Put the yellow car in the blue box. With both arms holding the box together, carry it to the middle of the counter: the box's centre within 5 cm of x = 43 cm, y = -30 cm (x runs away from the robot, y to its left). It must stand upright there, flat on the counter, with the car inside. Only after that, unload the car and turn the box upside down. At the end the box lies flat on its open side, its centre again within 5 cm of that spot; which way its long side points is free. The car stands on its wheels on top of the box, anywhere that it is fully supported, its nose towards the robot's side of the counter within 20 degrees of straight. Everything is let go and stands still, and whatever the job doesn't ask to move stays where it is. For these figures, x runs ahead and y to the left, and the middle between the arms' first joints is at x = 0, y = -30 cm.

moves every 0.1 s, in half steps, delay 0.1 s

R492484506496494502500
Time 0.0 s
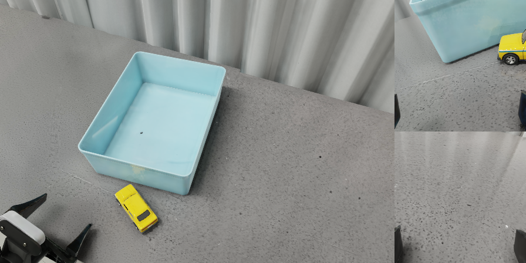C552 R560656267528534590596485475100 L435654322544528585582526449100

R483468512495488502500
R462432532490476507491
R449386553490466507491
R434360579492460508489
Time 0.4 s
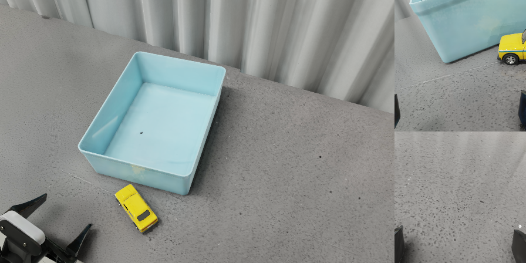C552 R555653269516545588599488488092 L435654322544528585582526449100

R425362597490456507493
R412380609490458507490
R404396615489460505493
R394416617489464505491
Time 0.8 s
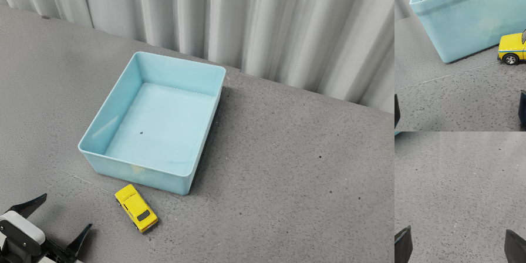C552 R543638282494554584599492513081 L435654322544528585582526449100

R387430615490464502494
R376448610492466501495
R369460604495468502500
R359472591495470504500
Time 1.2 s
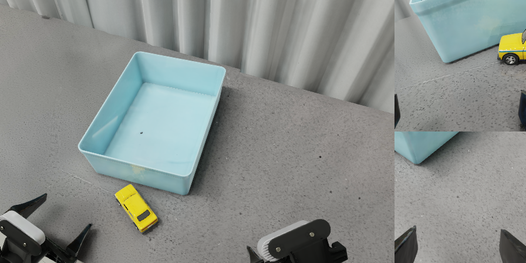C552 R524634299477566572594495534072 L435654322544528585582526449100

R355476584497470503500
R352486570499470503500
R349492560499472503500
R354498545499474503500
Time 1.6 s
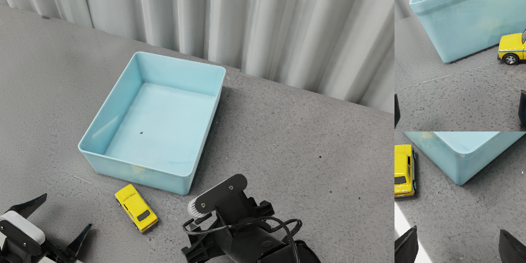C552 R500639312466573560586498551072 L435654322544528585582526449100

R357498537500476504500
R388486523504482505500
R415472516508488508500
R452454510511494510500
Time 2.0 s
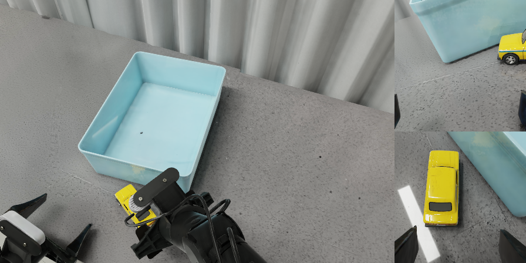C552 R479649315461579548578500563072 L435654322544528585582526449100

R477440512513498510500
R490432513516500511500
R492430512516500511500
R491430510516500511500
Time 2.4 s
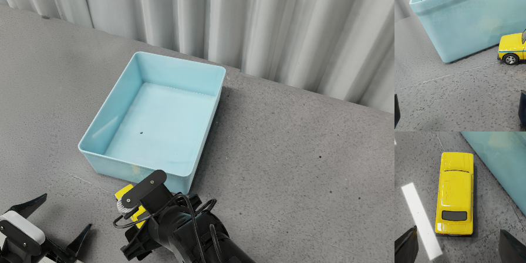C552 R476651316461579546577501564072 L435654322544528585582526449100

R491430510516500511500
R494438507513500510500
R497456503510498507500
R498478501506498504500
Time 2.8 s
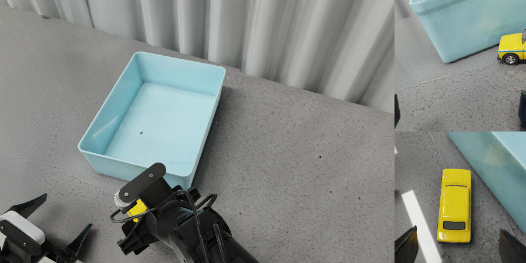C552 R475643317458575551577500564072 L435654322544528585582526449100

R500492500
hold
hold
hold
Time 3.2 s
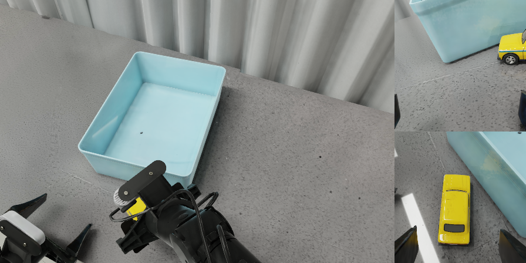C552 R475642317457575551577500564072 L435654322544528585582526449100

hold
R496510506
R493520510
R486542517500502500500
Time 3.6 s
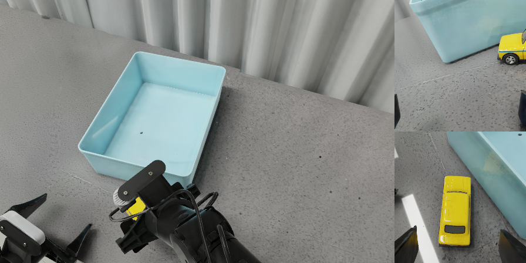C552 R474642317457574552577500564072 L435654322544528585582526449100

R479568522497504499500
R474582525
R473582523
R476566519
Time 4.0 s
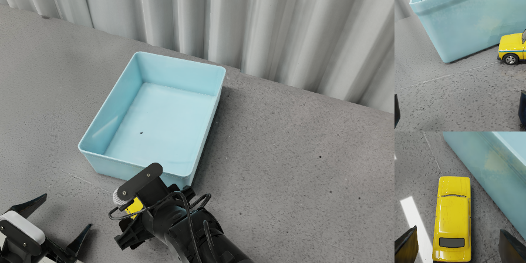C552 R471653322458574552578501562072 L435654322544528585582526449100

R480552515
R486532508
R491518504
R495508502
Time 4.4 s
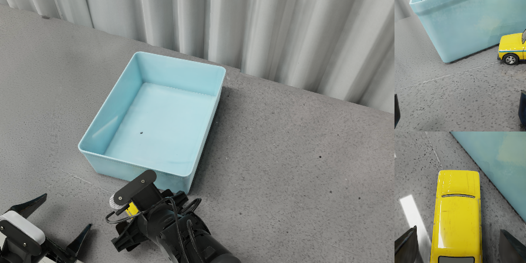C552 R469659323458575552578501563072 L435654322544528585582526449100

R496504502
R496506502502500499460
R496506502502500499460
R498504501500500500475
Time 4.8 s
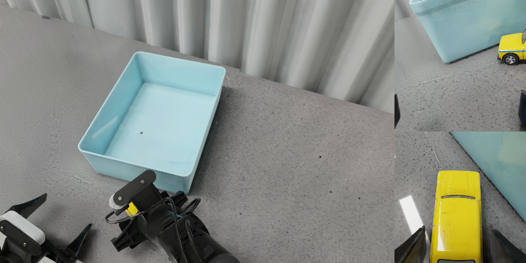C552 R468659323458574552578500562043 L435654322544528585582526449100

R499504498500500500490
R499504498500500500490
R499504498500502500490
hold
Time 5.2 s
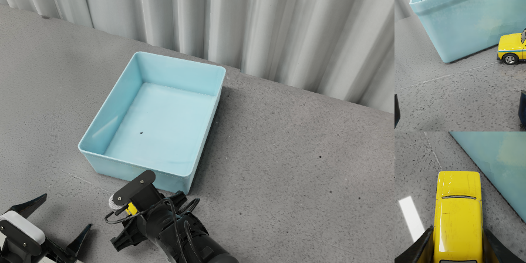C552 R468659323458574553578500562043 L435654322544528585582526449100

hold
R501498497
R500494496
R501476488
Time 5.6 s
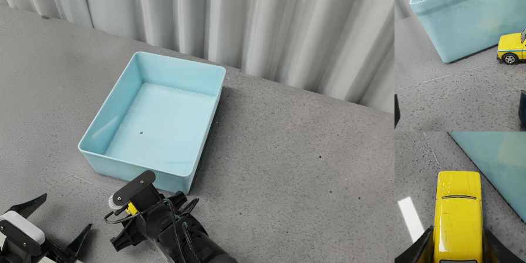C552 R468659324458574553579500562043 L435654322544528585582526449100

R503460481
R505432472
R503406466
R504382470
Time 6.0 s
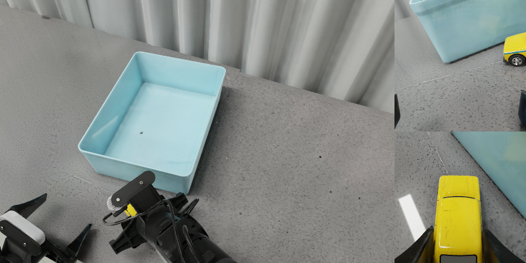C552 R469655321459575552579500562043 L435654322544528585582526449100

R507370475
R518372492
R529380507501504502490
R548394534501508502490
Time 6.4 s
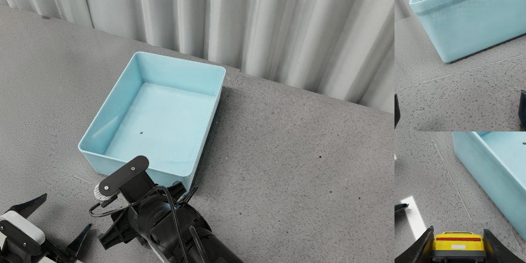C552 R469638318459575552578500562043 L435654322544528585582526449100

R562402556503512503490
R570418579506514504490
R572436593506514504490
R555460605504512505490
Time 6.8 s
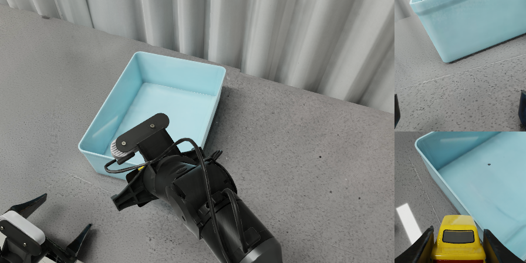C552 R479622331461572558583500556043 L435654322544528585582526449100

R538476610504510505490
R506492609507506506490
R485508605509502505490
R472524595509500505490
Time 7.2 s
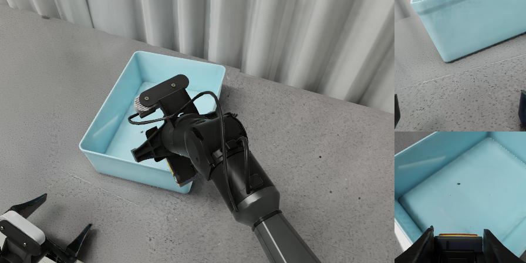C552 R482624348464571561586500552043 L435654322544528585582526449100

R467532584508500508490
R472526565508500508490
R477514552510500509490
R486490537512500508490
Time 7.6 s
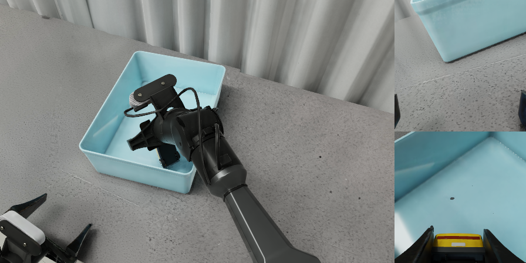C552 R477638361464572559585500552042 L435654322544528585582526449100

R490466526513500510490
R495450513513500510490
R500448504510500509490
R503448501510500507490
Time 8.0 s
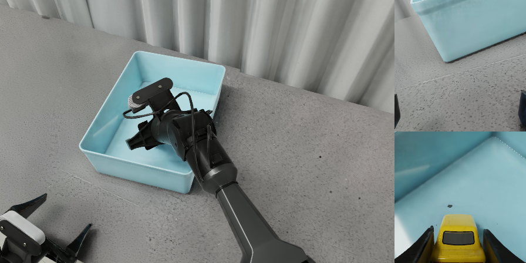C552 R475642365463570561585500552042 L435654322544528585582526449100

R502448499510502507490
R502448499510502507490
R502448499510500507490
R504452498507500506490
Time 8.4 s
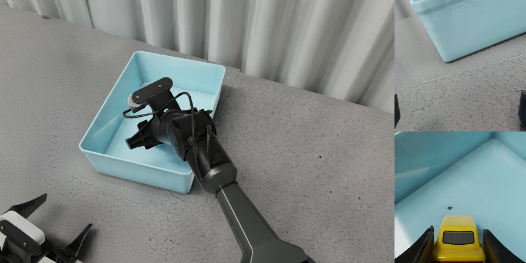C552 R475642366463570561585500552042 L435654322544528585582526449100

R504460498506500504490
R502470499
R502486499
R502494499
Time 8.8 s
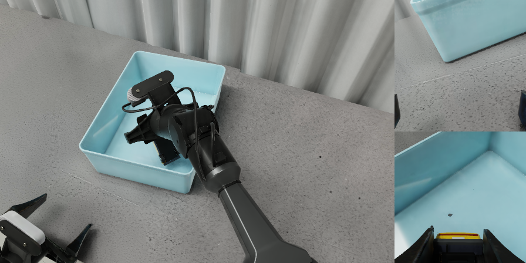C552 R475637366461567564585500552042 L435654322544528585582526449100

hold
hold
hold
hold
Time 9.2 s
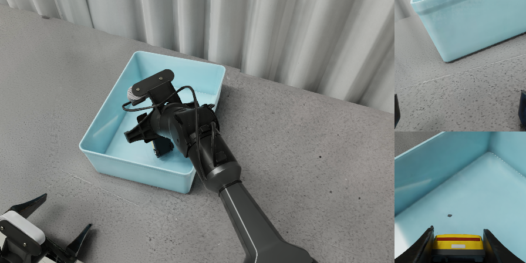C552 R475636366462567563585500552042 L435654322544528585582526449100

hold
hold
hold
hold
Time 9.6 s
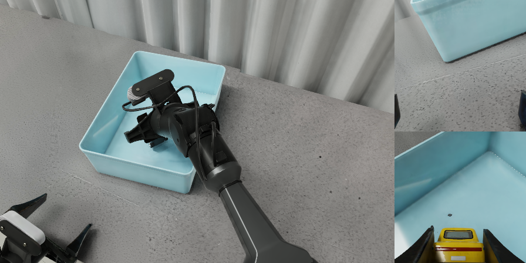C552 R475636366462567563585500552042 L435654322544528585582526449100

hold
hold
hold
hold
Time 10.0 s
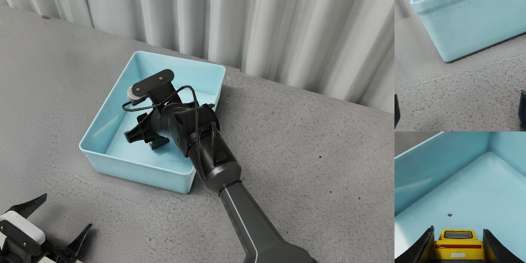C552 R475636366462567563585500552042 L435654322544528585582526449100

hold
hold
hold
hold
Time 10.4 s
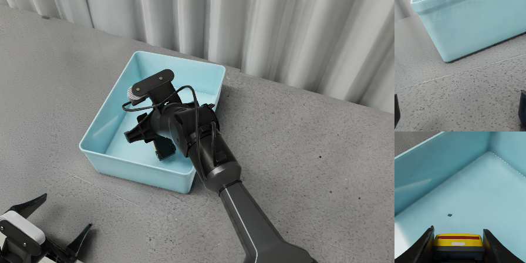C552 R475636366462567563585500552042 L435654322544528585582526449100

hold
hold
hold
hold
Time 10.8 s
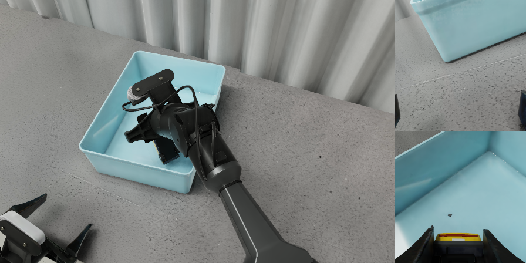C552 R475636366462567563585500552042 L435654322544528585582526449100

hold
hold
hold
hold
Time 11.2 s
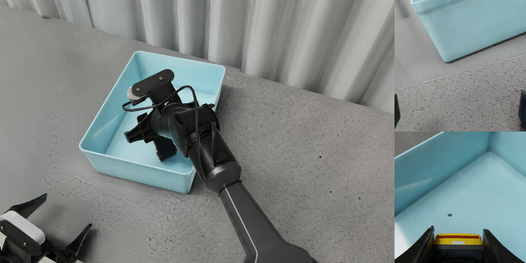C552 R475636366462567563585500552042 L435654322544528585582526449100

hold
hold
hold
hold
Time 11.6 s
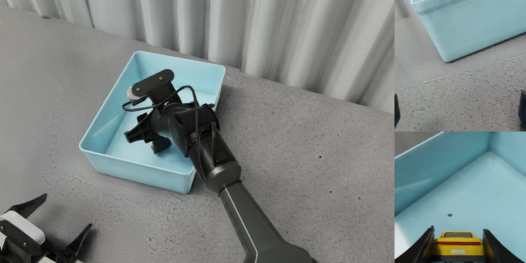C552 R475636366462567563585500552042 L435654322544528585582526449100

hold
hold
R500502500500500500493
R500502500500500500493
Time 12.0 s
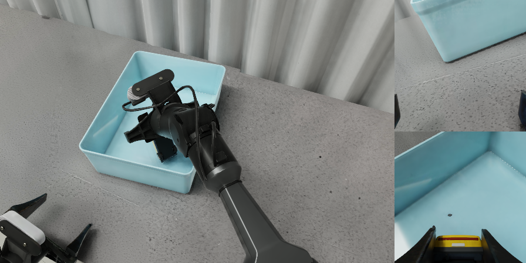C552 R475636366462567563585500552039 L435654322544528585582526449100

R500500500500500500493
hold
R503504497
R504506494497500499490
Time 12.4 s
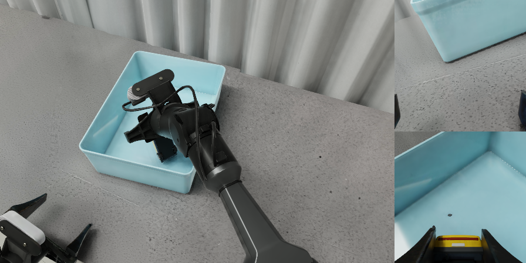C552 R475636366462567563585500552039 L435654322544528585582526449100

R509508485495500498490
R513506479491500495490
R518506470489500494490
R520510467485500491490
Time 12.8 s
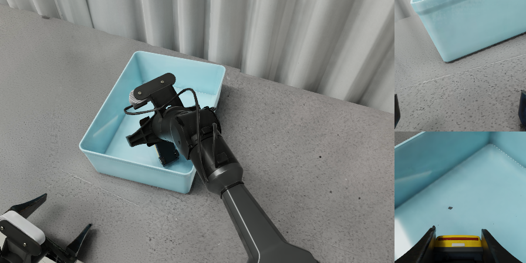C552 R476638363463570561585501552039 L435654322544528585582526449100

R523516464482500488490
R522520462481500487490
R524524461479502487490
R525526463479502487490
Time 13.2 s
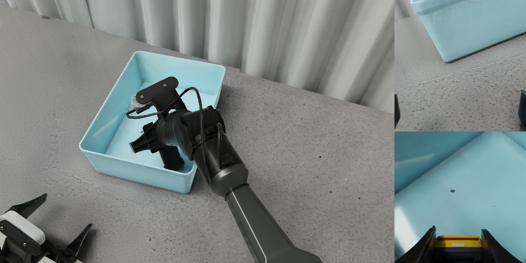C552 R479638358465576555585501552039 L435654322544528585582526449100

R526528465478502486490
R524530465478502486490
R522528471481502487490
R518522477484502489490
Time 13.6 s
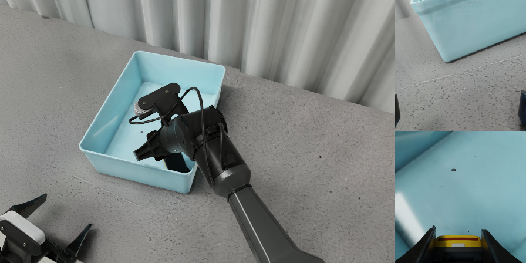C552 R481640354469581549585501552039 L435654322544528585582526449100

R514518483490500491490
R513518485490500493490
R512516488492502492490
R510516489490502493490
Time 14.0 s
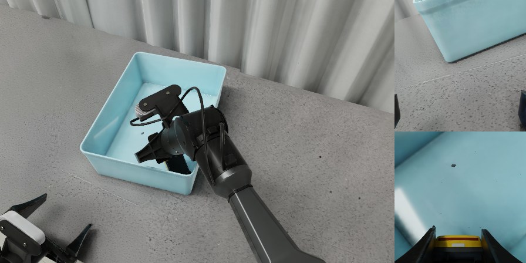C552 R482641352470582548585501552039 L435654322544528585582526449100

R510518489490502493490
R510516489492500492490
R509514491493500494490
R507512495
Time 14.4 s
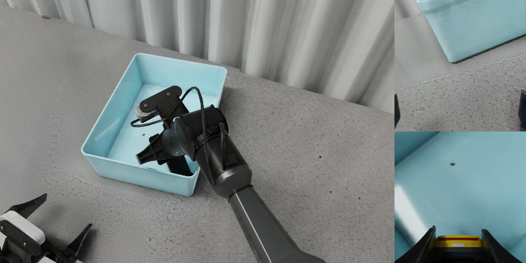C552 R483641351471584546585501552039 L435654322544528585582526449100

R503510497
R502508499
R500506500
R501504502
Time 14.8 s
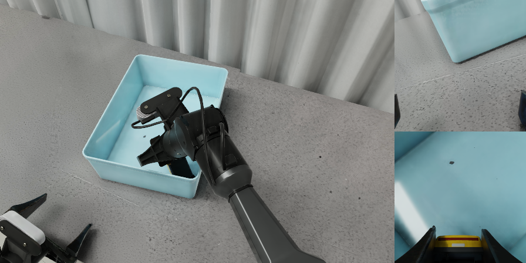C552 R483642351472585545585500552039 L435654322544528585582526449100

R501504502
R501504502
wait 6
R497496503503502503490 L499486503495498502491
R495488509507502506490 L498472505488496503491
R487472521517502510490 L503438521476492506472
R481458532526502515490 L506406534469490505476
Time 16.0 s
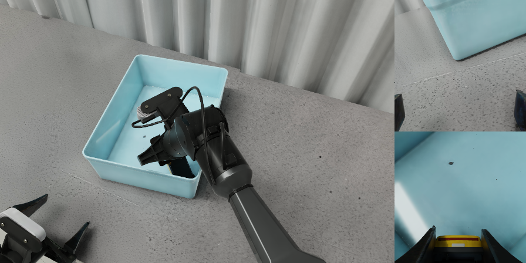C552 R483642351472584546586501552039 L434653323542534584582526449086

R471444548538502522490 L518386560466492502466
R466432557547504527490 L524384579462496499476
R459428566555504530490 L527394600466502493479
R456428570557504534490 L528398612471508489489
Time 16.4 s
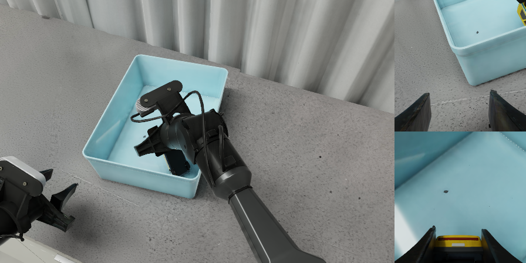C552 R480639359467573559586499550039 L436636333534552578585518451044

R451432572559504535490 L528410617479514483494
R448440575559504535490 L521422613482514479500
R449452568553502531490 L516442585489514481500
R452454560548502529490 L517454558495512483500
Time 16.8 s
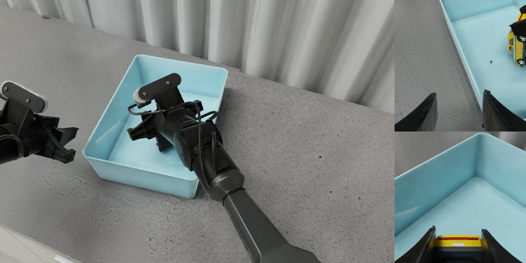C552 R475636372460550577588499547039 L436625354539561570584507447036

R460450544541500523490 L519466522498510486500
R466452528534500518490 L522468499501510487500
R475454513524500514490 L523472488501508488500
R482456504517500510490 L524472485502508490500
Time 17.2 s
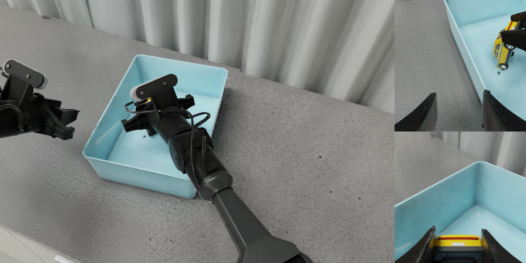C552 R471636380457534583589500546039 L436623361541562567584503446036

R486458498514498507490 L524472485502508490500
R485458496514498507490 L524472485502508490500
R485458496514498507490 L520478487502506490500
R488458497514500507490 L515482489502504495500
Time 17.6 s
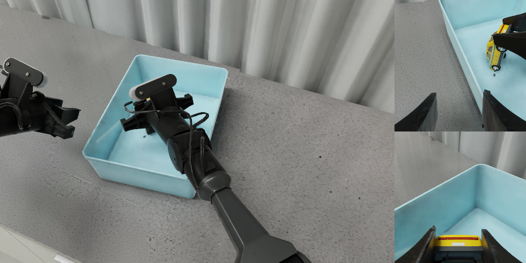C552 R470635380457533584589500546039 L437622360544561566583500444036

R489460496511500506490 L509488491
R494464496510500507490 L504492494
R497470497508500503490
R502474499507500501490
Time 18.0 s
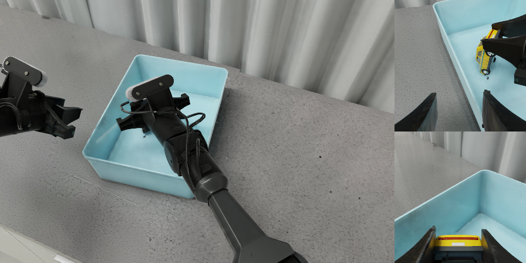C552 R468634380456530585589501546039 L439620359546559566582501443036

R504480498
R502484499
R502492499
hold
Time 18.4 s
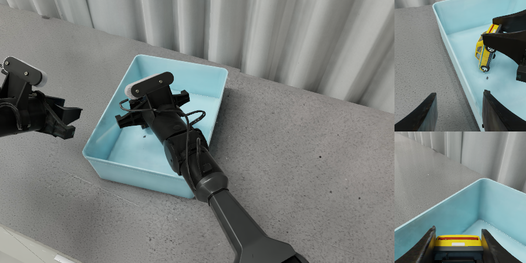C552 R468631380456527585589500546039 L439620359546559566582500443036

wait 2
R500502504
R497504508
R494504516503500501490
R490510522
R490522522500500500490
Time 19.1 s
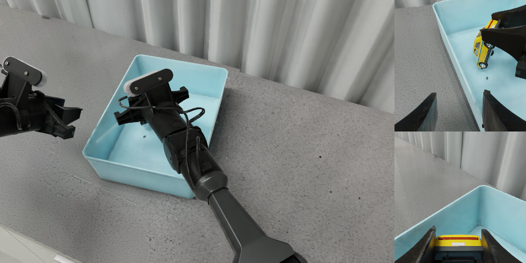C552 R468629381455524586589500546039 L439620359546559566582500443036

R491528519
R494530511
R497530508497500499490
R500524504
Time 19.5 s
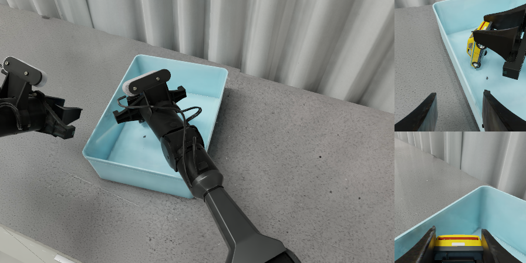C552 R466632384455524586589500546039 L439620359546559566582500443036

R499520503
R499516503
R499514503
R499512503
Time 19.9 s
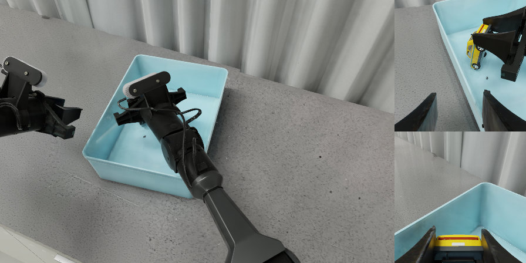C552 R466633384455524586589499546039 L439620359546559566582500443036

R499512503
R499514503
R499510503
R500506500
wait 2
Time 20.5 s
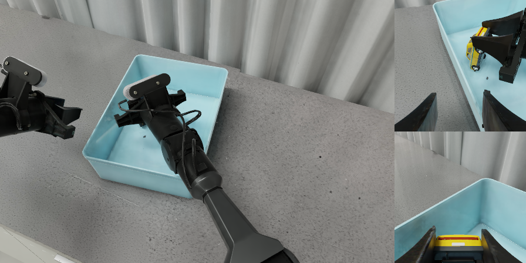C552 R466635384455525586589499546039 L439620359546559566582500443036

hold
hold
R500496500501500502509
hold
R501498497
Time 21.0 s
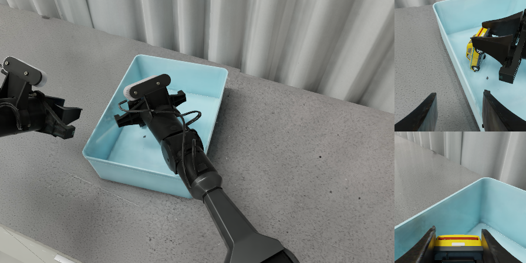C552 R466635384455524586589500546039 L439620359546559566582500443036

R502502495499500498500
R506506489494500496500
R508510483489500494500
R510516478485500491500
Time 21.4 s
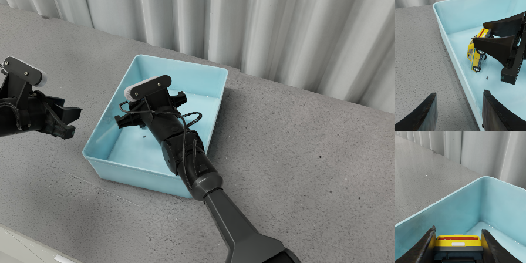C552 R467635383455526586589500546039 L439620359546559566582500443036

R513520475482500488500
R514524472479498487500
R514528472476498486500
R515532474475500487500
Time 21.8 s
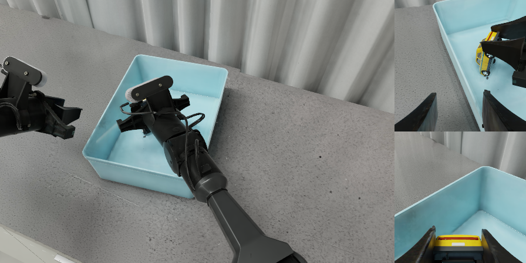C552 R468635379456533584589500546039 L439620359546559566582500443036

R515538474473500488500
R517542475473500488500
R517546475474500485500
R515546480476500486500
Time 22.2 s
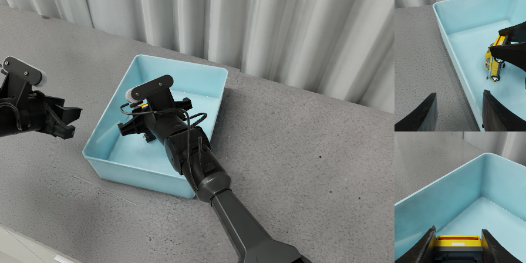C552 R470636375457543580588501547039 L439620359546559566582500443036

R515548485477502488500
R513546490483502490500
R510544493485502491500
R508544494485500491500
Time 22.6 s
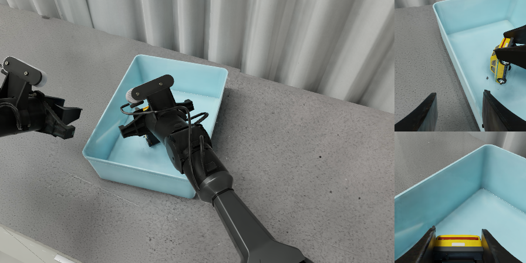C552 R471636374458546578588501547039 L439620359546559566582500443036

R508544494485500491500
R508544494487500490500
R508544494486500493500
R507542497488500492500
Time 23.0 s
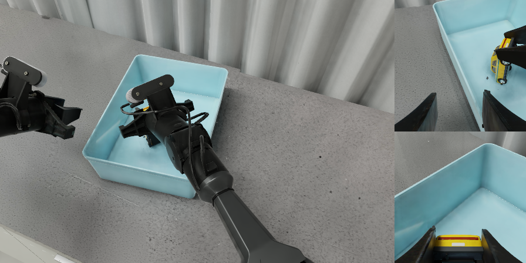C552 R471636373459547578588501547039 L439620359546559566582500443036

R507540497489500494500
R505538498490500493500
R505536498491500495500
R504534498491500495500
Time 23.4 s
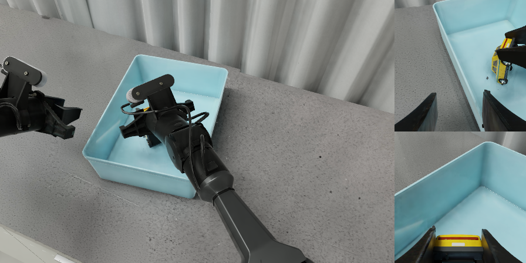C552 R471636373459548577588501547039 L439620359546559566582500443036

R504532498491500495500
R504530498491500495500
R504528498494500496500
R502528499494500496500
R502526499494500496500
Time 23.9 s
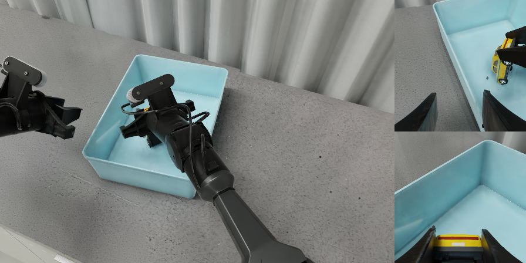C552 R472636373459549577588501547039 L439620359546559566582500443036

R502526499495502498500
R502526499
R502526499
R502526499
R500524500
R500526500
R499524498
R499524498
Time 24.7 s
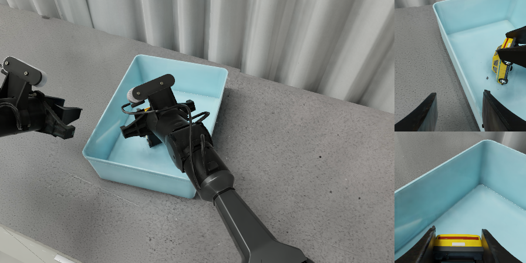C552 R472636373459549577589500546039 L439620359546559566582500443036

R500524500
R499524498
R499524498
R499524498
R499522498
R499522498
R500514500497500499490
R502504499500500500490
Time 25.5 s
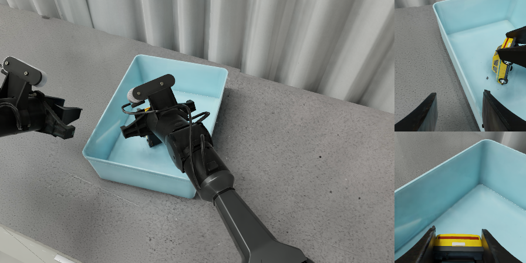C552 R472637373460549577589500546039 L439620359546559566582500443036

R504480498505500502490
R505456498511502506490
R508422494517502510490
R510388493525504513490
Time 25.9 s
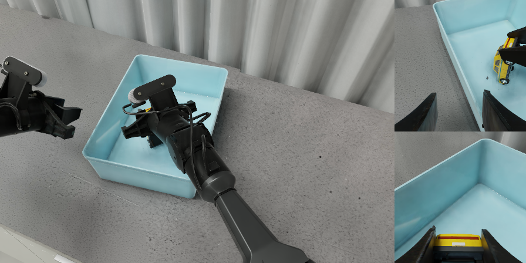C552 R473636372460549577589500546039 L439620359546559566582500443036

R518356492531504517490
R522322490539504520490
R532292488547504523490
R537268486553506525490
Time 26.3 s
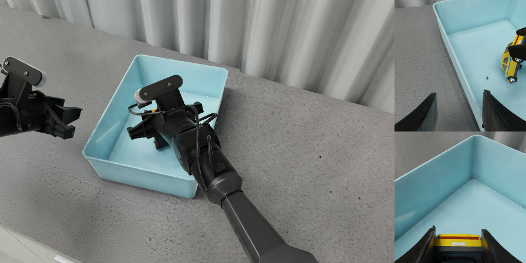C552 R478633371462549579590500543039 L439620359546559566582500443036

R552268488557508525490
R561280490558510527490
R579306496557512525490
R589324498556514523490
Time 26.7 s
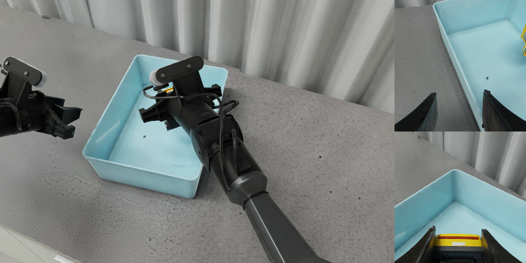C552 R486618371465539585592499539039 L439620359546559566582500443036

R599344502558518522490
R605356504558520522490
R606368503559520520490
R606376503558520518490
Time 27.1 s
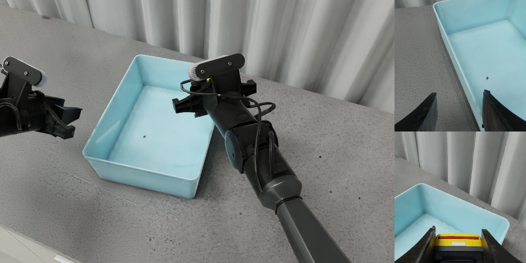C552 R503615373473528592596499529039 L439620359546559566582500443036

R606392501559518515490
R603404500560518513490
R593422494559516511490
R585434489560514508490
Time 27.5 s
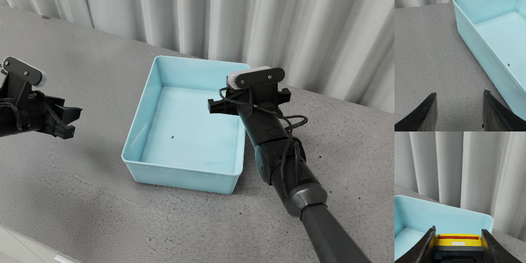C552 R521618375483517597599501517039 L439620359546559566582500443036

R575450487558512507490
R569462487557512505490
R559472485554510504490
R550476484552510503490
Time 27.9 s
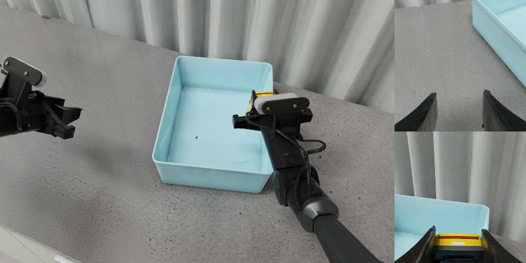C552 R536629374492503600600500508039 L439620359546559566582500443036

R538468483549508502490
R534500487538506501490
R525522491527504501490
R514542496516504502490
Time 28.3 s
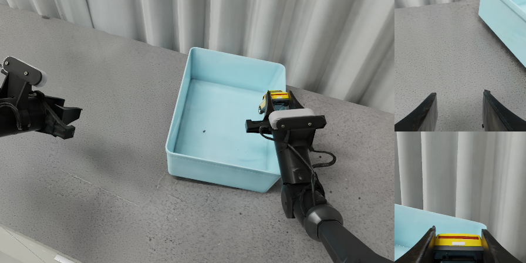C552 R542624371495483599600500505039 L439620359546559566582500443036

R497550499509500500490
R500500500500500500490
R500500500500500500490
R497514503494500501490
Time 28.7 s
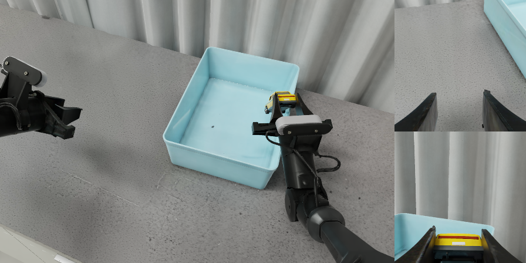C552 R544625371497482598600500503039 L439620359546559566582500443036

R498506501
R498506501
R496506502
R496498502
R496488502
R495466502
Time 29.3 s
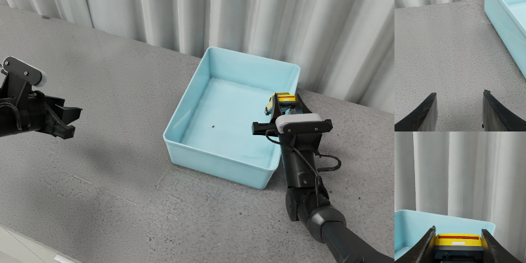C552 R544626371497483599600500503039 L439620359546559566582500443036

R494442501502500499490
R491416500
R488388497513500499490
R489360494520500500490
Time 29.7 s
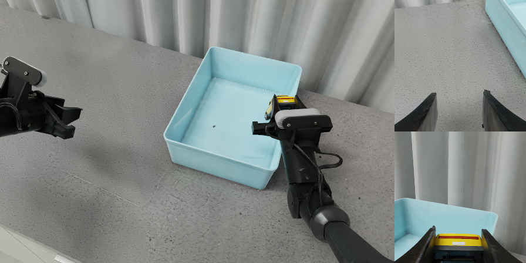C552 R544628372497495600600500503039 L439620359546559566582500443036

R490332491529498500490
R491312489536498502490
R494304485538498503490
R495320485538500503490
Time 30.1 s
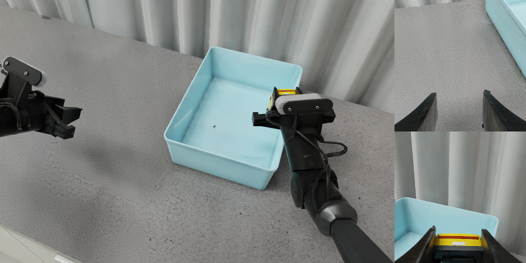C552 R544621372497501600600499503039 L439620359546559566582500443036

R495338485538500503490
R495358485538500503490
R495372485537498504490
R495376483537498504490
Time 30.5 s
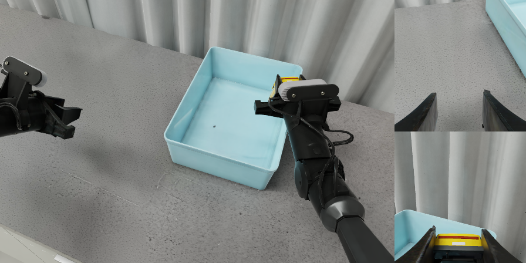C552 R544615373497501600600498503039 L439620359546559566582500443036

R495376483538498503490
R493372484538498503490
R493372484539498505490
R493388484537498504490
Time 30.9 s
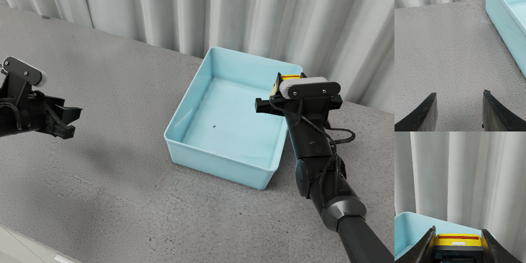C552 R544611373497499600600498503039 L439620359546559566582500443036

R494420487528498503490
R495458493516500502490
R495486498507500501490
R496500500
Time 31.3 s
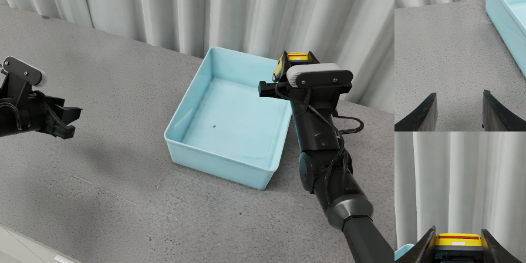C552 R544599371497486599600499503039 L439620359546559566582500443036

hold
R501504502
R501506502
R501506502
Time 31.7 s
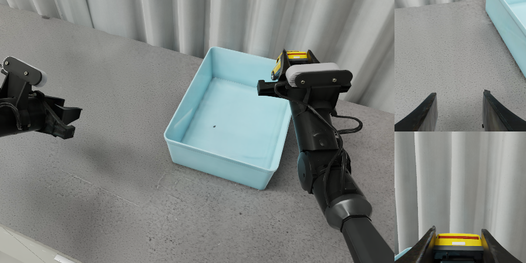C552 R543598371497484599600500503039 L439620359546559566582500443036

R501506502
R501506502
R501506502
R500506500
R500504500
R512506501499502498490
R524504500499504498490
R555504500499510498490
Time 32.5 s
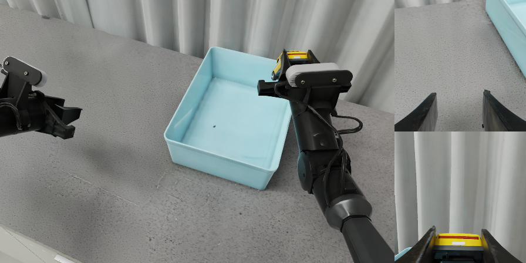C552 R543598371497484599600500503039 L439620359546559566582500443036

R581502499500516500490
R608504496499522498490
R621506492499524498490
R628516487499524498490
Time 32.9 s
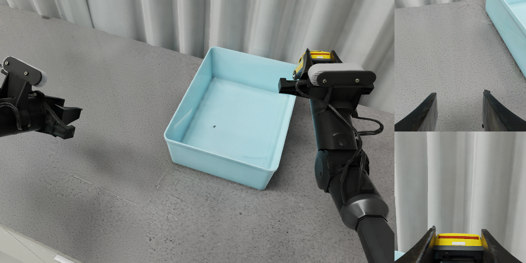C552 R556598371506484599600499494039 L439620359546559566582500443036

R627526485500524500490
R615546484502522499490
R603562485502520499490
R586578486502516499490
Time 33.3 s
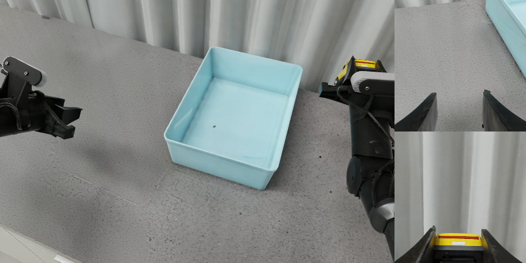C552 R577603368520484597598499480039 L439620359546559566582500443036

R570586486504514498490
R552588488504510498490
R539588489504506498490
R526578491504504498490
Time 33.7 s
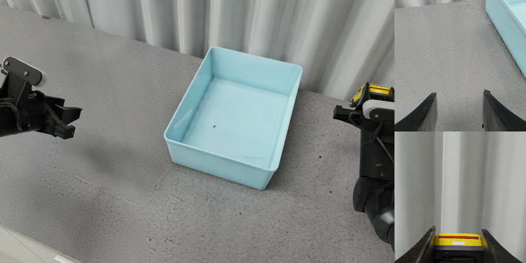C552 R588620366527483595596499472039 L439620359546559566582500443036

R518568492505502498490
R508552494
R505538496
R504524494
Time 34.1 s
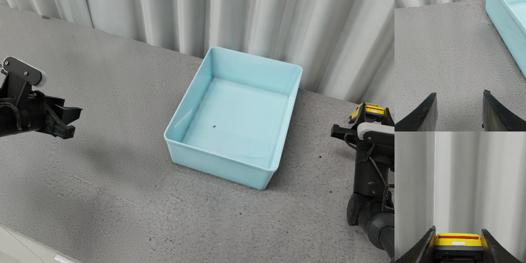C552 R590631365528482594596499471039 L439620359546559566582500443036

R502514495
R503506497
R503500497
R503498497
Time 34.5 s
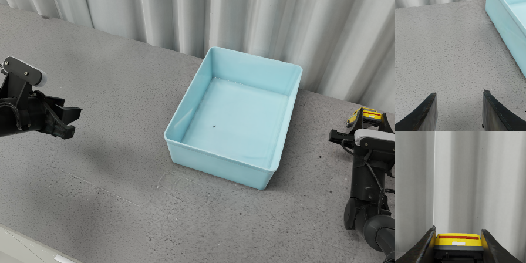C552 R590633365528481594596499471039 L439620359546559566582500443036

R503496497
R503498497
R503498497
R501498497
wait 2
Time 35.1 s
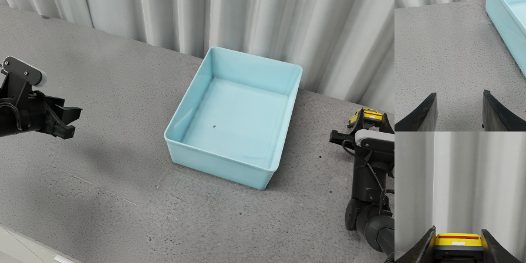C552 R590633365528481594596498471039 L439620359546559566582500443036

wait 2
R502500499
R502504499
R500514500
R500522500499500503490
R501530502496500502490
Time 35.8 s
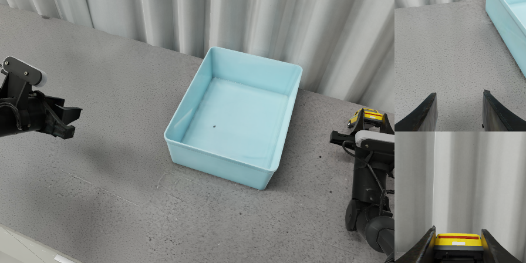C552 R591633365528480594596498471039 L439620359546559566582500443036

R501530502
R501524502496500502490
R501516502
R501510502
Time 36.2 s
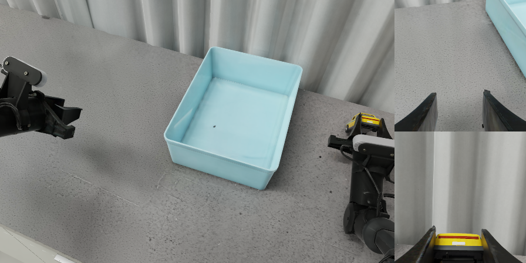C552 R591637365528482594596498471039 L439620359546559566582500443036

R501508502
R501506502
R501506502
R501504502
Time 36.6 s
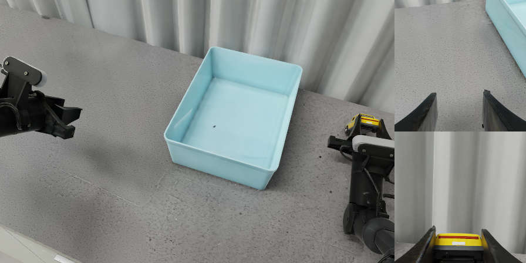C552 R591638365528482594596498471039 L439620359546559566582500443036

hold
hold
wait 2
R498502496498500501509
R498506495
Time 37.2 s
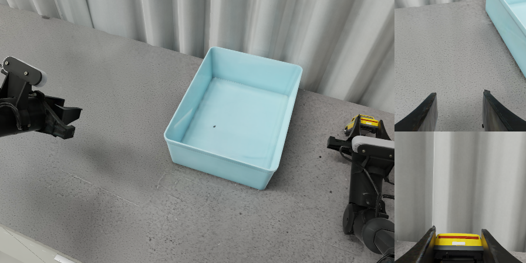C552 R591638365528483594596498471039 L439620359546559566582500443036

R495514485493502503500
R493520479491502504500
R492528473485502505500
R492536471483500505500
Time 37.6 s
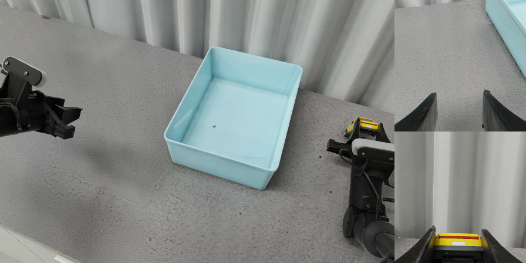C552 R590639363528484595596498471039 L439620359546559566582500443036

R490544472479500507500
R493552475475502509500
R494558476469502509500
R494564476465502511500
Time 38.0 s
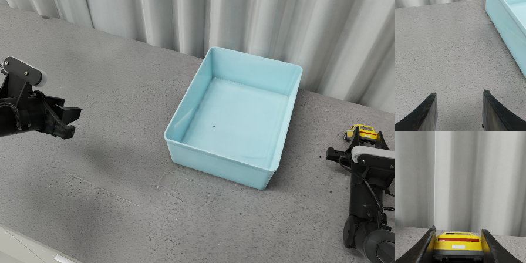C552 R589641358528490595596498471039 L439620359546559566582500443036

R495568478464502512500
R496568480462502513500
R495566485460502513500
R496562486460502513500
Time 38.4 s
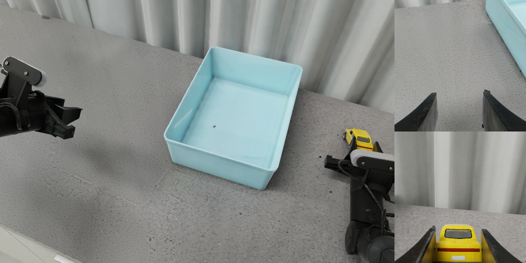C552 R588646355529505596596498471039 L439620359546559566582500443036

R496558486460502513500
R496556486460502513500
R497550488462502513500
R497544493464502512500
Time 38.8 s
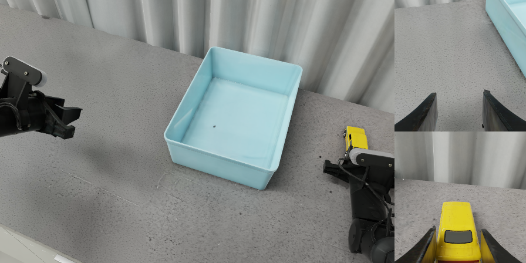C552 R587653353528526592596498471038 L439620359546559566582500443036

R498534495471500508500
R498528495477500508500
R498524495485500505500
R498524495488502503500
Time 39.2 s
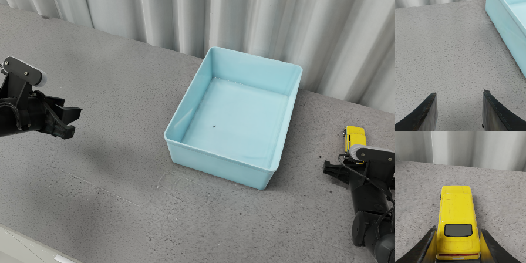C552 R587654353528535589596499471038 L439620359546559566582500443036

R498522495490500502500
R496522495490500502500
R498522495491500504500
R498520495493500503500
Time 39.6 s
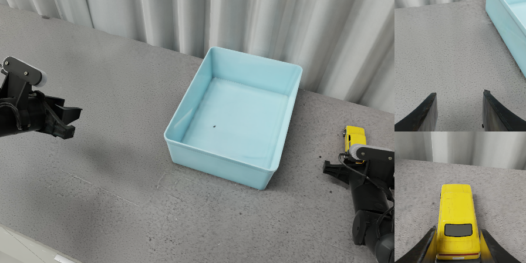C552 R587654353528536589596499471038 L439620359546559566582500443036

R498520495493500503500
R498518495493500503500
R498518495495500502500
R498516496
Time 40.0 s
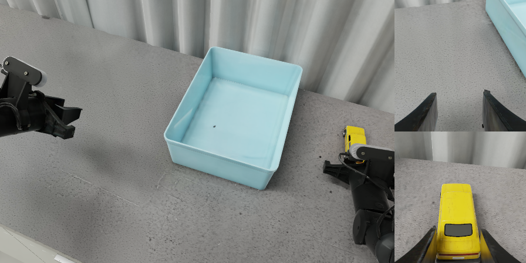C552 R587654353527537589596499471038 L439620359546559566582500443036

R498516496
R498516496
R498514496
R498514496
R498512496
R498512496
R499512498
R499510498
R499510498
R499510498
R499510498
R499508498
R499508498
R499508498
R499508498
R499508498
R499506498
R499506498
R500506500
R500506500
R500504500
R500504500
R500504500
R500504500
R500504500
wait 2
R500504500
hold
R500504500497500499533
R500504500497500499533
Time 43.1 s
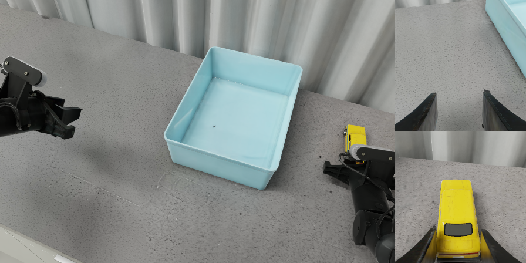C552 R587657352527539588596499471045 L439620359546559566582500443036

R501476506505500498519
R499460512511500495500
R499462512511500495500
R500464511511498495500
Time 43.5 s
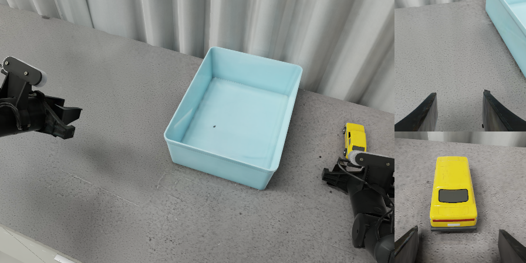C552 R588661351527543586595500470070 L439620359546559566582500443036

R500466509509500496500
R502462510510500498500
R504456509508500499500
R505448511503500501500
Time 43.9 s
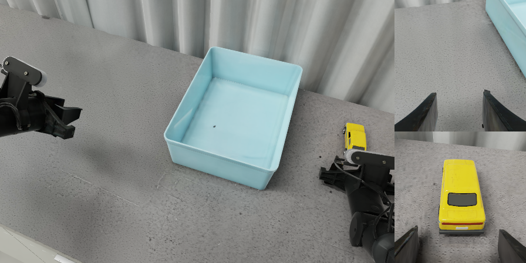C552 R586659352527542587596498472070 L439620359546559566582500443036

R503444512497500503500
R506448515488500507500
R508454514480502509500
R516462511474506509500
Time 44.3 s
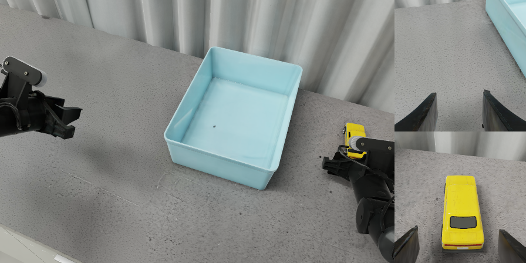C552 R586653354525549583596499472070 L439620359546559566582500443036

R521468508471508508500
R516470511465504511500
R507474516461502515500
R503480512457500517500
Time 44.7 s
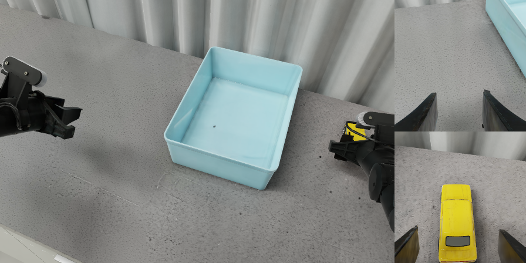C552 R588647357524563574596498471070 L439620359546559566582500443036

R504484505457502517500
R505490498466502513500
R506494493475502509500
R505498491485502506500
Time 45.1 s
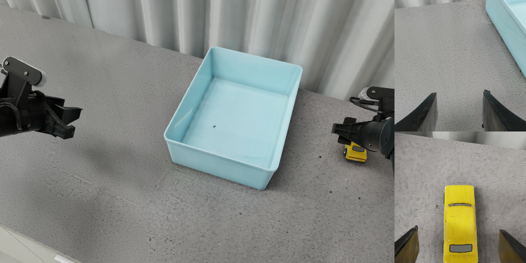C552 R588645359518579558596499472070 L439620359546559566582500443036

R505498491493502503500
R505496491
R506494493
R506494493
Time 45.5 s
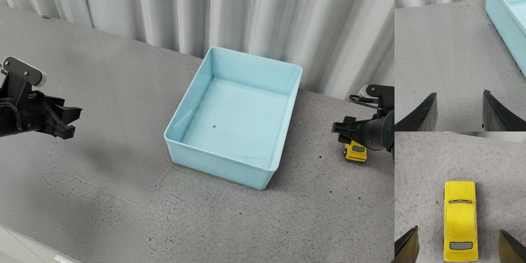C552 R588645359517581556596499472070 L439620359546559566582500443036

R507494495
R505494496
R503494497
R501496497
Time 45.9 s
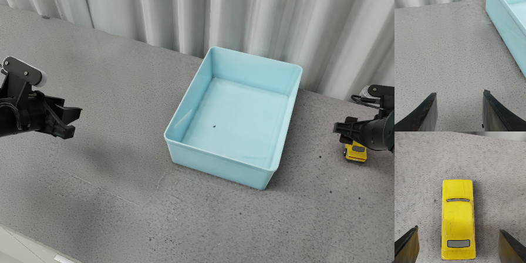C552 R589645359517581555596499472070 L439620359546559566582500443036

R500496500
R500496500
R500496500
hold
R500496500
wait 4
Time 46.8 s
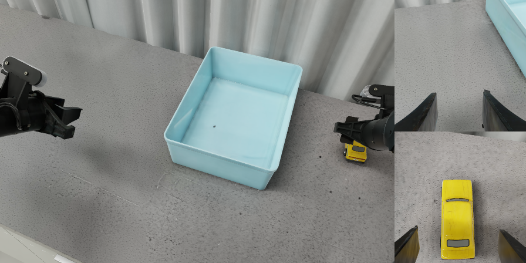C552 R589645358517581556596499472070 L439620359546559566582500443036

hold
R503502507
R505504517501498502500
R509524526501496502500
R513552534499494503500
R509578531496494502500
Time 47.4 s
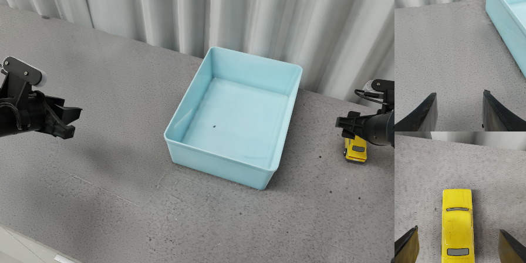C552 R590645362516581557596501472070 L439620359546559566582500443036

R508584527
R505570522
R503560516
R502542510
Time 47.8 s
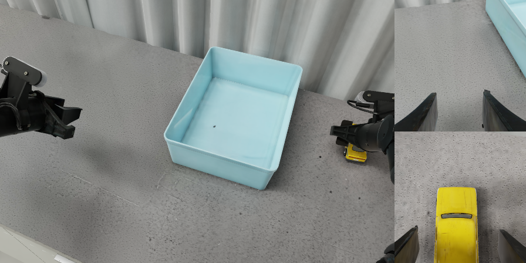C552 R591655364515581556596501473070 L439620359546559566582500443036

R501528508
R500518504
R500514504
R499514503499498498462
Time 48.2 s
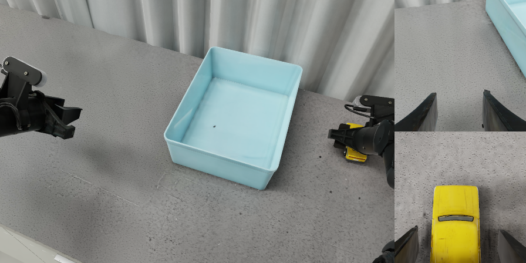C552 R591658365515581556596501473070 L439620359546559566582500443036

R499514503499498498462
R499514503500500500476
R499514503499500498491
R499514503499498498491
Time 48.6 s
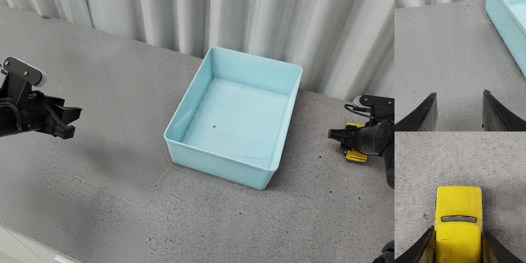C552 R591658365515581557596501473041 L439620359546559566582500443036

R498512501500500500491
R497512499
R497512497
R496504495
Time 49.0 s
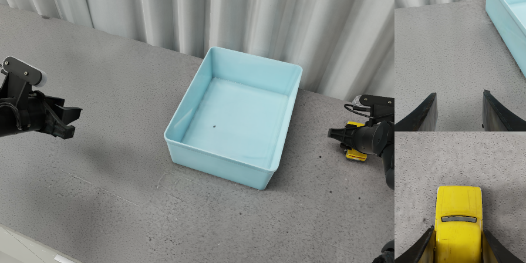C552 R592658366516580559596501473041 L439620359546559566582500443036

R497498493
R493476488
R490456483498498501490
R483422471502498499490
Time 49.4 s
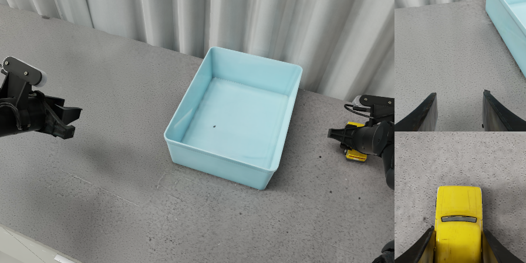C552 R591658365515580557596501473041 L439620359546559566582500443036

R477388467510496498490
R463358462520492496490
R452342460525488493490
R436346463528484494490
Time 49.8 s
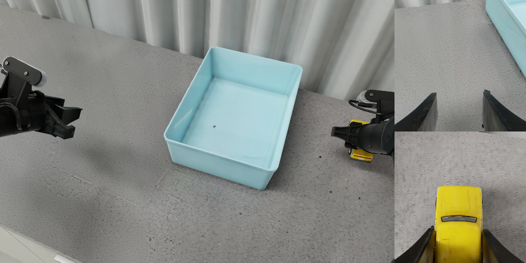C552 R587643358514579560597500477041 L439620359546559566582500443036

R425356468528480494490
R406376480527472497490
R392392489525468498490
R379416503523462498490
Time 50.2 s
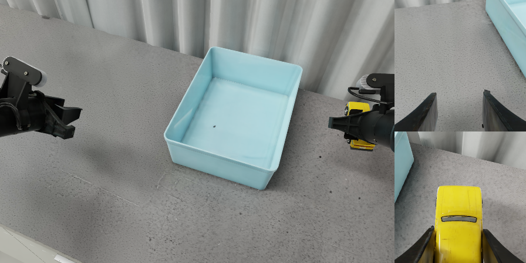C552 R574625354507571570600500490041 L439620359546559566582500443036

R370434514520458500490
R363456526515456500490
R360468535512454501490
R364480545507454501490
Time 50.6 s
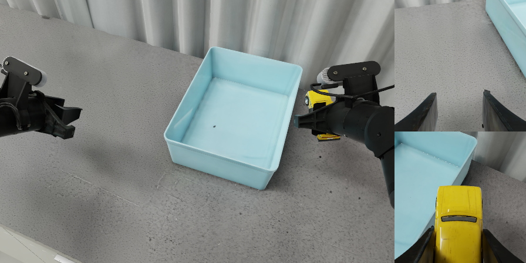C552 R555620355492568573599499512041 L439620359546559566582500443036

R370496551503452501490
R381510553500456500490
R389514551497458499490
R405510542500466500490
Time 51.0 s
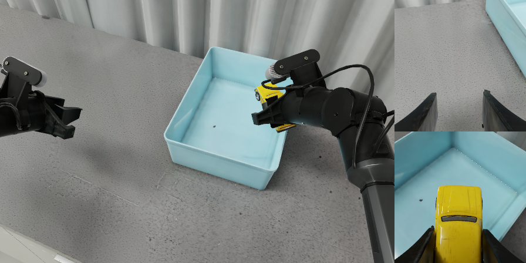C552 R534624364474570567593498538041 L439620359546559566582500443036

R419506534500472500490
R442494521501480502490
R455484513503486503490
R471474504506492504490
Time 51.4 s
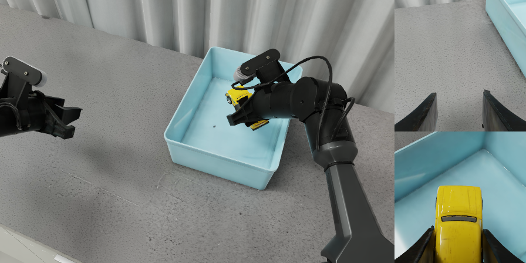C552 R523631369467574559586498552041 L439620359546559566582500443036

R480466500507496506490
R487462499509498505490
R488460499509498505490
R490462498507498506490
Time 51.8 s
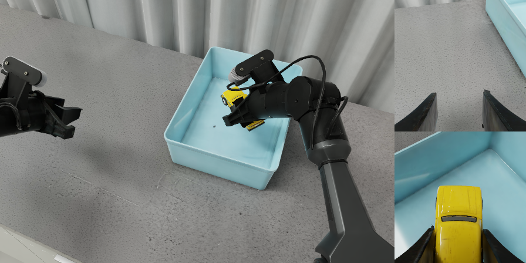C552 R522632370466574558585498553041 L439620359546559566582500443036

R488462499507498506490
R490468498507498506490
R492478497504500505490
R495484498
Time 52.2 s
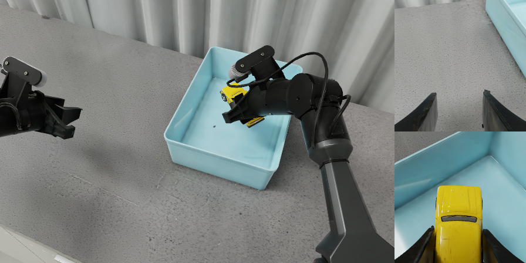C552 R521629370465572560585498553041 L439620359546559566582500443036

R497488499
R498492501
R500494500
R500496500
hold
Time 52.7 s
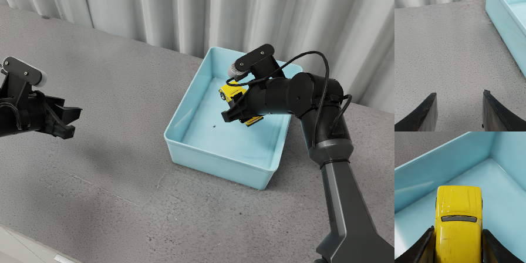C552 R520628370464571560585498553041 L439620359546559566582500443036

hold
hold
hold
hold
hold
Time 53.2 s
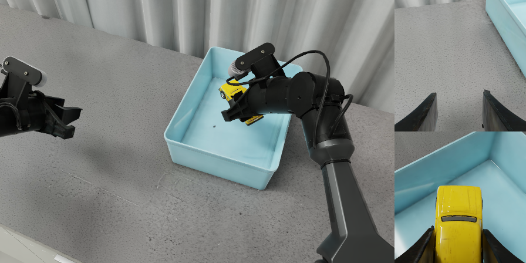C552 R520627370464571560585497553041 L439620359546559566582500443036

hold
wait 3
R499510503
R497522503497500499490
R495546509492500497490
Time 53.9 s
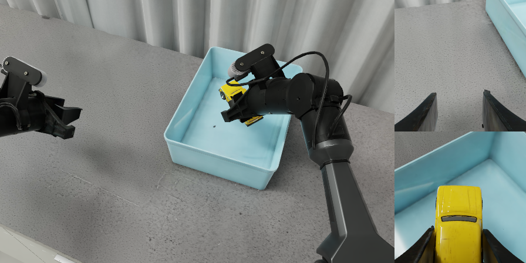C552 R520628370464571560585498553041 L439620359546559566582500443036

R493566514489498496490
R493590518486498493490
R494602520485500491490
R495600519487500490490
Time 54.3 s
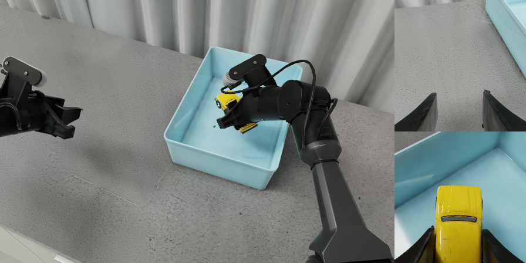C552 R518640372465575555584500554041 L439620359546559566582500443036

R495594519487500490490
R498576514490500491490
R500560511490500493490
R503534507495500493490
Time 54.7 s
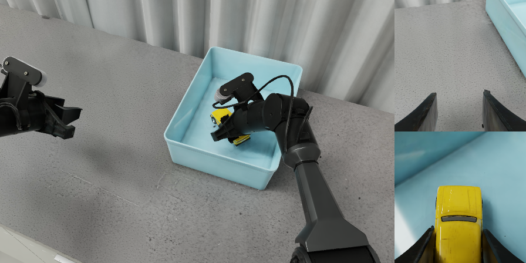C552 R517654374467580550584501554041 L439620359546559566582500443036

R504516505
R505506502
R506502499
R506502499498500496522 L512498512495502498500
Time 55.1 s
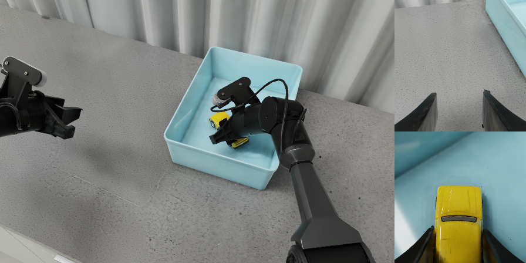C552 R516656374467581550584501554041 L439620359546559566582500443036

R506502499498500496522 L523494523488504499500
R507488497501500497514 L550492548478504501500
R509480491 L573496566467504504500
R511448486504500500500 L594502579463498505500
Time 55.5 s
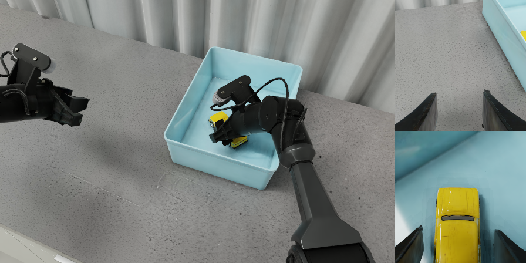C552 R516654375467580551584500554062 L446617366547565560581496441036

R515418480510500502500 L604508583466492506500
R523400477510504502500 L614512579474486509500
R529396476507510506500 L617512573481482511500
R553414477499532507482 L623512560489478509500
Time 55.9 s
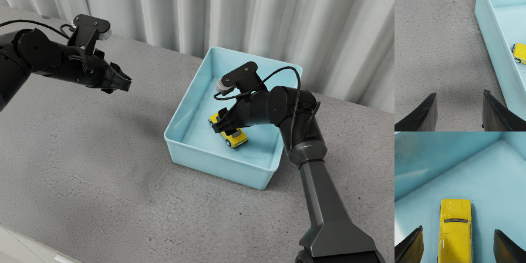C552 R518641373467575557585498553062 L463620379543576549583488445036

R574428480492552508482 L623508551494474507500
R602452483491578509483 L618502540502474505500
R621470486489594509491 L611496530508474503500
R628494487491598510500 L581486519512478501500
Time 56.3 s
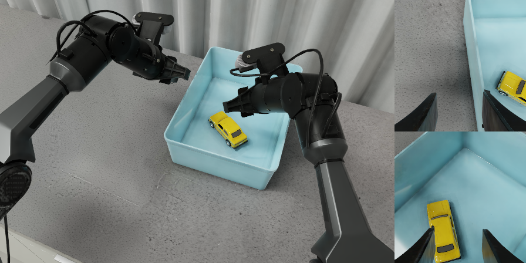C552 R527627371481574564597504525039 L487626387535581547589487456036

R628514487493598510500 L551476512515482500500
R606522488496578506500 L515464509516488502500
R586518492501560502500 L494456507516492502500
R559512496502534495500 L485452505516496502500
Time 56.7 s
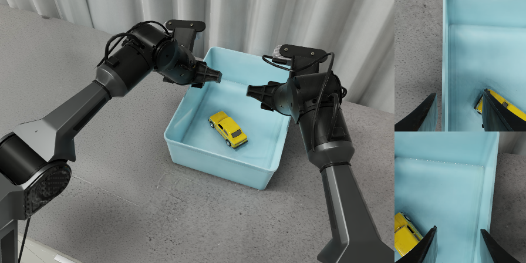C552 R543628369507577564596512476037 L498631389531582549592487463036

R541504499500518491500 L482452504516498502500
R531502501500508489500 L482452504516498502500
R529502500500504489500 L482452504516498502500
R527504501499504487500 L486456502513498501500
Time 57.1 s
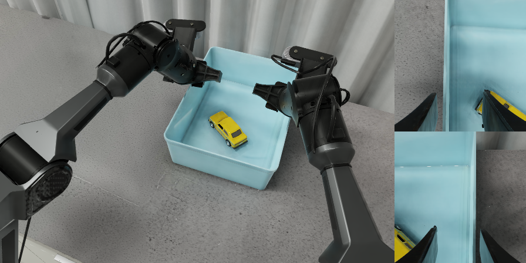C552 R545628368511576564593513467037 L498630389530581550593488464036

R529504500499504487500 L490466502511500500500
R524504500500504489500 L496480502506500499500
R516504502499502494500 L499492503
R509504500
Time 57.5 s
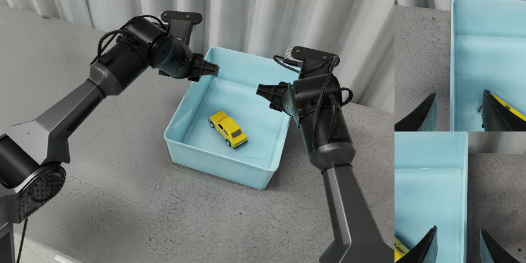C552 R548628368516576563594509466037 L496625389529579554593490464036

hold
hold
hold
hold
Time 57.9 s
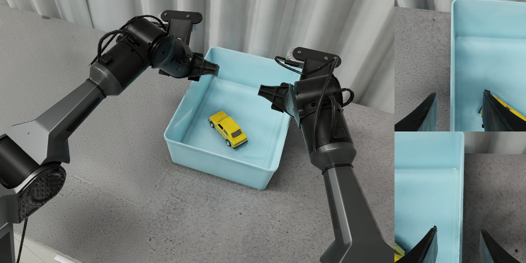C552 R549629368516576563594509466037 L496625390530578555593490464036

hold
R499508503 L501510502
R500516504 L501522502499500503500
R499532507 L500550504495500504500
R500546509500502500500 L499572507493498505500
R500552511 L500586509493498505500
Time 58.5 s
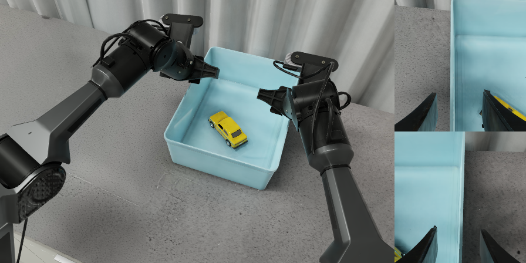C552 R549634369517576563594508466037 L496630390529579554593491463036

R499550512 L499590512492498506500
R499540512 L498580510493498505500
R498534510 L495570509493498505500
R498524505 L494550507495498504500
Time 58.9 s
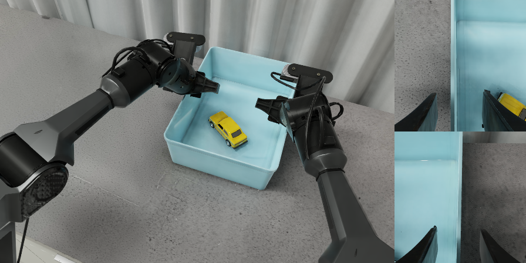C552 R549640370517575564593508465037 L497640391528580553593492463036

R497520503 L493534505495498504500
R497514503 L493526503495498502500
R497512503 L493522503495498502500
R498510501498500501464 L493522503495498502463
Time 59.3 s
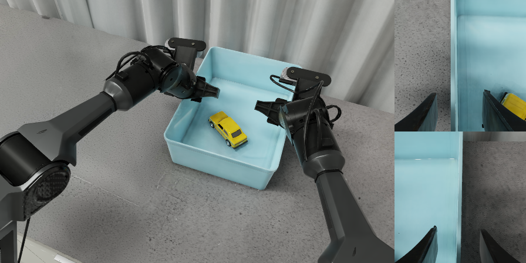C552 R549641371517575564593508465037 L497642391528581552593492463036

R498510501498500501464 L494522501495498502463
R498510501498500501479 L494520501495498502478
R496508502 L496518500
R496508500 L496518500
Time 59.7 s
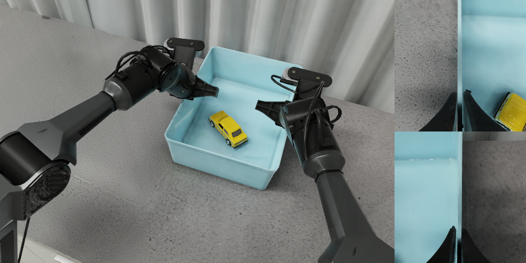C552 R550642371517575564593509464004 L497643392527581552593491464004

R496508500 L497516499
R496508500 L499516498
R496506500 L499516498
R496506500 L499514498
R496506500 L497514499
R498506501 L499512498
R498506501 L499512498
R498506501 L499512498
R498504501 L497512499
R500504500 L497510499
R500504500 L497510499
R499504498 L498512496
R499504498 L499510498
R499504498 L497510499
R502504499 L497510499
L497510497
L498510496
L497510499
R499488498 L497494497
R501472497 L497478497
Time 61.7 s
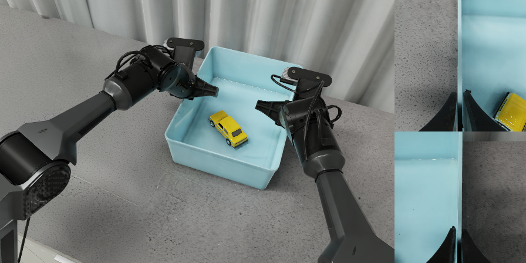C552 R550642371517575564593509464004 L497643392528581552593491465004

R499454487 L495460483499498503496
R498436477499496498497 L491444469499496503496
R498432466502492499497 L487438451501492502496
R498428457504490498497 L485434437504488500496
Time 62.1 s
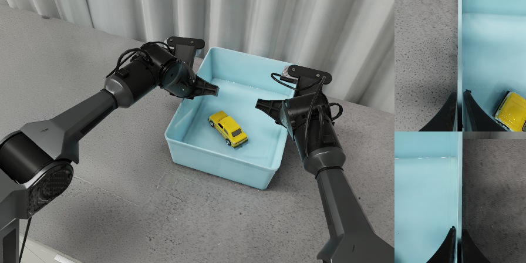C552 R549641370515578561594508466004 L496642389525584549594492467004

R498434451507486497497 L484438424508486499496
R497438449510484498497 L484442420509486496496
R495442450513484499497 L483444418511486495496
R494444452514482498497 L484446420514484496496
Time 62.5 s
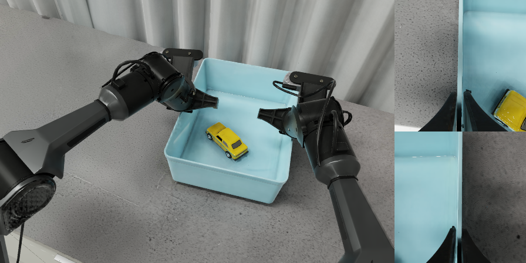C552 R549639362511580559596507472004 L494641378519586548597492475004

R493444455515482500497 L483446422515484495496
R492446458517482499497 L484446424515484495496
R490454463517486499497 L484454433515486495496
R490460467518486501497 L485460441516488497496
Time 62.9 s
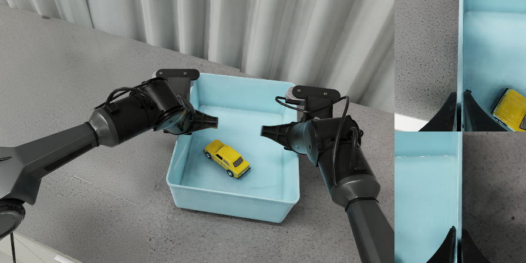C552 R548639352505580559598507483004 L492641362513586549599493486004

R491474475516490502497 L486474454516490497496
R493486484516492502497 L488484464516492497496
R495496493514496502497 L490496483514496498496
R496506502512498501497 L494508496512500497496
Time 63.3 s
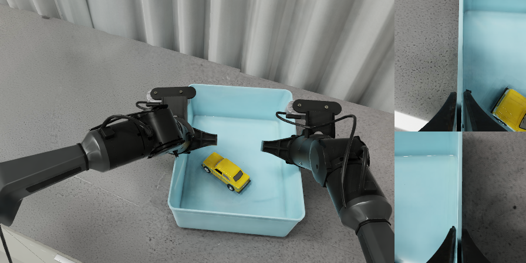C552 R547641348502579562599507488004 L490642355511584553599493491004

R498508505510500502497 L496510502510502498496
R498510505507500501497 L496514502507500501496
R498512505 L495518502
R498514505 L495520502
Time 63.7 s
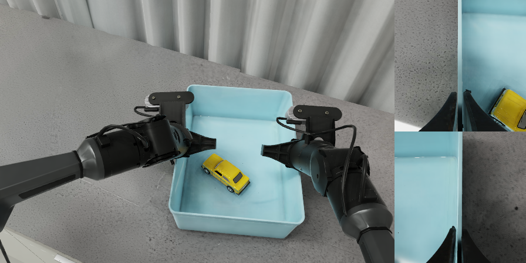C552 R547642348501576565599508489004 L490643354514581556599491489004

R497514503 L494520501
R497514503 L496520500
R498514501 L496520500
R498514501 L495520498
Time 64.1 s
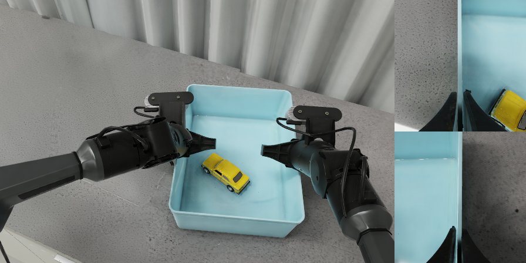C552 R547642348501575566599508489004 L490643355514581557599490489004

R498514501 L495518498
R496514502 L495520498
R498514501 L495520498
R498512501 L495520498
R498512501 L495520498
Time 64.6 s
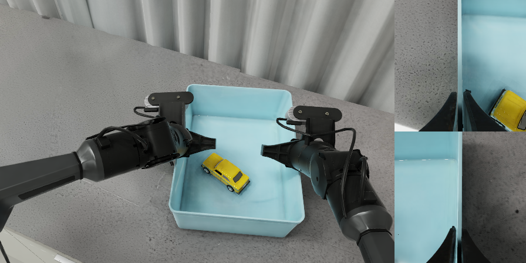C552 R547642348501575567599508489004 L490643355514581557599490489004

R498512501 L495520498
R498512501 L495520498
R498512501 L495518498
R498512501 L495518498
R498512501 L495520498
R497512499 L495520498
R498512501 L495518498
R498512501 L495518498
R497512499 L495520498500500504532
R497512499 L495518498500500504532
R497512499 L497510499499498503523
R499510498 L504482505505500496505
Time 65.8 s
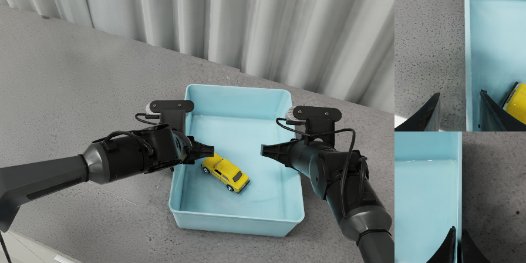C552 R547642348501574567599508489004 L489648354510583555599494490034

R499510498 L504480505505500496500
R499512498 L504482505505500496500
R499510498 L504482505
R499510498 L503474503
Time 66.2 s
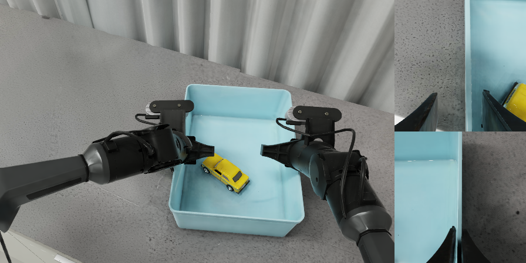C552 R547642348501574567599508489004 L489648354511583555599494490035

R499510498 L501466502
R499510498 L498446496505500498500
R499510498 L492430492505500498500
R499510498 L491420491505500498500
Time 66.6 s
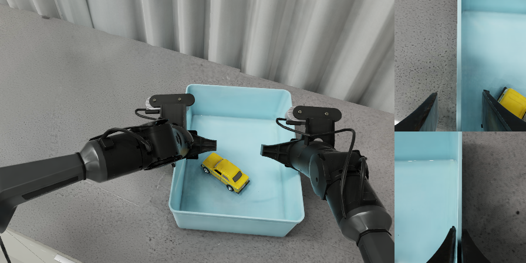C552 R547642348501574567599508489004 L491642354513581557599491490035

R499510498 L491418489503500497500
R499510498 L491436489
R499510498 L491454489502502499500
R499510503496498502497 L494476492
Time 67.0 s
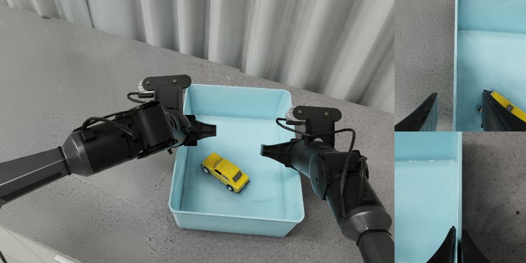C552 R547642348501574567599508489004 L490630353514579559599489491035

R500510504496494502497 L498490495
R501508513496488500497 L497494497
R502510519493482499497 L497496499
R501508528492474497497 L497496499
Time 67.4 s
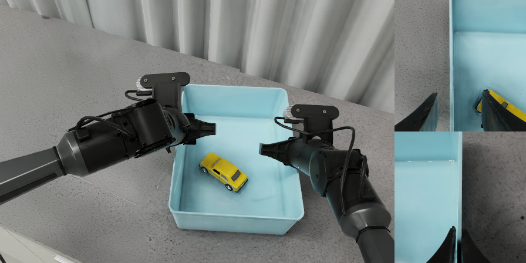C552 R546642350498574568599509494004 L490628352515579560599489490035

R505508531492468497497 L497496499
R504506533492462497497 L497496499
R499506533494458496497 L497496499
R494504531494454496497 L502498499496506502506
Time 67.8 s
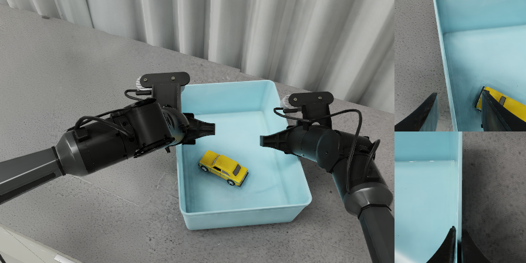C552 R545642358487574567599509510004 L489628352515579560599489490035

R488502532494452496497 L507498497495510504506
R486502528494452496497 L514496496493524510515
R482500523494452496497 L519498494493534514512
R482502514495458498497 L529504492491548519514
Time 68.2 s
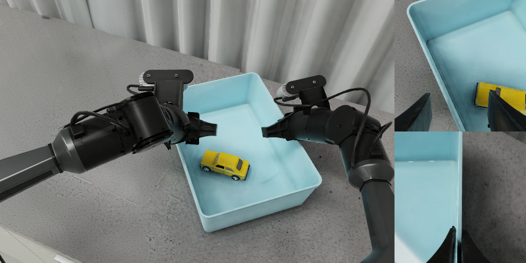C552 R544642366474574562595508530004 L491626351518580557598491481048

R485500505497462497497 L537510490490558522510
R488500497497468497497 L545520489490566522506
R490500491497474497497 L549526487491570519500
R492500486495480498533 L551532486491570515500
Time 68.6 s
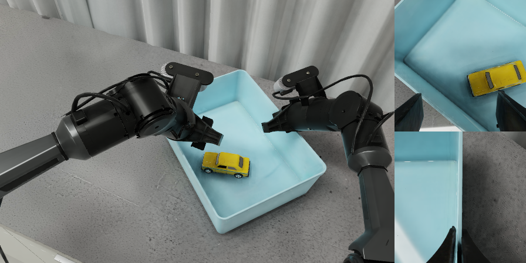C552 R542642370465573558590508543004 L496626349525585546587501451060

R495500483495484498533 L553534487492570512500
R496480482497490503523 L556532488494572507500
R500500500500500500505 L500500500500500500500
R500500500500500500500 L500500500500500500500
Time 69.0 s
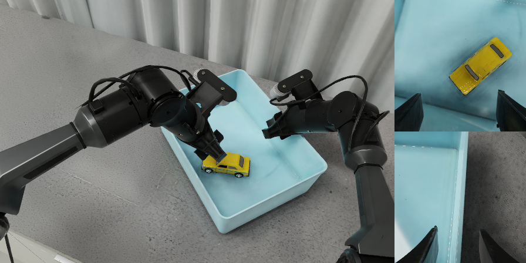C552 R543646370466577555587502550036 L502631348531589533562507422060

R502494499 L500498500498494496500
R500496496498502505500 L507502497498506496500
R495496493497502508500 L509502496496502495500
R495496493497502508500 L509500496495498493500
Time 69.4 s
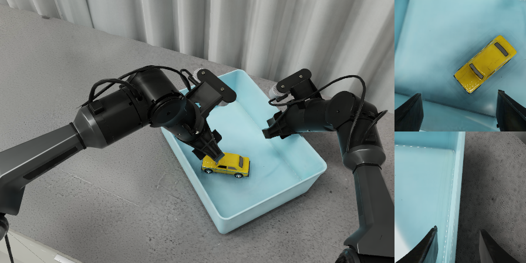C552 R543646371469576556587499550036 L501630349529589535563510423060

R497496493495502509500 L509500496495498493500
R497496493495502509500 L509500496495498493500
R496496491495502509500 L507500497495498493500
R494496492495502509500 L506500499
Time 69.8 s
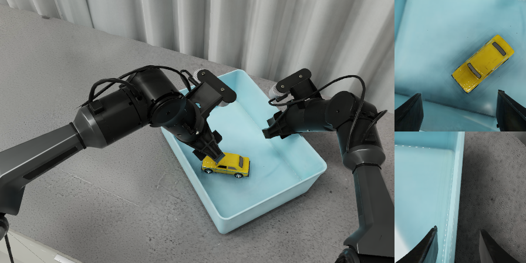C552 R543646371469576557587498550036 L501630348530589534563508423060

R494496492495502509500 L505500502
R496496491495502509500 L505500502
R496496491495502509500
R496496491495502509500
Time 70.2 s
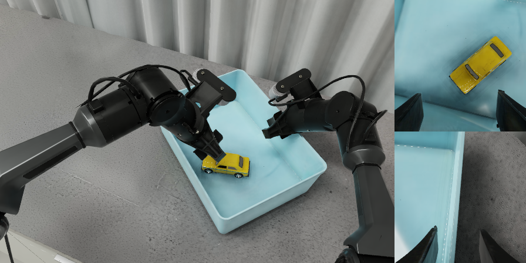C552 R543646371469576557587498550036 L502630348531589533564506423060

R494496492495502509500
R494496492495502509500
R496488491496502511500
R497480488498502510500
R500458485498502510500
R503436481500502509500
R505414476502502510500 L508504499501514502500
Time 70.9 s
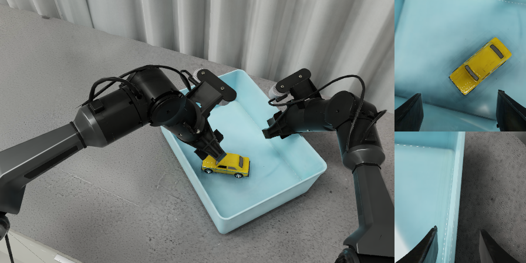C552 R543646371469577555586498551036 L502630348531589533564506423060

R510388474507502510500 L516508497499528503500
R525370467514504511500 L534516498502560504500
R539358459517504510500 L548520499503584501500
R553366446519504509500 L555516502510598493500
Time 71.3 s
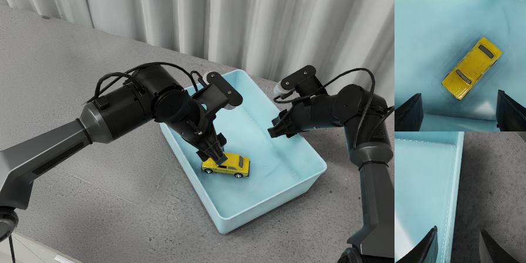C552 R547641368470579554586498551036 L507633348537590523542506409060

R559372437522502510500 L560510502513602485500
R551388442520502511500 L551500502514582483500
R540400452519504509500 L539492498512562482500
R519412468517504510500 L523488492505536487500
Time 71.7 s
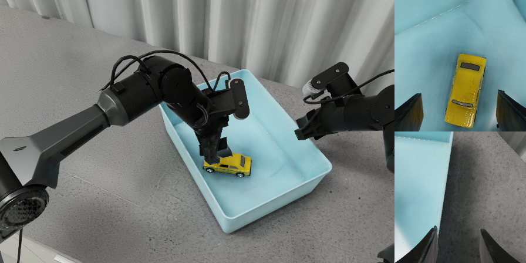C552 R556634361470577556586497551036 L514636350549587509500511401060

R497420479516502511500 L512486488502518490500
R489422490516502512500 L507486486499508492500
R489422490516502512500 L505486487495504493500
R489422490516502512500 L502488486495504493500
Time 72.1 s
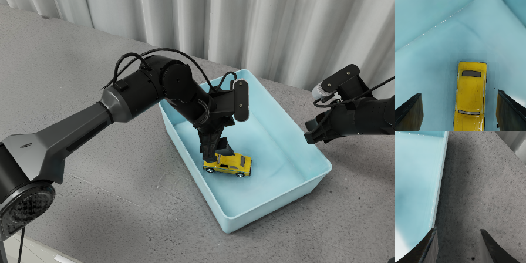C552 R559633359470577556586496551036 L515636351552585507489514402060

R490422491516504512500 L502488486496502495500
R492434492513502510500 L501490488
R494458496508502508500 L499492492
R497480497 L499492492
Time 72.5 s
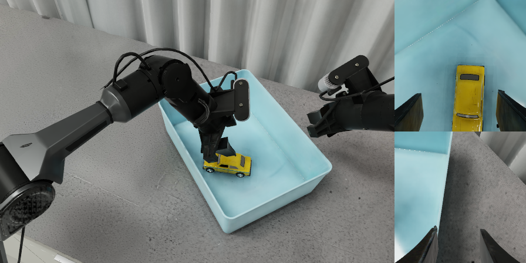C552 R558625359468572562586495550036 L516636350554584505489513401060

R497496497 L497494493
L498498495
hold
hold
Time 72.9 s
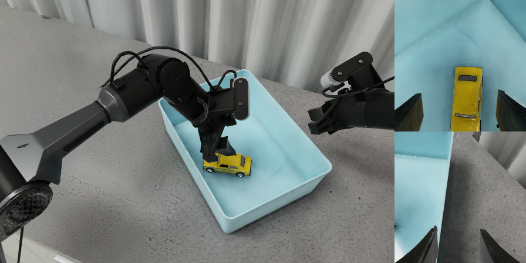C552 R557623358467571562587496549036 L516634350554584505489513401060

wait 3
L502510499498500501500
L503520501497500503500
L505544502495500509500
L508566503492500512500
L509588505488500518500
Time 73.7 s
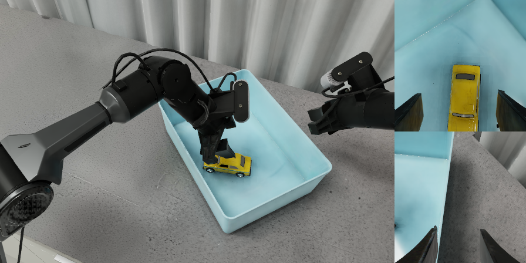C552 R557623358467571562587497549036 L516637349553585503489511401060

L508600508489500520500
L509596509491500519500
L506588508493500518500
L505568507495500513500
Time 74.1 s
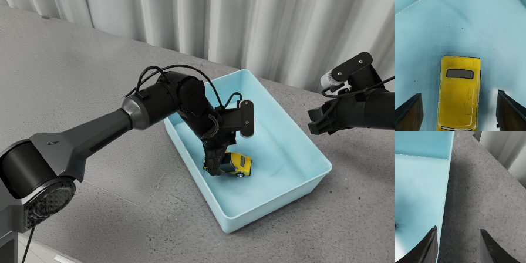C552 R557623358467571562587497549036 L517652349544590497488502401060

L505552507496500511500
L503532507499500507500
L501520506
L501508506
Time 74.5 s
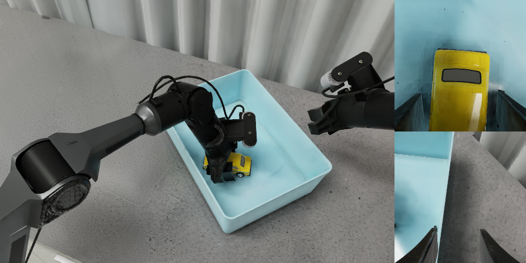C552 R557623358467571562587497549036 L517660349539592493488498401060

L501504506
L501504506503502503470
L501504506503502503470
L501504506503502503482
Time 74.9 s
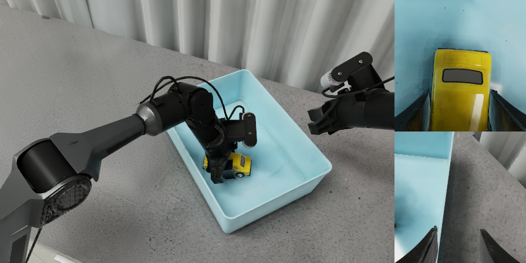C552 R557623358467571562587497549036 L518660349539592494488498401045

L499504503503502501490
L499504503501500502490
L497504503501500502490
L499502503
L499502503
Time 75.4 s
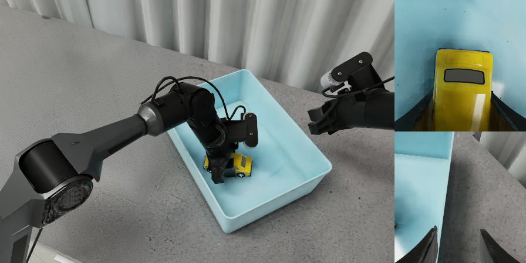C552 R557623358467571562587497549036 L518660350539592494488499401041

L499490503501500497490
L498476501504500494490
L499444503508500488490
L499414503513500481490
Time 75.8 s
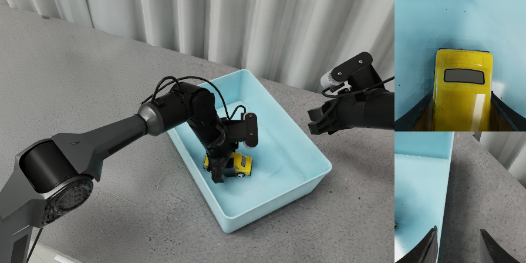C552 R557623358467571562587497549036 L518659350539592495488500401041

L501384502517500473490
L501368502519500470490
L492366512519492468490
L485366526517486469490
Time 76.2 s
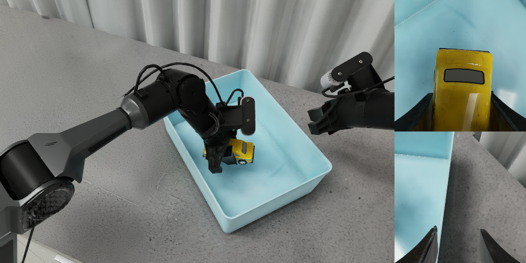C552 R557623358467571562587497549036 L517645350547588502487509401041

L467368549514472468490
L451368568512460468490
R507502506502512499500 L433382580509450472490
R513502510505524498500 L422394585508446474490
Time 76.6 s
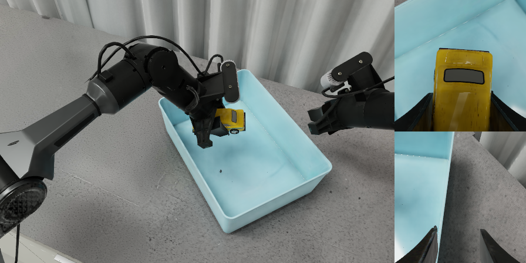C552 R557623358468571562587497549036 L509627360556581517507516402041

R525496513519548494486 L406428590503440481490
R537488514531566491486 L395456594499436487490
R530466504551566491481 L385482592494434492490
R520446491564560491487 L378500589490432493490
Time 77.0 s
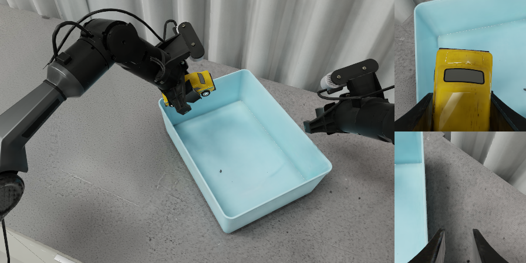C552 R561624359491564576598492519017 L492620374550580534540513409041

R489424470577540497489 L371508583489430494490
R463408455587522499495 L368508578491430495490
R433406438586500501495 L362506568493430494490
R446426456564492502500 L408496545500452496490
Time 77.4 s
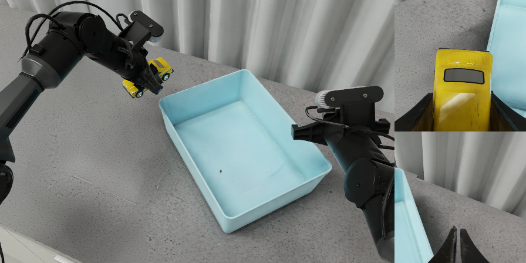C552 R558616352507536593600491497001 L472625385537583541569506427041

R422428447563476503500 L405496542500452496490
R402438432559466505500 L398512541498450496490
R383440414560458508500 L381530542495442498490
R395450426551458506500 L377558539492444501490
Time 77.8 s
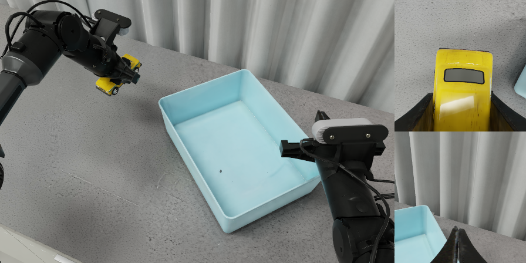C552 R548607341499507600600499501000 L455628390524586544586501450041

R416462443539464505500 L386580535488448503490
R445478470526476499500 L400594527488454503490
R462490488515484495500 L406600520486458504490
R473496499510488493500 L428580514491468504490
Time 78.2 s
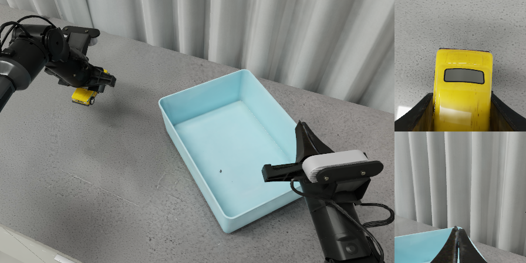C552 R538601332486488598599504515000 L435644393509591539598499480041

R477498502508490492500 L446558511495478504490
R477498502508490492500 L467528510500488504490
R479498503508492492500 L481510511503494503490
R482500504507492495500 L489502509503498503490
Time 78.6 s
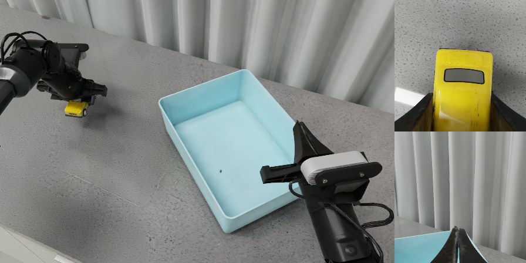C552 R536600332483486598599501517000 L430651393505593536599498489041

R488506503 L491500509504498505490
R493508503 L491500509504500505490
R497506503 L491500509
L492500508
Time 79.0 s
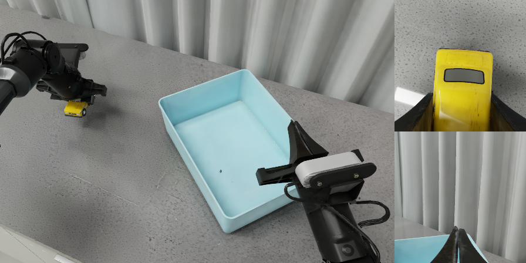C552 R534601332480485597598499520000 L429651394505593536599499489041

L495502504
hold
hold
hold
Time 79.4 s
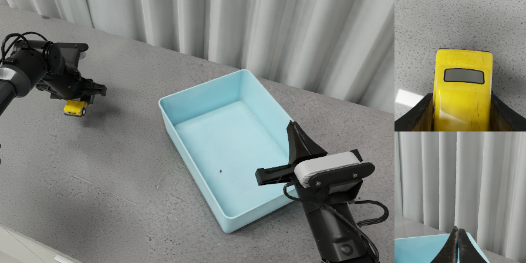C552 R534601332480485597598499520000 L429651394504593538599500489041

hold
L500508500
L501518502
L501532502
L502544504
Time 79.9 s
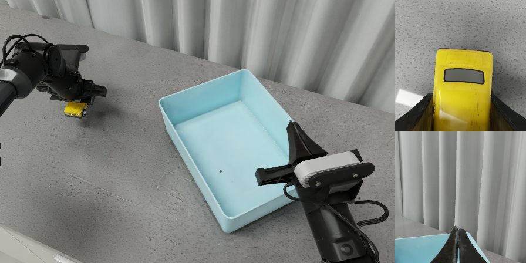C552 R534601332480485597598499520000 L429653394504593538599500489041

L502544504
L502538504
L502522504
L501512502
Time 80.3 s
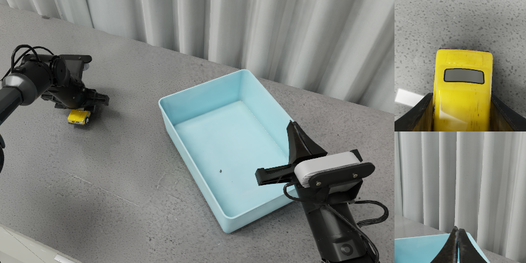C552 R534601332480485597598499520000 L429660395504593537599500489041

L501504502
hold
L502500499502500499529
L502500499500500500529
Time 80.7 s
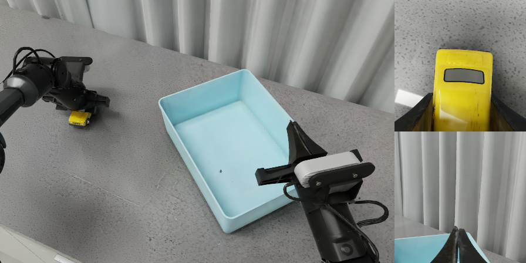C552 R534601332480485597598499520000 L429661395504593538599500489045

L502500499500500500519
hold
hold
hold
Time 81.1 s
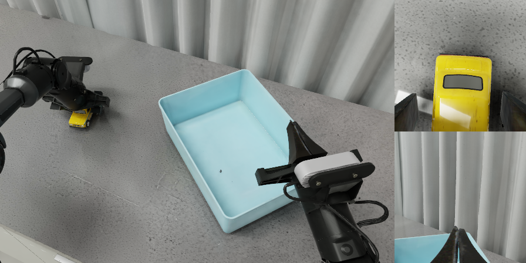C552 R534601332480485597598499520000 L429661395504592538599500489068

hold
L500484496
L499470494
L506440493499502498500
L513412494503506497500
L549404498506520493489
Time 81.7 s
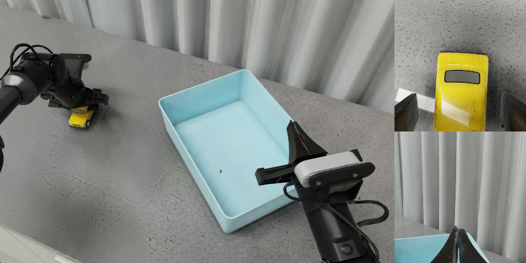C552 R534601332480485597598499520000 L429655394504593537599501489068

L582410503506534489489
L626424503508550483480
L652434503509560481485
L664444495510566478485
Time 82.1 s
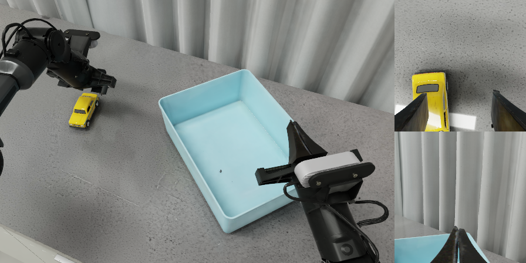C552 R534601332480485597598499520000 L441642396515590540596497471048

L666444490512570477491
L666442479515570476495
L666442470519572474500
L664456460520570471500
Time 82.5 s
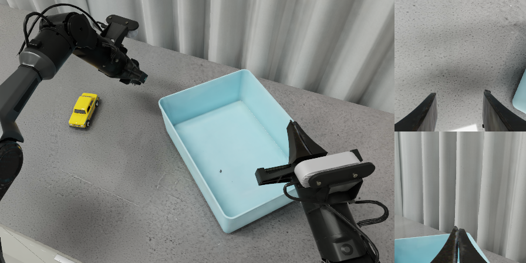C552 R534601332480485597598499520000 L466634395539585536577492437037

L662468455522568471500
L630480462518552472500
L602482473515538476500
L563482485509520481500
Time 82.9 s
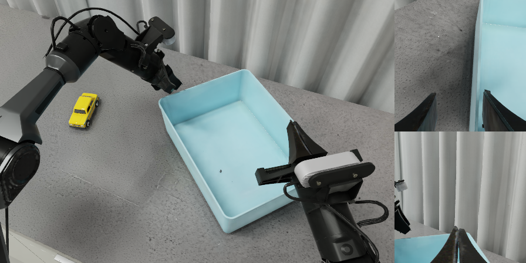C552 R534601332480485597598499520000 L488632389558577527550493414037

L537484490504510485500
L525484493501504487500
L521484493499502487500
L520484491497502488500
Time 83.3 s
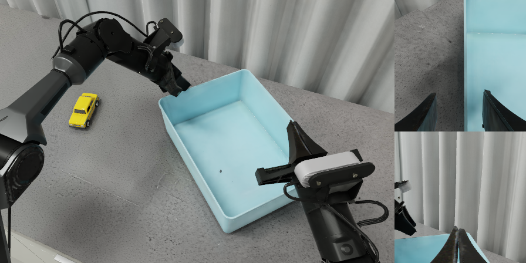C552 R534601332480485597598499520000 L492632389562574527545495411037

L520484491497502488500
L516486493498502490500
L511490495499500494500
L505492498
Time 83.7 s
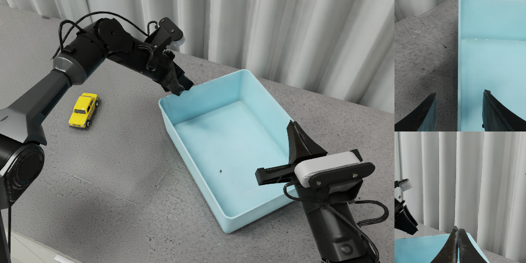C552 R534601332480485597598499520000 L494630388565572525544492411037

L502496499
hold
hold
L503508501
L505520502
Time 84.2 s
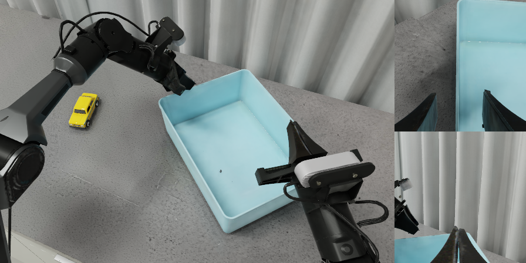C552 R534601332480485597598499520000 L494630388565571525544492411037

L508544503
L511562506
L511562506
L511556506
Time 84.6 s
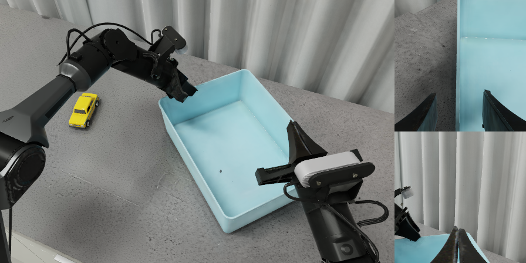C552 R534601332480485597598499520000 L496638388565571526544492411037

L508538503502502499500
L503524503
L501514502
L500510500
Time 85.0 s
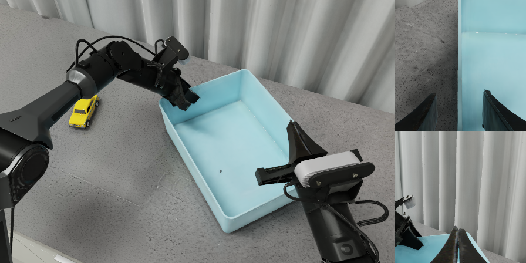C552 R534601332480485597598499520000 L497642389566570526544492410037

L500510500498500501463
L499510498496500502463
L499510498496500502478
L499510498
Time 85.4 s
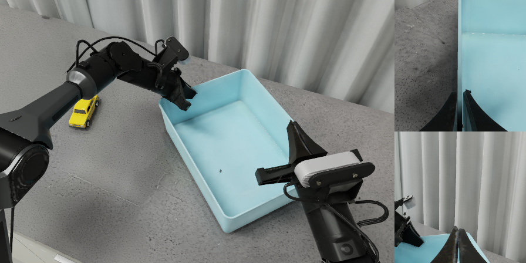C552 R534601332480485597598499520000 L497642389566570527544492411004

L499510498
L499508498
L502500504503502501496
L503490507507502501496
L505468515515502500496
L509448525523500497496
L512414536537500495496
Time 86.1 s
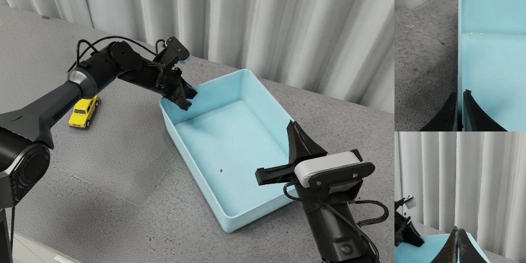C552 R534601332480485597598499520000 L498641389567570527543493410004

L512382547549498492496
L513356553560496491496
L509342555565494489496
L505334550570494491496
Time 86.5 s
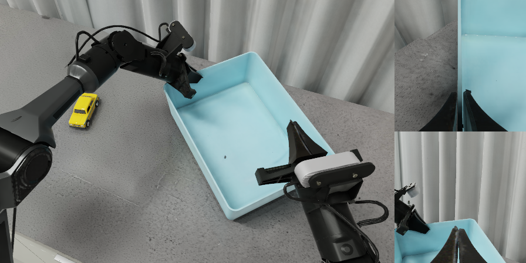C552 R534601332480485597598499520000 L501631394569563536542506410004

L502328545572492490496
L497322538578490494496
L493318534583488496496
L486320524589486498496
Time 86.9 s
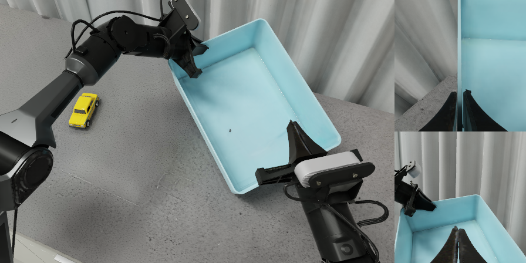C552 R534601332480485597598499520000 L503614399570549552543528414004

L481322517593484503496
L476332506595482506496
L472346497594480511496
L470366482592482516496
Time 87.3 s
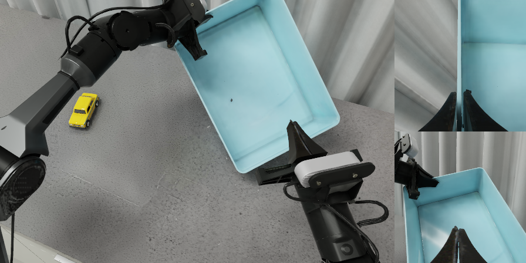C552 R534601332480485597598499520000 L505596400567528568545557431004

L471378474593482522496
L471398460593484527496
L475414452592484529496
L481434438591488532495
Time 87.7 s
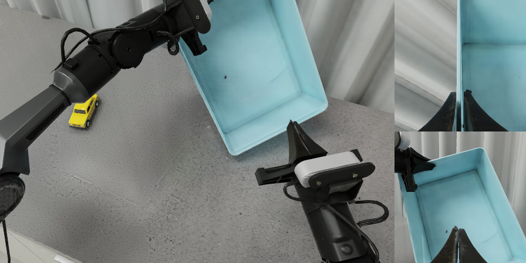C552 R534601332480485597598499520000 L504583393563504578541583463005

L489450431590492535495
L499466418590496535496
L507474407586500532496
L511484397579506526496
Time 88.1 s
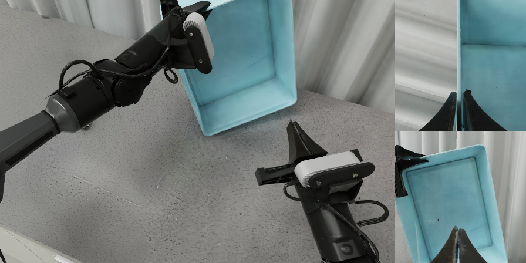C552 R534601332480485597598499520000 L503582383563487577527596494004

L519504393579510531496
L522526396573512531496
L524544402563514529496
L522546416549514522496
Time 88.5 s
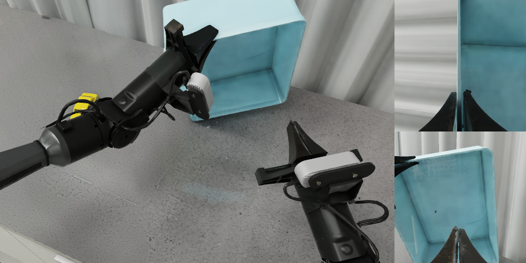C552 R534601332480485597598499520000 L506584366571472565513596526004

L519546428538514516496
L511534447526514508496
L507524462517512503496
L506512478508508499496
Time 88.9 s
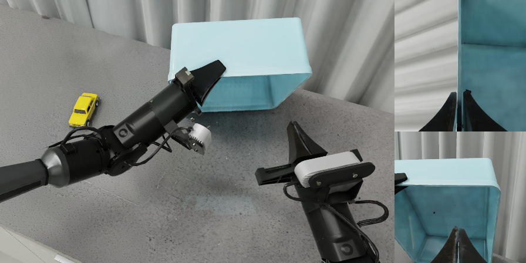C552 R534601332480485597598499520000 L509592354579469553504589545004

L503502488502506495496
L500498496499504494496
L498496496499504494496
L499496498499504494496
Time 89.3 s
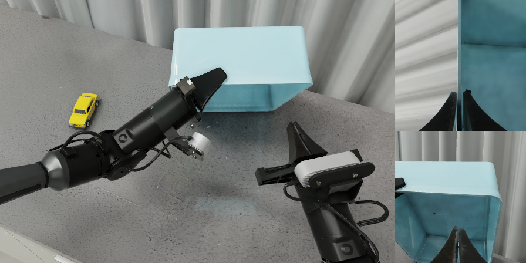C552 R534601332480485597598499520000 L509593353580470552503588547004

L499496498499504494496
L499496498499504494496
L501494497499504494496
L501494497498504495496
L502496499498504495496
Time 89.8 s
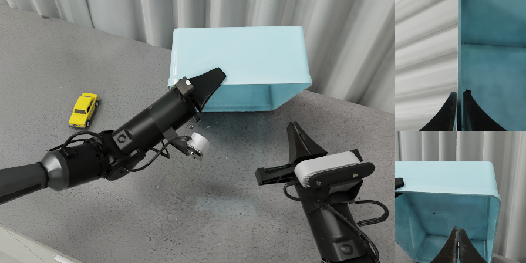C552 R534601332480485597598499520000 L509593353579469552504588547004

L503498497
L503498497
L504498498
hold
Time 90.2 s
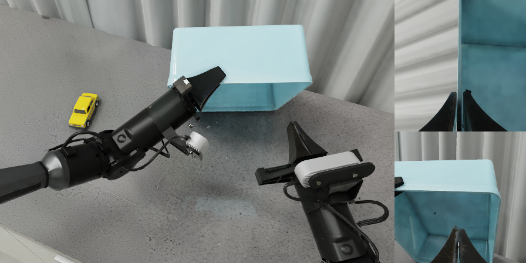C552 R534601332480485597598499520000 L509593353580468551506588546004

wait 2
R503500512 L505500498
R503498523 L507502497501500502496
R508496547 L510504493
R512494567 L513504494500500504496
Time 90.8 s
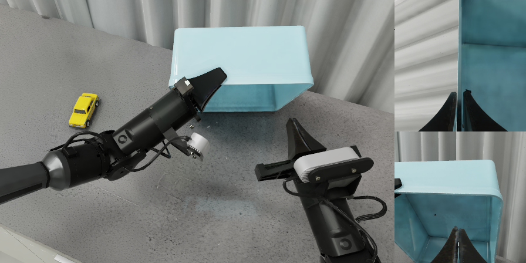C552 R534601335480485597598500520000 L509593353580468551506588547004

R509492570 L511504495
R505490566 L508502499498498505496
R498488555 L504502500
R498486549
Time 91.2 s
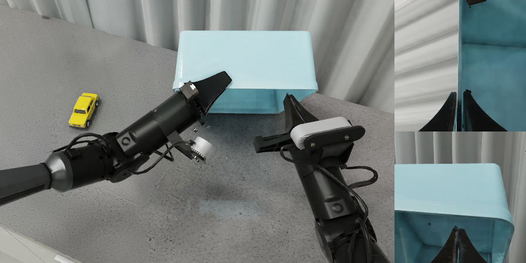C552 R535600348480485597598501520000 L511594351581469550505588547004

R496486535
R494488522 L500500504
R495488509 L500500504
R496490500 L498500505
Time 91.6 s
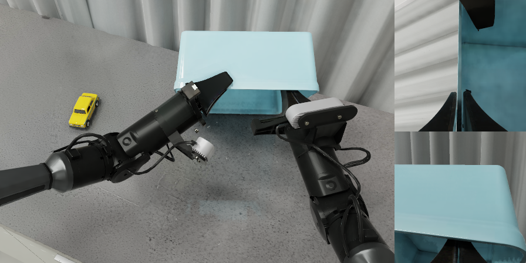C552 R535599354481486597598501519000 L512594351581469550505588547004

R496490495 L497502503498498501532
R497488493 L499502503500498500532
R498488495 L498500501503498503522
R499488494 L499498498509498505505
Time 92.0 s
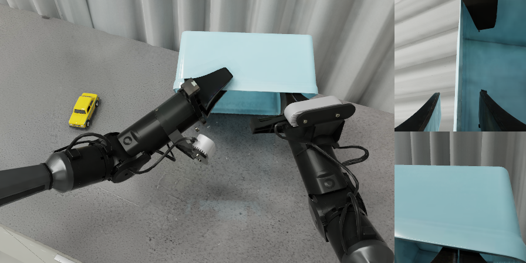C552 R535600354481486597598501520000 L511594352580470552506590542034

R499488494 L499498498509498505500
R499488494 L498498496509500505500
R499488494 L498498496508500503500
R500490496 L492500492
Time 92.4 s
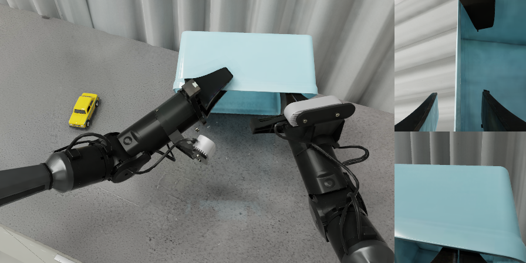C552 R535600354481487597598500520000 L512594352581471552504590544035

R500490496 L483504490
R498492496 L464510479
R499494498 L451510467
R499496498 L434512470496502495500
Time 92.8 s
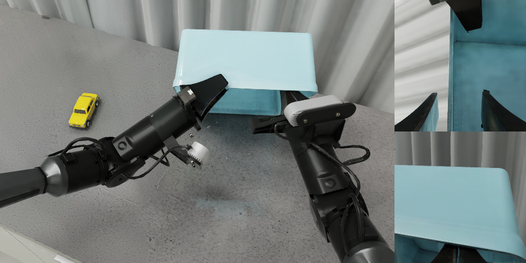C552 R535599354480486597598500520000 L507597350581472552502589545035

L424516477491502495500
L411524496478502494500
L402534511469502494500
L401544519459500496500
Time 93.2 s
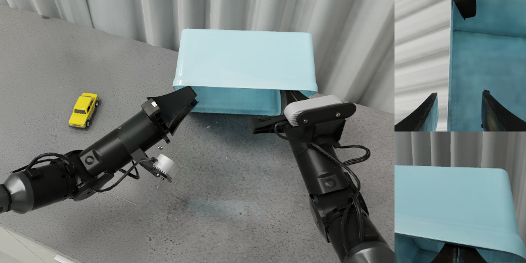C552 R535599354480486597598500520000 L492600348580475554504592538035

L404556520453500497500
L427554517458498499500
L447548513464496498500
L472534510478496499500
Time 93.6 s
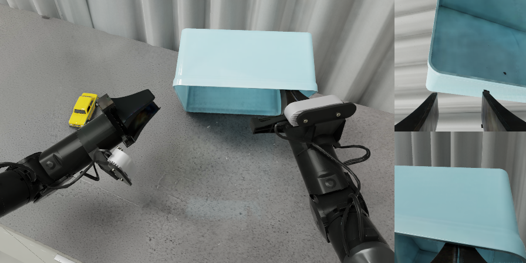C552 R535599354480486597598500520000 L478606350579484559505598520035

L485524511484496498500
L494518511488498499500
L497516512488498499500
L497516512490496498500
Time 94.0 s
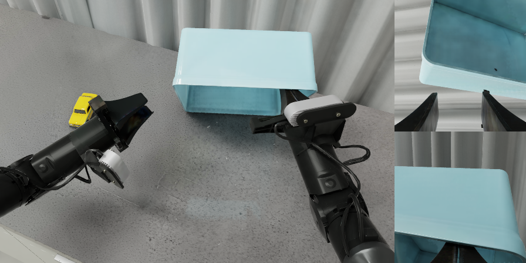C552 R534598354480486597598500520000 L477607349579486559504598517035

L497514512490496498500
L497514512493496499500
L498512510494498501500
L500512509
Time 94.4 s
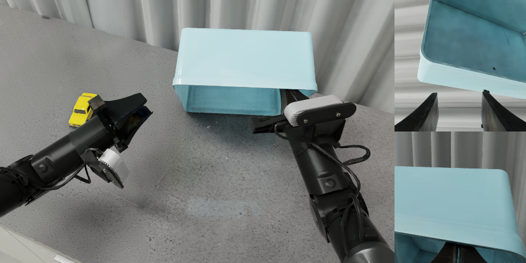C552 R534598354480486597598500520000 L477607350579487560505599516035

L501508506
L502504504
hold
hold
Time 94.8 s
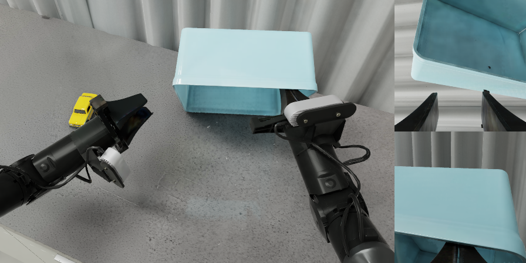C552 R534598354480486597598500520000 L476609351578488561504599514035

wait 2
R499506492 L493502518492494497500
R497510484497502499500 L486506537482486495500
R495524465495502498500 L461514576463472486512
R494536452494502496500 L442520606446460478512
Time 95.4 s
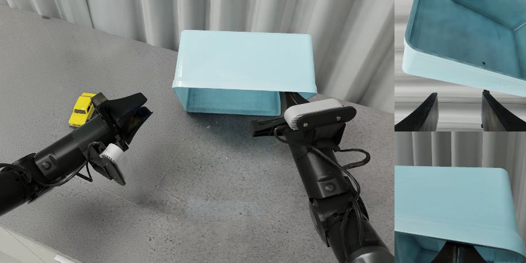C552 R534599351481486597598500520000 L475611354576492565505600507038

R493552440490502498500 L424530621434450470516
R493564435489500496500 L415536620429444463511
R495574434487500495500 L410542608429442459515
R494580437485500496500 L407544596430442456510
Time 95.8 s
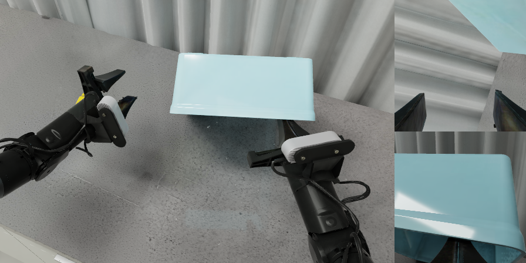C552 R533607340481492598598501519000 L463618374553511584524593473058

R494586442484500494500 L409546577433442453514
R495590445482500495500 L411546566437442451510
R496596451482500495500 L417546550441442450510
R495600454482500495500 L421544539444442448506
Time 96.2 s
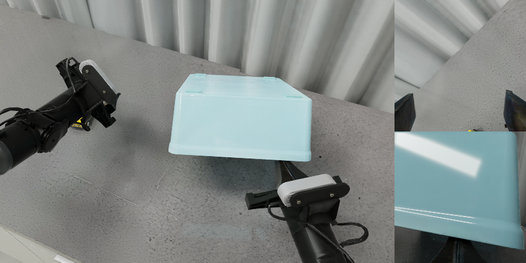C552 R532620329481501598598501519000 L447629387527538589560565454075

R496602460482500495500 L428542525447442449500
R497604464482500493500 L431540517447440449500
R496602471482500493500 L442536506450442452500
R496604476480500494500 L449534498453444453500
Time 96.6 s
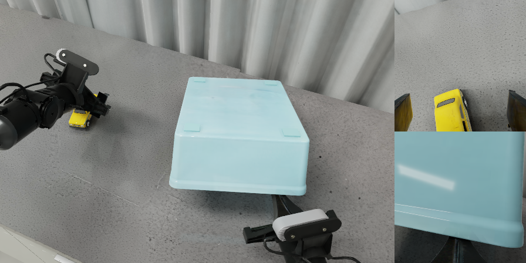C552 R532636320481511598598501519000 L434642392510565575593521470079

R496598482480498494500 L462520493465458465500
R495592485480498494500 L473508492474470476500
R495580489482498493500 L484492494490486491500
R496574491482498493500 L489482496
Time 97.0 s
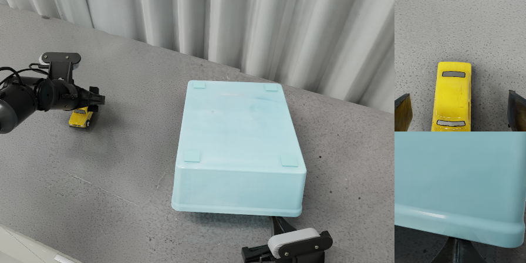C552 R532648316482520596598501518000 L430648391508577563600497491079

R497568493480498494500 L492478497504502505500
R495564493480496494500 L492476497505504507500
R496554495482496495500 L492476497506506508500
R496550495482496495500 L492478497504506509500
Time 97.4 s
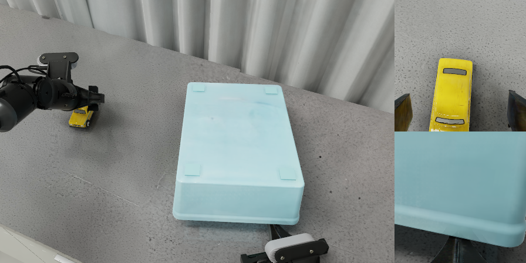C552 R532654315483525595598501517000 L430648391508578562600495492079

R494542496485496496500 L493478499506506508500
R494538496487496495500 L495480498505504507500
R493534490489496496500 L496486500504502505500
R495532485489496496500 L497492499
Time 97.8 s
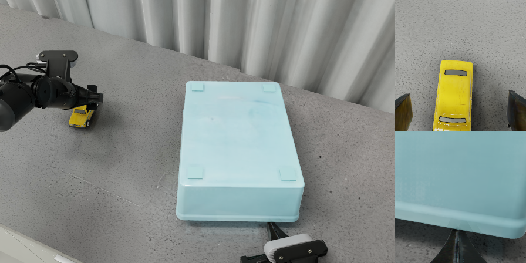C552 R533656315483529594598501517000 L429646391508577564599499490079

R500528470487496495500
R503528457485496496500
R502526451480496494500
R501524452473496494500
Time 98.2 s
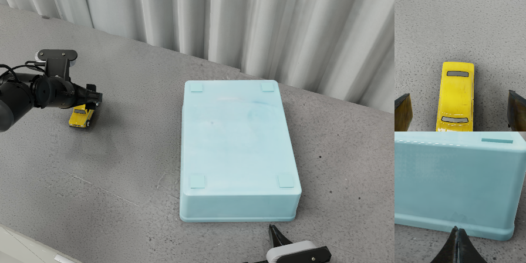C552 R533654310483528594598501517000 L429645391507577564599499490079

R499514459468496492500
R499508463461494491500
R500510471463496490500
R505514481467498490500
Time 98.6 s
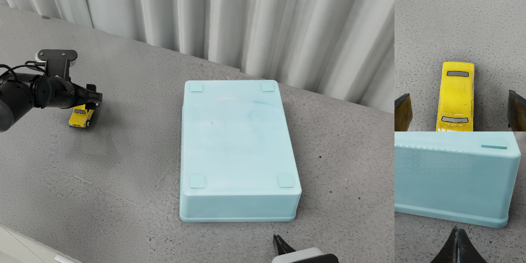C552 R533649304482538591598501519000 L429645391507577564599499490079

R506528489474500492500
R504534494482500493500
R505536498484500494500
R504536498486498493500
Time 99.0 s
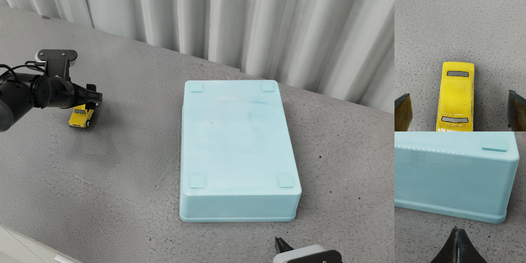C552 R533647303483542589598501519000 L429645391507577564599499490079

R504536498484498494500
R504536498484500494500
R503532501487500495500
R503524501491500495500
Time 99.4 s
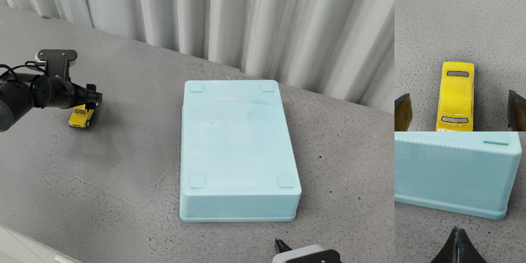C552 R533650303483545587598500519000 L429645391507577564599499490079

R500512500
R500504500
hold
hold
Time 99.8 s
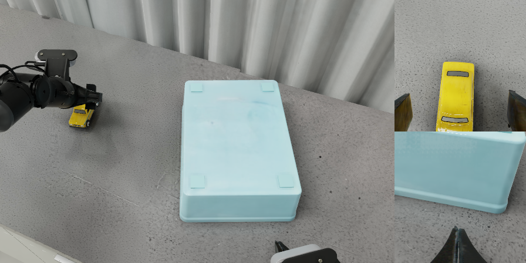C552 R534652303484548586598499519000 L429645391507577564599499490079

hold
L499510503
L498518505500502500500
L498538510498506501495
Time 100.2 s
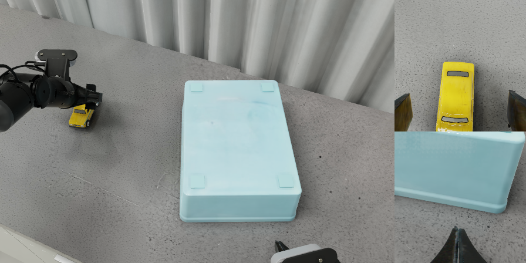C552 R534652303484548586598499519000 L429645391507576564599499490079

L498560514499508503495
L498576516496508502493
L497578517498508501495
L497562512498506501500
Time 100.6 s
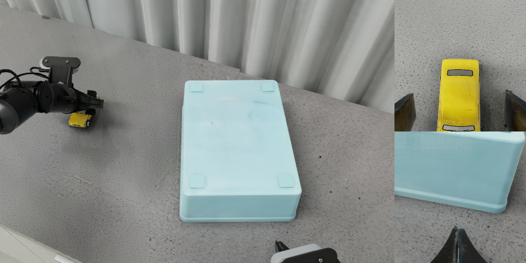C552 R534652303484548586598499519000 L428654393509577563599500485071

L496548511
L499532507
L500524504
L500518500
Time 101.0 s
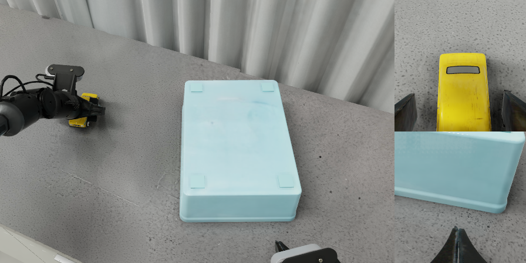C552 R534652303484548586598499519000 L428659394510577563599501483071

L500516500
L500514500499500498460
L500514500499500498460
L499514498499500498474
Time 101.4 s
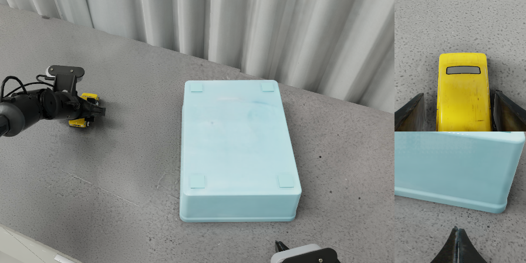C552 R534652303484548586598499519000 L428659395510577563598501483041

L499514498497500499490
L499512498497500499490
L499512498497500499490
L499510498
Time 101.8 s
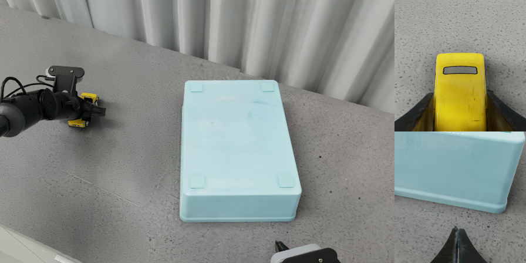C552 R534652303484548586598499519000 L428660395511576564598501483041

L498510496
L500496496
L500480496
L507448497
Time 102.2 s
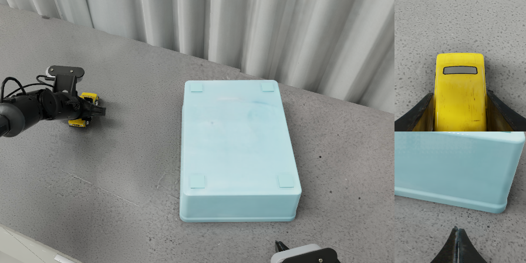C552 R534652303484548586598499519000 L428660395511576564598500483041

L514418498497502499490
L546396506499508498490
L579378515505514498490
L616376514508520499490
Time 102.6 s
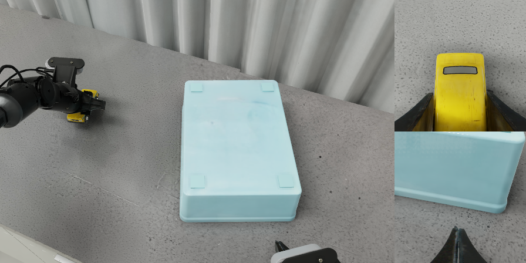C552 R534652303484548586598499519000 L431653395512580559598499481041

L637384507506522499490
L643394496504520500490
L643398487504518500490
L639396474506514499490
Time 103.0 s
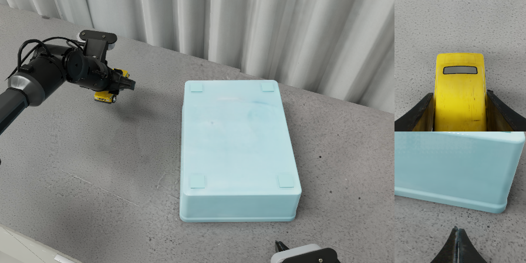C552 R534652303484548586598499519000 L453639396519580556595499469041

L633392465508512499490
L631402451510508498490
L630414443510506498490
L630432434514504496490
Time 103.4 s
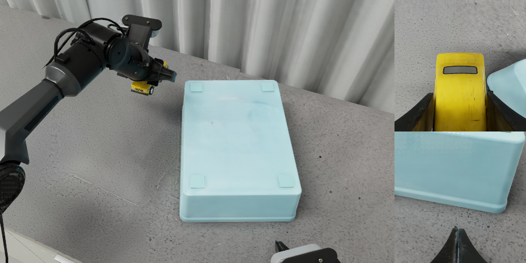C552 R534652303484548586598499519000 L477628390523581554592499462041

L631446429515504494490
L627452422516502491490
L623450417517502490490
L613446413519502487490
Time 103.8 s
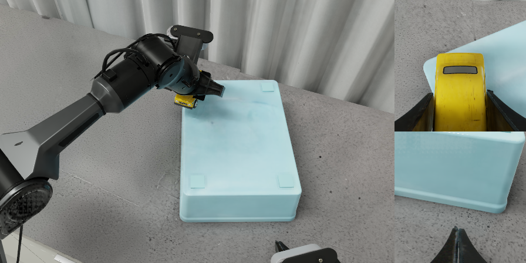C552 R534652303484548586598499519000 L501627378527579555591498458041

L604442413520502485490
L574440430520500485490
L548440450519498487490
L517440479516496491490
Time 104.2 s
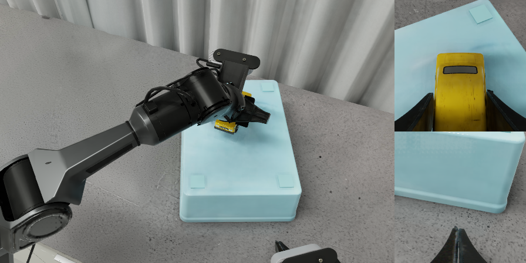C552 R534652303484548586598499519000 L519627363532576556589496455041

L498440496516496493490
L487442506515496494490
L487442506515496494490
L487442506515498494490
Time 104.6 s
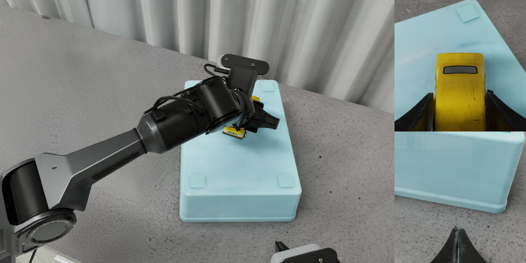C552 R534652303484548586598499519000 L522627361532575557590495456041

L487442506515498495490
L488446503513498494490
L492458501508500494490
L496476500
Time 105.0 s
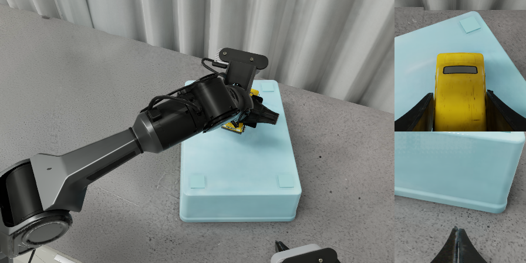C552 R534652303484548586598499519000 L521621362534571562590496456041

L498492501
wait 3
L501512502499500503490
L501524502498500505490
L501546502494500511490
L502568504491500515490
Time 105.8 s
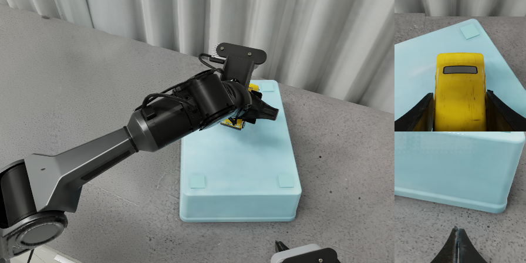C552 R534652303484548586598499519000 L520620362534571562590495456041

L502576504489500516490
L501576502491500515490
L499558503492500512490
L499542503494500507490
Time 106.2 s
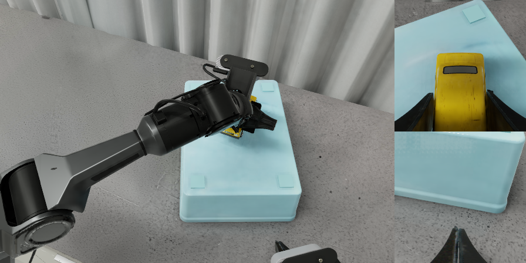C552 R534652303484548586598499519000 L520629362529575559590500456041

L502528504
L501522502
L501520502497500503534
L501520502497500503534
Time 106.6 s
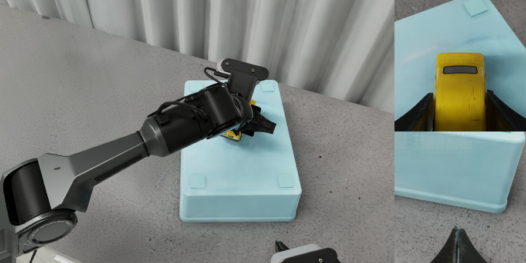C552 R534652303484548586598499519000 L520630362528576559590501456046

L501520502497500503523
L499520503497498503505
L498518501
L498514501
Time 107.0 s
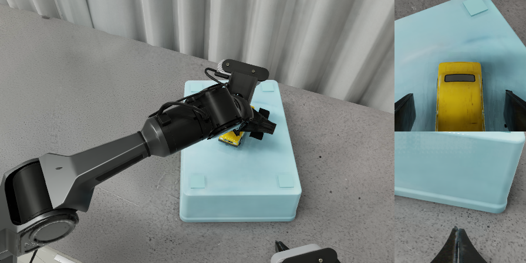C552 R534652303484548586598499519000 L521631362528576559590501456073

L497508499
L497492497499500498500
L497476493
L491448480504500494500
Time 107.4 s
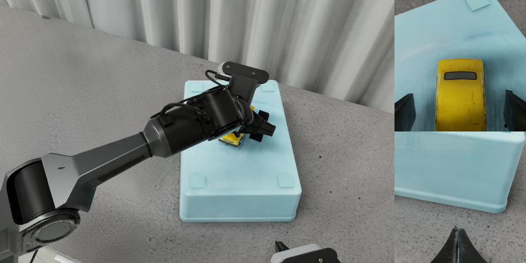C552 R534652303484548586598499519000 L520632362527576559590501457073

L484418470507500490500
L480402454508500488500
L475396448509500485500
L475416454508500488500
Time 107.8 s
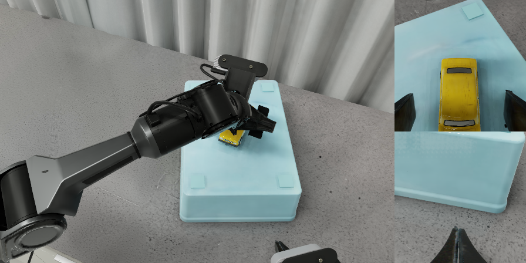C552 R534652303484548586598499519000 L519623358530574560590499456073

L479440463505498491500
L486470478
L493490488
L496496495
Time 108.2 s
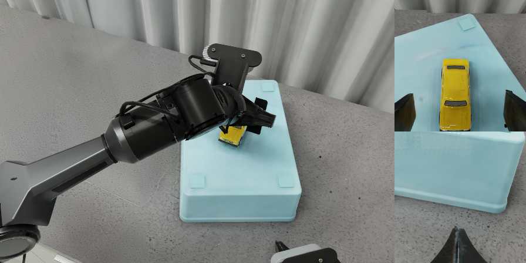C552 R534652303484548586598499519000 L517613353534571562590495457073

L496496495
L497496497
L497496497
L497496497
L498496496
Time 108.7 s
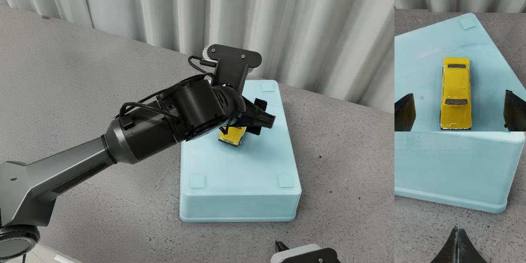C552 R534652303484548586598499519000 L516613352534571562590495457073

hold
hold
hold
hold
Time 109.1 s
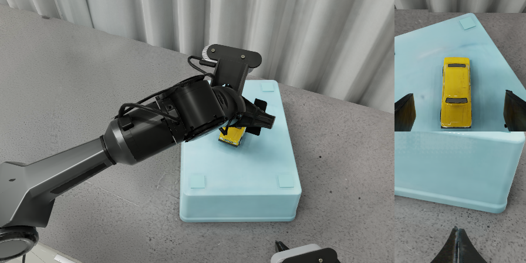C552 R534652303484548586598499519000 L516613352533571562590495457073

hold
hold
hold
hold
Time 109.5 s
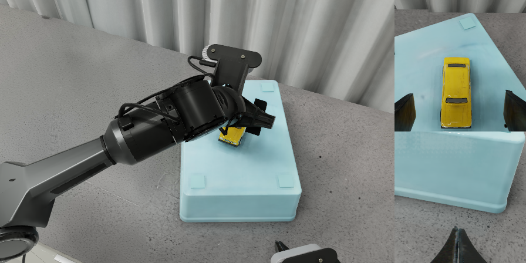C552 R534652303484548586598499519000 L516613352533571562590495457073

hold
hold
hold
hold
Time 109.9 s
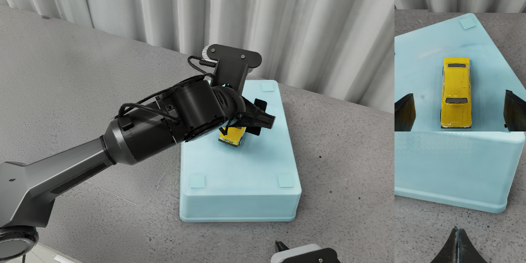C552 R534652303484548586598499519000 L516613352533571562590495457073

hold
hold
hold
hold
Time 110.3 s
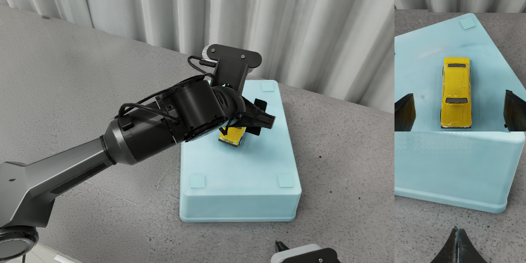C552 R534652303484548586598499519000 L516613352533571562590495457073

done
